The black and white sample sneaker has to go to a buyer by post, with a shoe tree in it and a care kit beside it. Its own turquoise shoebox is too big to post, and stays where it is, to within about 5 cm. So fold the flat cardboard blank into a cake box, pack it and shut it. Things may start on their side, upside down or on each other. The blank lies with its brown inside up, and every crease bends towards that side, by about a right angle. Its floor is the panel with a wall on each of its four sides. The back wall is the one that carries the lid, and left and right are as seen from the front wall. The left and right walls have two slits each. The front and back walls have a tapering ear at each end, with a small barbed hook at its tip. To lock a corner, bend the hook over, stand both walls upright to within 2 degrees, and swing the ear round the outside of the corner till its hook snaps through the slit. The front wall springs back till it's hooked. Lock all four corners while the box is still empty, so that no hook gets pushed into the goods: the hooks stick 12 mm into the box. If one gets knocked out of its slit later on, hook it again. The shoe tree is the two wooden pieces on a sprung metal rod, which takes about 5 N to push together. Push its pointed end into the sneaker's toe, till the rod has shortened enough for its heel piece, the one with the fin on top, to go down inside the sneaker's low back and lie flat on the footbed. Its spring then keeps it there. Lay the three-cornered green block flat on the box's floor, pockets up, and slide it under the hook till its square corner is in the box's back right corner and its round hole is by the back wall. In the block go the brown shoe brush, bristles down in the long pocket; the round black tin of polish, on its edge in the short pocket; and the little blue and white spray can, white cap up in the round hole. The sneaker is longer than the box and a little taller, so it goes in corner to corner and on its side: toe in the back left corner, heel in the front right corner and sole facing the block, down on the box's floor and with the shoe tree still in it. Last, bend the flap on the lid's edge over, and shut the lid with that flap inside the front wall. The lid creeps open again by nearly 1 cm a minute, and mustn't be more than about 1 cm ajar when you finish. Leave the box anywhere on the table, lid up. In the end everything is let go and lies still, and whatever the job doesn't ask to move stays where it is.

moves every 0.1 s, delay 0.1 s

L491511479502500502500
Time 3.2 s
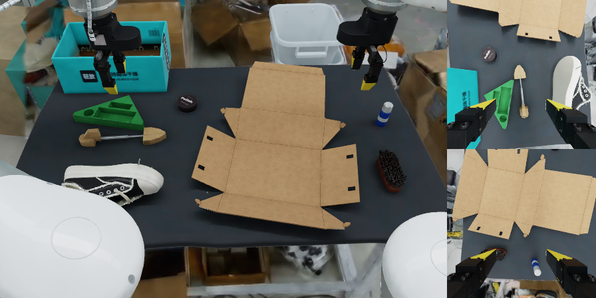C548 R590650446500600497496503600086e647580336 L432652446502600499496499400086e381558329

L482522458505501505500
L476530442504501506500
L477530438504501505500
L478529439504501505500
L478530438504501505500
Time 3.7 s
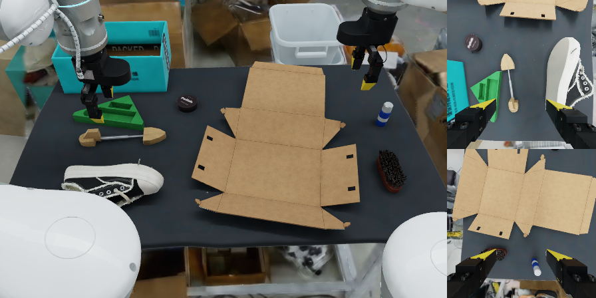C548 R590650446500600497496503600086e647580336 L422664425492599509494508401086e374559309

L478530439504501505500
L479530438504501505500
L483525446503500504500
L487521454502500502500
L491515468502500501500
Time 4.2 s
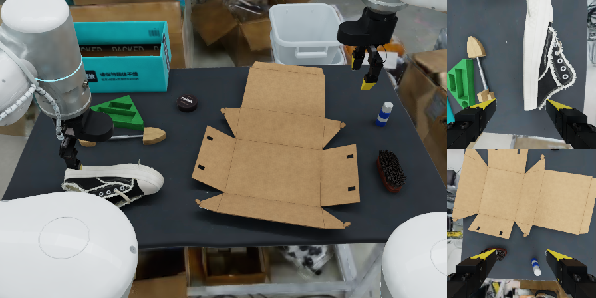C548 R590650446500600497496503600086e647580336 L413676403483597517491515402086e371561285

L493512475501499501500
L497506487
L500502495
hold
hold
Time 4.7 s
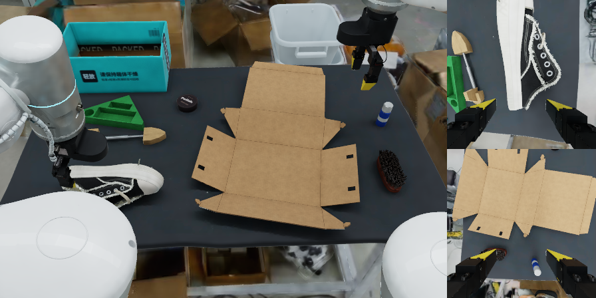C548 R590650446500600497496503600086e647580336 L411679395482597518491517402086e371562278

L498510500496500501500
L496520500491499501500
L496527503493499501500
L496529506
L497526502
L496522501
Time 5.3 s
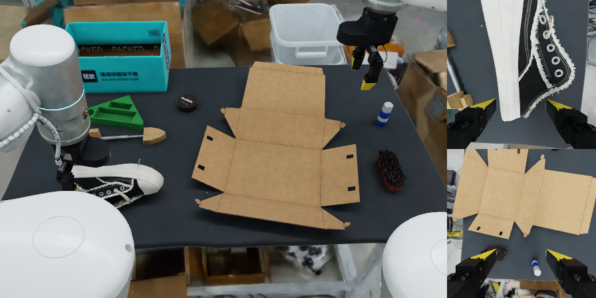C548 R590650446500600497496503600086e647580336 L409689396480597511492509401086e369565285

L496515501
L498511500
L499505504500500500483
L500502508500500500482
L500500507500500500460
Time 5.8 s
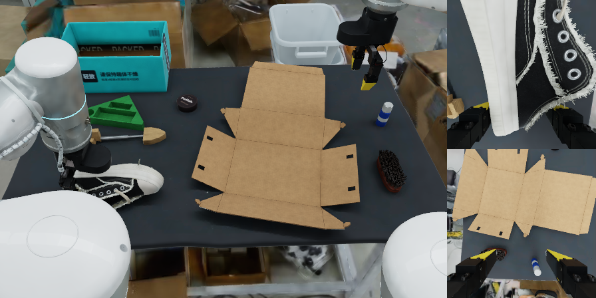C548 R590650446500600497496503600086e647580336 L408695397481598510492509401074e368568288

L500500504500500500460
L500500502500500500460
L500500502500500500460
L500500501500500500460
hold
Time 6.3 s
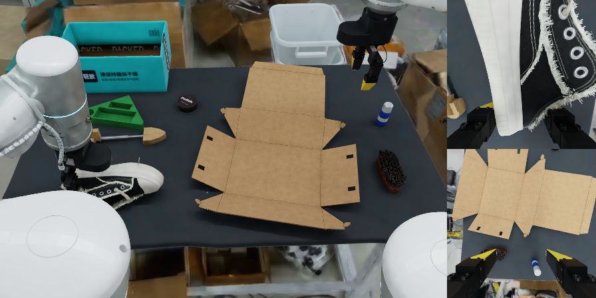C548 R590650446500600497496503600086e647580336 L408695398480598510492509401062e368568290

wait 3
L501498502492502501490
L501496503483503501490
L501495508480504502460
L501496512480504503460
L501497513480504503460
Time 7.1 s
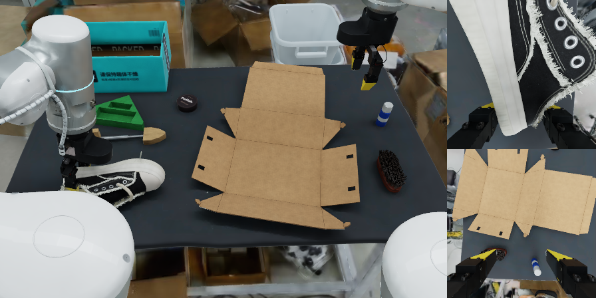C548 R590650446500600497496503600086e647580336 L408693396479596483488480403059e372565308

L502498513480504503460
L502499511481503503490
L502500511481503503490
L501501510480504503490
L500502510480504504490
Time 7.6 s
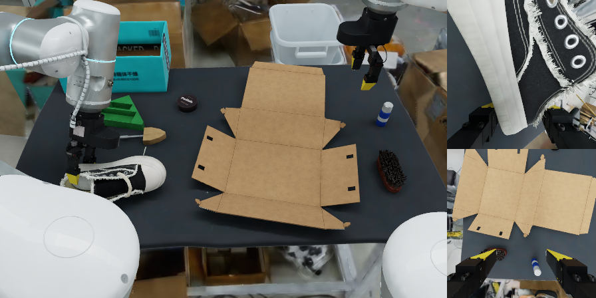C548 R590650446500600497496503600086e647580336 L408692398475585454483449415059e382564336

L501503510480503504490
L501504509479503504490
L501505509480503504490
L502506509480503504490
L501506507483502503490
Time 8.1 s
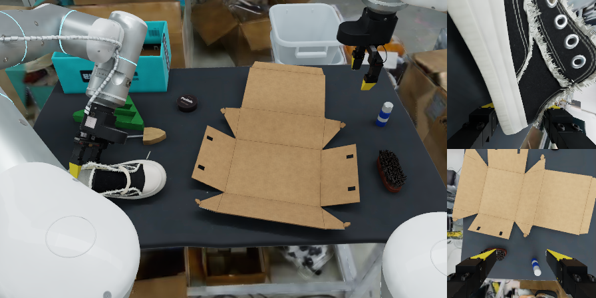C548 R590650446500600497496503600086e647580336 L408692400468561428480421442059e401572362

L500506507487502504490
L498504505491501504490
L498503504493501503490
L499502502497500501514
L499501501499500501514
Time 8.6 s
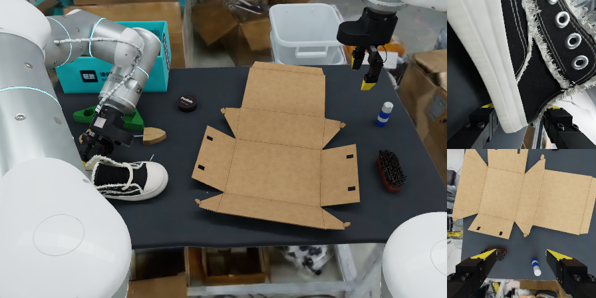C548 R590650446500600497496503600086e647580336 L409694402464545418481411459059e416582375

L500500500500500500511
hold
hold
hold
hold
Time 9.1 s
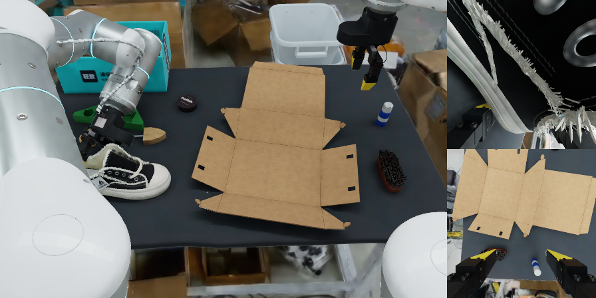C548 R590650446500600497496503600086e647580336 L409694402464545418482411459071e417583376

L501500504
L504500509
L506500513
L507500514
L506500514
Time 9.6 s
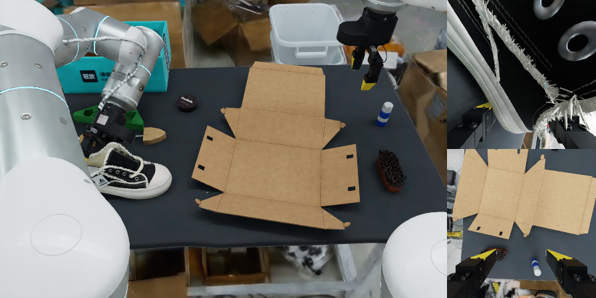C548 R590650446500600497496503600086e647580336 L410694406464545418482411459071e421584378

L506500514
L505500512
L504501510
L503500507
L502500505
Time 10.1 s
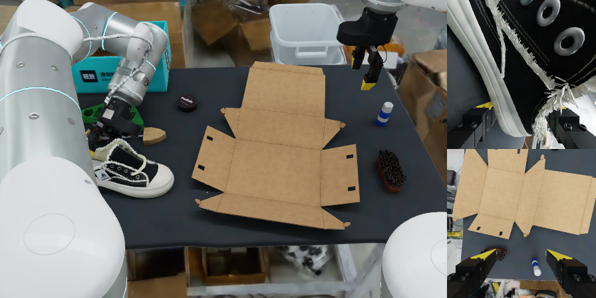C548 R590650446500600497496503600086e647580336 L413694410464545418482411459071e426587381

L501500503
hold
hold
hold
L501500502500500500514
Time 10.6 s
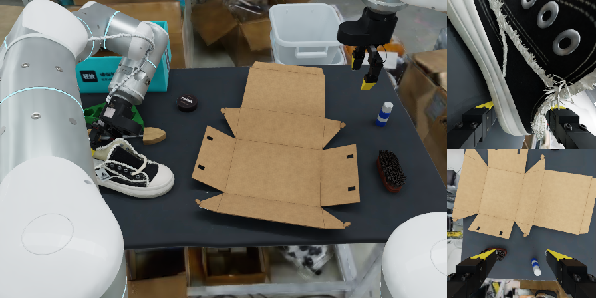C548 R590650446500600497496503600086e647580336 L413694411464545418482411459071e427588381

L501501504500500500514
L503501508500500501507
L505500511
L506500514
L506500515
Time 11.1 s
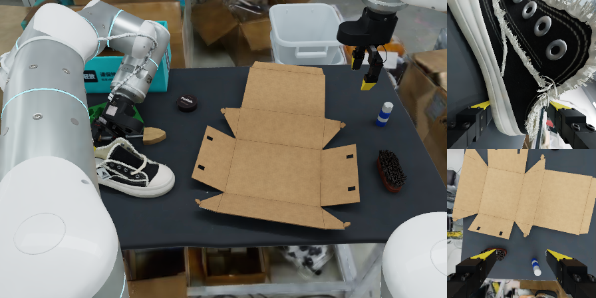C548 R590650446500600497496503600086e647580336 L414694414465544418482410459084e430590383

L504499513
L502499511
L500499508
L499499506
L499499503
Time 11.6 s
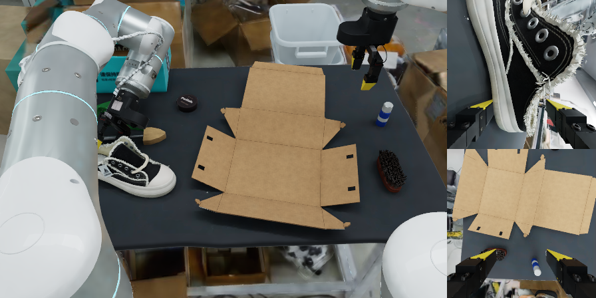C548 R590650446500600497496503600086e647580336 L417694419464545418482411459085e435594385

hold
hold
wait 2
L498504498504500498500
L499502499507500496500
L500502497511500493500
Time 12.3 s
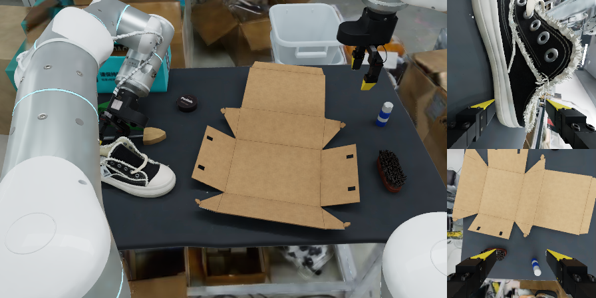C548 R590650446500600497496503600086e647580336 L415694419464548420483412455084e433591383

L505504497515500490500
L507504497517501487500
L509503500518501487500
L509502502517501489500
L507494502515501491500
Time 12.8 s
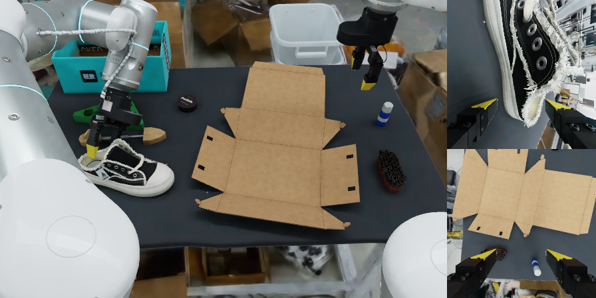C548 R590650446500600497496503600086e647580336 L416697421472573438472432432083e410575370

L505486501513501492500
L502477501511500493500
L501471500510500495500
L500480500506500497500
L501491499
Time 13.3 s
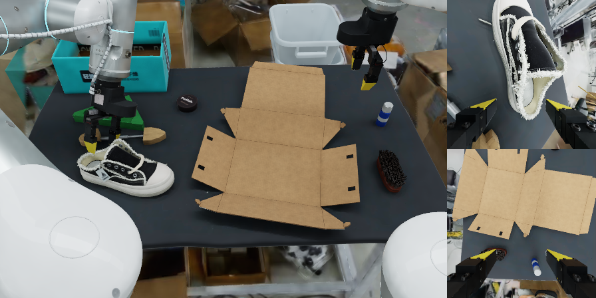C548 R590650446500600497496503600086e647580336 L417688423480587455466451420085e395567355

L501498499
hold
hold
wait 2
L496485507506494497494
L491470514511488494494
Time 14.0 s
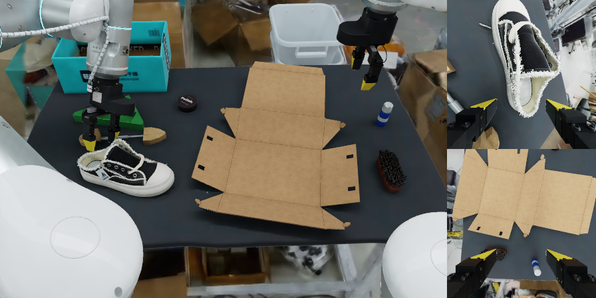C548 R590650446500600497496503600086e647580336 L418687423481588456466452419084e392566351

L479476526517482490475
L472490533520478487477
L468499530520476486467
L467500529520476487476
L474509519515482490486
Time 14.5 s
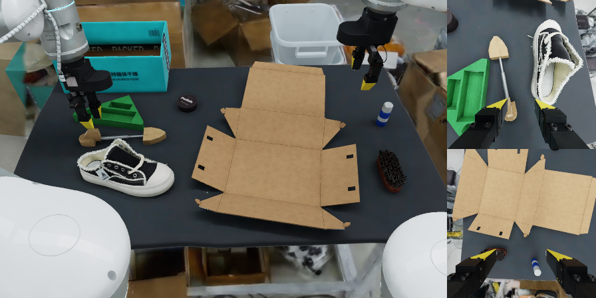C548 R590650446500600497496503600086e647580336 L408680441513599490495491401037e376574331

L481517511510487492500
L492521503505493496500
L496520498502497498500
L500511498
L500505498
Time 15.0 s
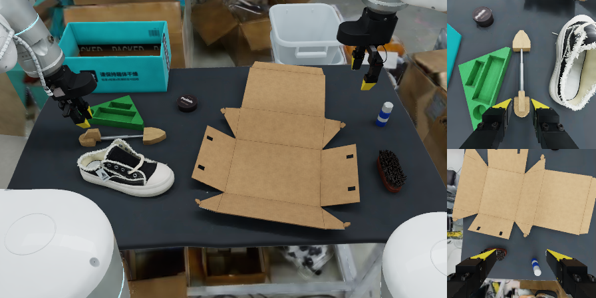C548 R590650446500600497496503600086e647580336 L404687444521598502507501400033e369584321

hold
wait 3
L500509500499499501500
L501516500
L504521500
L504521500
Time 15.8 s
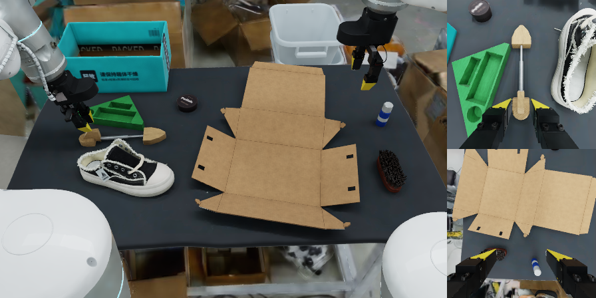C548 R590650446500600497496503600086e647580336 L404692444520598502508500400033e369586322

L504517500
L503514500
L502510500
L502507500
L501504501500500500467
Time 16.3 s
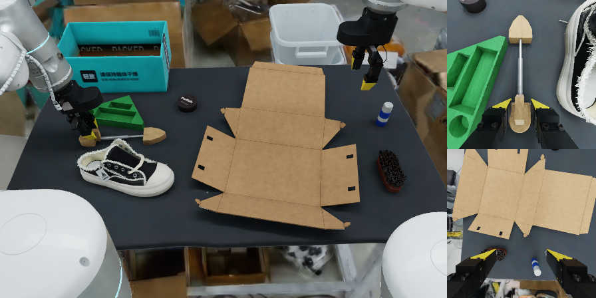C548 R590650446500600497496503600086e647580336 L405699444520598501508500400033e369590323

L501502501500500500467
L500501501500500500483
L500500500500500500488
L500500500500500500488
L500501501500500500487
L500500501
L500500500
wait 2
R472506492501501506500 L501482500
R444512484501502511500 L502465500
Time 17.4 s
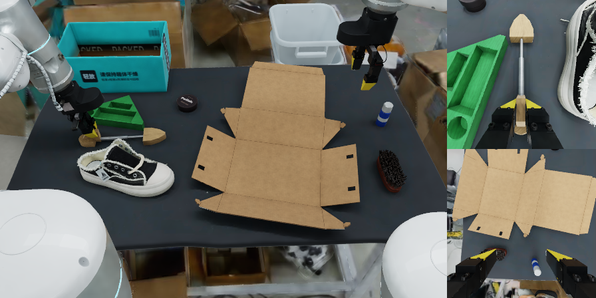C548 R587651446496600498498502600086e648583336 L405698443520598500507499400014e370588323

R431517477501501513500 L502443504502501501490
R431517477501501513500 L502434504502501502490
R432518476501501513500 L502430504502501503490
R432518476501501513500 L502430504502502503490
R432519475501501512500 L496432499502503505490
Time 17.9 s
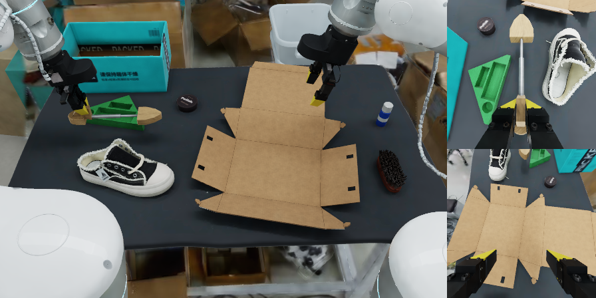C548 R555657437474597502503499600086e649596335 L405672443517599501506500400014e371574320

R432520474500501512500 L490434494503504507490
R432520473500500512500 L474451480503507512490
R432521474501500512500 L461468468502510516490
R431521473501500513500 L454485458501510518490
R430523470499500513500 L452493455501510519490
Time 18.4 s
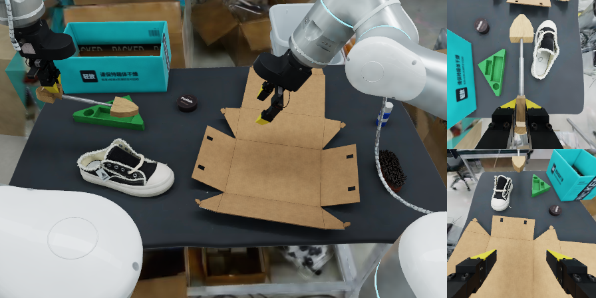C548 R517664427450586507509497600086e647615336 L390649433492600503490502401014e375555308

R432524470499501512500 L461500459501509516490
R431523471500501512500 L470504466500507512490
R429524468499500512500 L485511479500503506490
R429526468499500512500 L496515490500501503490
R429526469499500513500 L501511496
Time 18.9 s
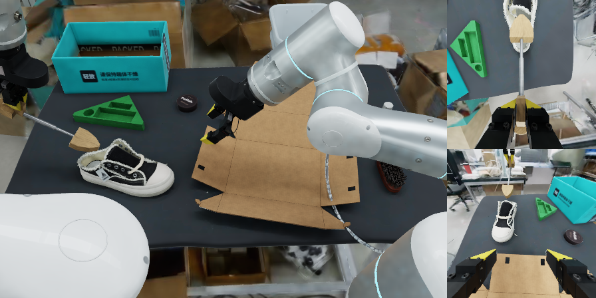C548 R484671418432572514516496599086e639634339 L377652420474596506480501402014e376550295

R429528467498500513500 L502504498
R441527472498500510500
R452525476498499507500
R467518485499500505500
R476513489499500504500
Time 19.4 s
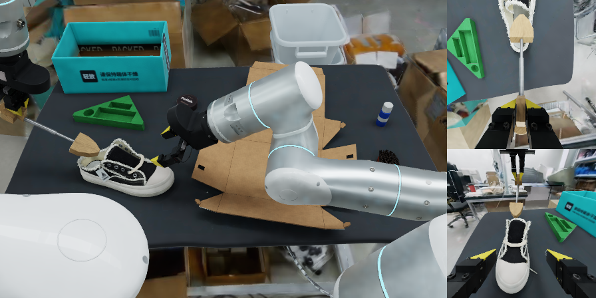C548 R457678408420558515517499599086e628653341 L377653420474596505479500402014e376550295

R488509494
R497507498
R501502501
hold
hold
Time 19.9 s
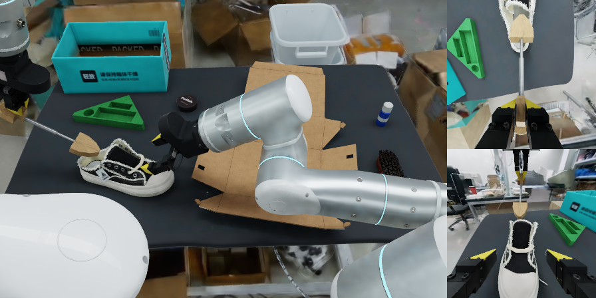C548 R454681406419557514517500599086e624657341 L377653420474596505479500402014e376550295

R494502499
R489505498500501500500
R483511497
R479516499
R478518501
R478519503
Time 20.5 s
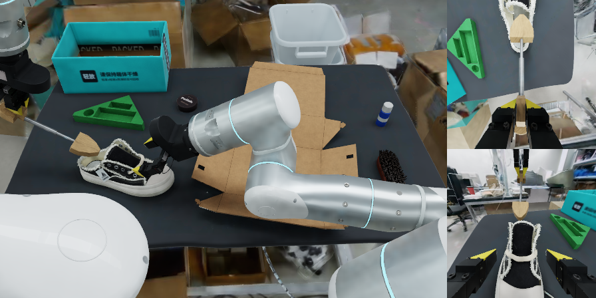C548 R446685406419557515518500598086e618662342 L377653420474596506479500402014e376550295

R481517502
R484515502
R489510501
R491507501
R495504500500500499460
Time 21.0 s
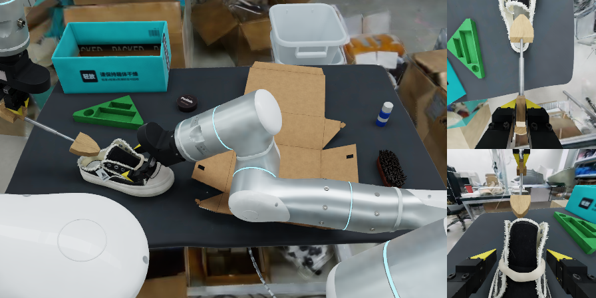C548 R439690407419557515518500598086e611666344 L377653420474596506479500402014e376550295

R497502500500500499460
R499500499500500500460
R499500499500500500460
R499500499500500500460
hold
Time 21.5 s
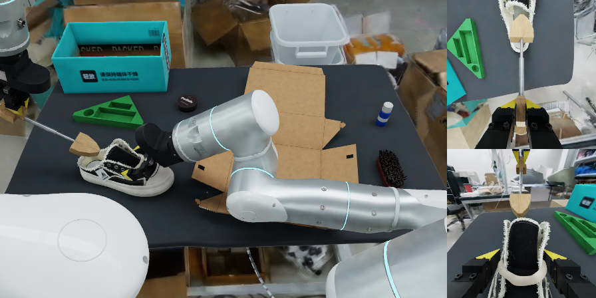C548 R439691407420557515519500598073e610666344 L377653420474596506479500402014e376550295

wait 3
L501507500
L501514499
L501520497
L500521497
L501520498500501499490
L502520497
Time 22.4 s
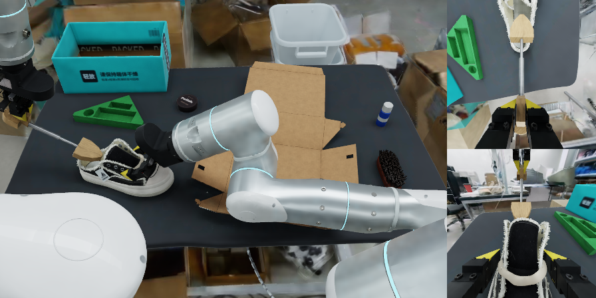C548 R438691407420557515519500598073e610666344 L378659420474596506479501402014e375553296

L509522494499500498490
L517522494
L522522494499501497490
L524522494499501497490
L524522492498500496490
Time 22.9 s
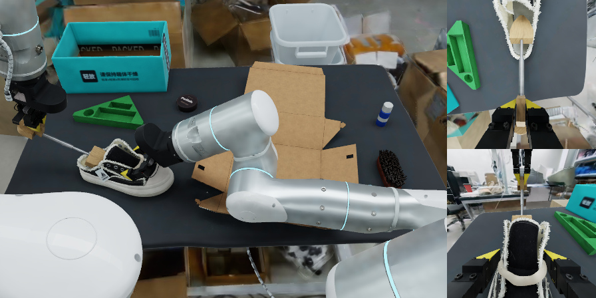C548 R438691407419557515519500598073e610666344 L384668419477597507480502402014e372557297

L527523491497501494490
L527522491497501493490
L526520492497501493490
L527517494498500493490
L527516494498500493490
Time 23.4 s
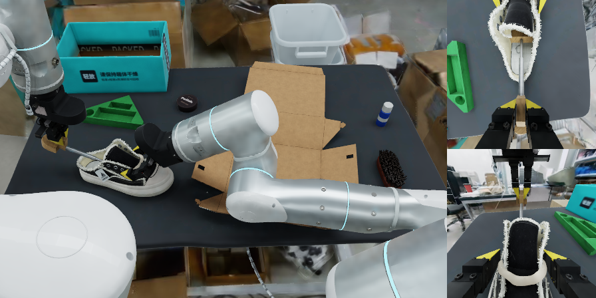C548 R438691407419557515519500598072e610667344 L397677416488599504479501402014e370563298

L526515493498501493490
L526514493498500494490
L524512493499500495490
L524511494499501495490
L522509494498500496490
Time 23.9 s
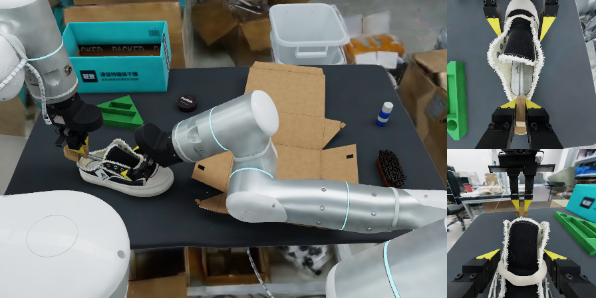C548 R438691407419557515519500598072e610667344 L410683414498600502479501402014e368569300

L519508495
L516506496499501498490
L514506496
L511505496
L509504496
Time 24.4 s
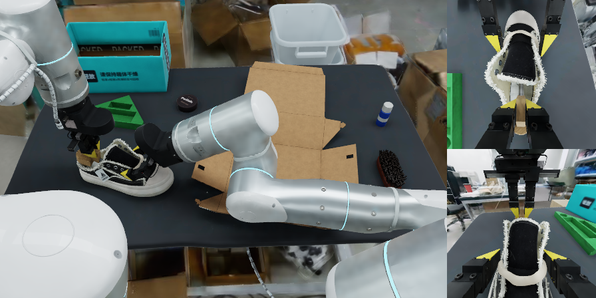C548 R438691407419557515519500598072e610667344 L416685413502600501480501402014e367572301

L505510497499501495490
L502516498498501491490
L496519497497499491490
L493518498497498492490
L495516498497499494490
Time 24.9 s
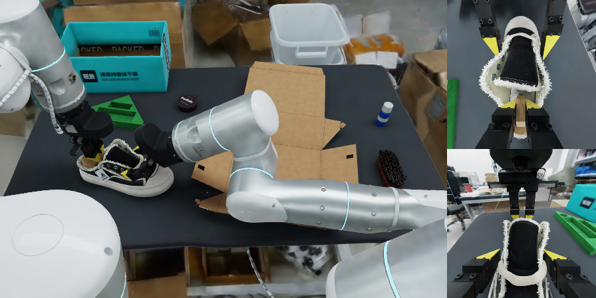C548 R438691407419557515519500598072e610667344 L418690413513599499478502402014e366579300

L496514498498499495490
L498510498498500496490
L498508497498500497490
L499506497
L501506497
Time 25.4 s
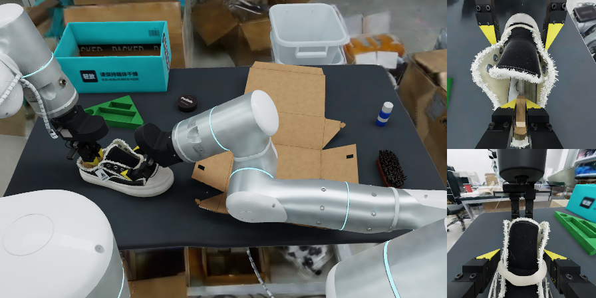C548 R438691407419557515519500598072e610667344 L417694413520598497479501402014e365584300

L501506497
L501505497
R500500501500500500514 L501504498500500500514
R500500501500500500514 L501504498500500500511
R500500500500500500511 L500503497499500500508
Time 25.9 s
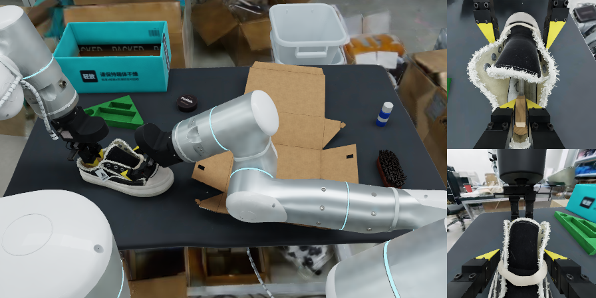C548 R438691407419557515519500598078e610667344 L417695413520598497479501402020e365585300

L499501498
hold
hold
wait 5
R513490498 L498482500
R526481495 L497464499
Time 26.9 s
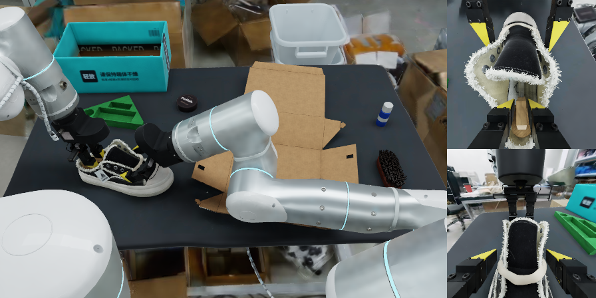C548 R440690407420558515518500598085e613664344 L417694411520598494479499402023e365583299

R533473495 L496451506
R533470494 L496450508503500500500
R548481496505491495500 L515455509504511501507
R564494500508482490500 L535460510505522502507
R572495507510480487500 L561475513506531502517
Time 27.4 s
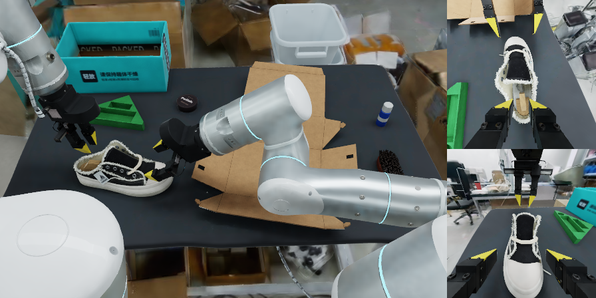C548 R463686403423564505503495600085e629649340 L420674412517598494465501406030e367574302

R568489507511480488500 L576488515506536502514
R566487507511480488500 L582496513505538503520
R569490508511481488500 L582496513506539503515
R570492511511481488500 L583496513506539502521
R572495512510482488500 L582496512505538502515
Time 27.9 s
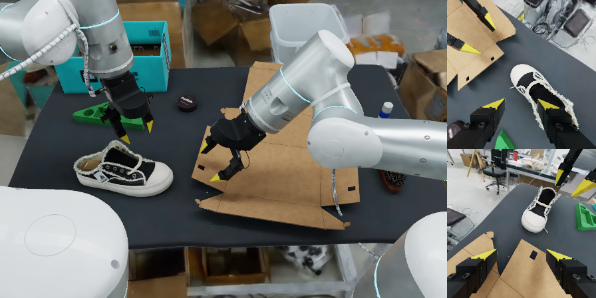C548 R495687403439579490463483591085e645620338 L451672418509599494419504442060e373571321

R572495512510482487500 L583496513505537502520
R572497511510482487500 L583496513505538502514
R571498509510481487500 L576510512505535502509
R572500507509481487500 L570523511505532502500
R572500506509482487500 L544536505502520501500
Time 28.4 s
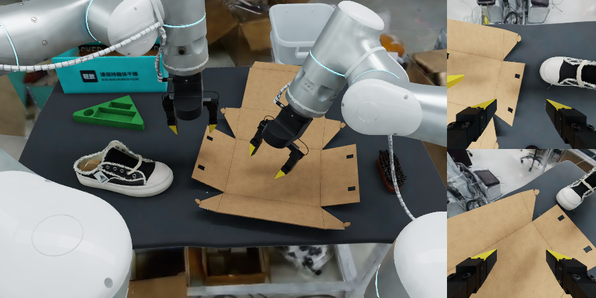C548 R532688405465593487427481565085e652603328 L486675424501600499400501504085e386572347

R572501505509482487500 L521543500500509500500
R572502503509481487500 L503537500500504501500
R571503501509481487500 L500527499
R561504499507484488500 L503512500
R550505496505488490500 L503503501
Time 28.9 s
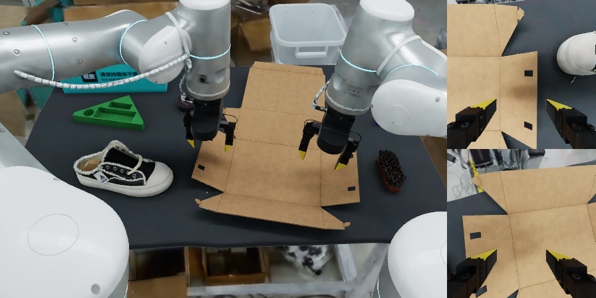C548 R567689409491599495405493530085e657592316 L493691424499600500402499518085e393577357

R535504497503491494500 L503498503
R525504496502494496500 L504497504
R514502499501498498500 L504497503
R504501497 L503497502
L502498502
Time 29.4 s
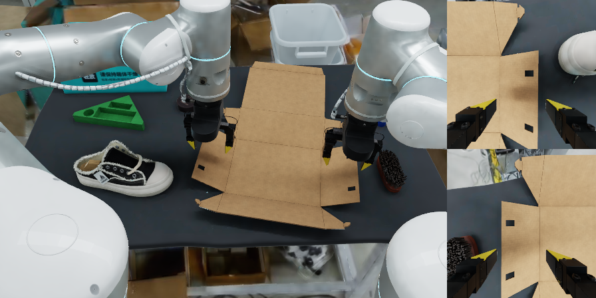C548 R581691408500600500402500518085e658589307 L493691424500600500402500518085e393577357

hold
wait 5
R502508500 L500513499
R504516501 L501526499500501499500
R502523499 L498530496
R501526499 L495527495
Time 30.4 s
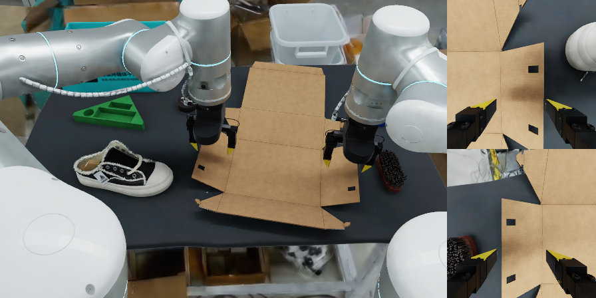C548 R582694408500600500402500518085e659590307 L495696425502600501402501519085e394579358

R500524498 L497519497
R499521498 L497515497
R499515499 L498508498
R499511499 L498504498
R494497501 L504493498
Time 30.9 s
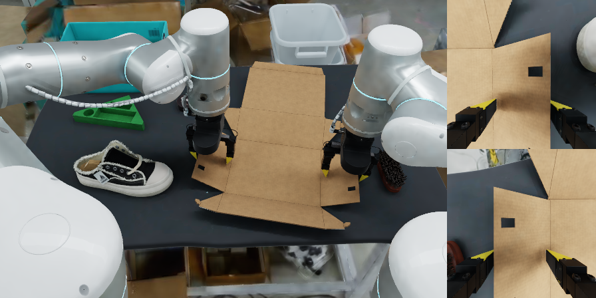C548 R583703408500600500402500518085e659595308 L494703424501600501402501520085e395581360

R488485503 L509483497
R485477506 L515477497
R484475507 L516476497
R482477506 L518478496
R479479506 L521479496
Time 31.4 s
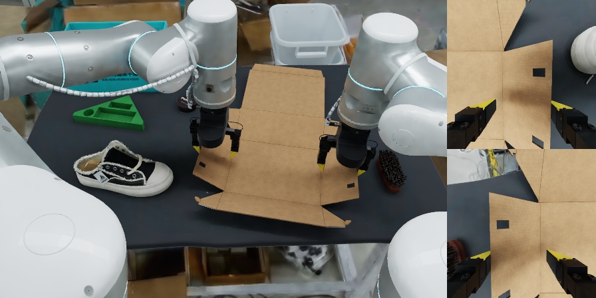C548 R578696408500600499402501519086e658592311 L498695424500600500402500519086e396579361

R478482506 L523481495
R477483506 L524483494
R476485507 L525486493
R476487507 L525487493
R475490507 L525490493
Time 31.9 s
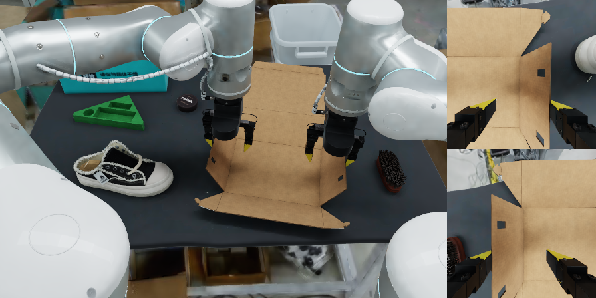C548 R569689410500600499402500519086e656589318 L507687422500600501402500518086e400577364

R475491507 L526492493
R474494506 L526495493
R474496506 L526496493
R483498504 L517498495
R492498502 L508499497
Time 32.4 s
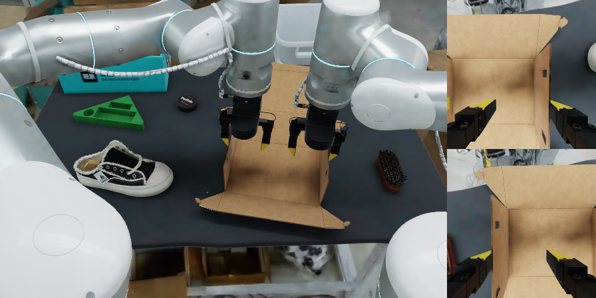C548 R558686412500600499402500518086e653588327 L518685420501600501402501519086e406577368

R497498502 L502500498
R498499502
R498499501 L501500498
R497499501
R497499501
R498499501
hold
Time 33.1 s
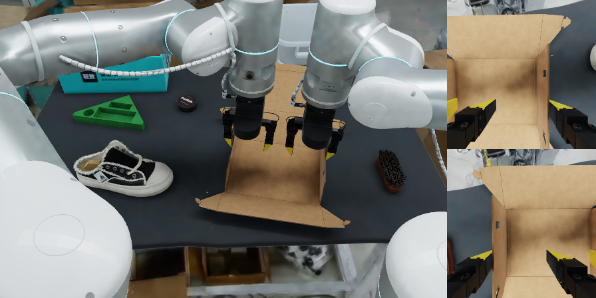C548 R557686412500600499402500518086e653588327 L519685420501600501402501519086e406577369

hold
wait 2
R512501497 L489494501499500501500
R525502495 L479489503
R534509493500501499460 L479477507
R534515493500501499460 L483468507
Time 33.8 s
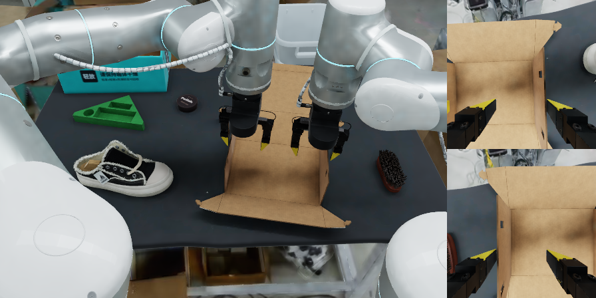C548 R562686412500600500401500517079e654588324 L515682419500600499402500520086e405576367

R521512493499501499460 L493469495501486500500
R510507495499502499460 L497474483502473500500
R503502498500500500460 L496487471501470500500
R503502498499500500477 L496495466501469500500
R503502499 L494500464500468501500
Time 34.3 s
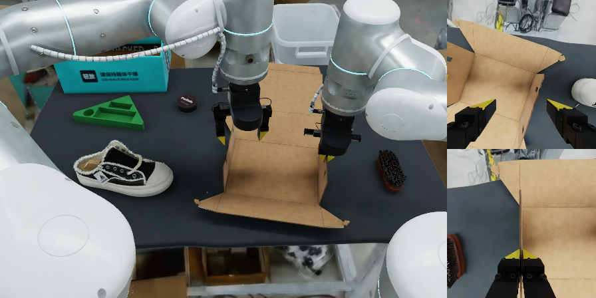C548 R568689411500600500401500517003e656589318 L513671411500600500402500478086e399572362

R504502499 L495500463500468501500
R503502499 L495500464500469501500
R502501499 L495500464500469501500
R502501499 L496500465501468500500
R502501499 L496500464501468500500
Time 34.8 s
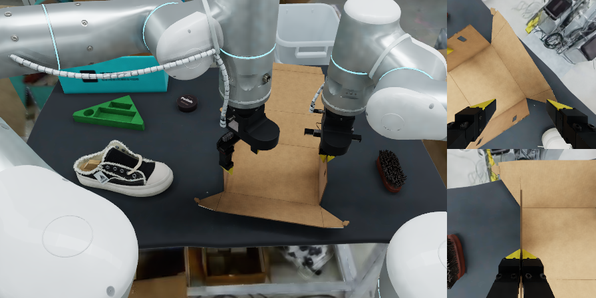C548 R568689411500600500402500517003e656589318 L513670393500600499435499424086e395568356

R502501499 L495517468500470501500
R502501499 L495532472500472501500
R502501499 L492543482499482502500
R502501499 L493546490499493502500
R502501499 L494538496499496502500
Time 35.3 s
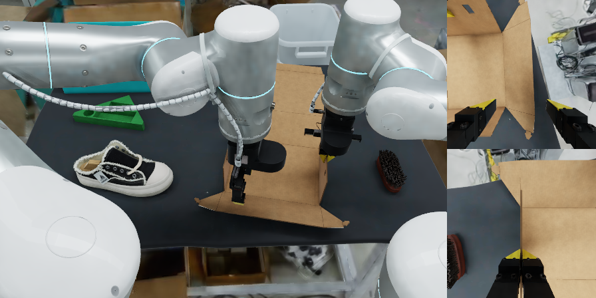C548 R568689411500600500402500517003e656589318 L513683381501600501479501402086e395567355

R502501499 L494528497499497501500
R502501499 L497515501
R502501499 L496507501
R502501499 L498502503
R502501499 L498501503
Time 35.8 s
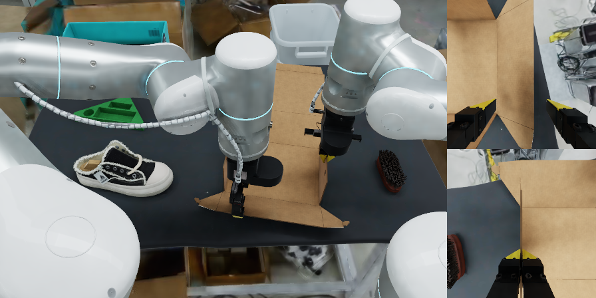C548 R568689411500600500402500517003e656589318 L512690379500600500481500402086e397569357

R502501499 L498501503
R502501499 L498501504
R502501499 L498501503
R502501499 L498500502
R502501499
R502501499
R502501499
R502501499
R502501499
R502501499 L501506502
R502501499 L502512505
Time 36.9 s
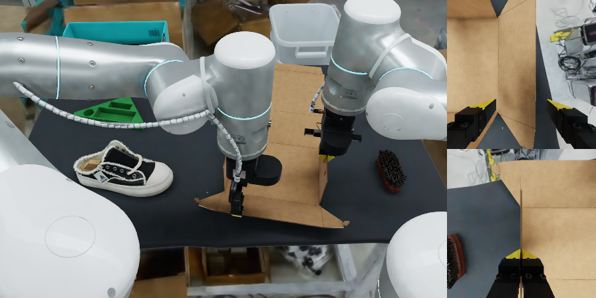C548 R568689411500600500402500517003e656589318 L512691381500600501481501402086e397569358

R502501499 L501520503
R502501499 L501525501
R502501499 L499525498
R502501499 L499522497
R502501499 L499515498
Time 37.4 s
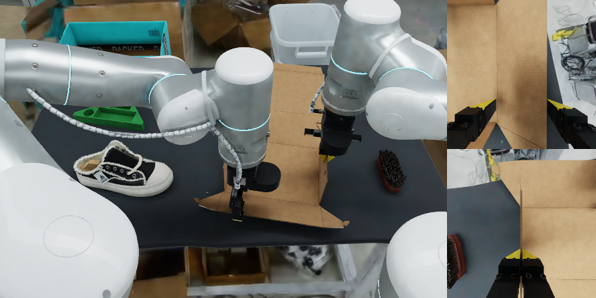C548 R568689411500600500402500517003e656589318 L512700382500600501481501402086e399571361

R502501499 L500511498
R502501499 L501506501
R502501499 L501503504
R502501499 L502493506500500500494
R502501499 L503485506500500500494
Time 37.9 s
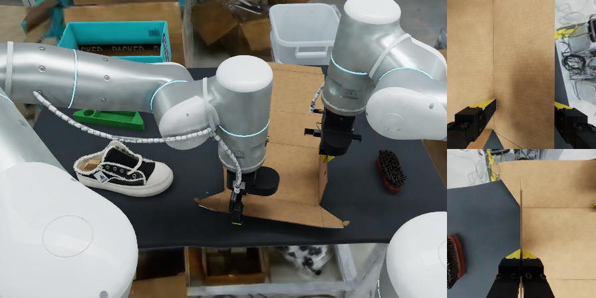C548 R568689411500600500402500517003e656589318 L512703383499600500481500402085e401572362

R502501499 L504481509500500500491
R502501499 L504481510500500500494
R502501499 L504482511501499499486
R502501499 L503483511501499499488
L502485511501500500482
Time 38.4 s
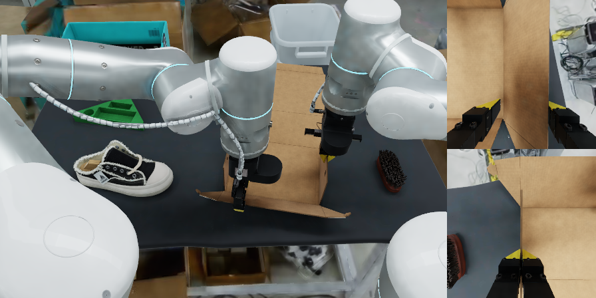C548 R569689411500600500402500518003e656589318 L513695386499600500481499402066e400571361

R500501498 L503486512500500500487
L503488513500500500482
L503489514501499500487
L503491514501499500485
L503492515500500500490
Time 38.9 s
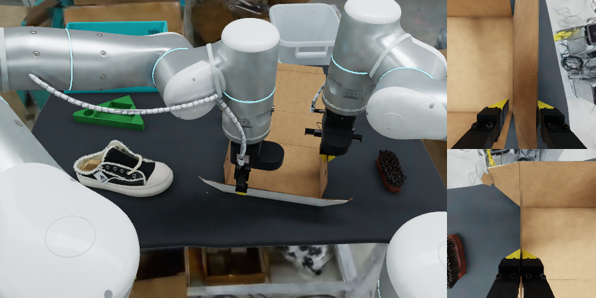C548 R569689411500600500402500518003e656589318 L514690392499600500481500402038e400570361

L504495516500500500486
L504496516501499500490
L502498505500500500471
L500499495500500500475
L500500494500500500490
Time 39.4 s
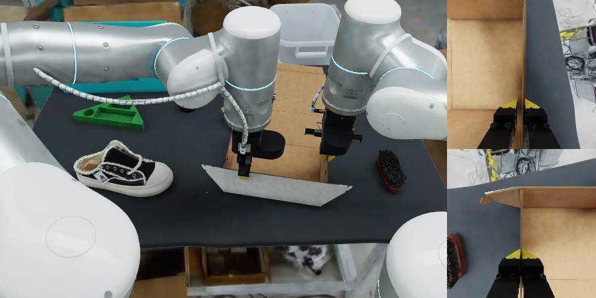C548 R569689411500600500402500518003e656589318 L515688396499600500482500402003e401570362

L500500497
hold
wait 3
R500501499500500500527
R500501499500500500527
R499489501501500500525
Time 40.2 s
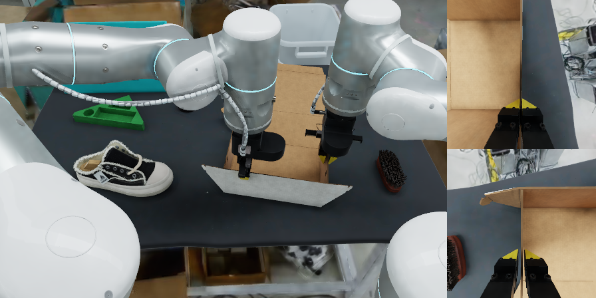C548 R569689410501600499402501518018e656589318 L515688395499600500481500402002e401570362

R498477502501500500510
R499465504
R499459506
R505473480503504500540
R510489453503509500540
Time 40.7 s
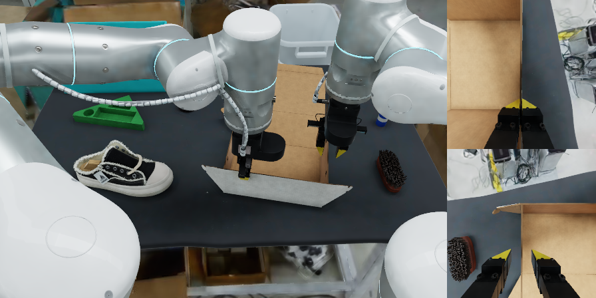C548 R570677407501600499402501521050e656585313 L515688395499600500481500402002e401570362

R509510443501509500535
R506521452500507500517
R502526470499503501506
R499526487e503524490
R498520496e502522499
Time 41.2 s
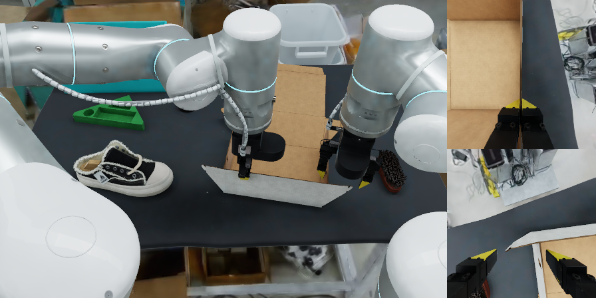C548 R573684389501600501405501531085e659588295 L515688395499600500482500402002e401570362

R497515497
R499506500
R499502500
R499499502
R499499502
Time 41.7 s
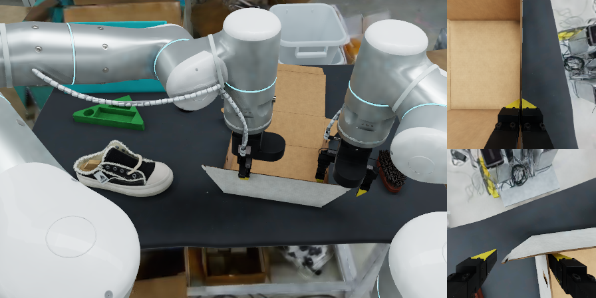C548 R573689388501600500405501531085e660594295 L515688395499600500482500402002e401570362

R499499502
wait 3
R495499504
R491498506
R490498505
R493499503
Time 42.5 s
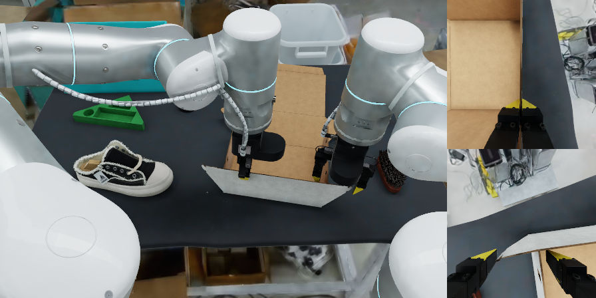C548 R571689390500600500405500531085e660594298 L515688395499600500482500402002e401570362

R495500503
R494500503
R495500503e500507507
R496499503e500508506
R496499505
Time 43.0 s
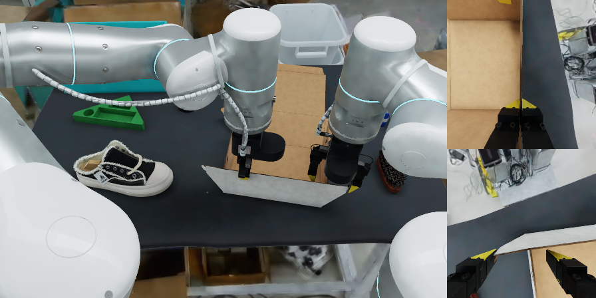C548 R569689391500600500405500531085e659595301 L515688395499600500482500402002e401570362

R497499506
R497500506
R496500505
R496500503
R497500502
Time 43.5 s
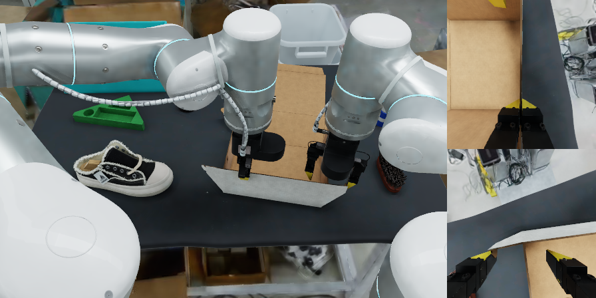C548 R567688393500600500405500531085e659596304 L515688395499600500482500402002e401570362

R497500502
R497500501
R498500501
Re500505501
R506500498e501505492
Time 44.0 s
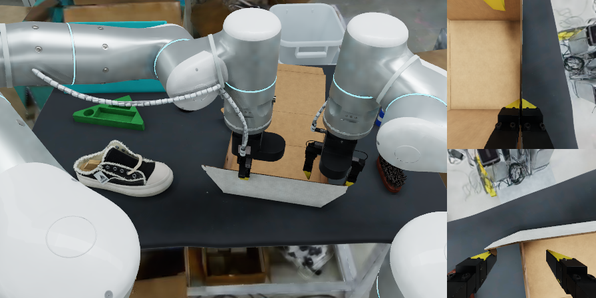C548 R567689393500600500405500531085e659596304 L515688395499600500482500402002e401570362

R512499496
R511499497
R505500498
hold
hold
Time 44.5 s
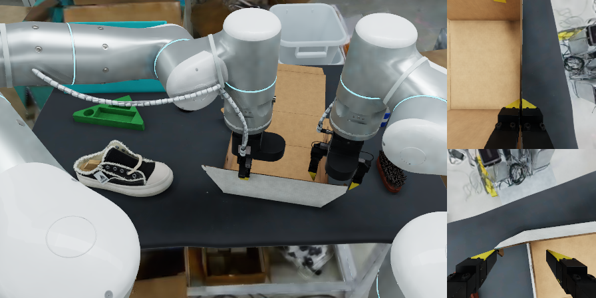C548 R569688392500600500405500531085e660597300 L515688395499600500482500402002e401570362

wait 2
R502500492499509500500
R503501483499517500500
R498500484500519500500
R492500487500519500500
R485500496500510500500
R481500503
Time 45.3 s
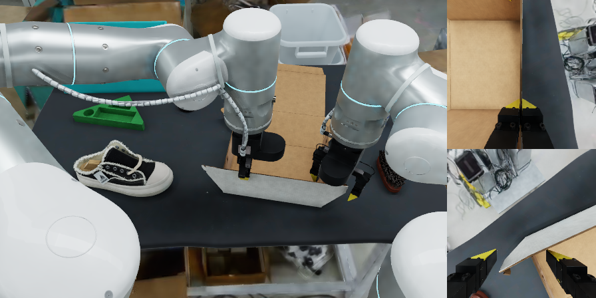C548 R568689387500600499419501559085e660598299 L515688395499600500482500402002e401570362

R487500508e498508517
R496499511e499509511
R499499513
R499499513
R500499513
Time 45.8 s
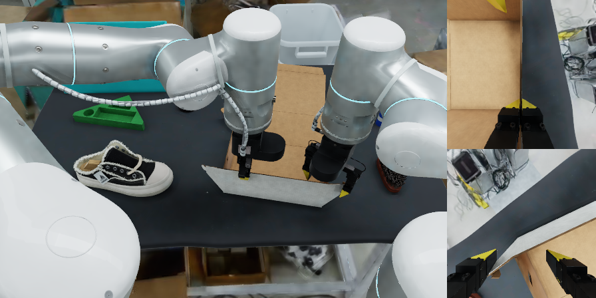C548 R565689390501600500419501558085e659600304 L515688395499600500482500402002e401570362

R502499514
R501499517
R500499518
R497500518
R496500518
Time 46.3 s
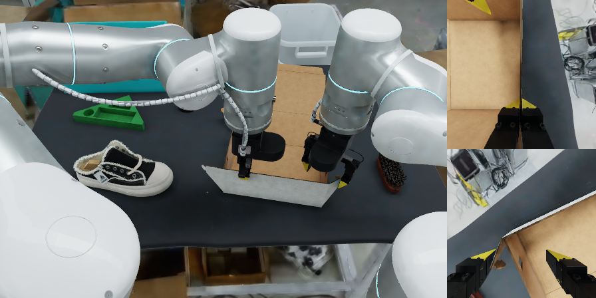C548 R566689397501600500419501558085e658600310 L515688395499600500482500402002e401570362

R493499515
R492499512
R491499509
R490499507
R490499505
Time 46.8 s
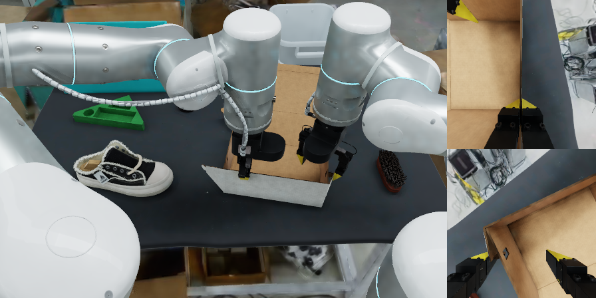C548 R563689403501600500419501559085e657601317 L515688395499600500482500402002e401570362

R489499504e497506510
R489499503e497507509
R487499503
R492499501
R494499501
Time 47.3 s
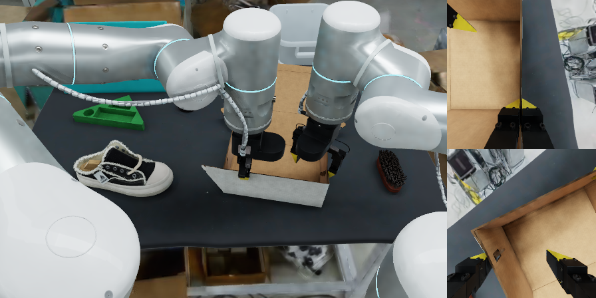C548 R559689404501600499419501559086e655602320 L515688395499600500482500402002e401570362

R495499501
R495499501
R505499499
R515499498
R519499497
R516500497
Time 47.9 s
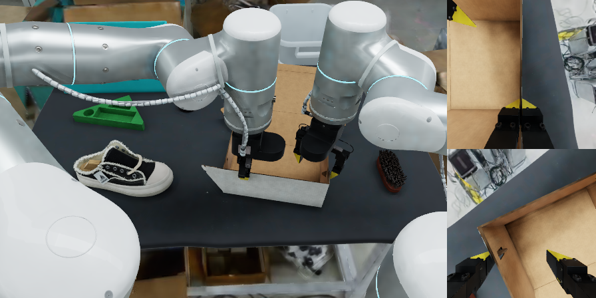C548 R564689403501600500419501558086e656602317 L515688395499600500482500402002e401570362

R508500498
R503500499
hold
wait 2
R500488500
R500476500
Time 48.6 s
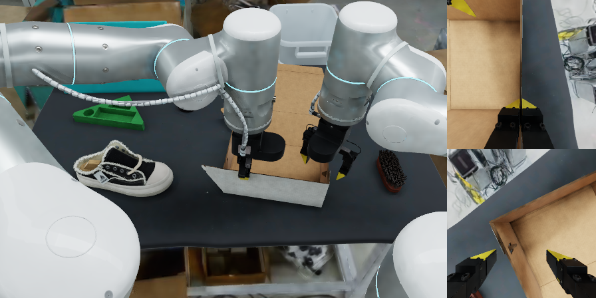C548 R565688402500600499419501558086e657601314 L515688395499600500482500402002e401570362

R501467505
R500466506
R507466523501511502500
R514467540501522503500
R524478560500531504500
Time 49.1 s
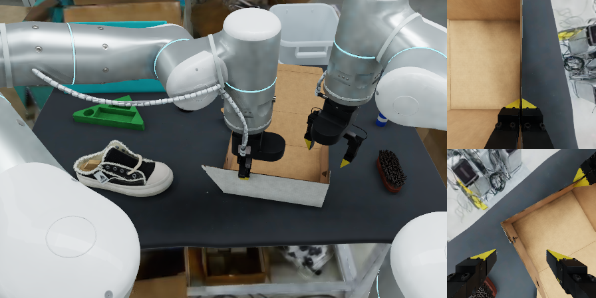C548 R568673408498600498429500571086e656596317 L515688395499600500482500402002e401570362

R527490568499535505500
R530499570499537506500
R530501569499537506500
R526520559498533505500
R521537550498528504500
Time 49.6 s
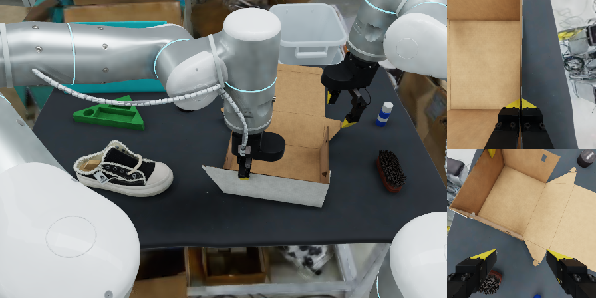C548 R580672441488599503487495599086e653597327 L515688395499600500482500402002e401570362

R511550524497516502500
R504550506498507501500
R499538498498503501500
R500529495
R501514499
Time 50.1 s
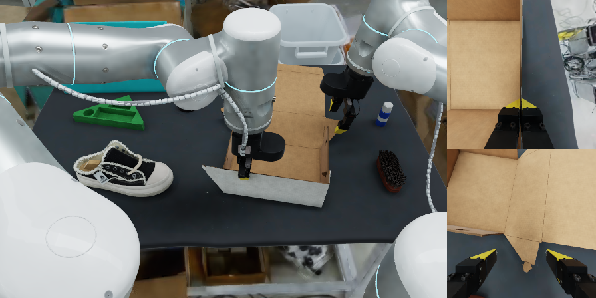C548 R583691447486599503503498600086e651605331 L515688395499600500482500402002e401570362

R501505499
hold
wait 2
R499505502500501500500
R497512503500502500500
R496519501
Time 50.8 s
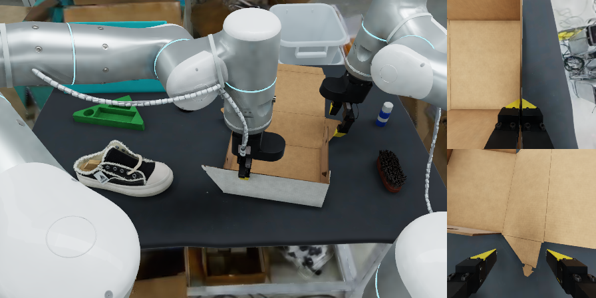C548 R583694448486599503505498600086e651607331 L515688395499600500482500402002e401570362

R497522499
R498520499
R499517499
R499512499
R499508499
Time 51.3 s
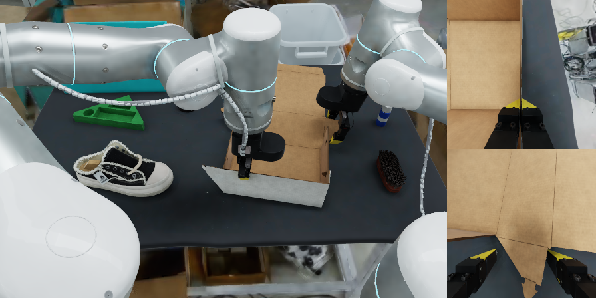C548 R582702448486599502505498600086e650610332 L515688395499600500482500402002e401570362

R496504499
R494502499
R493494496
R493486494
R495481493
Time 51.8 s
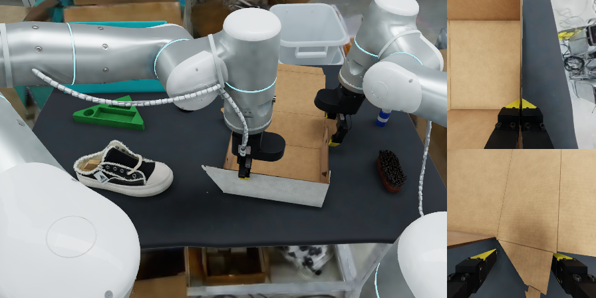C548 R580701446486599502505499600086e651610332 L515688395499600500482500402002e401570362

R498480492
R497481490
R495482489
R494483487
R494485486
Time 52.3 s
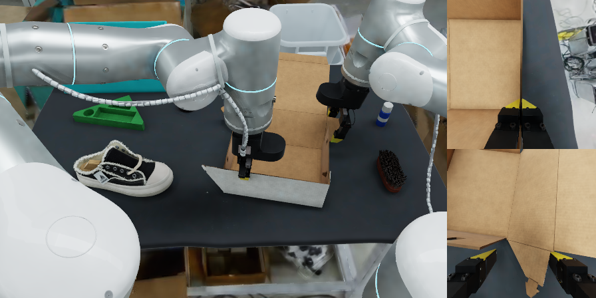C548 R581694442486599502506499600086e652607329 L515688395499600500481500402003e401570362

R493486485
R493487484
R493489482
R493490482
R492492481
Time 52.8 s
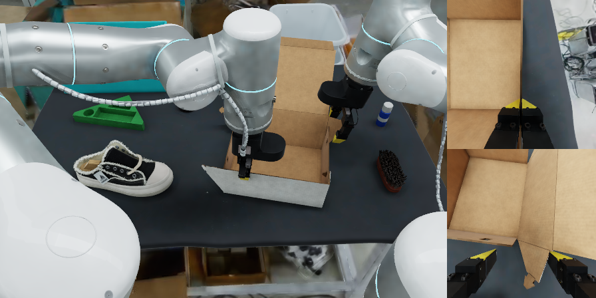C548 R579688436486599503506498600086e654604324 L515688395499600500481500402003e401570362

R492493480
R492495479
R492496479
R492498479
R492499478
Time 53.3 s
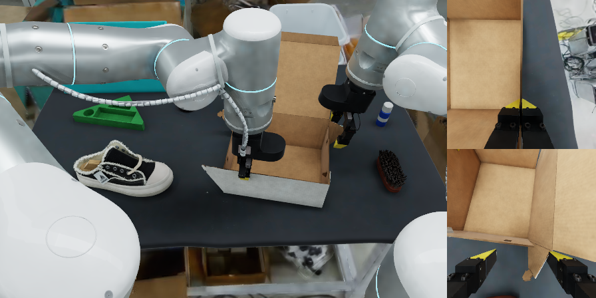C548 R578685428486599503506498600086e656603318 L515688395499600500481500402003e401570362

R492500481
R493501484
R494501490
R495501494
R495501495
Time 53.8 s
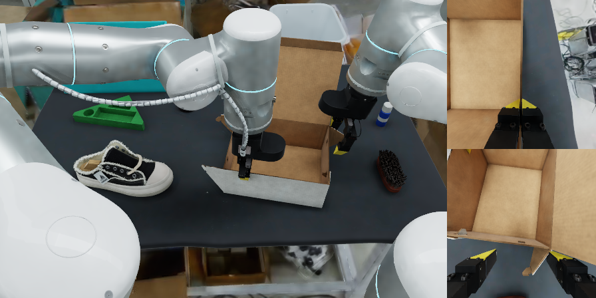C548 R577684423486599503506498600086e657603314 L515688395499600500481500402003e401570362

R495501495
R495501498
R496501501
R496500503
R497500505
R499500507
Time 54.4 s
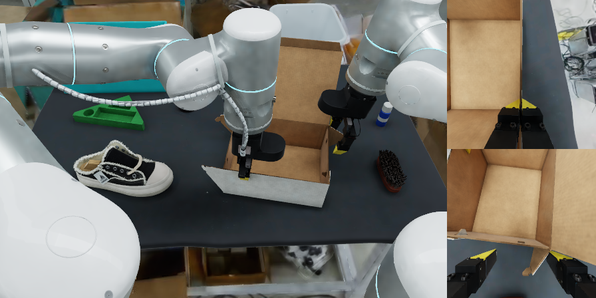C548 R576684424486599502505498600086e657603315 L515688395499600500482500402002e401570362

R501500508
R501500505
R500500502
hold
hold
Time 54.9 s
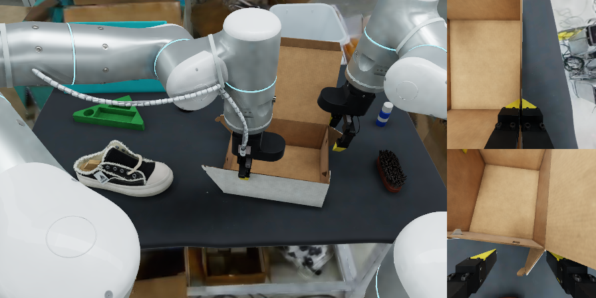C548 R577685426486599502505498600086e656602317 L515688395499600500482500402002e401570362

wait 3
R504492502500499499500
R509484503
R510475504
R509472502
R515482487503484498500
R522494472505467497500
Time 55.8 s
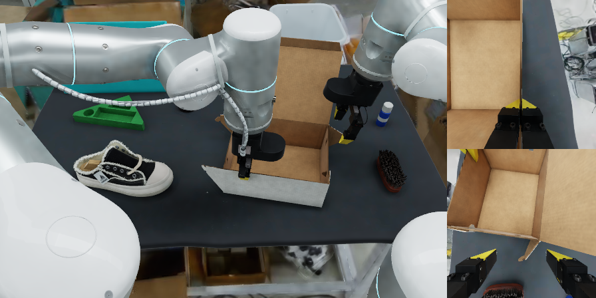C548 R580676425487599501497498600086e657598315 L515688395499600500482500402002e401570362

R524502462504463496500
R522503461503463496500
R514503471502464497500
R509503482502464497500
R498502503502463497500
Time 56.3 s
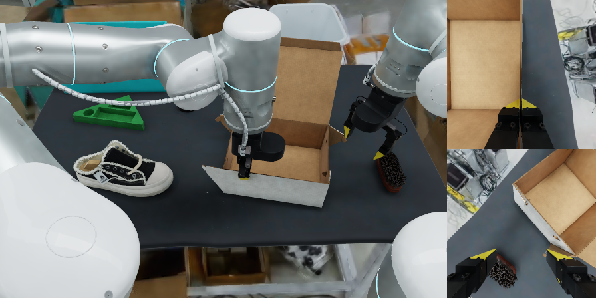C548 R590676411493600500431495572086e659598301 L515688395499600500482500402002e401570362

R488502517501463497500
R481501530501463497500
R478501536501463496500
R480509536501468496500
R481517533500472497500
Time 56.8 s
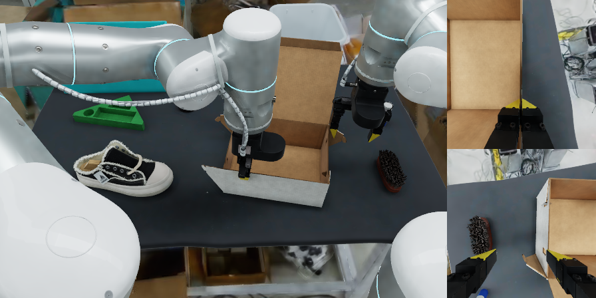C548 R584677422499600500400499509086e657597314 L515688395499600500482500402002e401570362

R489525518499487499500
R495528507499502500500
R500524500499504500500
R499518499
R499509500
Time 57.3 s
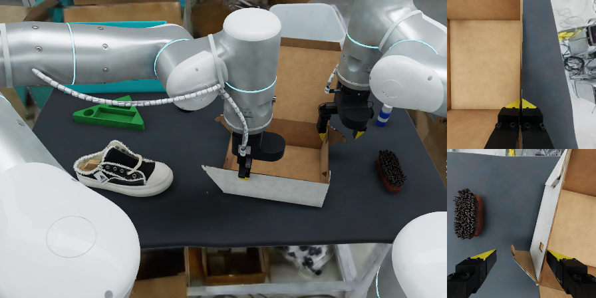C548 R580687429501600500400501495086e654600324 L515688395499600500482500402002e401570362

R499504499
hold
hold
R494502492501511501500
R490503483501521502500
R490503490500521501500
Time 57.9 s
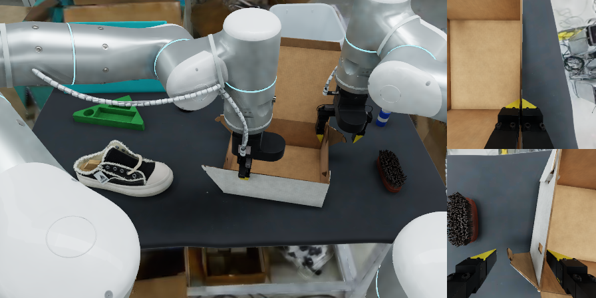C548 R579688427500600501400500508086e654601324 L515688395499600500482500402002e401570362

R492502504499521500500
R493501508500512500500
R494500506
R495500504
R494500504
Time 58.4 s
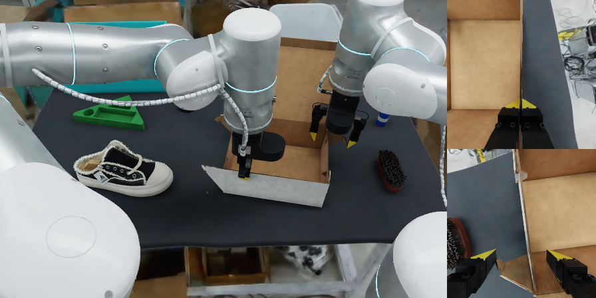C548 R575689427500600500405500530086e654602325 L515688395499600500482500402002e401570362

R494500503
R494500503
R494499502
R494499501
R494499500
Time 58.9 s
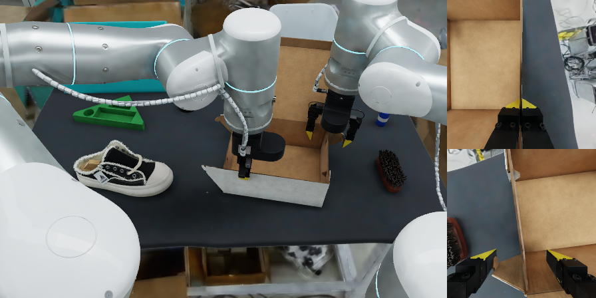C548 R573689428500600500405500531086e653603327 L515688395499600500482500402002e401570362

R494500499
R494500498
R494500499
R493500500
R493500500
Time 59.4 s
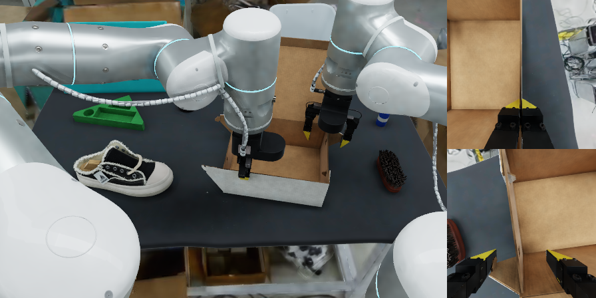C548 R571689428500600500405500531086e653603328 L515688395499600500482500402003e401570362

R495500500
R496500501
R497499501
R497499501
R504500497
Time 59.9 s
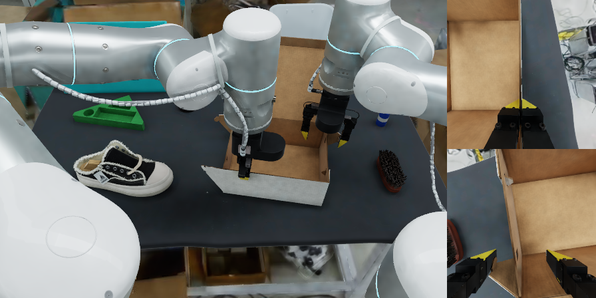C548 R570689428500600500405500531086e652603329 L515688395499600500482500402003e401570362

R511500494
R510500495
R505500498
hold
hold
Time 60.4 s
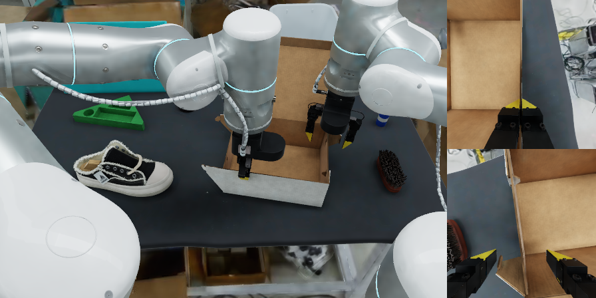C548 R573689427500600500405500531086e653602326 L515688395499600500482500402002e401570362

R497498486499496500500
R494496474499493500500
R482495482500491500500
R472496495500490500500
R476498506500492500500
R486499513500494500500
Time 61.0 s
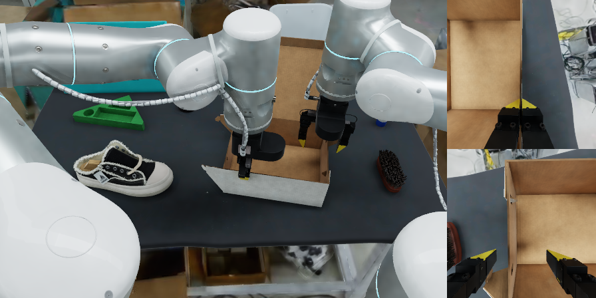C548 R565687421500600500402500518086e653602327 L515688395499600500482500402002e401570362

R499500514500495500500
R505500512500494500500
R511500509500492500500
R514500507500490500500
R515500505500489500500
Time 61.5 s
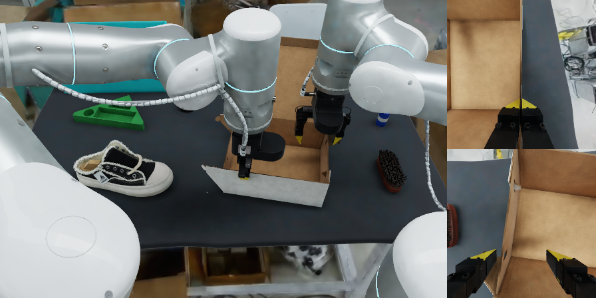C548 R566687426500600500400500500086e652602330 L515688395499600500482500402002e401570362

R515500504500488500500
R511500502500490500500
R508500501500492500500
R505501500500496500500
R504501500
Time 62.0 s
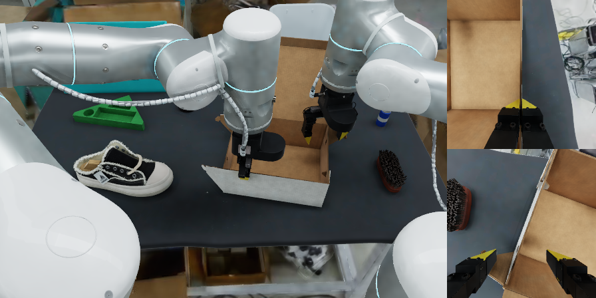C548 R570687428500600500402500482086e653602328 L515688395499600500482500402002e401570362

R500501494499505500500
R497500490499509500500
R503501488500510499500
R510502490500512499500
R520504493500510500500
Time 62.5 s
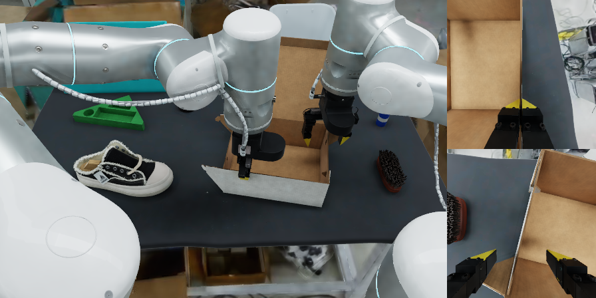C548 R571688424500600500400500498086e654602326 L515688395499600500482500402002e401570362

R527505496500506500500
R523504507500503500500
R515502518
R507501515
R501500506
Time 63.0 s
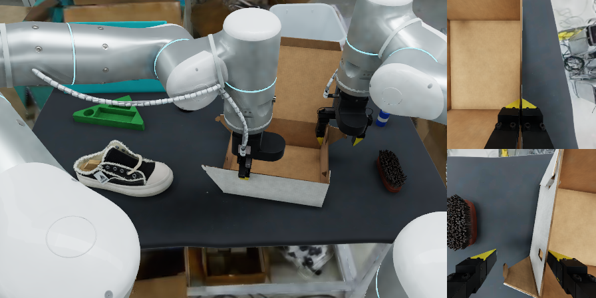C548 R580689428500600500400500503086e655602323 L515688395499600500482500402002e401570362

hold
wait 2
R495500504
R491500508500501500500
R491500506
R493500503
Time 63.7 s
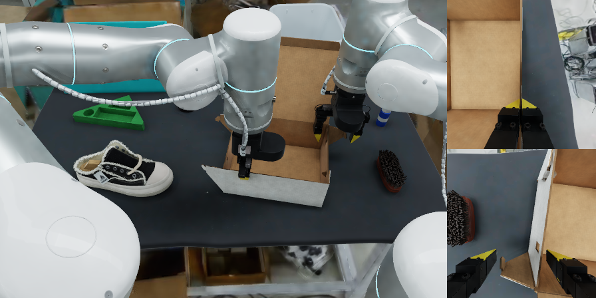C548 R577689430500600500400500504086e654602326 L515688395499600500482500402002e401570362

R495500501
R495500501
R495500500
R495499499
R495499497
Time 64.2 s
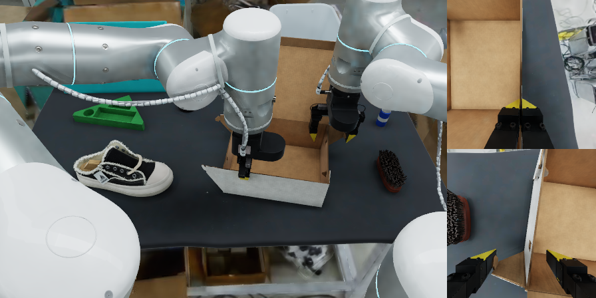C548 R575689430500600500400500504086e653602327 L515688395499600500482500402002e401570362

R495500496
R495500496
R495500497
R495500498
R495500498
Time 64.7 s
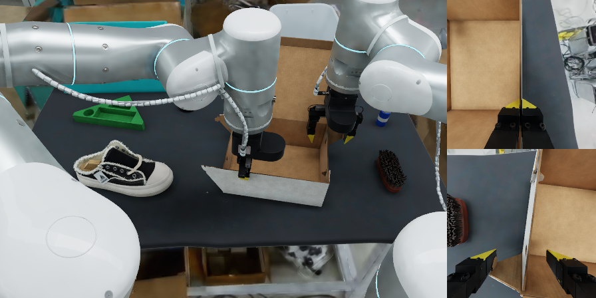C548 R573689429500600500400500504086e653602328 L515688395499600500482500402003e401570362

R495500499
R495500500
R496500500
R497500500
R505500499
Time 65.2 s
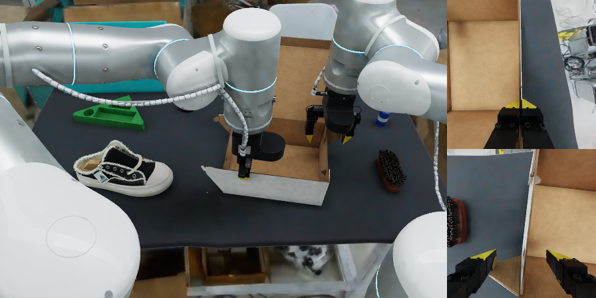C548 R572689428500600500400500504086e653602328 L515688395499600500482500402003e401570362

R513500498
R512500499
R507500500
R502500500
hold
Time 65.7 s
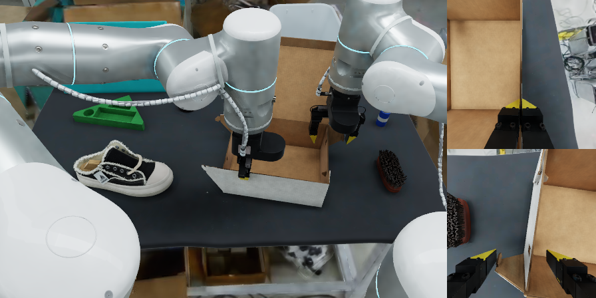C548 R575689428500600500400500504086e654602326 L515688395499600500482500402002e401570362

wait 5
R503500493
R506500486
R506500488
R504501494
R503501501
R502500504
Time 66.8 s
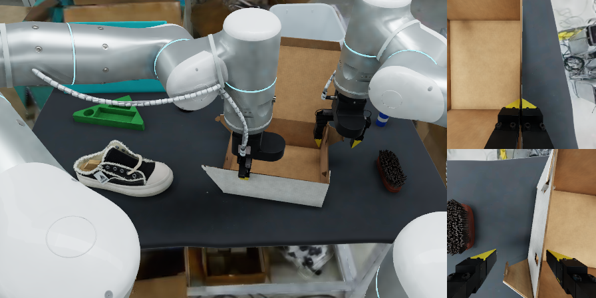C548 R578689424500600500400500504086e655602322 L515688395499600500482500402002e401570362

R498500505
R493500505
R491500504
R492500503
R493499503
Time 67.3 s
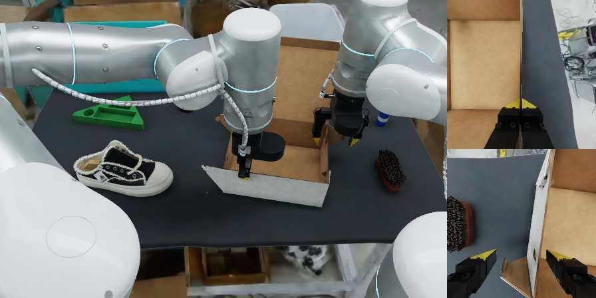C548 R576689426500600500400500504086e654602324 L515688395499600500482500402002e401570362

R493499502
R493499501
R493500500
R492500499
R492499498
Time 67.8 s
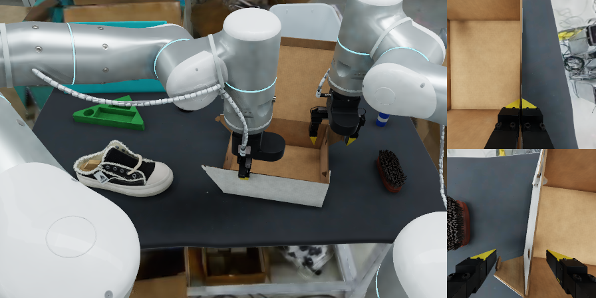C548 R574689427500600500400500505086e654602325 L515688395499600500482500402002e401570362

R492499498
R492499498
R493500499
R493500499
R494499500
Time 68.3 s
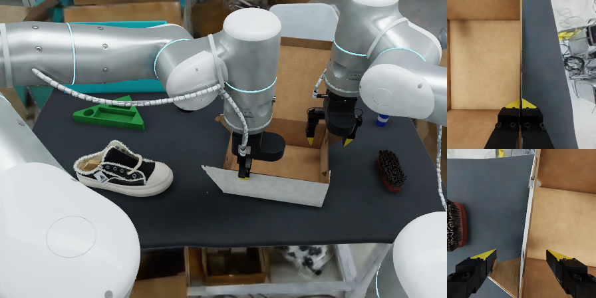C548 R572689426500600500400500505086e653602326 L515688395499600500482500402003e401570362

R494499501
R495499501
R496499501
R503499498
R510499495
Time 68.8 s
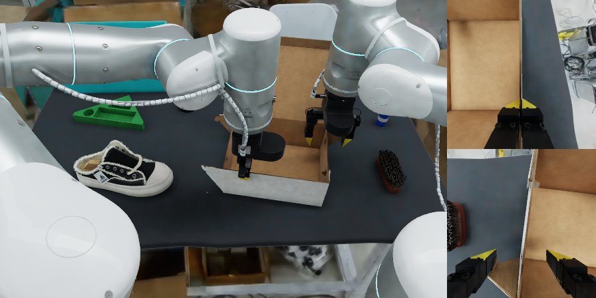C548 R572689426500600500400500504086e653602327 L515688395499600500482500402003e401570362

R509499496
R505500498
hold
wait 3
R495500499
R490500498
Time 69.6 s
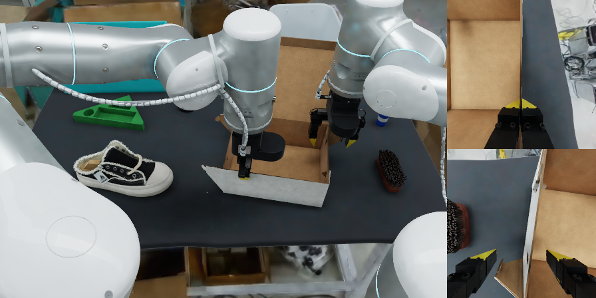C548 R574689425500600500400500504086e654602324 L515688395499600500482500402002e401570362

R489500500
R491499502
R495499502
R497499501
R497499501
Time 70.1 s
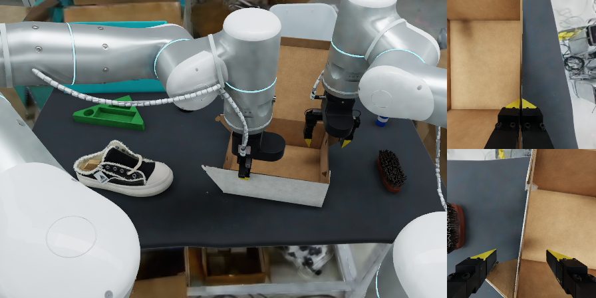C548 R571689425500600500400500504086e653602326 L515688395499600500482500402002e401570362

R497500501
R498500501
hold
R505499498
R511499496
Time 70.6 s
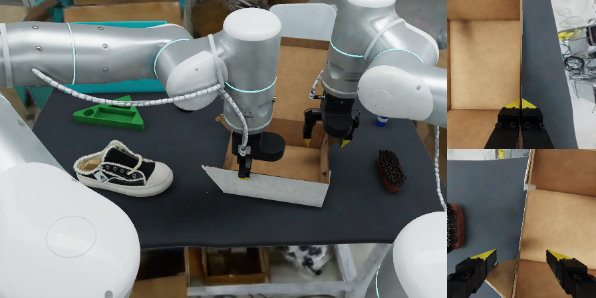C548 R571689425500600500400500504086e654602326 L515688395499600500482500402002e401570362

R509500496
R504500498
hold
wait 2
R508500504503491498500
R516500508507481497500
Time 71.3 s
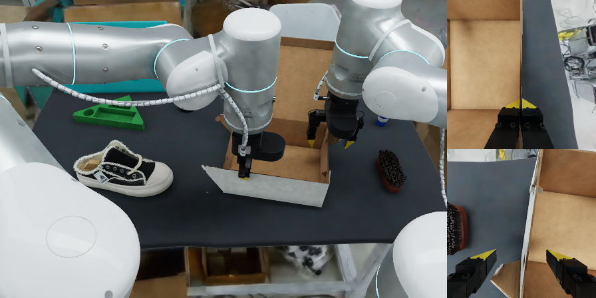C548 R573688424500600501400500501086e654602324 L515688395499600500482500402002e401570362

R513502508507480497500
R507503508506481497500
R489503508499491500500
R477503506492502502500
R481499504493502501500
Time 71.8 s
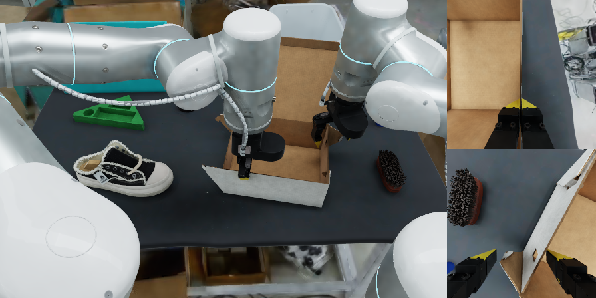C548 R575689428502600507403503475086e655603321 L515688395499600500482500402002e401570362

R491496498495500501500
R496497490497500501500
R495498488
R491499485
R490499484
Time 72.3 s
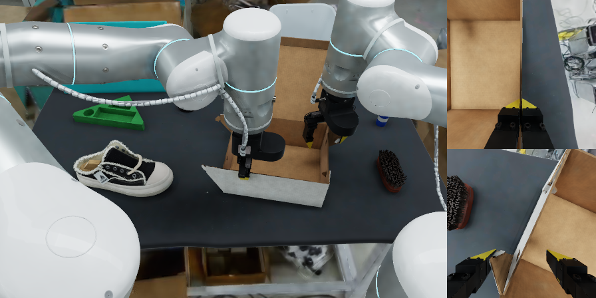C548 R569689424500600500403500476086e653602327 L515688395499600500482500402002e401570362

R490499488
R490500492
R491500496
R489500498
R489500499
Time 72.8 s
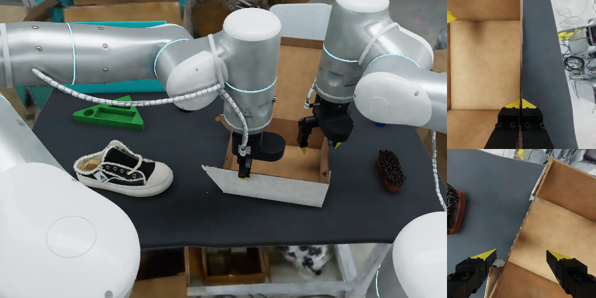C548 R565689421500600500403500476086e653602327 L515688395499600500482500402002e401570362

R489500500
R489499501
R488499502
R492499502
R493499501
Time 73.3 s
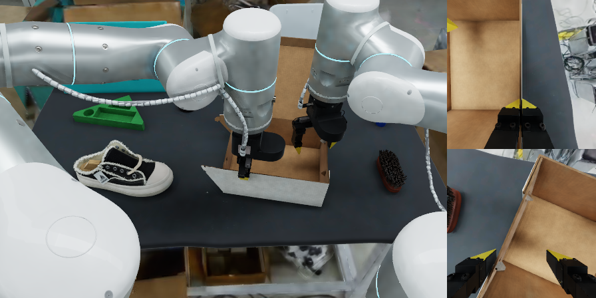C548 R562689421501600500403501476086e652602329 L514688395499600500482500402003e401570362

R494499500
R494499499
R504499497
R514499494
R518499494
R517500496
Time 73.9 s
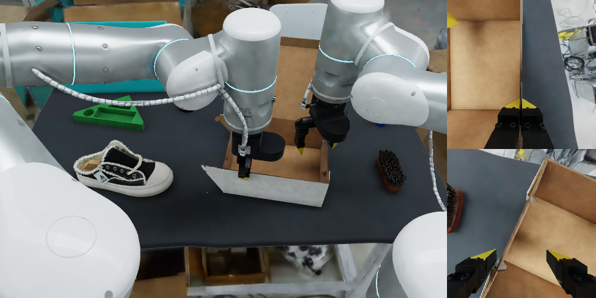C548 R565689420501600500403501475086e653602327 L514688395499600500482500402002e401570362

R508500497
R503500498
hold
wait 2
R500488499 L500499500500500500514
R500476500 L500499500500500500514
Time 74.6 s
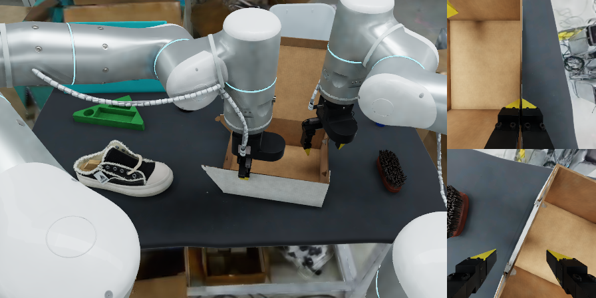C548 R568688418500600499403500475086e654600324 L515688395499600500482500402006e401570362

R500467504 L500499500500500500524
R499466505 L500499500500500500516
R494479496501515500488 L499491500500500499514
R490491488501531500488 L499482500500500499508
R487499479500532500481 L500468502
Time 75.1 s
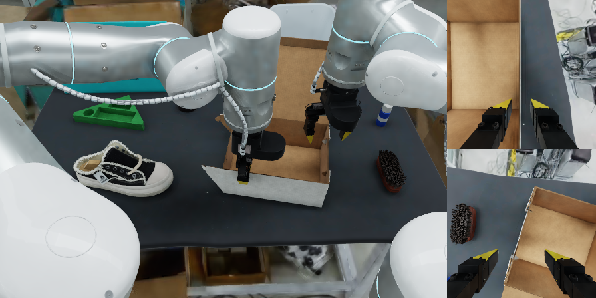C548 R567677418500600500400500494077e654596323 L514686394499600499481499402034e400570361

R488499477500532499486 L501458503
R488499477500532499485 L495471508502517499510
R488499478500532500491 L487488511502533499510
R488499478500532500500 L480500509500535500516
R488499478500532500500 L479502509500535500511
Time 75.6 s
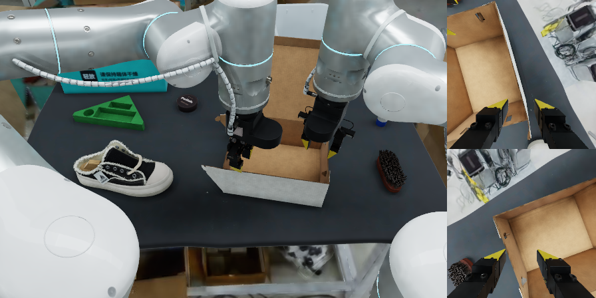C548 R561677406500600499422501562054e655594321 L511675396500600500442500418051e395569356

R488499478501532500500 L479502510500534500516
R489499478501532500500 L478502510500535500511
R489499478500532499491 L478502511501535500516
R488499478500532500491 L478502510501534500511
R488500478500532500488 L482502508500528501512
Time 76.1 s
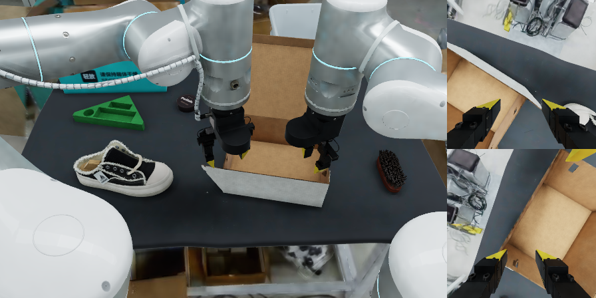C548 R556677396500600500471500596047e656593318 L503675400501600500404501471073e389572351

R489500477500533500492 L485502508500522501507
R491511482500524500495 L489501506500516500506
R493523487500516500500 L491501505500510500500
R497530490499509500500e500518501 L494501503500504500500
R499529492e500518501 L496500502
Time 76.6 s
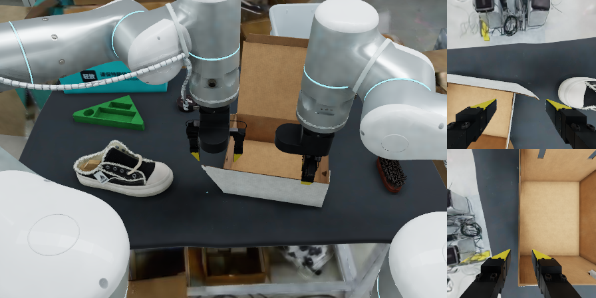C548 R551681389500600501518499598037e656594317 L498676402501600500400501505085e386573348

R499521495 L497500502
R500516496 L498500502
R500508499 L498501501
R500503498 L498501501
hold
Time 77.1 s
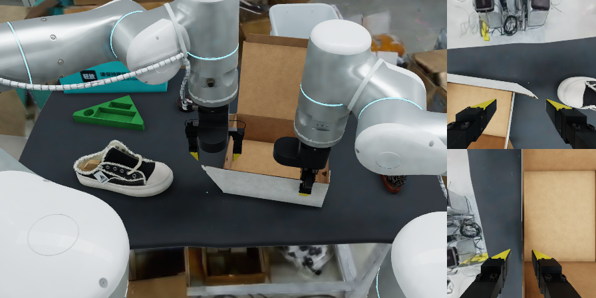C548 R551689387500600500518500598037e657599317 L497676402501600500400501505085e386574348

hold
R499500502500500500463
R500500504500500500463
R500500504500500500479
R499500502
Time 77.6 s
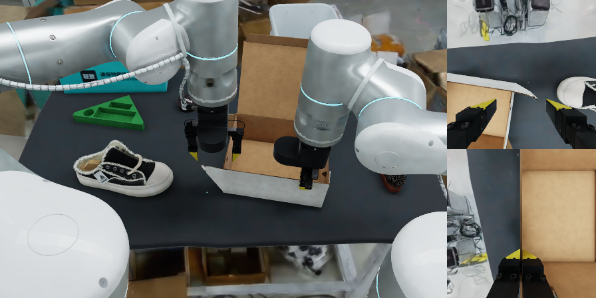C548 R552689387500600500518500598003e656599317 L497676403501600500400501505085e386574348

hold
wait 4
L497511504
L494523507
L495528503
L498526498
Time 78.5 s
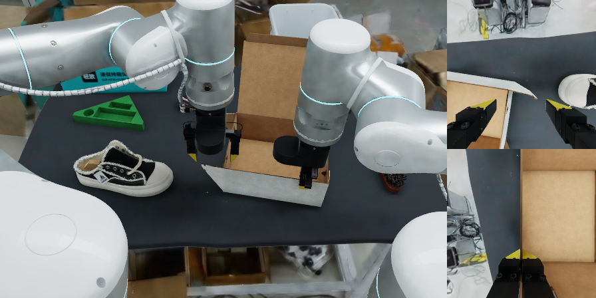C548 R551689388500600500518500598003e656599318 L495682405501600501400501504085e386575348

L501518497
L501513497
L501507499
L501503499
hold
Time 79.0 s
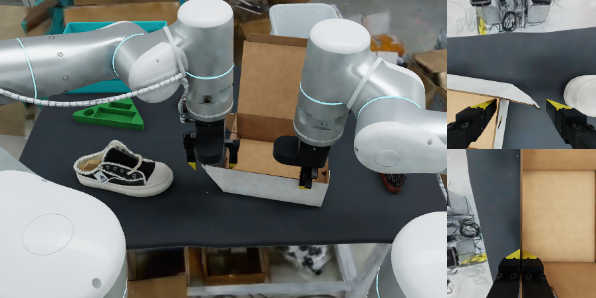C548 R551689388500600500518500598003e656599318 L495688404500600500400500504085e386577350

L502500499
L502500499
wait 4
L505500499500501501500
L509500499
L509500499
L506500500
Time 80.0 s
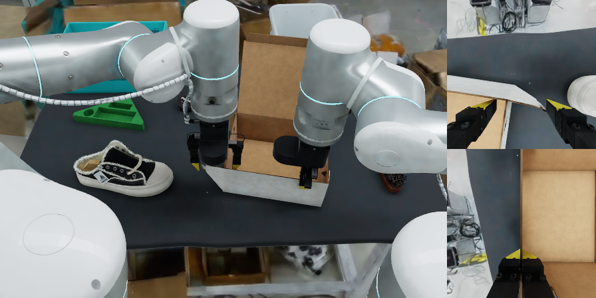C548 R551689388500600500518500598003e656599318 L498688404500600500400500505085e388577352

L504500501
L505500501
L504500502
L504500503
L503499504
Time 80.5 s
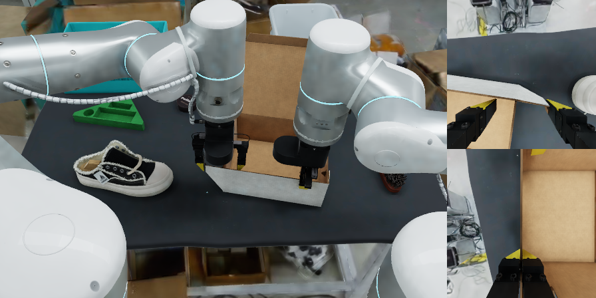C548 R551689388500600500518500598003e656599318 L501688404500600500400500506085e390577354

L504499504
L504500504
L504500504
L503499503
L502499502
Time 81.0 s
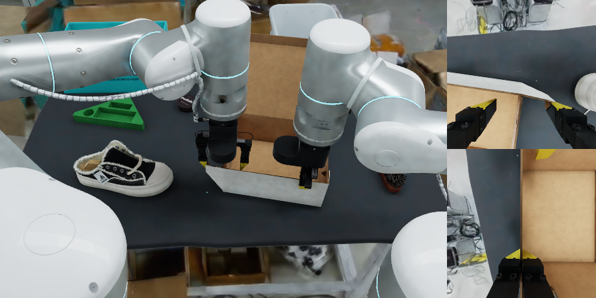C548 R551689388500600500518500598003e656599318 L502688405500600500400500506085e391578356

L502500501
L502500500
hold
hold
L492499501
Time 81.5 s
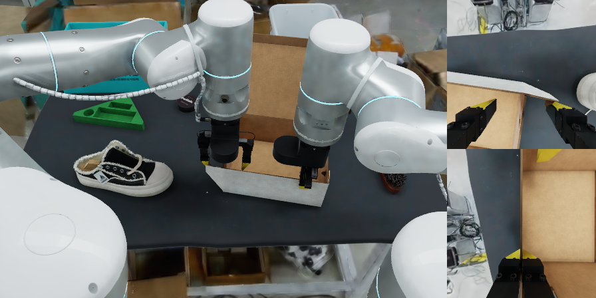C548 R551689388500600500518500598003e656599318 L504688406500600500400500506085e392578356

L485499502
L487500501
L493501500
L498500499
hold
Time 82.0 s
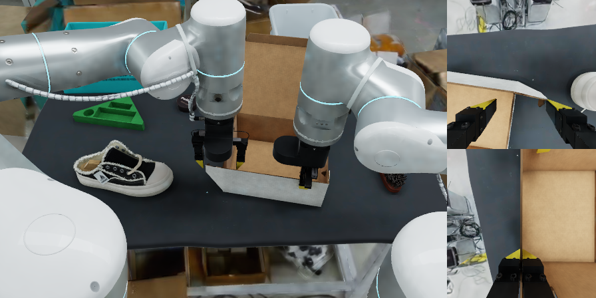C548 R551689388500600500518500598003e656599318 L500688406500600500400500505085e390577353

hold
L495500492500493500500
L491500484500485499500
L494500483500482499500
L499501485500481500500
L510500491500490500500
L516500495
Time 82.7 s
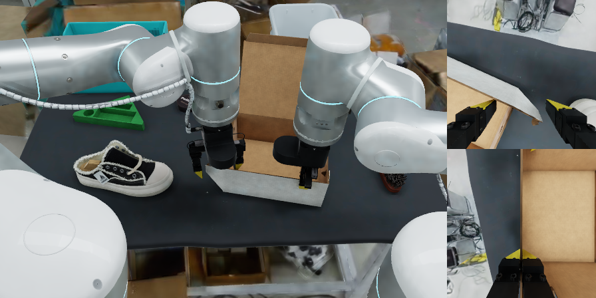C548 R551689388500600500518500598003e656599318 L499688400501600500403501476085e388577351

L514500502
L508500508
L504500512
L504500512
L504500513
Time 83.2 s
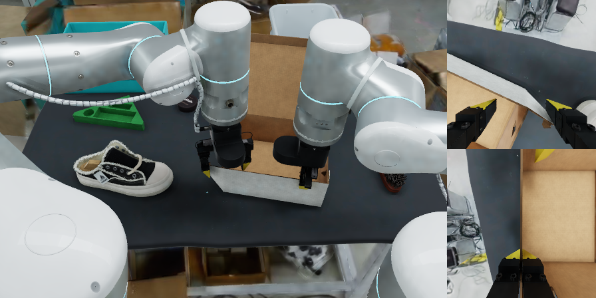C548 R551689388500600500518500598003e656599318 L504688402501600500403501477085e391577355

L503500514
L504499516
L506499517
L509500518
L511500517
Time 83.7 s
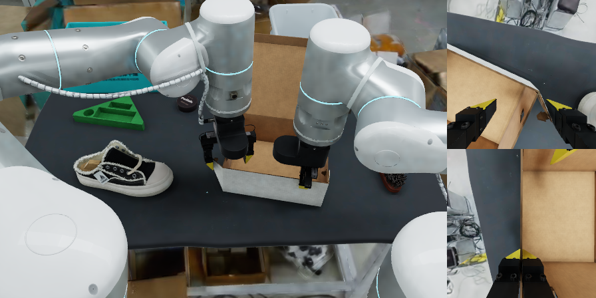C548 R551689388500600500518500598003e656599318 L506688409501600500403501477085e395578359

L511500512
L511499508
L511499505
L511499503
L511499502
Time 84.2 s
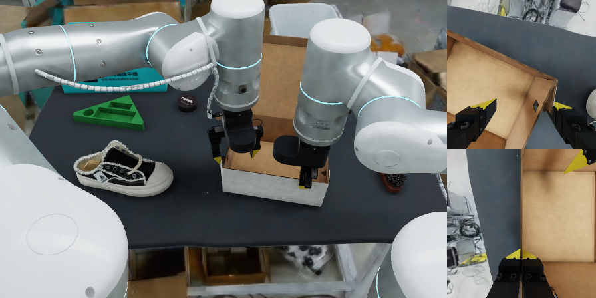C548 R551689388500600500518500598003e656599318 L510688413501600500403501477085e399578363

L511499501
L511500499
L512499498
L508499498
L505499499
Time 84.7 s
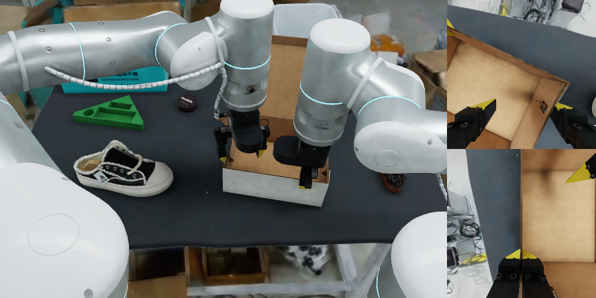C548 R551689388500600500518500598003e656599318 L514688412500600500403500477087e401578365

L504499499
L504499499
L494499502
L485499504
L480499505
L481500505
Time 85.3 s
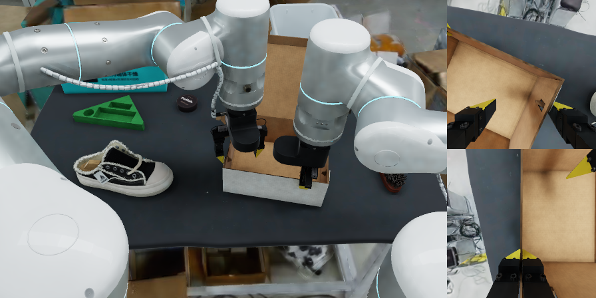C548 R551689388500600500518500598003e656599318 L511688413501600500402501478086e400578364

L490500502
L496500500
hold
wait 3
L500488500
L500476500
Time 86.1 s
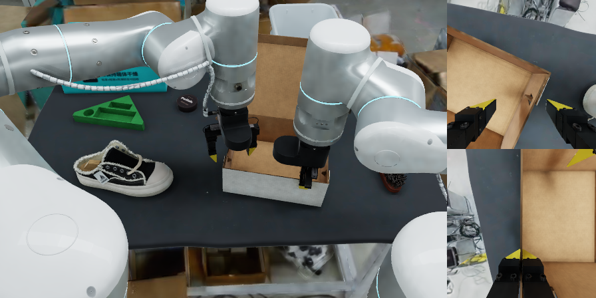C548 R551689388500600500518500598003e656599318 L507687413500600500403500477086e397577361

L502468503
L502467504
L498479526501516500500
L494492548501532500500
L491499560501532500500
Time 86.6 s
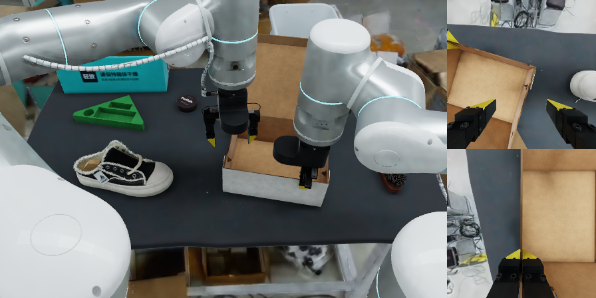C548 R551689388500600500518500598003e656599318 L506676421500600500400500504086e398576361

L492501560500531500500
L493511552500524501500
L495520545500518501500
L497526525500507501500
L499527510500496501500
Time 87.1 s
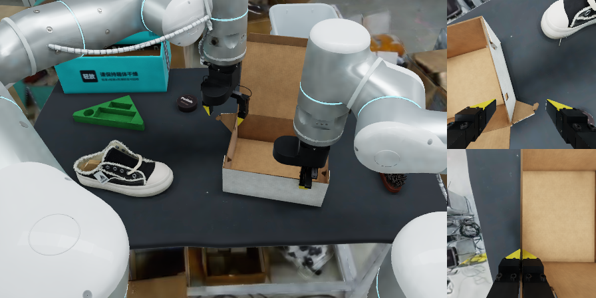C548 R551689388500600500518500598003e656599318 L503681444501600501410500544086e404579368

L499522500
L499516499499499501500
L500508501
L500504501
hold
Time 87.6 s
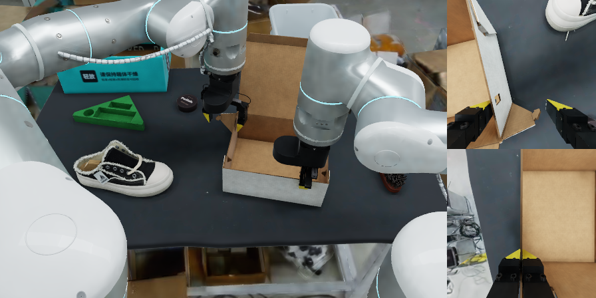C548 R551689388500600500518500598003e656599318 L503688444500600500409500542086e407581370

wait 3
L506500502500494499500
L511499503501489499500
L510500502500494500500
L508500500
L505499499
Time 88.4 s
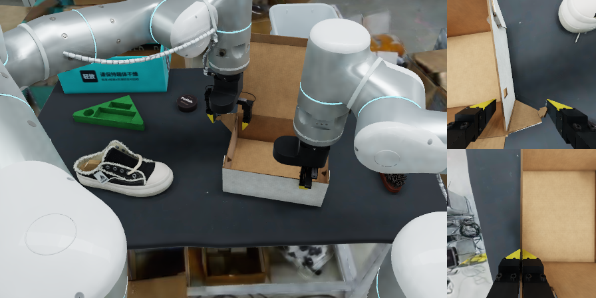C548 R551689388500600500518500598003e656599318 L507688445501600500405501533086e408581371

L504499498
L505499497
L505499496
L505500494
L504500494
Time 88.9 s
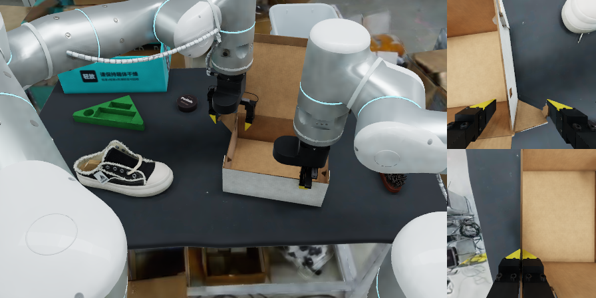C548 R551689388500600500518500598003e656599318 L508688444501600500405501532086e409581371

L503500494
L503500495
L503499497
L503499497
L504499498
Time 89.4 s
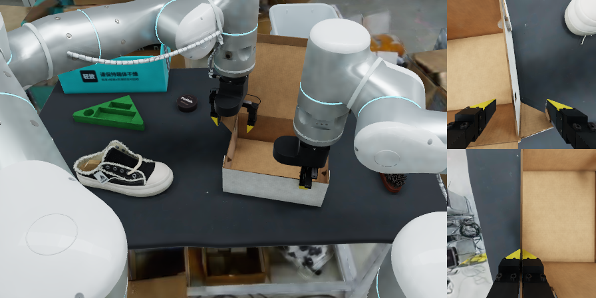C548 R551689388500600500518500598003e656599318 L509688442500600500405500532086e409581371

L504499498
L503499499
L502499499
L495500501
L488500504
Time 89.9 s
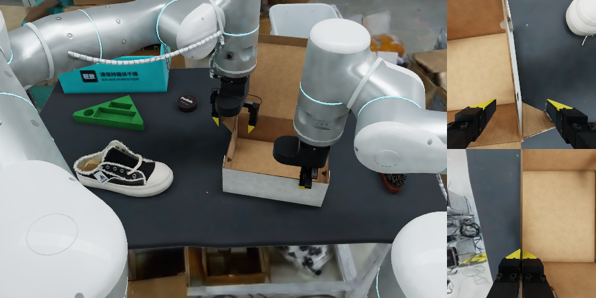C548 R551689388500600500518500598003e656599318 L510688442500600500406500533086e409581371

L488500504
L492500502
L497500501
hold
hold
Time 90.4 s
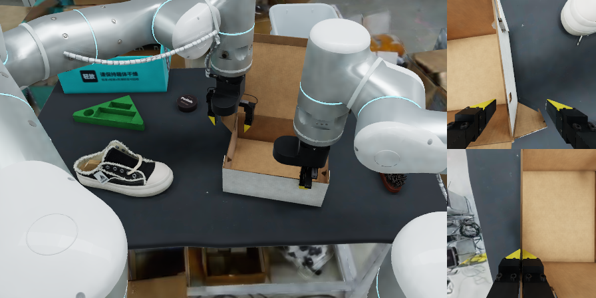C548 R551689388500600500518500598003e656599318 L507688442500600500405500533086e408581371

L501500499
L504500497501501500500
L506500497
L507500496
L505500498
L504500498
L503500498
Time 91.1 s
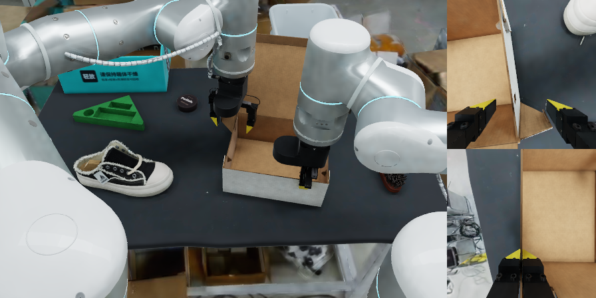C548 R551689388500600500518500598003e656599318 L509688442501600501406500533086e408581371

L503500499
L503500499
L502500499
L495500502
L489500504
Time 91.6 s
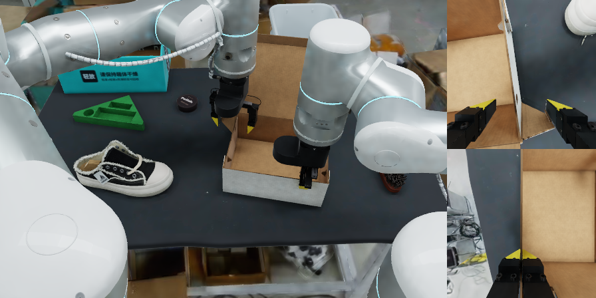C548 R551689388500600500518500598003e656599318 L509688441501600501406500533086e408581371

L490500503
L494500502
hold
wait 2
L499501507503510499500
L498501515506519499500
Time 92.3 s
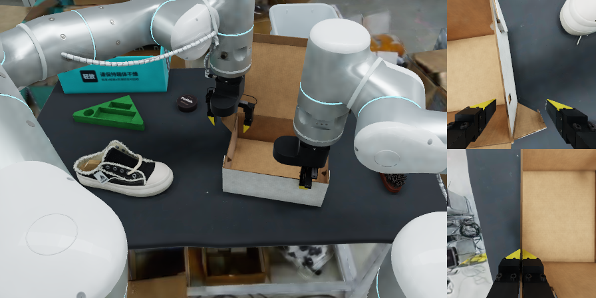C548 R551689388500600500518500598003e656599318 L507688443501600502407500537086e407581370

L500501512507520500500
L506501508508520500500
L515501500504509500500
L519502493500498500500
L515501491497499501500
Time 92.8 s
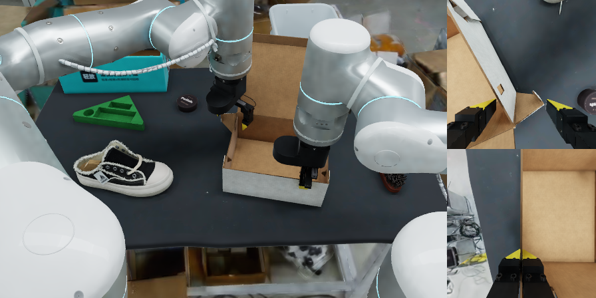C548 R551689388500600500518500598003e656599318 L510688448503599511420496559086e406582369

L507500490495501501500
L502499492495500501500
L501499492495499501500
L500499489495500501500
L499500488496501501500
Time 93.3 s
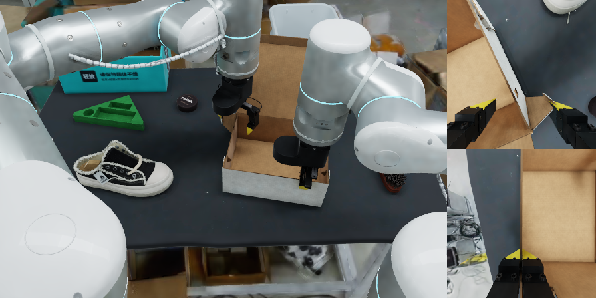C548 R551689388500600500518500598003e656599318 L512688442502600503419500559086e409581371

L499500486
L500500484
L502500482
L503500483
L505500486
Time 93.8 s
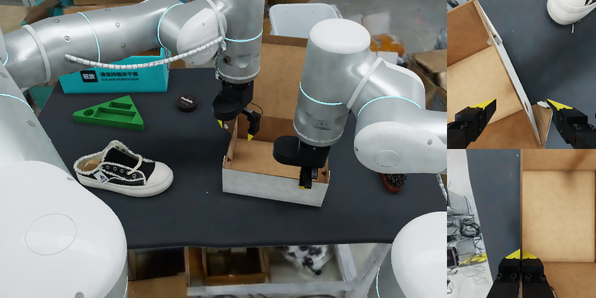C548 R551689388500600500518500598003e656599318 L512688436501600500419501559086e408581370

L507500489
L508500491
L510500493
L511500494
L512500494
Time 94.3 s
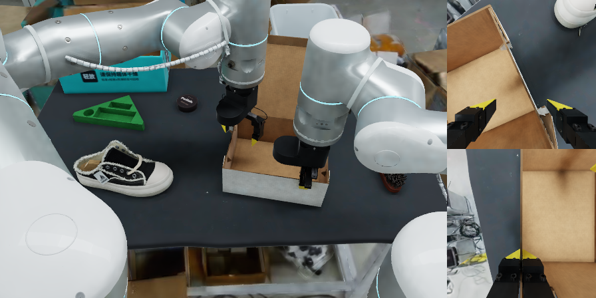C548 R551689388500600500518500598003e656599318 L515688432501600500419501559086e408581371

L512499496
L513499496
L512499496
L507499498
L506499497
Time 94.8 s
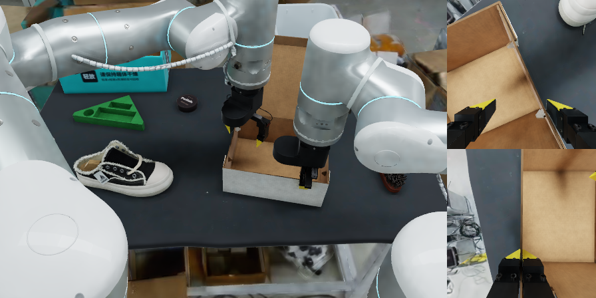C548 R551689388500600500518500598003e656599318 L517688431500600500419500559087e409581371

L506499497
L496499498
L486499500
L482499501
L483500503
L491501501
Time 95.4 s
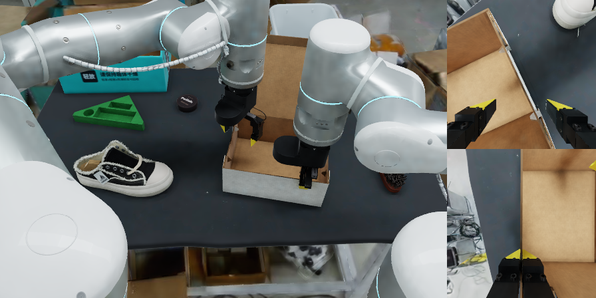C548 R551689388500600500518500598003e656599318 L513688432501600500420500560086e407580370

L497501499
hold
hold
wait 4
R500500500500500500521 L500488500
R501500501500500500521 L500476500
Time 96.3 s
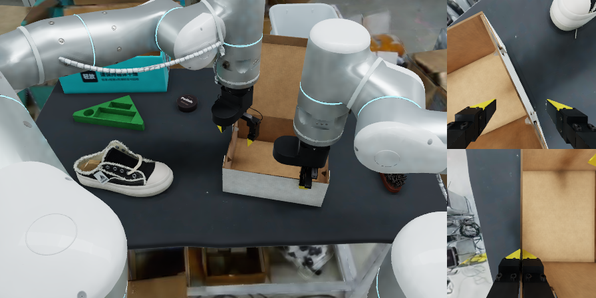C548 R551689388500600500518500598006e656599318 L511688431500600500420501559086e405580369

R501492501500500500527 L502467503
R501485501500500500515 L503466503
R501469504501499500507 L475479511501484500486
R501457504 L447493519500468500486
R525460518 L426502524500463501479
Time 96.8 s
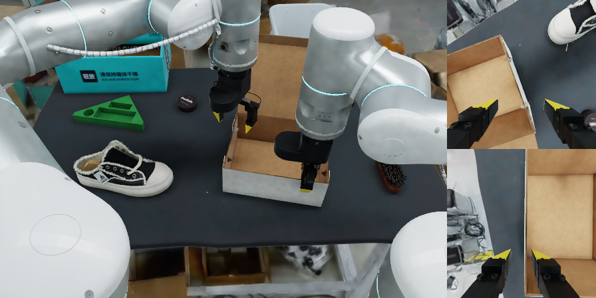C548 R552680386500600497517503598035e657596315 L504676434501600500408501540074e401577364

R549470528 L422505525500463501485
R564477529501504499500 L425504522500463500485
R566479527501504499500 L425504522500462501491
R565479527501503500500e504501470 L425504522500463501495
R566479526501504500500e503501475 L426504523500463501500
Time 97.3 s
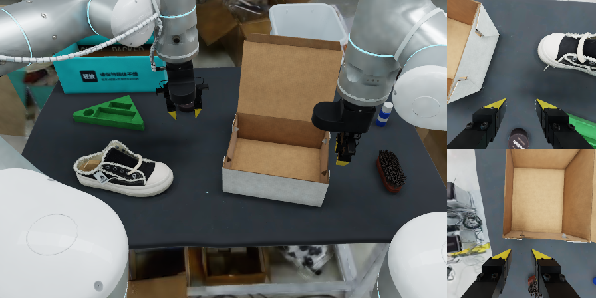C548 R578669398501600499514501599035e659591304 L469678444500600500404500473051e388575351

R564479527501504501500 L425504522500463500500
R564479526501503500500 L425504522500463500500
R556482522500503500500 L425504522500462501487
R547484517500503500500 L426504522500463501487
R534489513 L427504522500463500486
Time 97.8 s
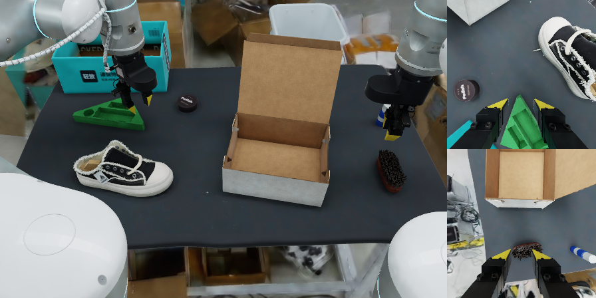C548 R603661408500600499516501599035e659590297 L438680453500600500437500422042e382576344

R525491509 L426505522500463500492
R513495504 L446519516500474501500
R506497501 L468532509500484501500
R502499499 L488533501499493501500
R502499499 L497526499498498501500
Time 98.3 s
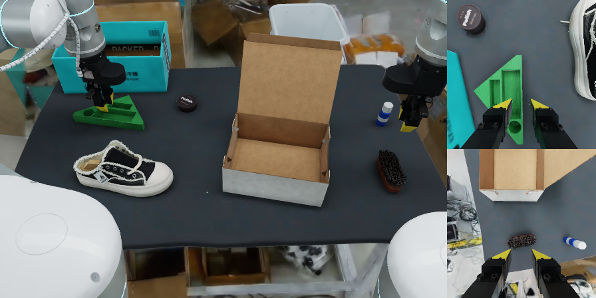C548 R611659412500600499517501598035e659589296 L413688460500600501479501402032e380580342

L500513500
L500505501
L499500502
hold
hold
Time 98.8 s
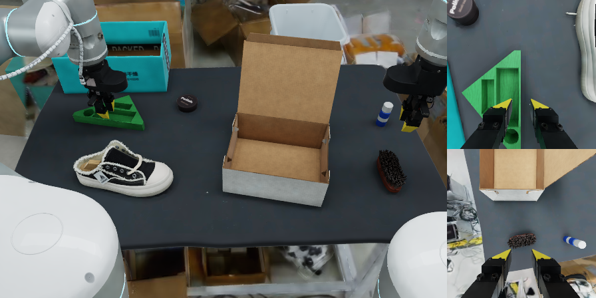C548 R611658411500600499517501598035e659589296 L413693460500600499480499402032e381583343

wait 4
L500508501501500500500
L499515502
L500521499
L500521499
L500517498
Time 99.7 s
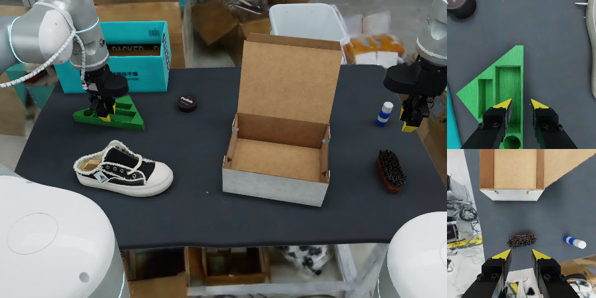C548 R611658411500600499517501598035e659589296 L413698461499600501481501402032e381585344

L500514498
L499510499
L500508499
L500505500501500500469
L500503500501500500469
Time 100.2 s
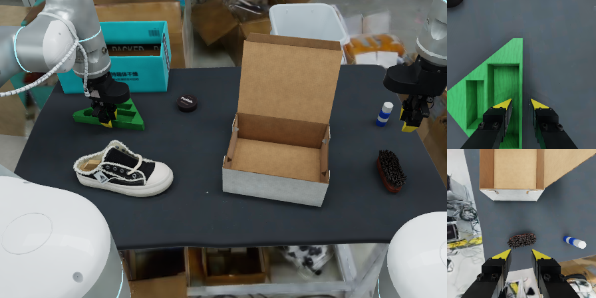C548 R611658411500600499517501598035e659589296 L413703461499600501481501402016e381588345

L501501498500500499484
L500501498
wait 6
L501483498499501500496
L501466497
L501440504501501501496
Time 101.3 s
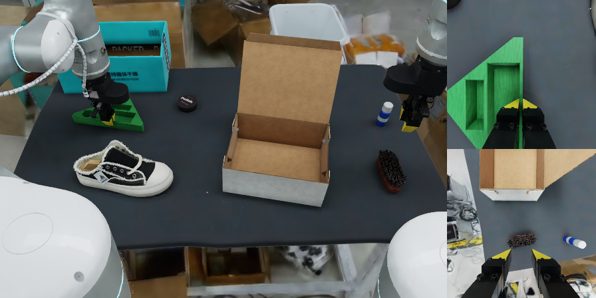C548 R611658411500600499517501598035e659589296 L413700459500600499480499402005e380586344

L503426506
L521431498502504499496
L538443487502507499496
L555469473501509500496
L565487468501510499496
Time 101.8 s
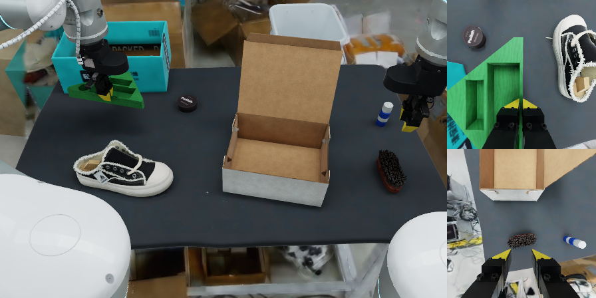C548 R611658411500600499517501598035e659589296 L424672453499600499474499403005e381571339

L569497462500512499496
L567498462501512500496
L567497463501511500496
L567497461500511500496
L568497462501512500496
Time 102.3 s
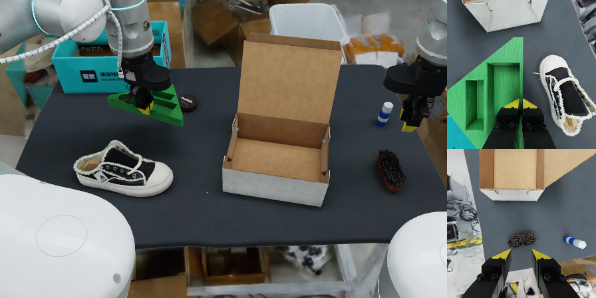C548 R611658411500600499517501598035e659589296 L452672437500600499460499408005e382567338

L569498463501512500496
L570498462500512500496
L570498462500512500496
L571498463501512499496
L571498464501512499496
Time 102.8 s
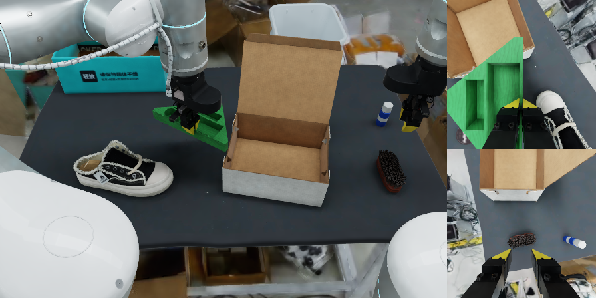C548 R611658411500600499517501598035e659589296 L487671417499600499444499417005e390565348

L574500474501513500496
L578501484501513500496
L581502498500512499496
L580503510500512499496
L569502515500509499496
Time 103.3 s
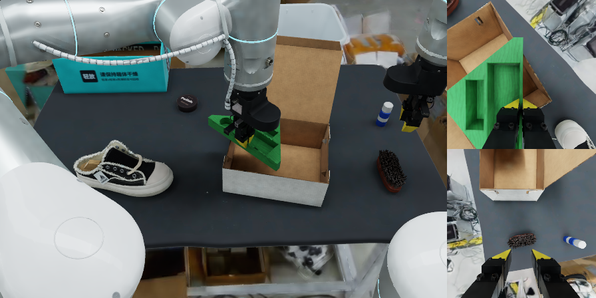C548 R611658411500600499517501598035e659589296 L518673411499600500430499429005e405566363

L560501514500507499496
L543501511501505499496
L533500508501504499496
L518499505
L509498504
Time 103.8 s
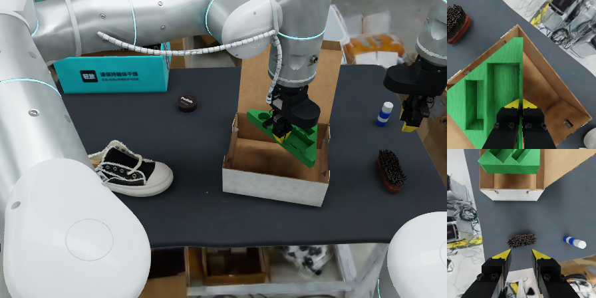C548 R611658411500600499517501598035e659589296 L539674415499600500423499436005e422570376

L503499503
L502499502
L502499501
L502499501
hold
hold
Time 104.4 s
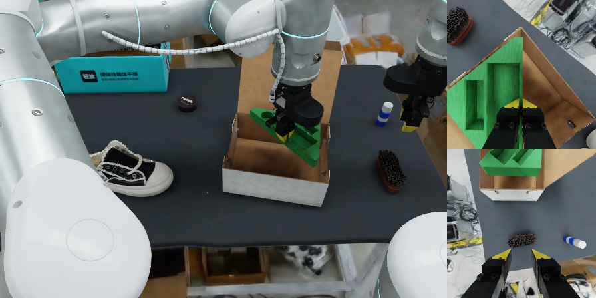C548 R611658411500600499517501598035e659589296 L540674416499600500423500436005e424571377

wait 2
L503511503499499499496
L506521506
L501534502
L499540499
L496544496
L496544496
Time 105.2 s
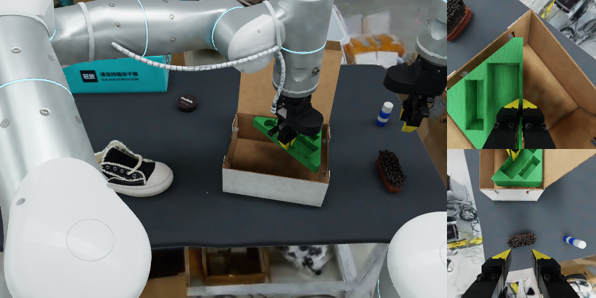C548 R611658411500600499517501598035e659589296 L543687418502600500424501436005e427573379

L496536497
L496529497
L501521498
L503518498
L508512498
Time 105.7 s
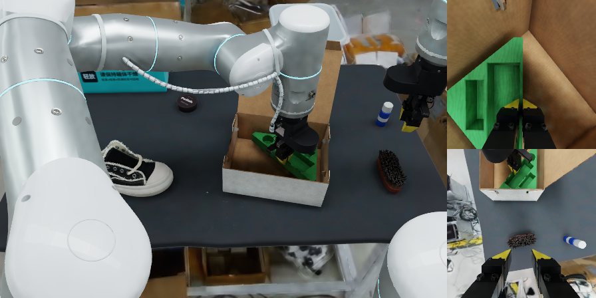C548 R611658411500600499517501598035e659589296 L543699418501600499423500436005e432576381

L510507498
L511503498
L510501498
L506500499
L502500499
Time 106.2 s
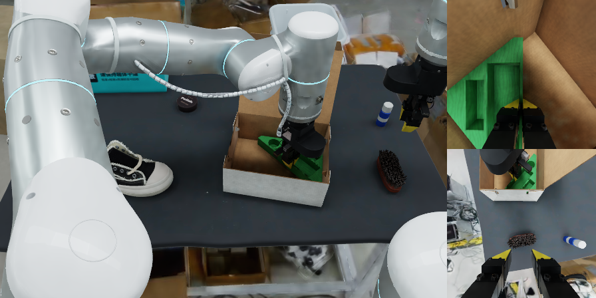C548 R611658411500600499517501598035e659589296 L548702417500600499423500436005e436578383

L501500503
L501501506
L501501507
L501500506
L500500503
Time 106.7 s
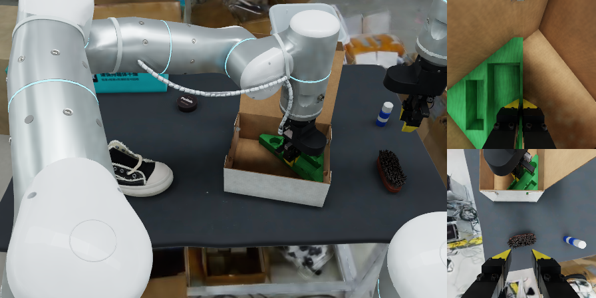C548 R611658411500600499517501598035e659589296 L548702419500600499423500436005e437578383

hold
L500501499
L500502499
L500502499500499500518
L499502500500499500518
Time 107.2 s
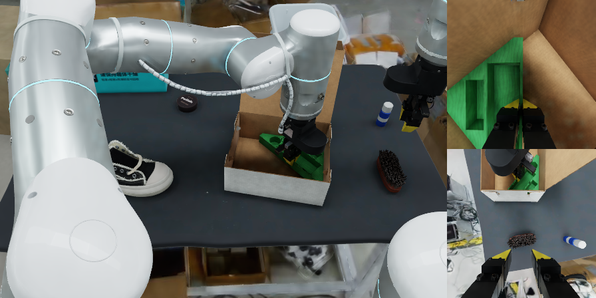C548 R611658411500600499517501598035e659589296 L549702420501600499424500435007e437578383

L499501500500500500513
L498501499
hold
hold
hold
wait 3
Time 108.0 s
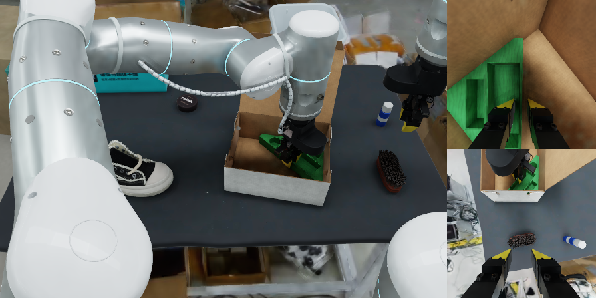C548 R611658411500600499517501598035e659589296 L548702420501600499424500435022e437578383

hold
R502514496500516500507 L500482500
R504527493500531500507 L500464500
R504537487499533501510 L505450504
R503538486499534501507 L506447505
R503538486499534500510 L505448504
R503538486499533500508 L505449503
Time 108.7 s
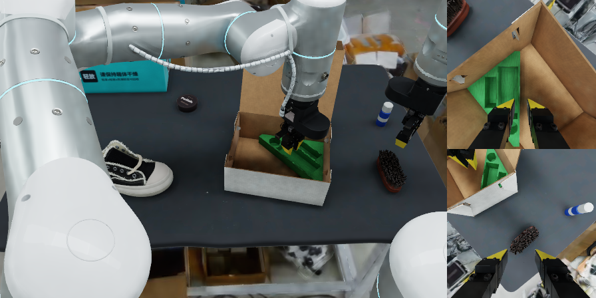C548 R613671409500600501570499572049e660594291 L547685419499600498424498435022e432576381

R502538486499533501511 L505467503
R503538486499534501507 L505485503
R502532487499528501508 L501498500
R500527488499522501505
R500519493499515501500
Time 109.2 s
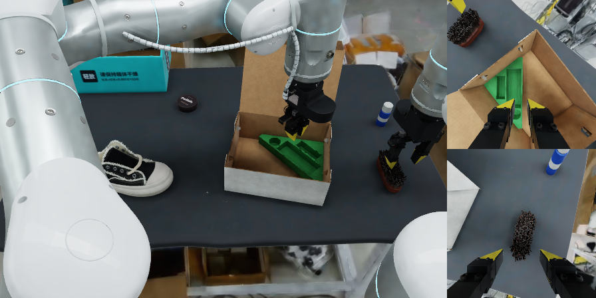C548 R616687404500600501598499519064e660603285 L548675420501600499424500435022e430574380

R499514494499510501500
R500507498500506500500
R499504499
R498502500
R498501500
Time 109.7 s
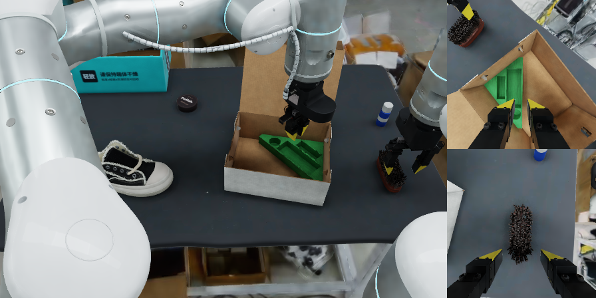C548 R616691402500600500600500506066e659606283 L548675420501600499424500435022e430574380

R499501500
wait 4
R499508501
R499516501500501500500
R498521499
R498522498
R500518499
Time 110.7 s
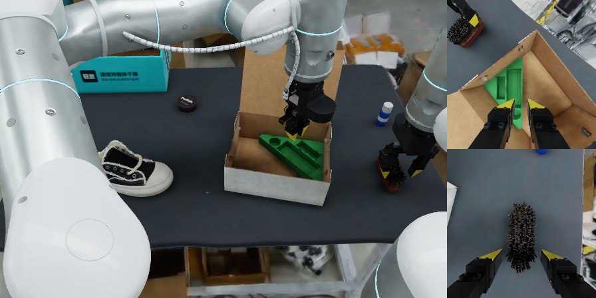C548 R615698403500600501600500505066e659609284 L548675420501600499424500435022e430574380

R500515498
R501510499
R501508499
R501504500500500500460
R501502500500500500460
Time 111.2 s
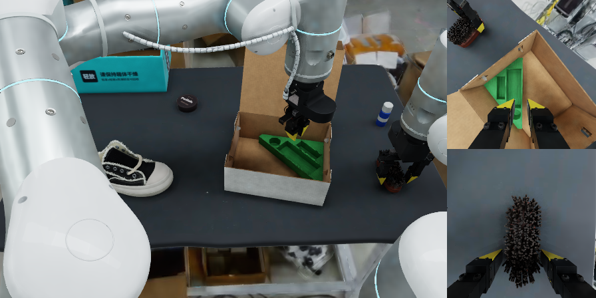C548 R615702402500600500600500505059e659612284 L548675420501600499424500435022e430574380

R501500500500500500460
R501500500500500500460
R501500500500500500460
R501500500500500500460
hold
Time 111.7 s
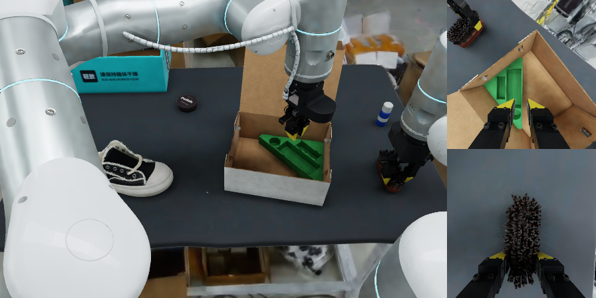C548 R615703402500600501600500505042e659612284 L548675420501600499424500435022e428575379

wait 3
R501482500 L501492498505500485507
R502465500499501501490 L502483496510500470507
R486453508496501513490 L483486490510499468511
R467453512492501526490 L475497486509499470508
R467452518491503530490 L480500481508499470511
R469452520491504531490 L483500481508499469508
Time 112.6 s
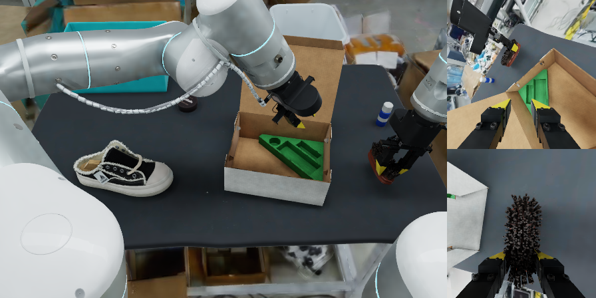C548 R603687400473595487596528503042e659607289 L554661421554582520438554443037e400586364

R468454520490504531490 L486501482507499468512
R466456518489504532490 L488504483506499468508
R465457517489503532490 L491505483506499468511
R465459516489503532490 L493506484503499471508
R482477513494502518490 L496508486499499479500
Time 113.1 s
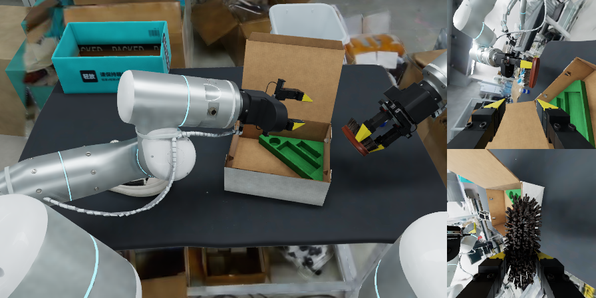C548 R581662404421554471559579487042e657614304 L551650417591527532486592464057e387638336

R481478512493502518490 L496505489499498481505
R466463508489502528490 L497495493504499480505
R466469509490502528490 L496497494500499482505
R474477508492501522490 L494501498499498487500
R481482505494500515490 L495501500499498493500
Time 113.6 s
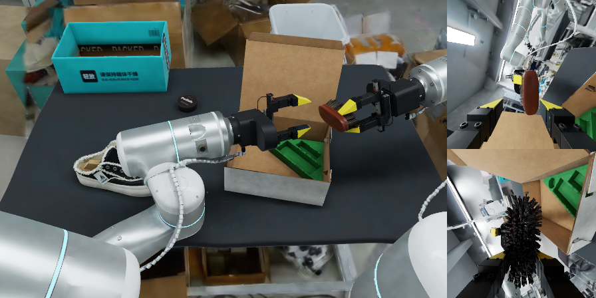C548 R568648408406513468523593472042e653627311 L552648413595497532513594469064e401674308

R485487503496500511490 L496501500498499497500
R492493502498500505490 L498501500
R497498501
hold
hold
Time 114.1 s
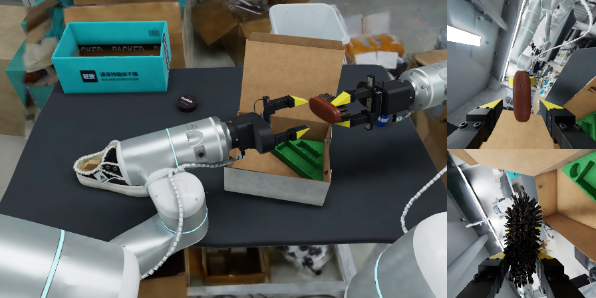C548 R564645409405504468515594468042e651632313 L551649413594495533516593468064e405678305

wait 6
L508500503499500501500
L516501505498500501500
L522500506
L522501505
L518502505
L515502504
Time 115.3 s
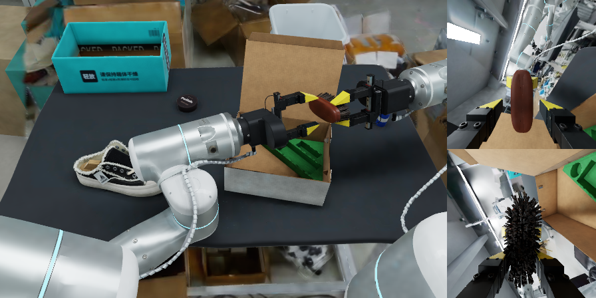C548 R564645409405504468515594468042e651632313 L558648415594496533516593466064e408679310

L511502504
L509502503
L505502502500500500460
L502502500499501500460
L500502500499500500460
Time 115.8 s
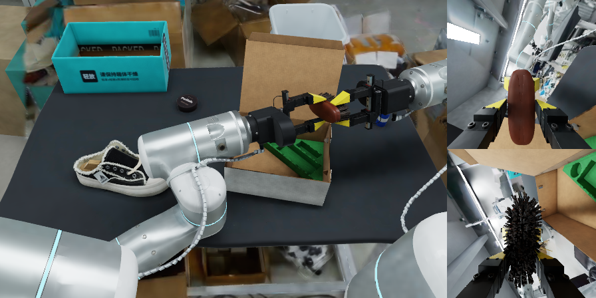C548 R564644409405504468514594468042e651632313 L562648417594496533516593466043e411680314

L500502500500500501460
L500502500500500501460
L500502500500500501460
L500502500
hold
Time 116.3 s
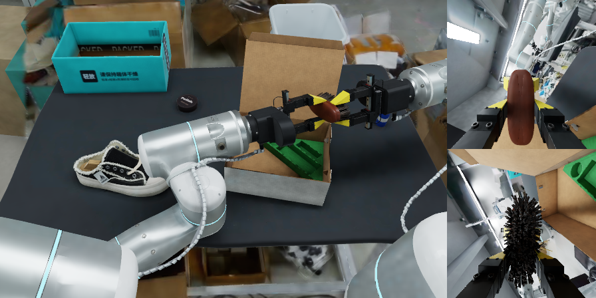C548 R564644409405504468515594468042e651632313 L562648417594497533515593466043e410679314

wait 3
R500500500500500500524
R500500500500500500524
R500500500500500500520
L500498500
L500497500
L500498500
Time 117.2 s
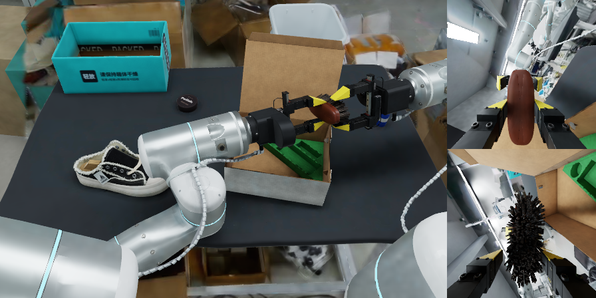C548 R564645409405504468515594468065e651632313 L562649417594497533514593466043e410679315

L500498500
R512500504 L500498500
R524499508
R532499514
R533499515
R532504510504502486500 L498508503495500514490
R531510505509501472500 L495513506492500526490
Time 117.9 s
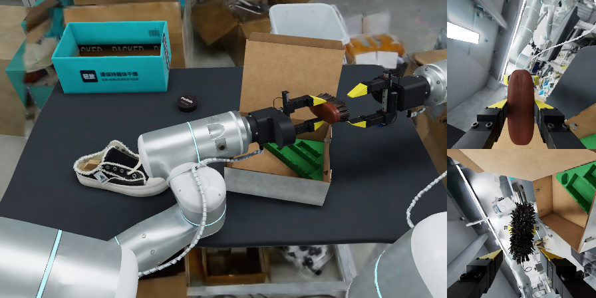C548 R576646412406508468518593469065e651627317 L561650417594501533513591462043e408675318

R518498498508499481500 L503503502501503523490
R514499495507499481500 L510495501501505520490
R510509496504500486500 L506502500497503516490
R517502495507499481500 L503500507499502521490
R512507497505500486500 L504500503498501516490
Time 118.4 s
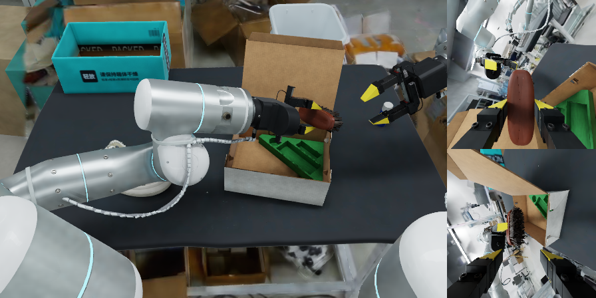C548 R586649413415545472551584480065e656610313 L558658418587540529478584450043e390630348

R515502495507499481500 L504496507498503522490
R524511496509499472500 L500506505492502530490
R527508493511499466500 L502496512494502533490
R524507491511498466500 L508489513494503531490
R523510488510497467500 L510489514494503531490
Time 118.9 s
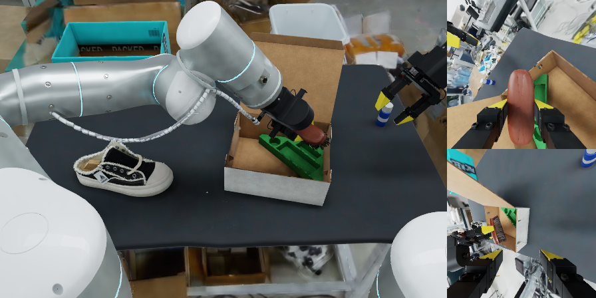C548 R599653414446582483584553490065e659595305 L553669418553583516439550439043e399590365

R523511489510498467500 L510493515493501531490
R518511489508498472500 L515492513494501525490
R512511488506497478500 L518492512495501519490
R509510491503498484500 L514495509496500513490
R506508492502499489500 L513497508497500508490
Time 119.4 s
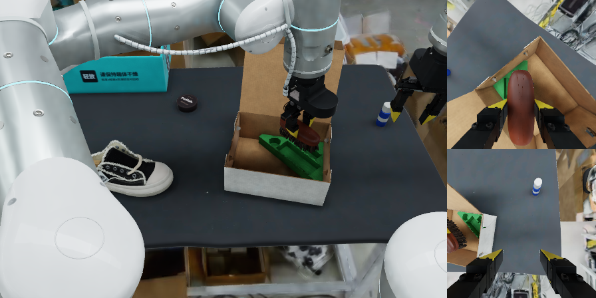C548 R611656413493600499600507497065e659582295 L551671421505600502423505436043e427576380

R503505495501500495500 L508498505499500504490
R501503495 L506499504
R502501499 L502499501
R502501499
R502501499 L499501501
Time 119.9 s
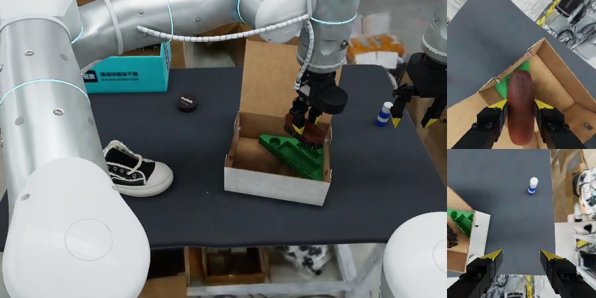C548 R612658411499600500600501497065e658580294 L554670422500600501423501436043e435576383

L499502501
L500501501
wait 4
L501512501
L501524502
L498536500
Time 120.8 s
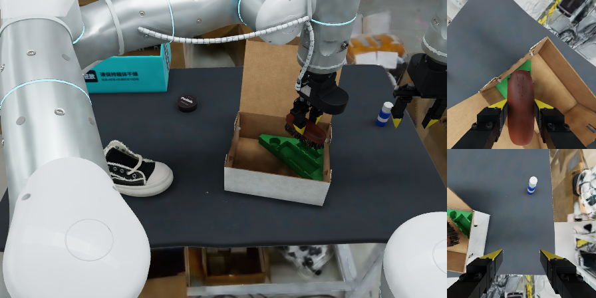C548 R612658411499600500600501497065e658580294 L555672423501600501423501436043e436577383

L496542498
L496534497
L495526497
L499515498
L499510499
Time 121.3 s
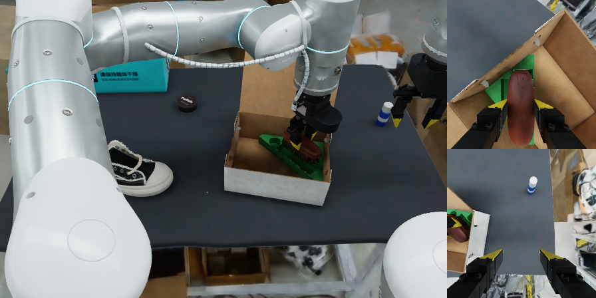C548 R612658411499600500600501497065e658580294 L554686423500600501423501436043e438578384

L500506499
L499503499
L499501499
hold
hold
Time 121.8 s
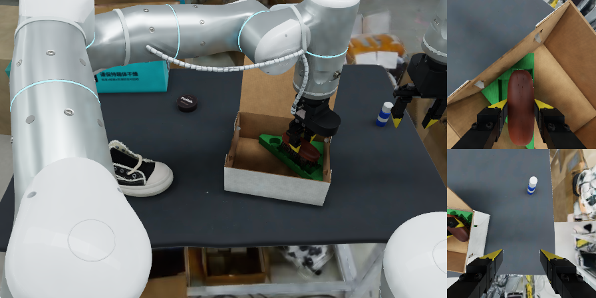C548 R612658411499600500600501497065e658580294 L554688423500600501423500436043e439579384

L500502499
L500504498499501500490
L499506498
L500507500
L499508500
L500508499
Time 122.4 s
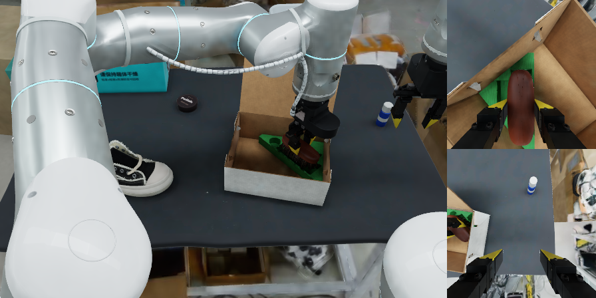C548 R612658411499600500600501497065e658580294 L554690423500600500423500437043e439579384

L499509499
L500509499
L499510500
L500510500
L499509499
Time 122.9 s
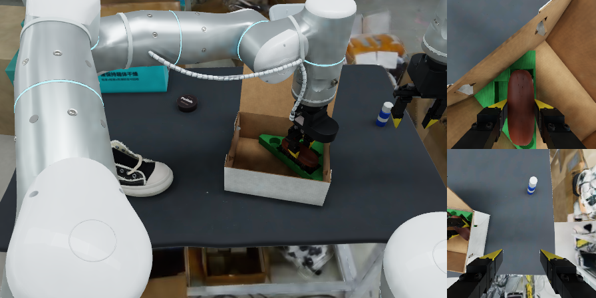C548 R612658411499600500600501497065e658580294 L554694423500600500423500437043e440580384

L499508499
L500505499500500500514
L500503500500500500513
L500501500500500500511
hold
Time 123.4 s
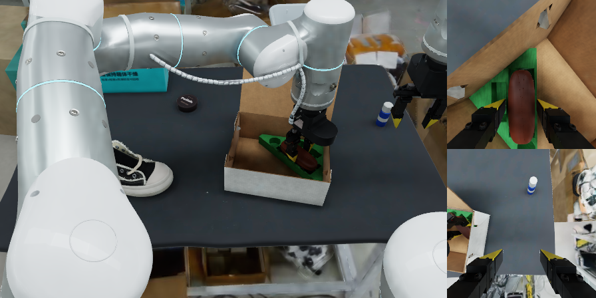C548 R612658411499600500600501497065e658580294 L554697423500600500423500437054e441580385

hold
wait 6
L500480500
L500461500
L506445503
L506442504
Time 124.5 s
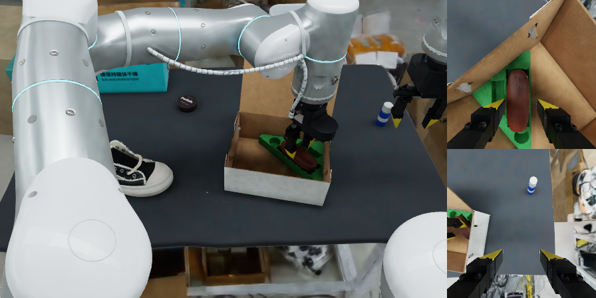C548 R612658411499600500600501497065e658580294 L553689422498600499423498437055e438579384

L484450504502501498505
L463458505502502498505
L437476506501501500511
L423490506501501500509
L415500509501501501507
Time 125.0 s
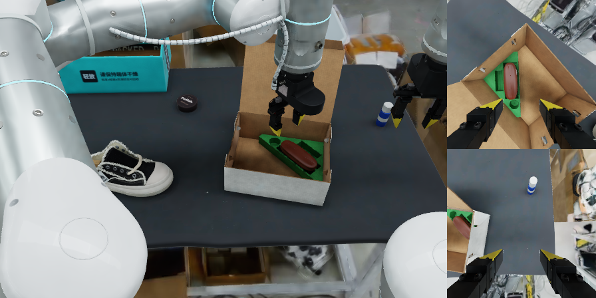C548 R612658411499600500600501497065e658580294 L539670423500600501420501440065e423573377

L414502512500501501500
L424501529
L433501545500500500500
L444500560500500500506
L451499567500499500506
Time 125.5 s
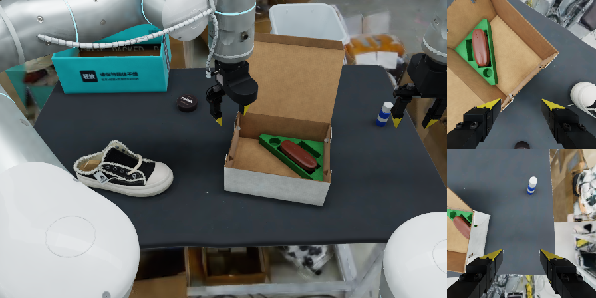C548 R612658411499600500600501497065e658580294 L504671436500600501416500446071e404571364

L456499570500499500508
L458500569500499500506
L459500569500499500508
L459500569500499500506
L464518562500499500500
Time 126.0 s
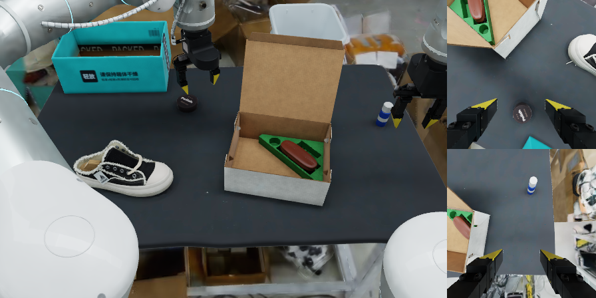C548 R612658411499600500600501497065e658580294 L480671472500600500413500450085e409575369

L468535554500499500500
L480549528
L492552509
L498542498
L498532496
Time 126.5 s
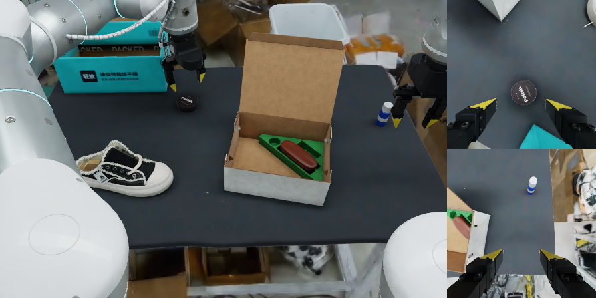C548 R612658411499600500600501497065e658580294 L472689485500600501414501449085e416583375

L499516499
L498506499
hold
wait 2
L500507499
L499515499
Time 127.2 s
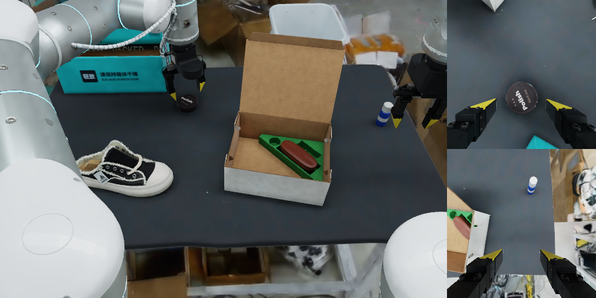C548 R612658411499600500600501497065e658580294 L472694485500600500414500449085e417585376

L497520498
L498521498
L499518498
L499515498
L499511499
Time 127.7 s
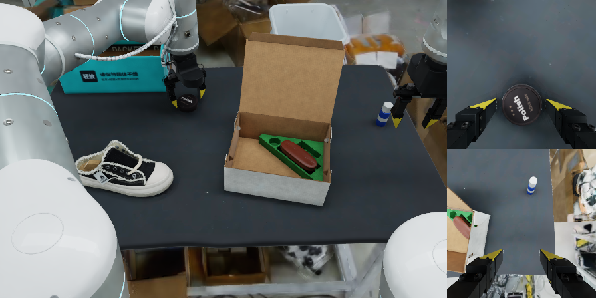C548 R612658411499600500600501497065e658580294 L472702485500600500414500449085e417588377

L499508500
L499504500500501500460
L500502500500501499460
L500500500500500499460
L498500499500500500460
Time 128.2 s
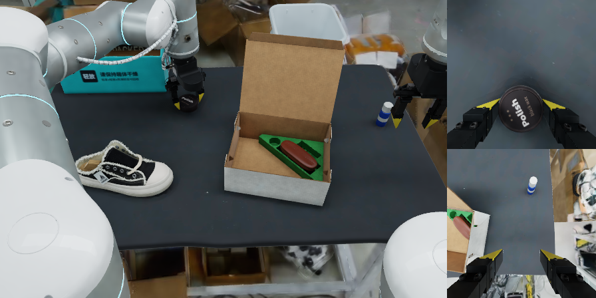C548 R612658411499600500600501497065e658580294 L472704485501600500413501450070e417590377

L498501499500500501460
L498501499
hold
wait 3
R474494502498493504500 L499483499
R448488504495486508500 L498465499500499500490
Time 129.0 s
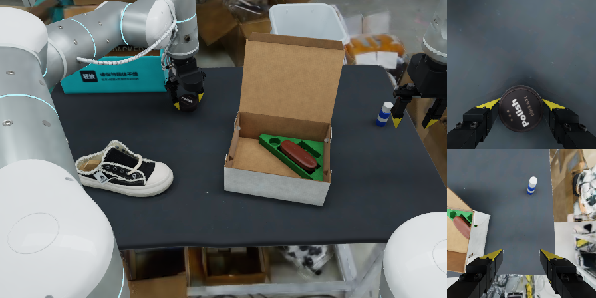C548 R611658411498600499600502499065e658580296 L471704484499600500413500450070e415589376

R434482509495483509496 L516457483509504495490
R434481511496483510500 L531459463516510491490
R435482511496483510495 L535464440517515490490
R435482510496484510500 L533465436517515490490
R433482509495484510500 L533466435517514490490
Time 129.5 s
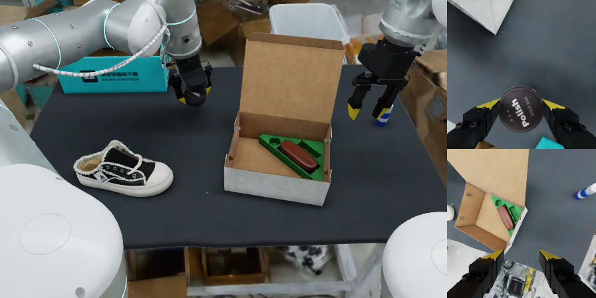C548 R577650412481597485593522528059e654579317 L483684469512596525408520467070e395582359

R433482509495483510500 L533466437517514491490
R433482510495483510495 L533466437517514491490
R433483509495484510495 L533466438517513490490
R433483509495484510495 L532468438517513491490
R433483508495483511500 L531470438517513491490
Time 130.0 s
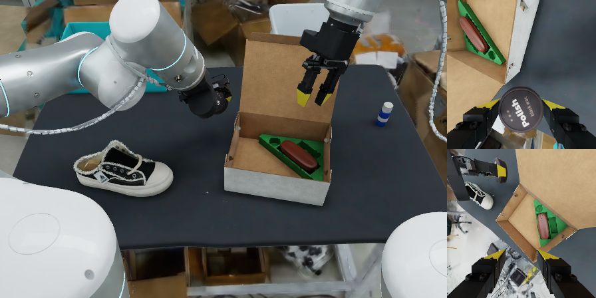C548 R548643414472591470578540549054e645579339 L498668445532582548408539496070e377584338

R442485507496486509500 L532469439517513491490
R451488507496489507500 L531470440516513491490
R465490505497492506500 L527474449513511493490
R474493504498495504500 L521480458511508494490
R487496502499498502500 L515485471508506495490
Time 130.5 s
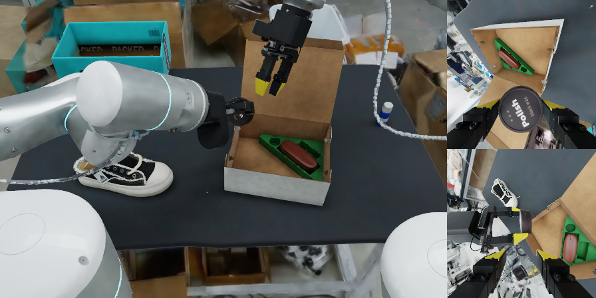C548 R525638416469585458561552560052e632581358 L514653419554560560416547529070e369591321

R494498501 L511490479505504496490
R498499500 L505495491502502499490
L502498496
R498499499
R498499499
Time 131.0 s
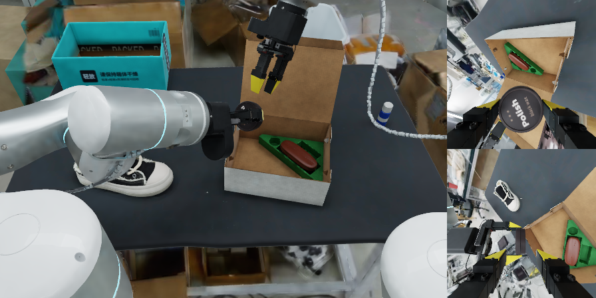C548 R523637417468584457560553560052e630582360 L518650412559554560420547536070e367594318

hold
hold
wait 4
R496506499
R492511498501499500500
R492517494
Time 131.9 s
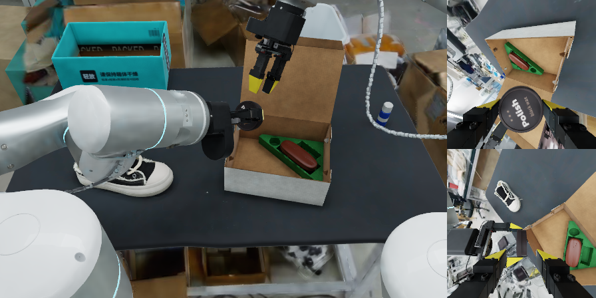C548 R522637417468584457559553561052e630582360 L518650412559554560420547536070e367594318

R492519490
R495518491
R498515493
R499510495
R500508496
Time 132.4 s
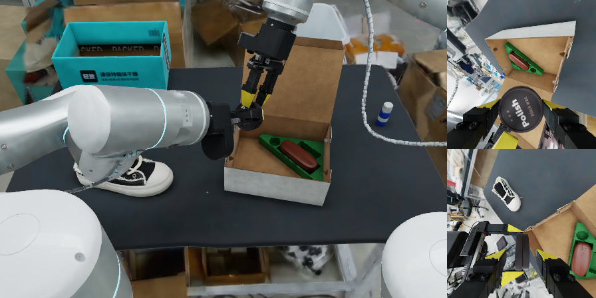C548 R518645413469585457558553561052e631584360 L518650412559554560420547536070e367594318

R501504499500501500460
R501502500500501500460
R501500501500500500463
R501500500500500500477
R501500501500500500477
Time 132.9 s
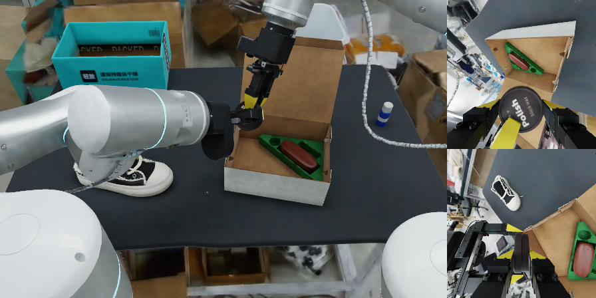C548 R518646412469585457559553561023e631584360 L518650412559554560420547536070e367594318

R501500501500500500477
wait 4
L500500500500500500516
L500500500500500500516
L500500500500500500513
hold
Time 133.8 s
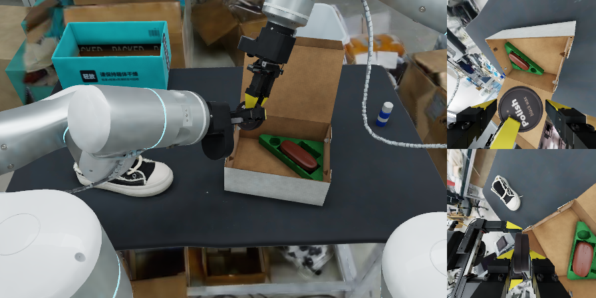C548 R518646413469585457559553561023e631585360 L518649412559554560420547536085e367593317

hold
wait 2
L492493493
L485487486
L481484482
L480484480
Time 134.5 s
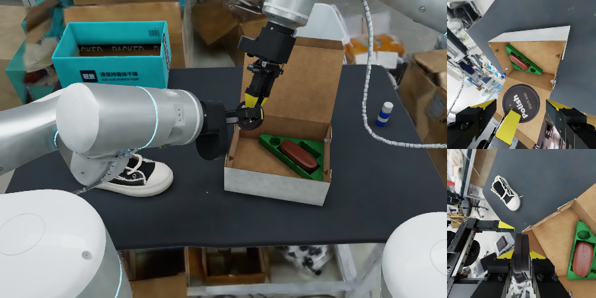C548 R518646413469585457559553561023e633584357 L513645408559554560420547537085e367585311

R523510507509503497490 L465499490490499510500
R547520515518506494490 L450515500479499520500
R561523512521507493490 L444517508477499524500
R562525509520507493490 L447513510478499524500
R560528505519506493490 L447509515479499524500
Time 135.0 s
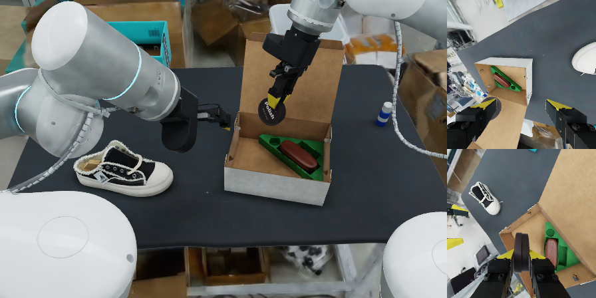C548 R538653423473595488569528567023e644585341 L490653404536587534407530523085e374557304

R560529505519506493490 L448508518480500524500
R550526501515506494490 L457506519483500520500
R541524498511505495490 L467505518486500517500
R528518498508503497490 L477505513490500512500
R520514497505503498490 L486504511493500508500
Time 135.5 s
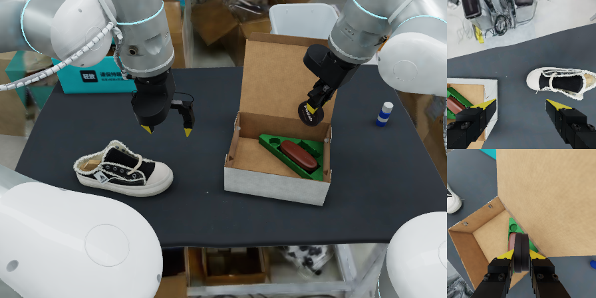C548 R560662429482597517576503565023e655589320 L470658408506600505402505518085e388537314

R510508498 L493503506497500503500
R503504497 L499501505
hold
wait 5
R497510499
R493521497
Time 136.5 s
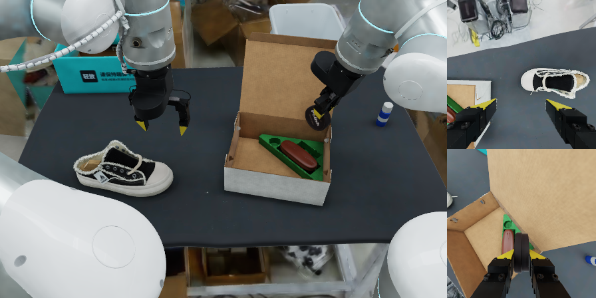C548 R564665429483596521577500564023e657591315 L467658410501600501402501518085e392535319

R494536494
R496544495
R499539495
R500530494
R500517497
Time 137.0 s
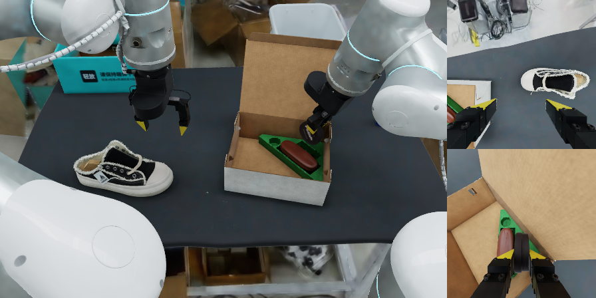C548 R562681428483596521577499564023e657598316 L467658410501600501402501518085e392535319

R500512498
R500506499
R500503499
hold
hold
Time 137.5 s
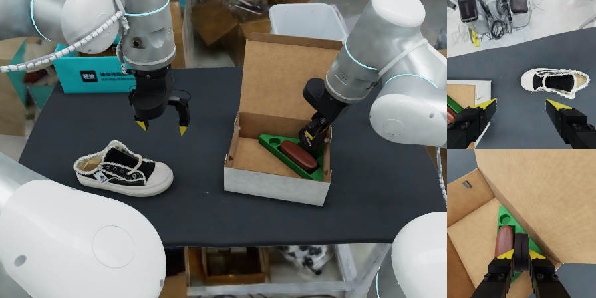C548 R562684428483597520577500564023e657600316 L467658410501600501402501518085e392535319

R500502500500499500490
R500504500499498500490
R500506500
R501506501
R500507500
R499508500
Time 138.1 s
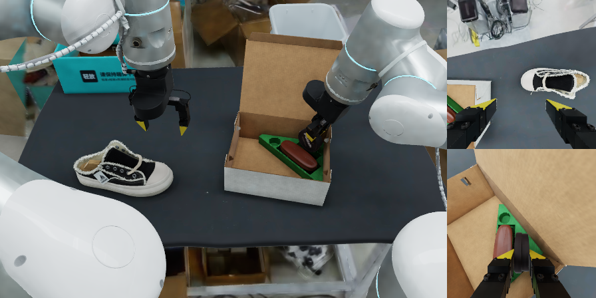C548 R562686428483597519576500565023e657601316 L467658410501600501402501518085e392535319

R499509500
R499510500
R500510500
R500510499
R501509498
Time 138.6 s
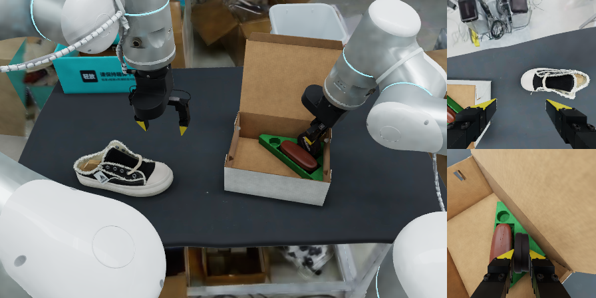C548 R562690428483597519576500565023e657603316 L467658410501600501402501518085e392535319

R502508497
R502505497500500500514
R501502498500500500510
R500501499500500500507
hold
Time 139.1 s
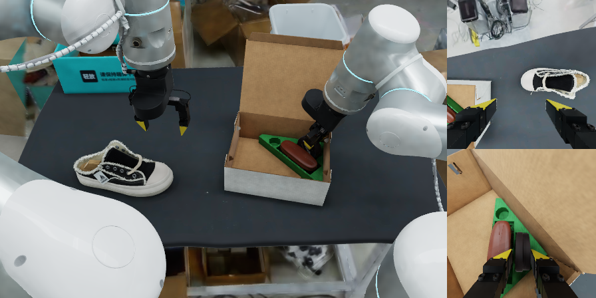C548 R563692427483597519576500565033e657603315 L467658410501600501402501518085e392535319

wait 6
R502485498
R505470495
R505458500
R502456503
R505459486502494498505
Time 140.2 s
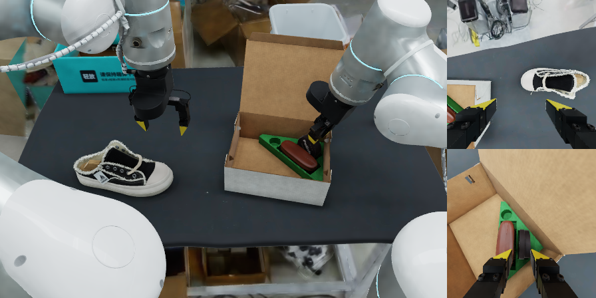C548 R564680425483597518576502565033e658598312 L467658410501600501402501518085e392535319

R510462469501489496505
R530476485500484494505
R547488510499479493500
R557496534498483494505
R558496549498486495500
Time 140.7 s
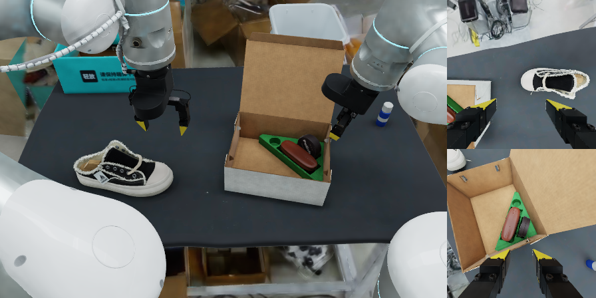C548 R577672420487598512553497585040e658590307 L467658410501600501402501518085e392535319

R556497552498486495506
R556497553498485495500
R556497551498485495506
R556497552498486495500
R555499551497486495506
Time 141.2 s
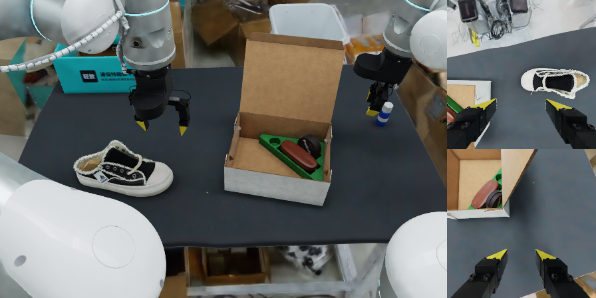C548 R604671443493600505521497598049e655586321 L467658410501600501402501518085e392535319

R555499551497486495505
R543508540498490496500
R531517529499494497500
R514523513499496499500
R503523504
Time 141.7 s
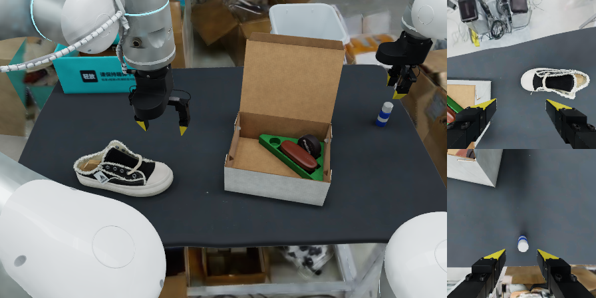C548 R624675462499600501499499600054e649587336 L467658410501600501402501518085e392535319

R500513500
R499505500
R498500501
R498499501
R498499501
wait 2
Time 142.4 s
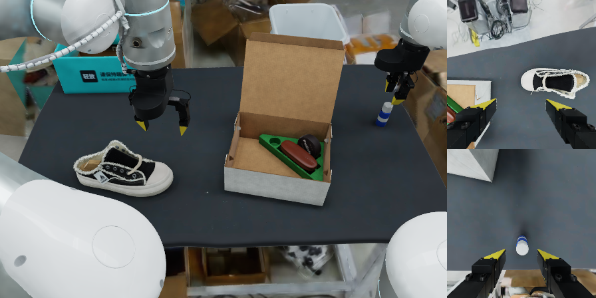C548 R625680462499600500499500600054e648589337 L467658410501600501402501518085e392535319

hold
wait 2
R501508501
R501515502499499499500
R500522500
R499523499
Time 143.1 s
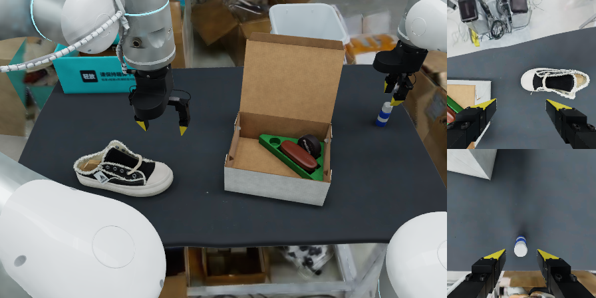C548 R625683463500600500497500600054e648590338 L467658410501600501402501518085e392535319

R500520498
R501517498
R501512499
R500509499
R500505499500501500460
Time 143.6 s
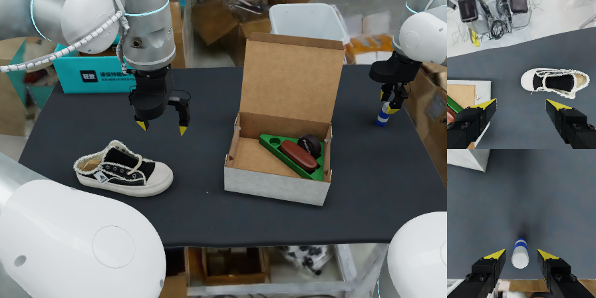C548 R625690463500600500497500600054e648593339 L467658410501600501402501518085e392535319

R500503499500501500460
R500502499500500500460
R501502499500500500474
R501502499500500500474
R501502499500501501474
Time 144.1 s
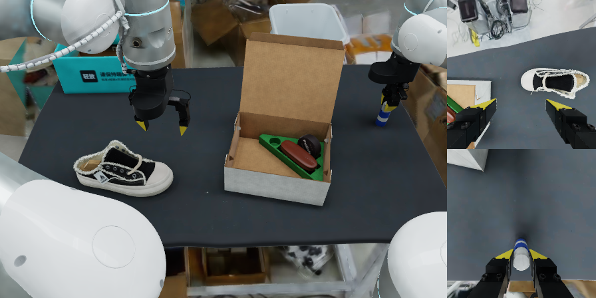C548 R625690463500600500498500600027e648593339 L467658410501600501402501518085e392535319

R501502499
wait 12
R501485498
R501469497
R501442501501499500490
R499427503501497500490
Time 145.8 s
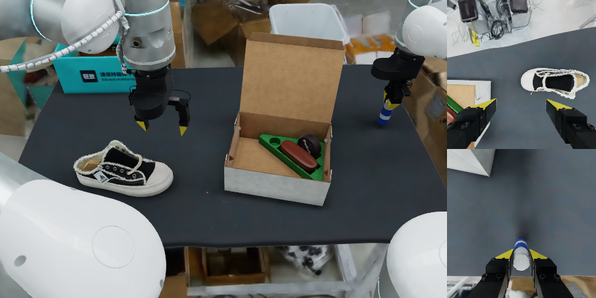C548 R624681460500600497498503600027e648590337 L467658410501600501402501518085e392535319

R483435492502491500490
R466451478502486500490
R449476461501481500490
R443490456501479500490
R442498451500479500490
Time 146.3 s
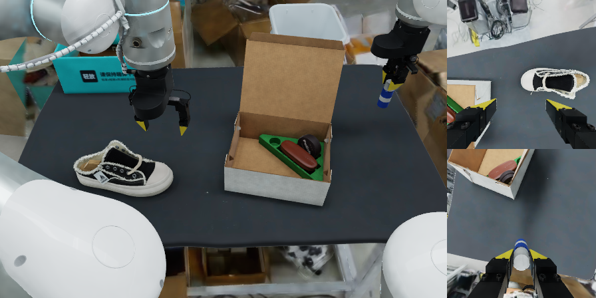C548 R612661451500600499477501597027e650581331 L467658410501600501402501518085e392535319

R442499450500479500490
R442498450500479500490
R442498450500479500490
R441498453501478501490
R440498455501477501490
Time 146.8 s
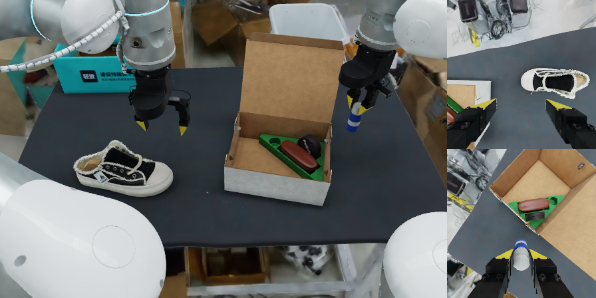C548 R584661427500600499443501582027e653582323 L467658410501600501402501518085e392535319

R436499476500476500490
R431500498500474500490
R434502524500476500490
R440501541500479500490
R453500543500484500490
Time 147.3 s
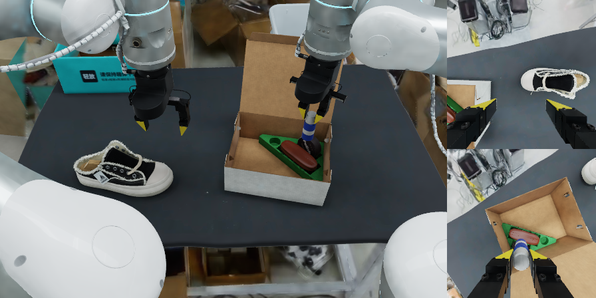C548 R554662424500600499414501551027e647583336 L467658410501600501402501518085e392535319

R461500537500487500490
R473499526501491500490
R480499519501494500490
R490499510
R496499505
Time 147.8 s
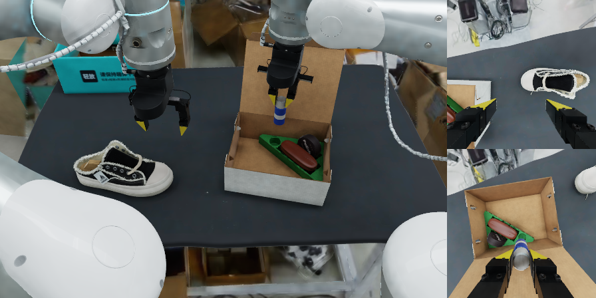C548 R539663437500600499406500534027e636584354 L467658410501600501402501518085e392535319

R499498502
R499498501
R499499501
hold
hold
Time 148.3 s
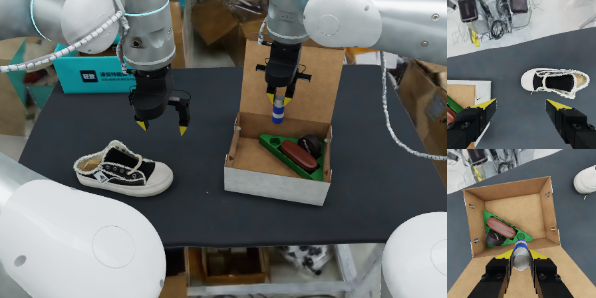C548 R538662438500600499406500533027e635584355 L467658410501600501402501518085e392535319

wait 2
R502511499498501501490
R504522497497501502490
R505535496497501501490
R504541497
R502535495
R503526494
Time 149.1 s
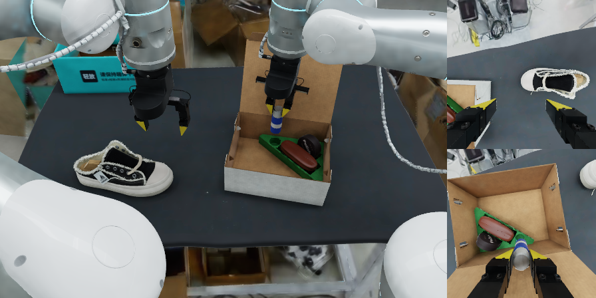C548 R538674438498600498406499534027e636587355 L467658410501600501402501518085e392535319

R502515497
R502511498
R501506499
R501503498
hold
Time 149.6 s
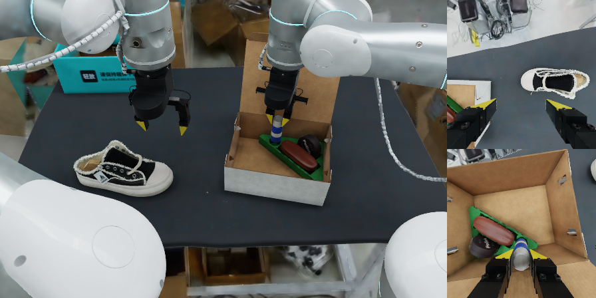C548 R539680437499600497406500534027e636589355 L467658410501600501402501518085e392535319

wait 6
R500502500
R500504500
R500506500
R500506499
R500507499
R500507499
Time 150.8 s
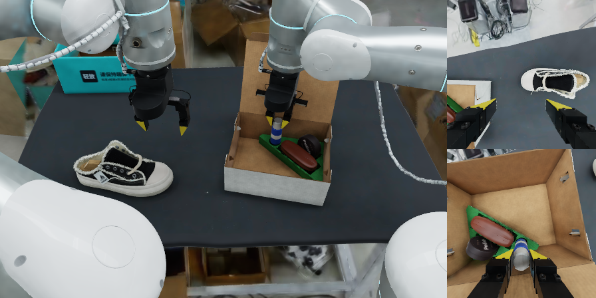C548 R539683437499600497406500534027e636590355 L467658410501600501402501518085e392535319

R501508499
R500509499
R500510499
R501510499
R500509499
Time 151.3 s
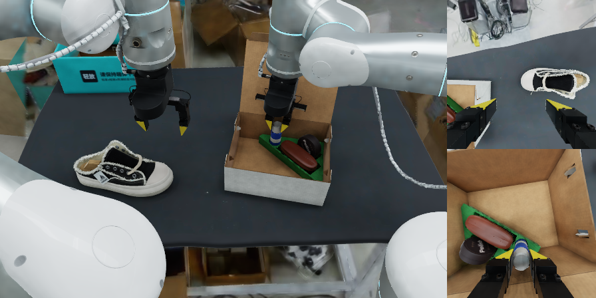C548 R539686437499600497406500534027e636591356 L467658410501600501402501518085e392535319

R500508499
R500505499500499500516
R500502499500499500516
R500502499500500500512
hold
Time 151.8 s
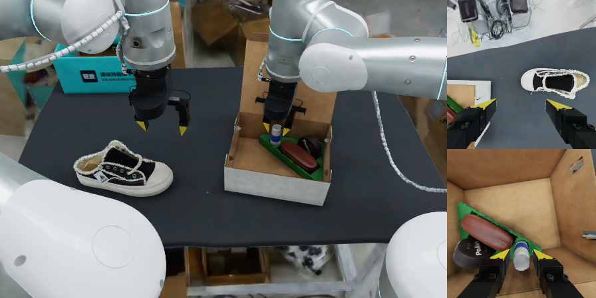C548 R539689437499600497406500534041e636592356 L467658410501600501402501518085e392536319

hold
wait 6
R500488501 L490505501497515500500
R500476501 L480511502495529499500
R499467504501499500500 L476514506495530498500
R499466504 L475514505495530498500
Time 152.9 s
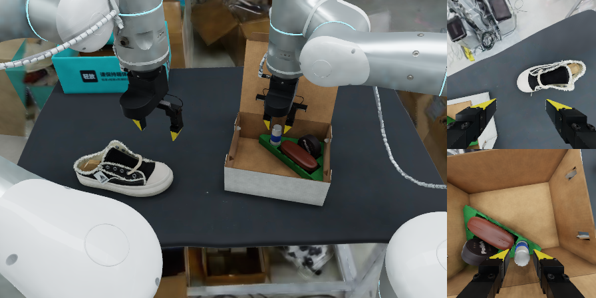C548 R539684436499600496406500534041e636591355 L462661409501600496412503547085e388540320

R498478503 L475514505495530499500
R498491503 L475514506495530499500
L476514505495530499500
L476514505495530499500
L476514504494531498500
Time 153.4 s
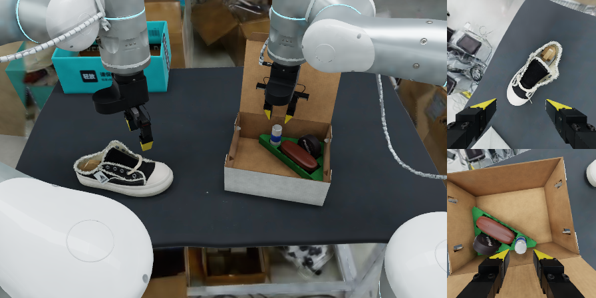C548 R539677437499600498406499533041e636589355 L450668410498599486455512589085e383550324

L476514505494531498500
L479512505496524499500
L484510503497519500500
L489507502497514500500
L492506501498510500500
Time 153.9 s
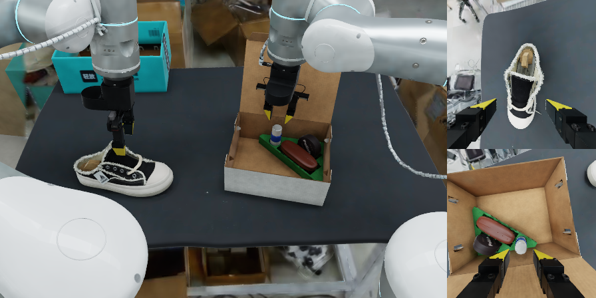C548 R539677437499600497406500533041e636589355 L440674411492598480503520598085e382555328

L496503501499505500500e494512501
L499501499e494511499
L502499502
L500499502
hold
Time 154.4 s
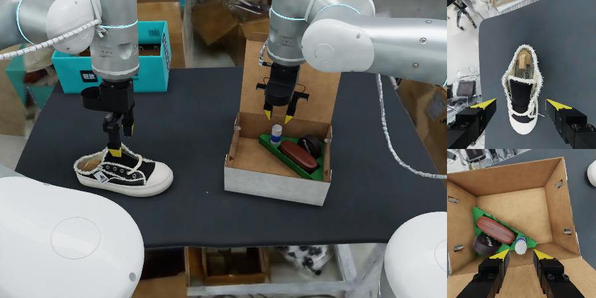C548 R539677437499600497406500533041e636589355 L438675411491597479509522597085e380559328

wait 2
L497508500
L495515499501500499500
L495521495e490519496
L496523492e490521497
L499519493
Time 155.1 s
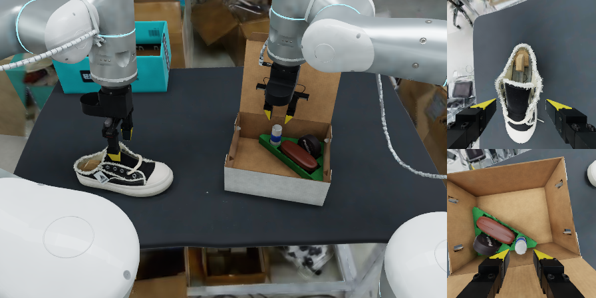C548 R539677437499600497406500533041e636589355 L436681412491598480509520597085e378563328

L499516494
L500516495
L500516494
L500514494e494516499
L500512495e494516499
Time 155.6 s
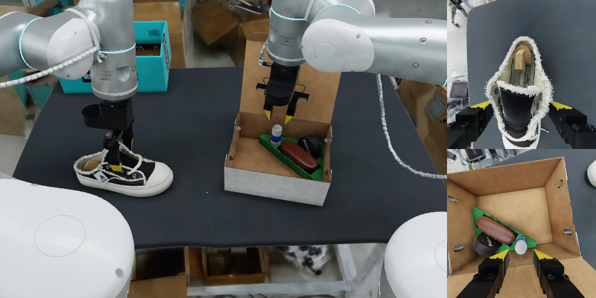C548 R539677437499600497406500533041e636589355 L435690410491598480509521597085e376568328

L502507497
L500504498
L500503498500500500460
L500502498500500500460
L501501500500500500460
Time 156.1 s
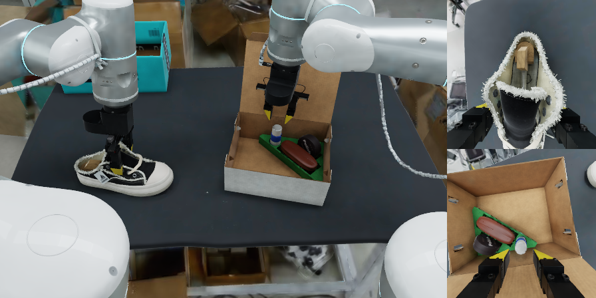C548 R539677437499600497406500533041e636589355 L436692409491598480509521597072e375571328

L500501500500500500460
L500501500500500500460
hold
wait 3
R497482482507492512512 L501484499
R494463464514485525512 L501468499
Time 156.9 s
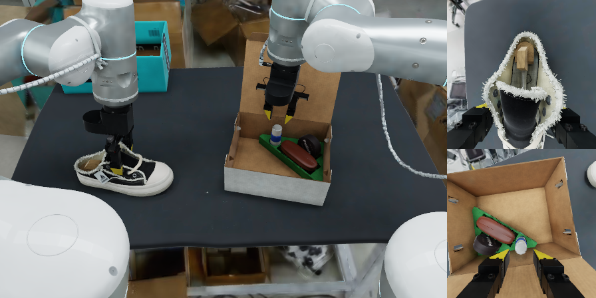C548 R538676437496600499405496530044e638591351 L436691408491597479509521597072e375572328

R500455451516484530517 L524462504498485493490
R502458448515484530512 L547464508496471487490
R499459447515484530517 L553469511495468485490e494526504
R499456450515485530512 L553471510494467485490e492529501
R500462459512489526513 L555470510494468484490
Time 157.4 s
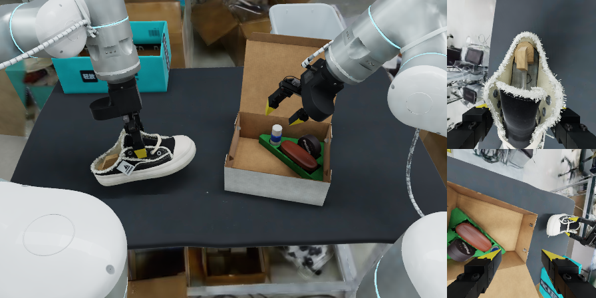C548 R534654415443581514418444489071e656618307 L454675410518595474473530591072e374575327

R503467470510492521508 L553470509494468485490
R502476480508494515507 L553471506494468485490
R503483487505497510500e486528474 L554472503494469484490
R502491493502499505500 L554472500494469484490
R502495499 L555472498494469484490
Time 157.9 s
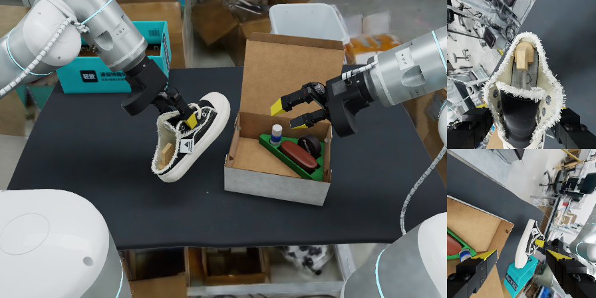C548 R533642402420559513441426469084e651638283 L482659417556582488435552555072e369589322

L557472495493469484490
L558473493493470485490
L550478491495476487490e499524495
Re496508500 L544482490497482489490e501518501
Re496509500 L531486493497487492490
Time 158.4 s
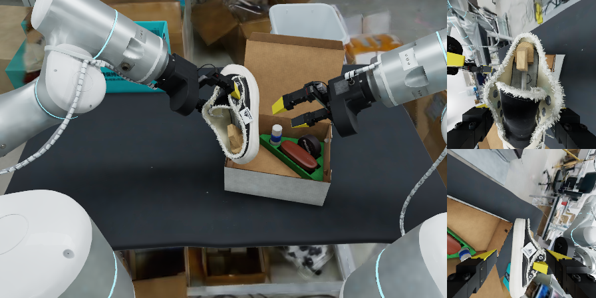C548 R534641402420558513441425469085e650640282 L509645421574564522434575505072e367601316

L524490493498492495490
L514495496500497498490
L507498495
L502499498
L501499499
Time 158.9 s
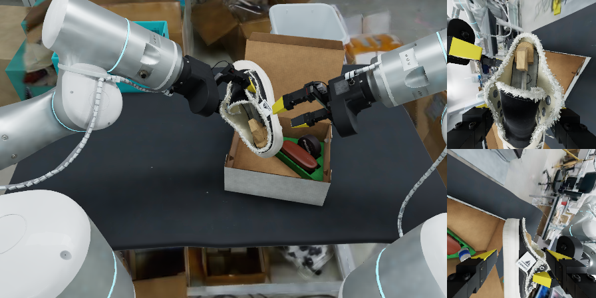C548 R534641402419558514441425469085e649641282 L514643419575561526437577500072e367602318

L501499499
L501499499
L501499499
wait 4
R495507501501500500500
R490513502502501500500
R480518499
R475520498
R472520499e490520511
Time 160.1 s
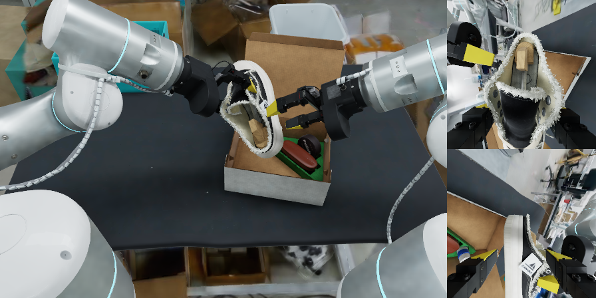C548 R530645404420558517440426468085e647645283 L515643419575561526437577500072e367602318

R471519499e488522512
R474515499
R479513499
R485510499
R488507498
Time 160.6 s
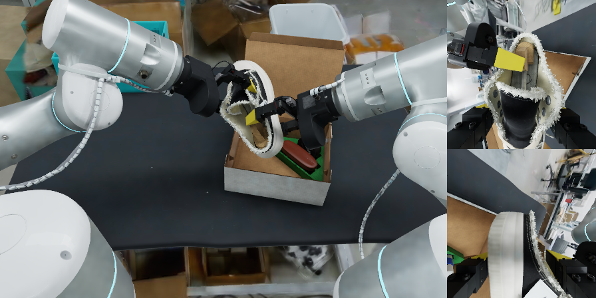C548 R519653405420558516441426468085e643653288 L515643419575561526437577500072e367602318

R494504499500499500489
R497503499500499500489e495508499
R499502499500500500460e495507498
R500500500500500501460
R501501500500500500460
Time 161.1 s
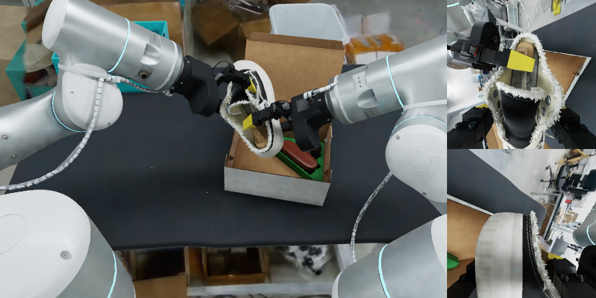C548 R518655405420557515441426468065e641655289 L515643419575561526437578500072e367602318

R501501500500500500460
R501501500500500500460
hold
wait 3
L500500500499499500515
L500500500499499500515
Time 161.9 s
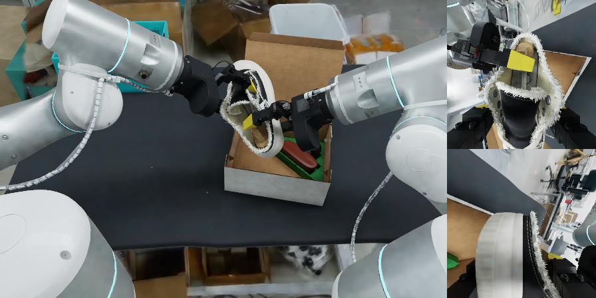C548 R518655405420557515441426468065e641655289 L515643419575561526437578500073e367602318

L500500500500500500512
R499498500
R499498499
R499498499
R499498500
L486490495
L472478491
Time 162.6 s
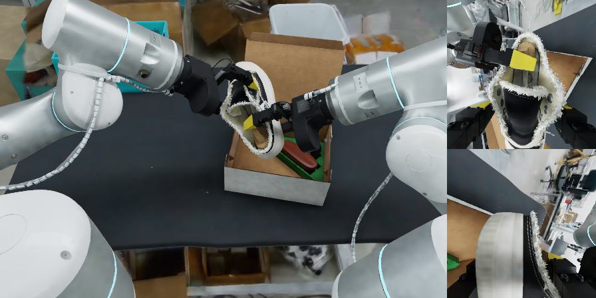C548 R518655405420557515441426468065e642655289 L514642418575561525437578499085e367601317

L463469492
L461468493
R514500497496492486490e521466536 L457493494498499513500
R529500495492485471490e538425572 L453518496494499526500
R539488507494483465490 L454525499492500530500
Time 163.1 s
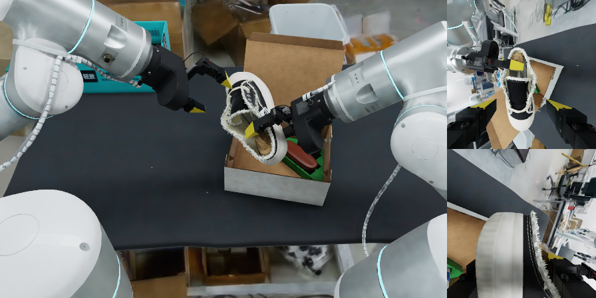C548 R521658401428569504434432468065e645646297 L497637412567571521428569496085e365589303

R537486509494482466490 L455526501492500529500
R535488508493482466490 L457527502492500530500
R533489507492482466490 L458528500492500530500
R525490506493484472490 L467523501493501525500e531455530
R518492506494488478490 L474520501494501520500e527469528
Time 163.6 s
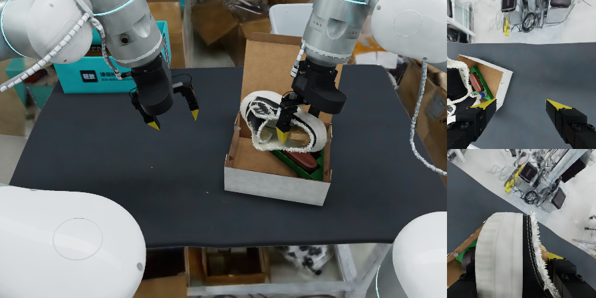C548 R543656400492596475418479446065e648597337 L472654409516599505402516487085e378551312

R513495504496492485490 L483513502496501514500
R508496503497494490490 L488510502497501510500
R505497502498497495490 L494505502499500505500
R501498502 L499501502
R501499502
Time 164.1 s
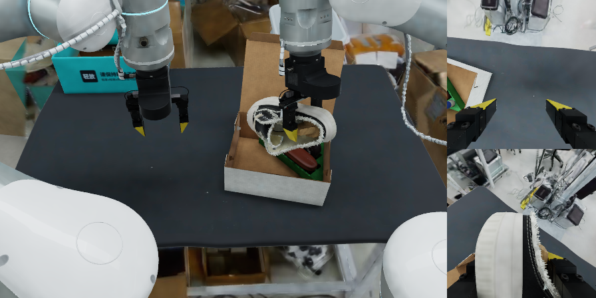C548 R547654401510595471421490439065e640584350 L466658409500600500401500487085e386543320

hold
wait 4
R500513501
R499526503499501501490
R500533501
R501533501
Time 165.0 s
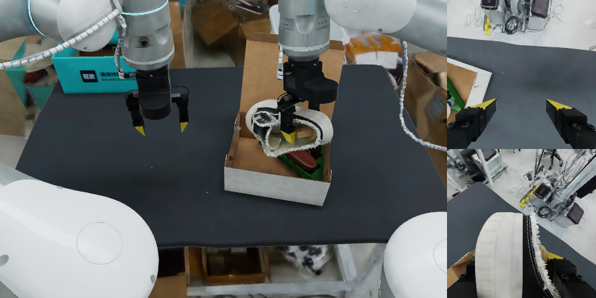C548 R547661403509595470421489440065e640586350 L466658409500600500401500487085e386543320

R500531500
R500531499
R500527499500501500490
R501524498501501501490
R501521498503500502490
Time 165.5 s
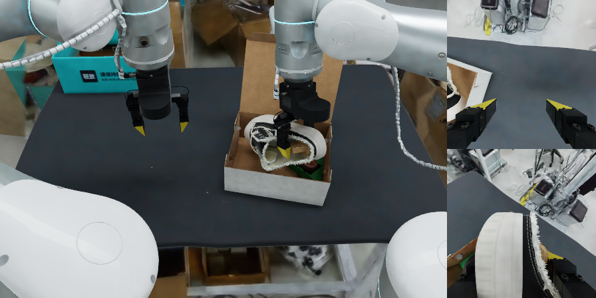C548 R546675404508595471420489441065e641591349 L466658409500600500401500487085e386543320

R501520497504499502490
R501518496504499502490
R501517496505499503490
R501516497506499503490
R501516496507499503490
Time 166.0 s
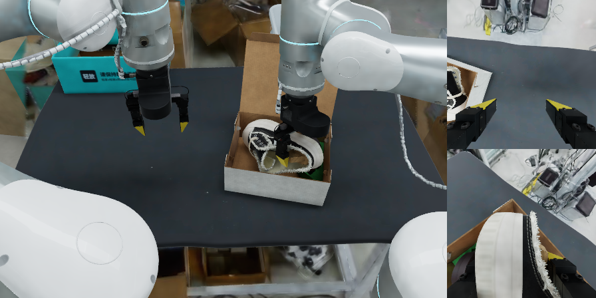C548 R546683405504598481421491439065e645596343 L466658409500600500401500487085e386543320

R500516495507499504490
R500517494507499504490
R501517495507499504490
R500517494507499505490
R501516494506500504490
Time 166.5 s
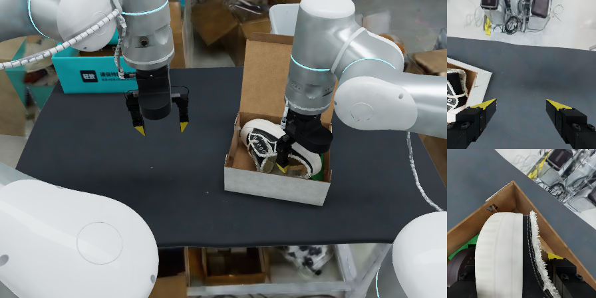C548 R545689406496600497423495436065e651603331 L466658409500600500401500487085e386543320

R501516493506500504490
R499515495507499504490
R499515493506499504490
R499513493504500503490
R499511494503500502490
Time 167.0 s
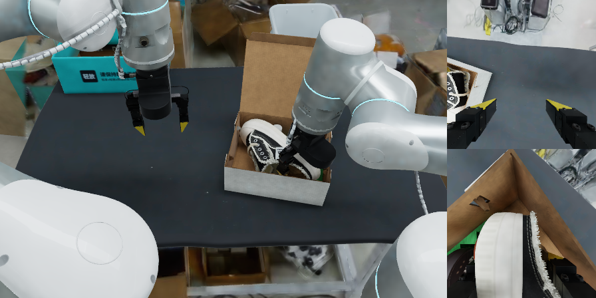C548 R546694407490599510424499435065e655610320 L466658409500600500401500487085e386543320

R500510494
R501511493500501501490
R501511494499501501514
R501510493497501501508
R503510495497501500505
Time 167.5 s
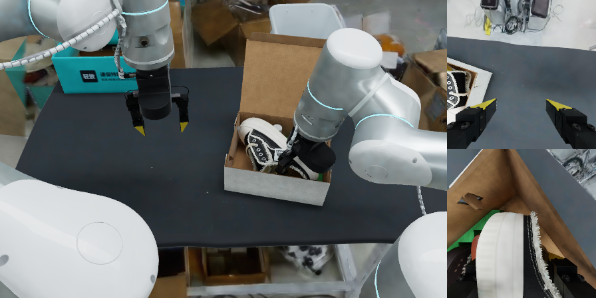C548 R544695406488598513425499434071e656612316 L466658409500600500401500487085e386543320

R505509497
R506509498
R502503499
hold
hold
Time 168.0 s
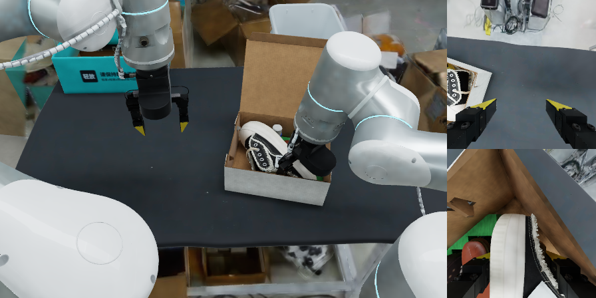C548 R545697405488599511424498435072e656612316 L466658409500600500401500487085e386543320

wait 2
R502484498
R503469496
R503456500
R502454500503498500500
R502454500503498500500
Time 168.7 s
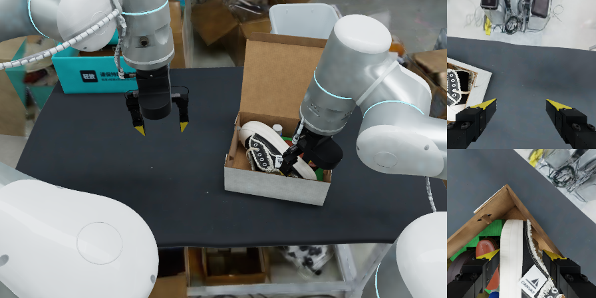C548 R547685403489599510424497435072e657606315 L466658409500600500401500487085e386543320

R502455499
R502453521501508499492
R502450542499517498492
R500448556499519499489
R498447558499519499493
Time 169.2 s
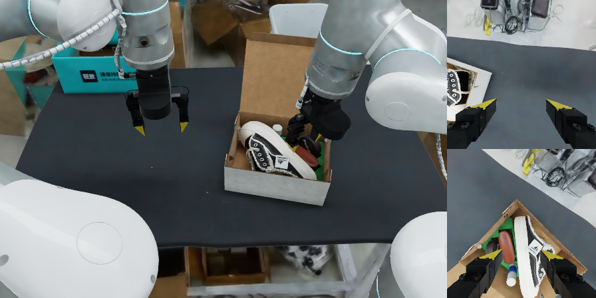C548 R550667410492599508414497449063e655595321 L466658409500600500401500487085e386543320

R498449556499519499489
R497449555499519499492
R498450554498520500489
R497450554498520500492
R498450554498520500489
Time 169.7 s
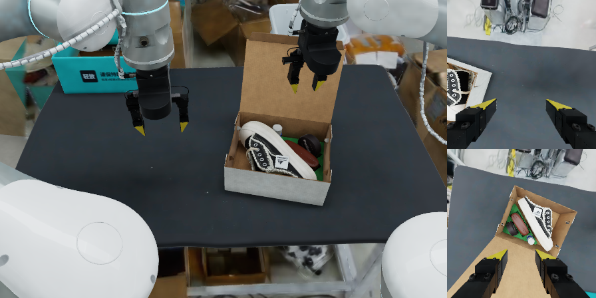C548 R551642437499600504401499489045e642577343 L466658409500600500401500487085e386543320

R497450553498519500492
R496457546498516501491
R495465538498514501495
R496476527499510501495
R496482520500506501500
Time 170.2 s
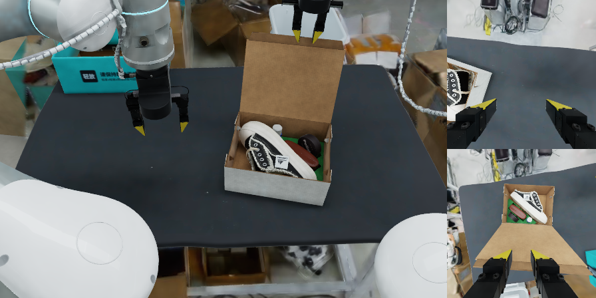C548 R552625455501600501401501515032e629565355 L466658409500600500401500487085e386543320

R496491509499503501500
R495497503
R496500499
R496501498
R496500499
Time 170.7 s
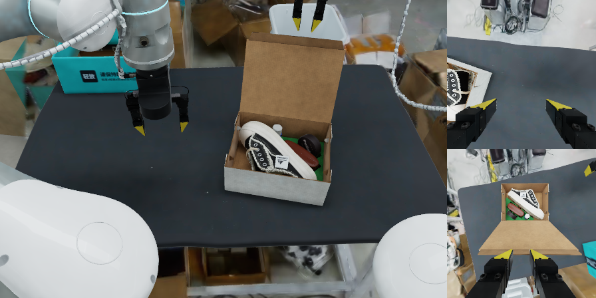C548 R552622459500600500402500519030e625563358 L466658409500600500401500487085e386543320

R497500499
R498500499
hold
hold
R503503514
R506506528
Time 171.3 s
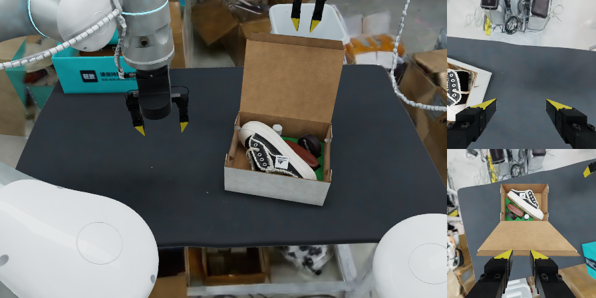C548 R551622460500600500402500518030e625564359 L466658409500600500401500487085e386543320

R507515531
R507521526
R505530513
R503536504
R500529487
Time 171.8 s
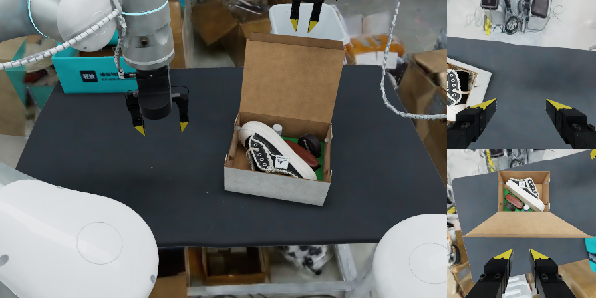C548 R552631470499600500402499519030e621567363 L466658409500600500401500487085e386543320

R499517475
R497504470
R496500469
R495499467
R493498467
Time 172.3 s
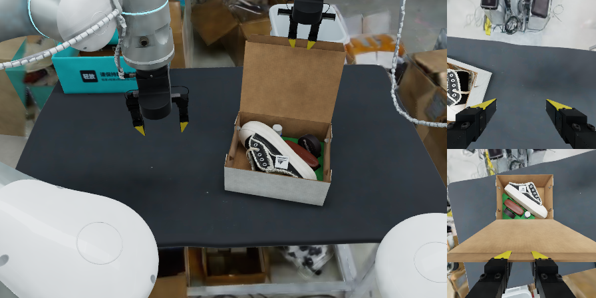C548 R551636459500600500402500520030e628569358 L466658409500600500401500487085e386543320

R493498467
R494498467
R493501461
R492503456
R491508453
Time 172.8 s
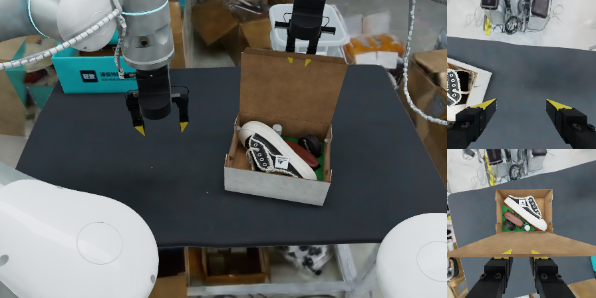C548 R547636440500600500402500520030e636569349 L466658409500600500401500487085e386543320

R491512453
R491518454
R492523456
R494529458
R495533460
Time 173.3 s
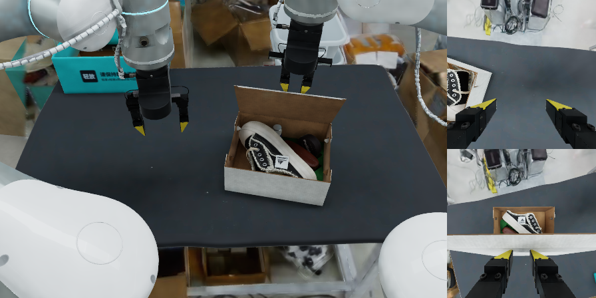C548 R542644419499600501402499520030e643573341 L466658409500600500401500487085e386543320

R495538464
R496541466
R498541471
R499540475
R500533482
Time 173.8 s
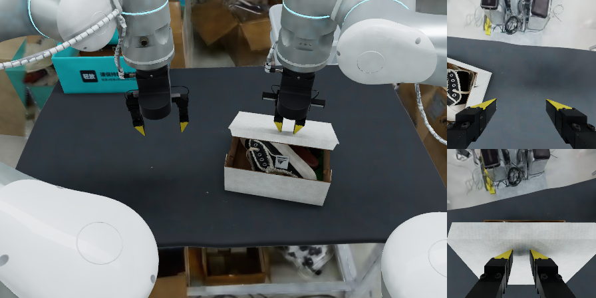C548 R539661406499600501402499519030e647578336 L466658409500600500401500487085e386543320

R501527486
R501519491
R502514493
R502508495
R501504497
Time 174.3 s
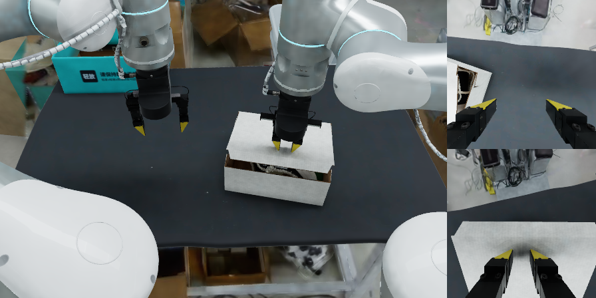C548 R539669403500600500402500519030e648581335 L466658409500600500401500487085e386543320

R501502499
hold
hold
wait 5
R500492495500501499500
R499484490
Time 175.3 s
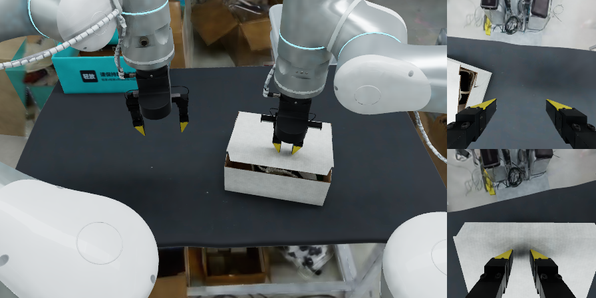C548 R540670402500600499402500519030e648581334 L466658409500600500401500487085e386543320

R495483485
R494486482
R494493475
R494497473
R493500471
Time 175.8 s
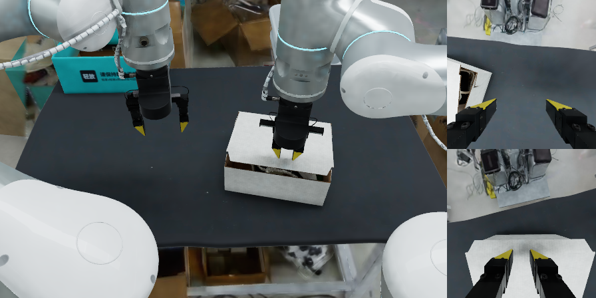C548 R538665391501600499402501520030e650580331 L466658409500600500401500487085e386543320

R492501470
R494506478
R496511486
R499518495
R500522500e502514502
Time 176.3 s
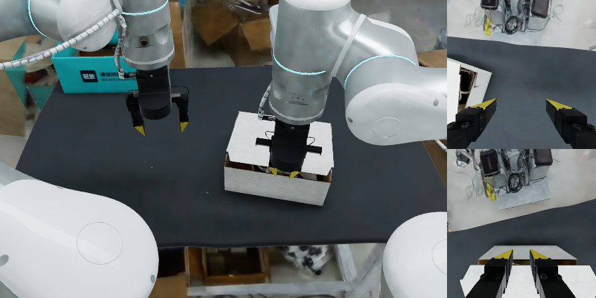C548 R536669382501600501402501520030e651581329 L466658409500600500401500487085e386543320

R503515507e500512504
R503505512
R502503513
R500506509
R500508505
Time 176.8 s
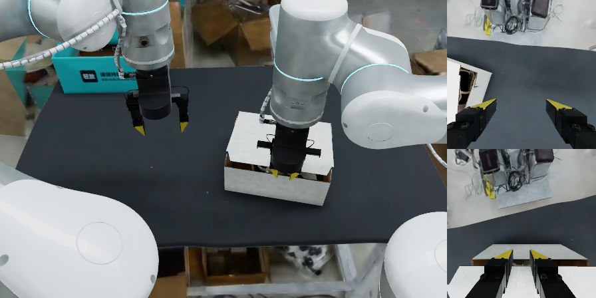C548 R537674386501600500402501520030e651584330 L466658409500600500401500487085e386543320

R500508506
R500506509
R501505510
R501503512
R501502513
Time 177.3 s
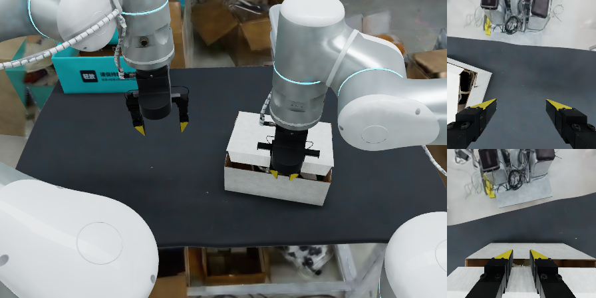C548 R538677389501600499402501520030e651586331 L466658409500600500401500487085e386543320

R501501511
R500499509
R499499506
R499498504
R499498503
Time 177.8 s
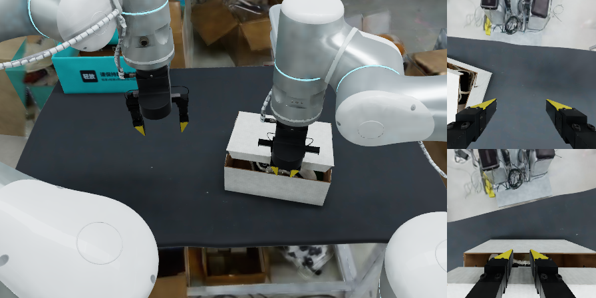C548 R538678392501600499402501520030e650586332 L466658409500600500401500487085e386543320

R499498503
R499498503
R499498503
R499499502
hold
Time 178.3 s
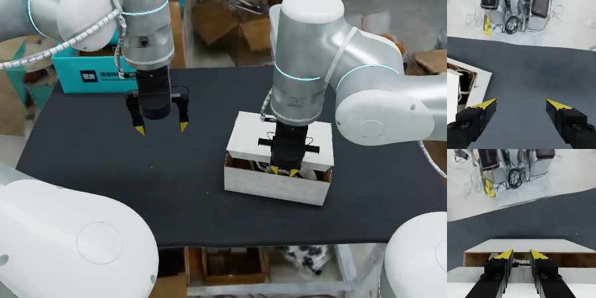C548 R538678392501600500402501520030e650586332 L466658409500600500401500487085e386543320

hold
hold
R498485498
R497470496501500501500
R498476505
R502490512
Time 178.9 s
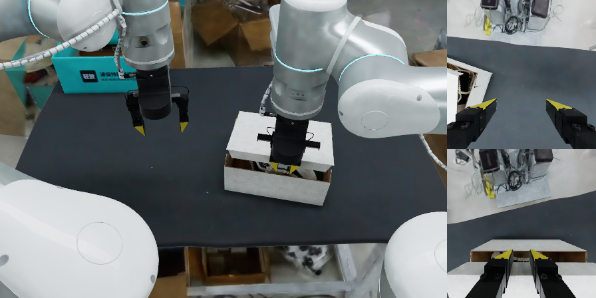C548 R537672391500600500402500520030e650585332 L466658409500600500401500487085e386543320

R504500508
R503501505
R503502502
R503502500
R502502500
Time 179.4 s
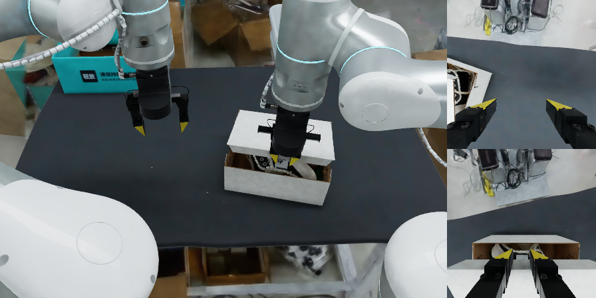C548 R537670394499600501402499520030e650585332 L466658409500600500401500487085e386543320

R502501500
R502501500
R502501500
R502501500
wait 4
R500492495499500500500
R500483490
R498470496
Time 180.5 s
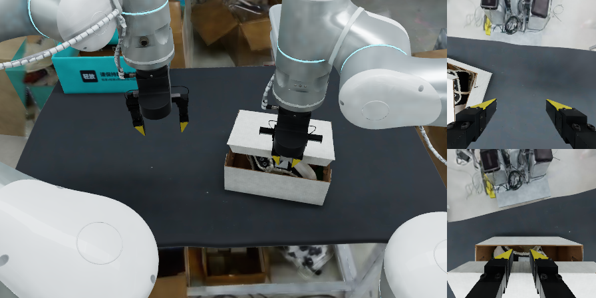C548 R538669392501600499402501520030e650583332 L466658409500600500401500487085e386543320

R498464501
R498462508
R498464511
R500481521
R502497529
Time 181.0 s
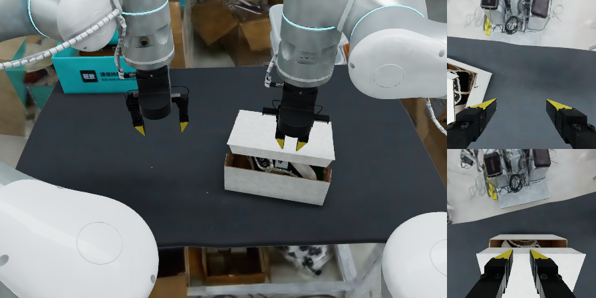C548 R539655394501600499402501520030e649579331 L466658409500600500401500487085e386543320

R505507529
R505510529
R502514515e497509510
R499519500
R495521490
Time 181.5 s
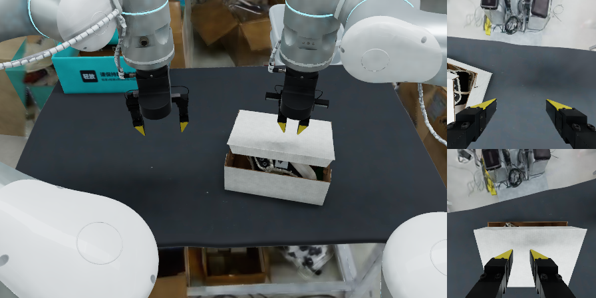C548 R541659407500600500402500520030e648581335 L466658409500600500401500487085e386543320

R496522488
R498522489
R498522490
R498522490
R498522490
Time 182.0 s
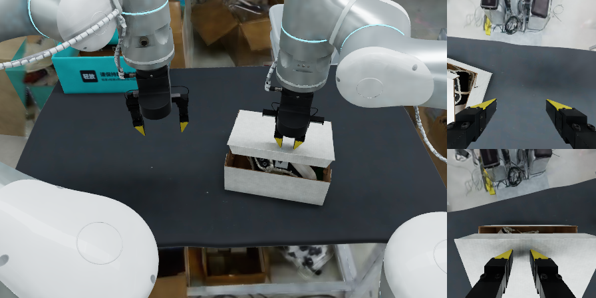C548 R540668404500600501402500520030e649584335 L466658409500600500401500487085e386543320

R498523490
R499524492
R499521493
R499517493
R499512494
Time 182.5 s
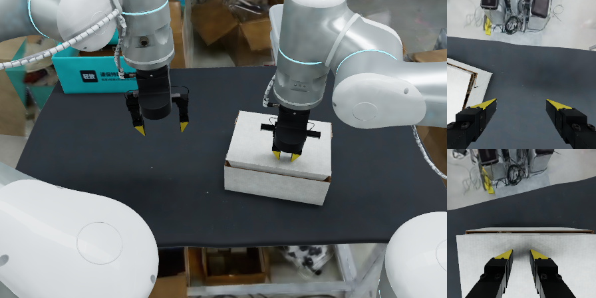C548 R540678402500600501402500520030e649587335 L466658409500600500401500487085e386543320

R499510495
R499506495
R499503495
R499502496
R499502496
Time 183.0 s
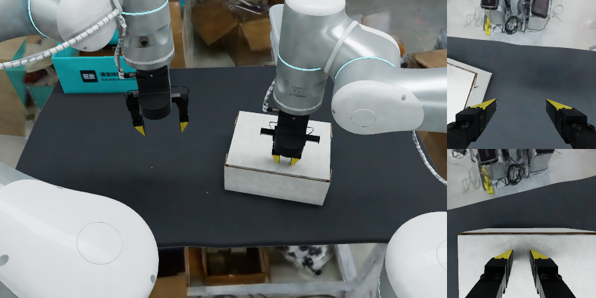C548 R540679402500600501402500520030e649587335 L466658409500600500401500487085e386543320

R499502496
R499502496
R499502496
R499502496
R499502496
R499502496
R499502496
R499502496
R499502496
R499502496
R499502496
R499488497499500500519
R499475497499500500519
R497463504501500500530
R496459505502500501521
R495464506502499501522
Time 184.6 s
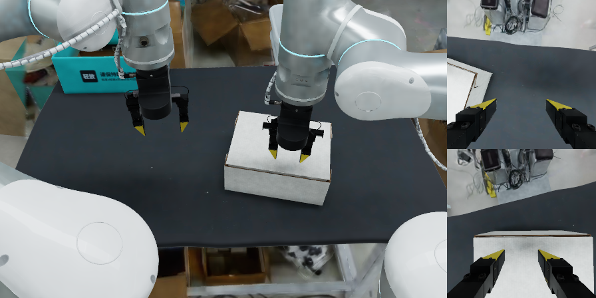C548 R541671399501600497402502521062e649585334 L466658409500600500401500487085e386543320

R496470505502499501513
R497479504501500501512
R497484503501500501507
R497492502
R497496501
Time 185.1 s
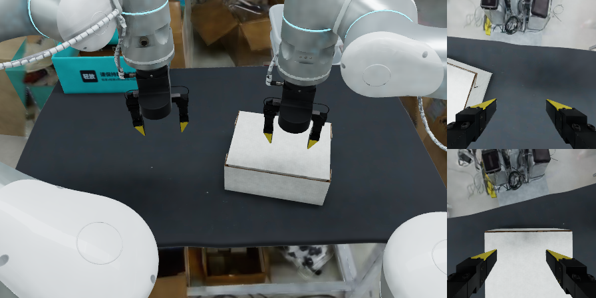C548 R540661401500600499402501521085e649582334 L466658409500600500401500487085e386543320

R498498499
R498498500
R498499500
hold
hold
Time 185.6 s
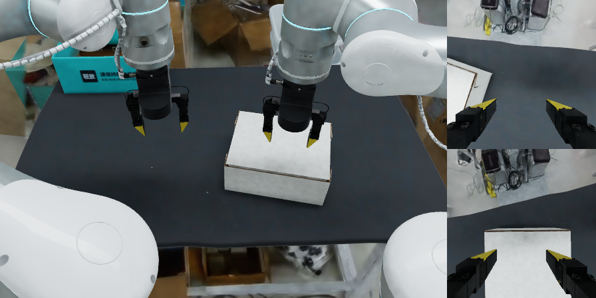C548 R540660401500600499402500521085e648582334 L466658409500600500401500487085e386543320

hold
hold
hold
hold
hold
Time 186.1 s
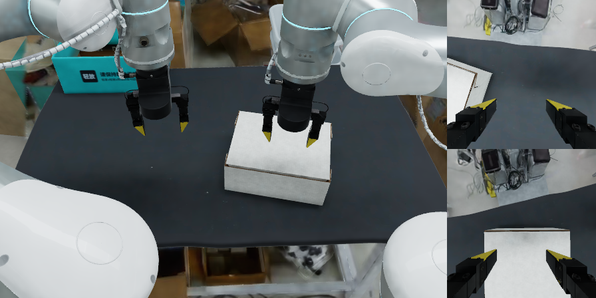C548 R540660401500600499402500520085e648582334 L466658409500600500401500487085e386543320

hold
hold
hold
hold
hold
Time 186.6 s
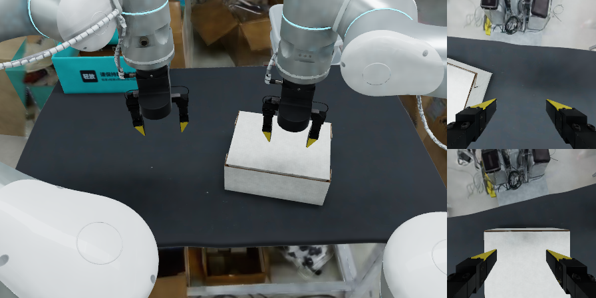C548 R540660401500600499402500520085e648582334 L466658409500600500401500487085e386543320

done
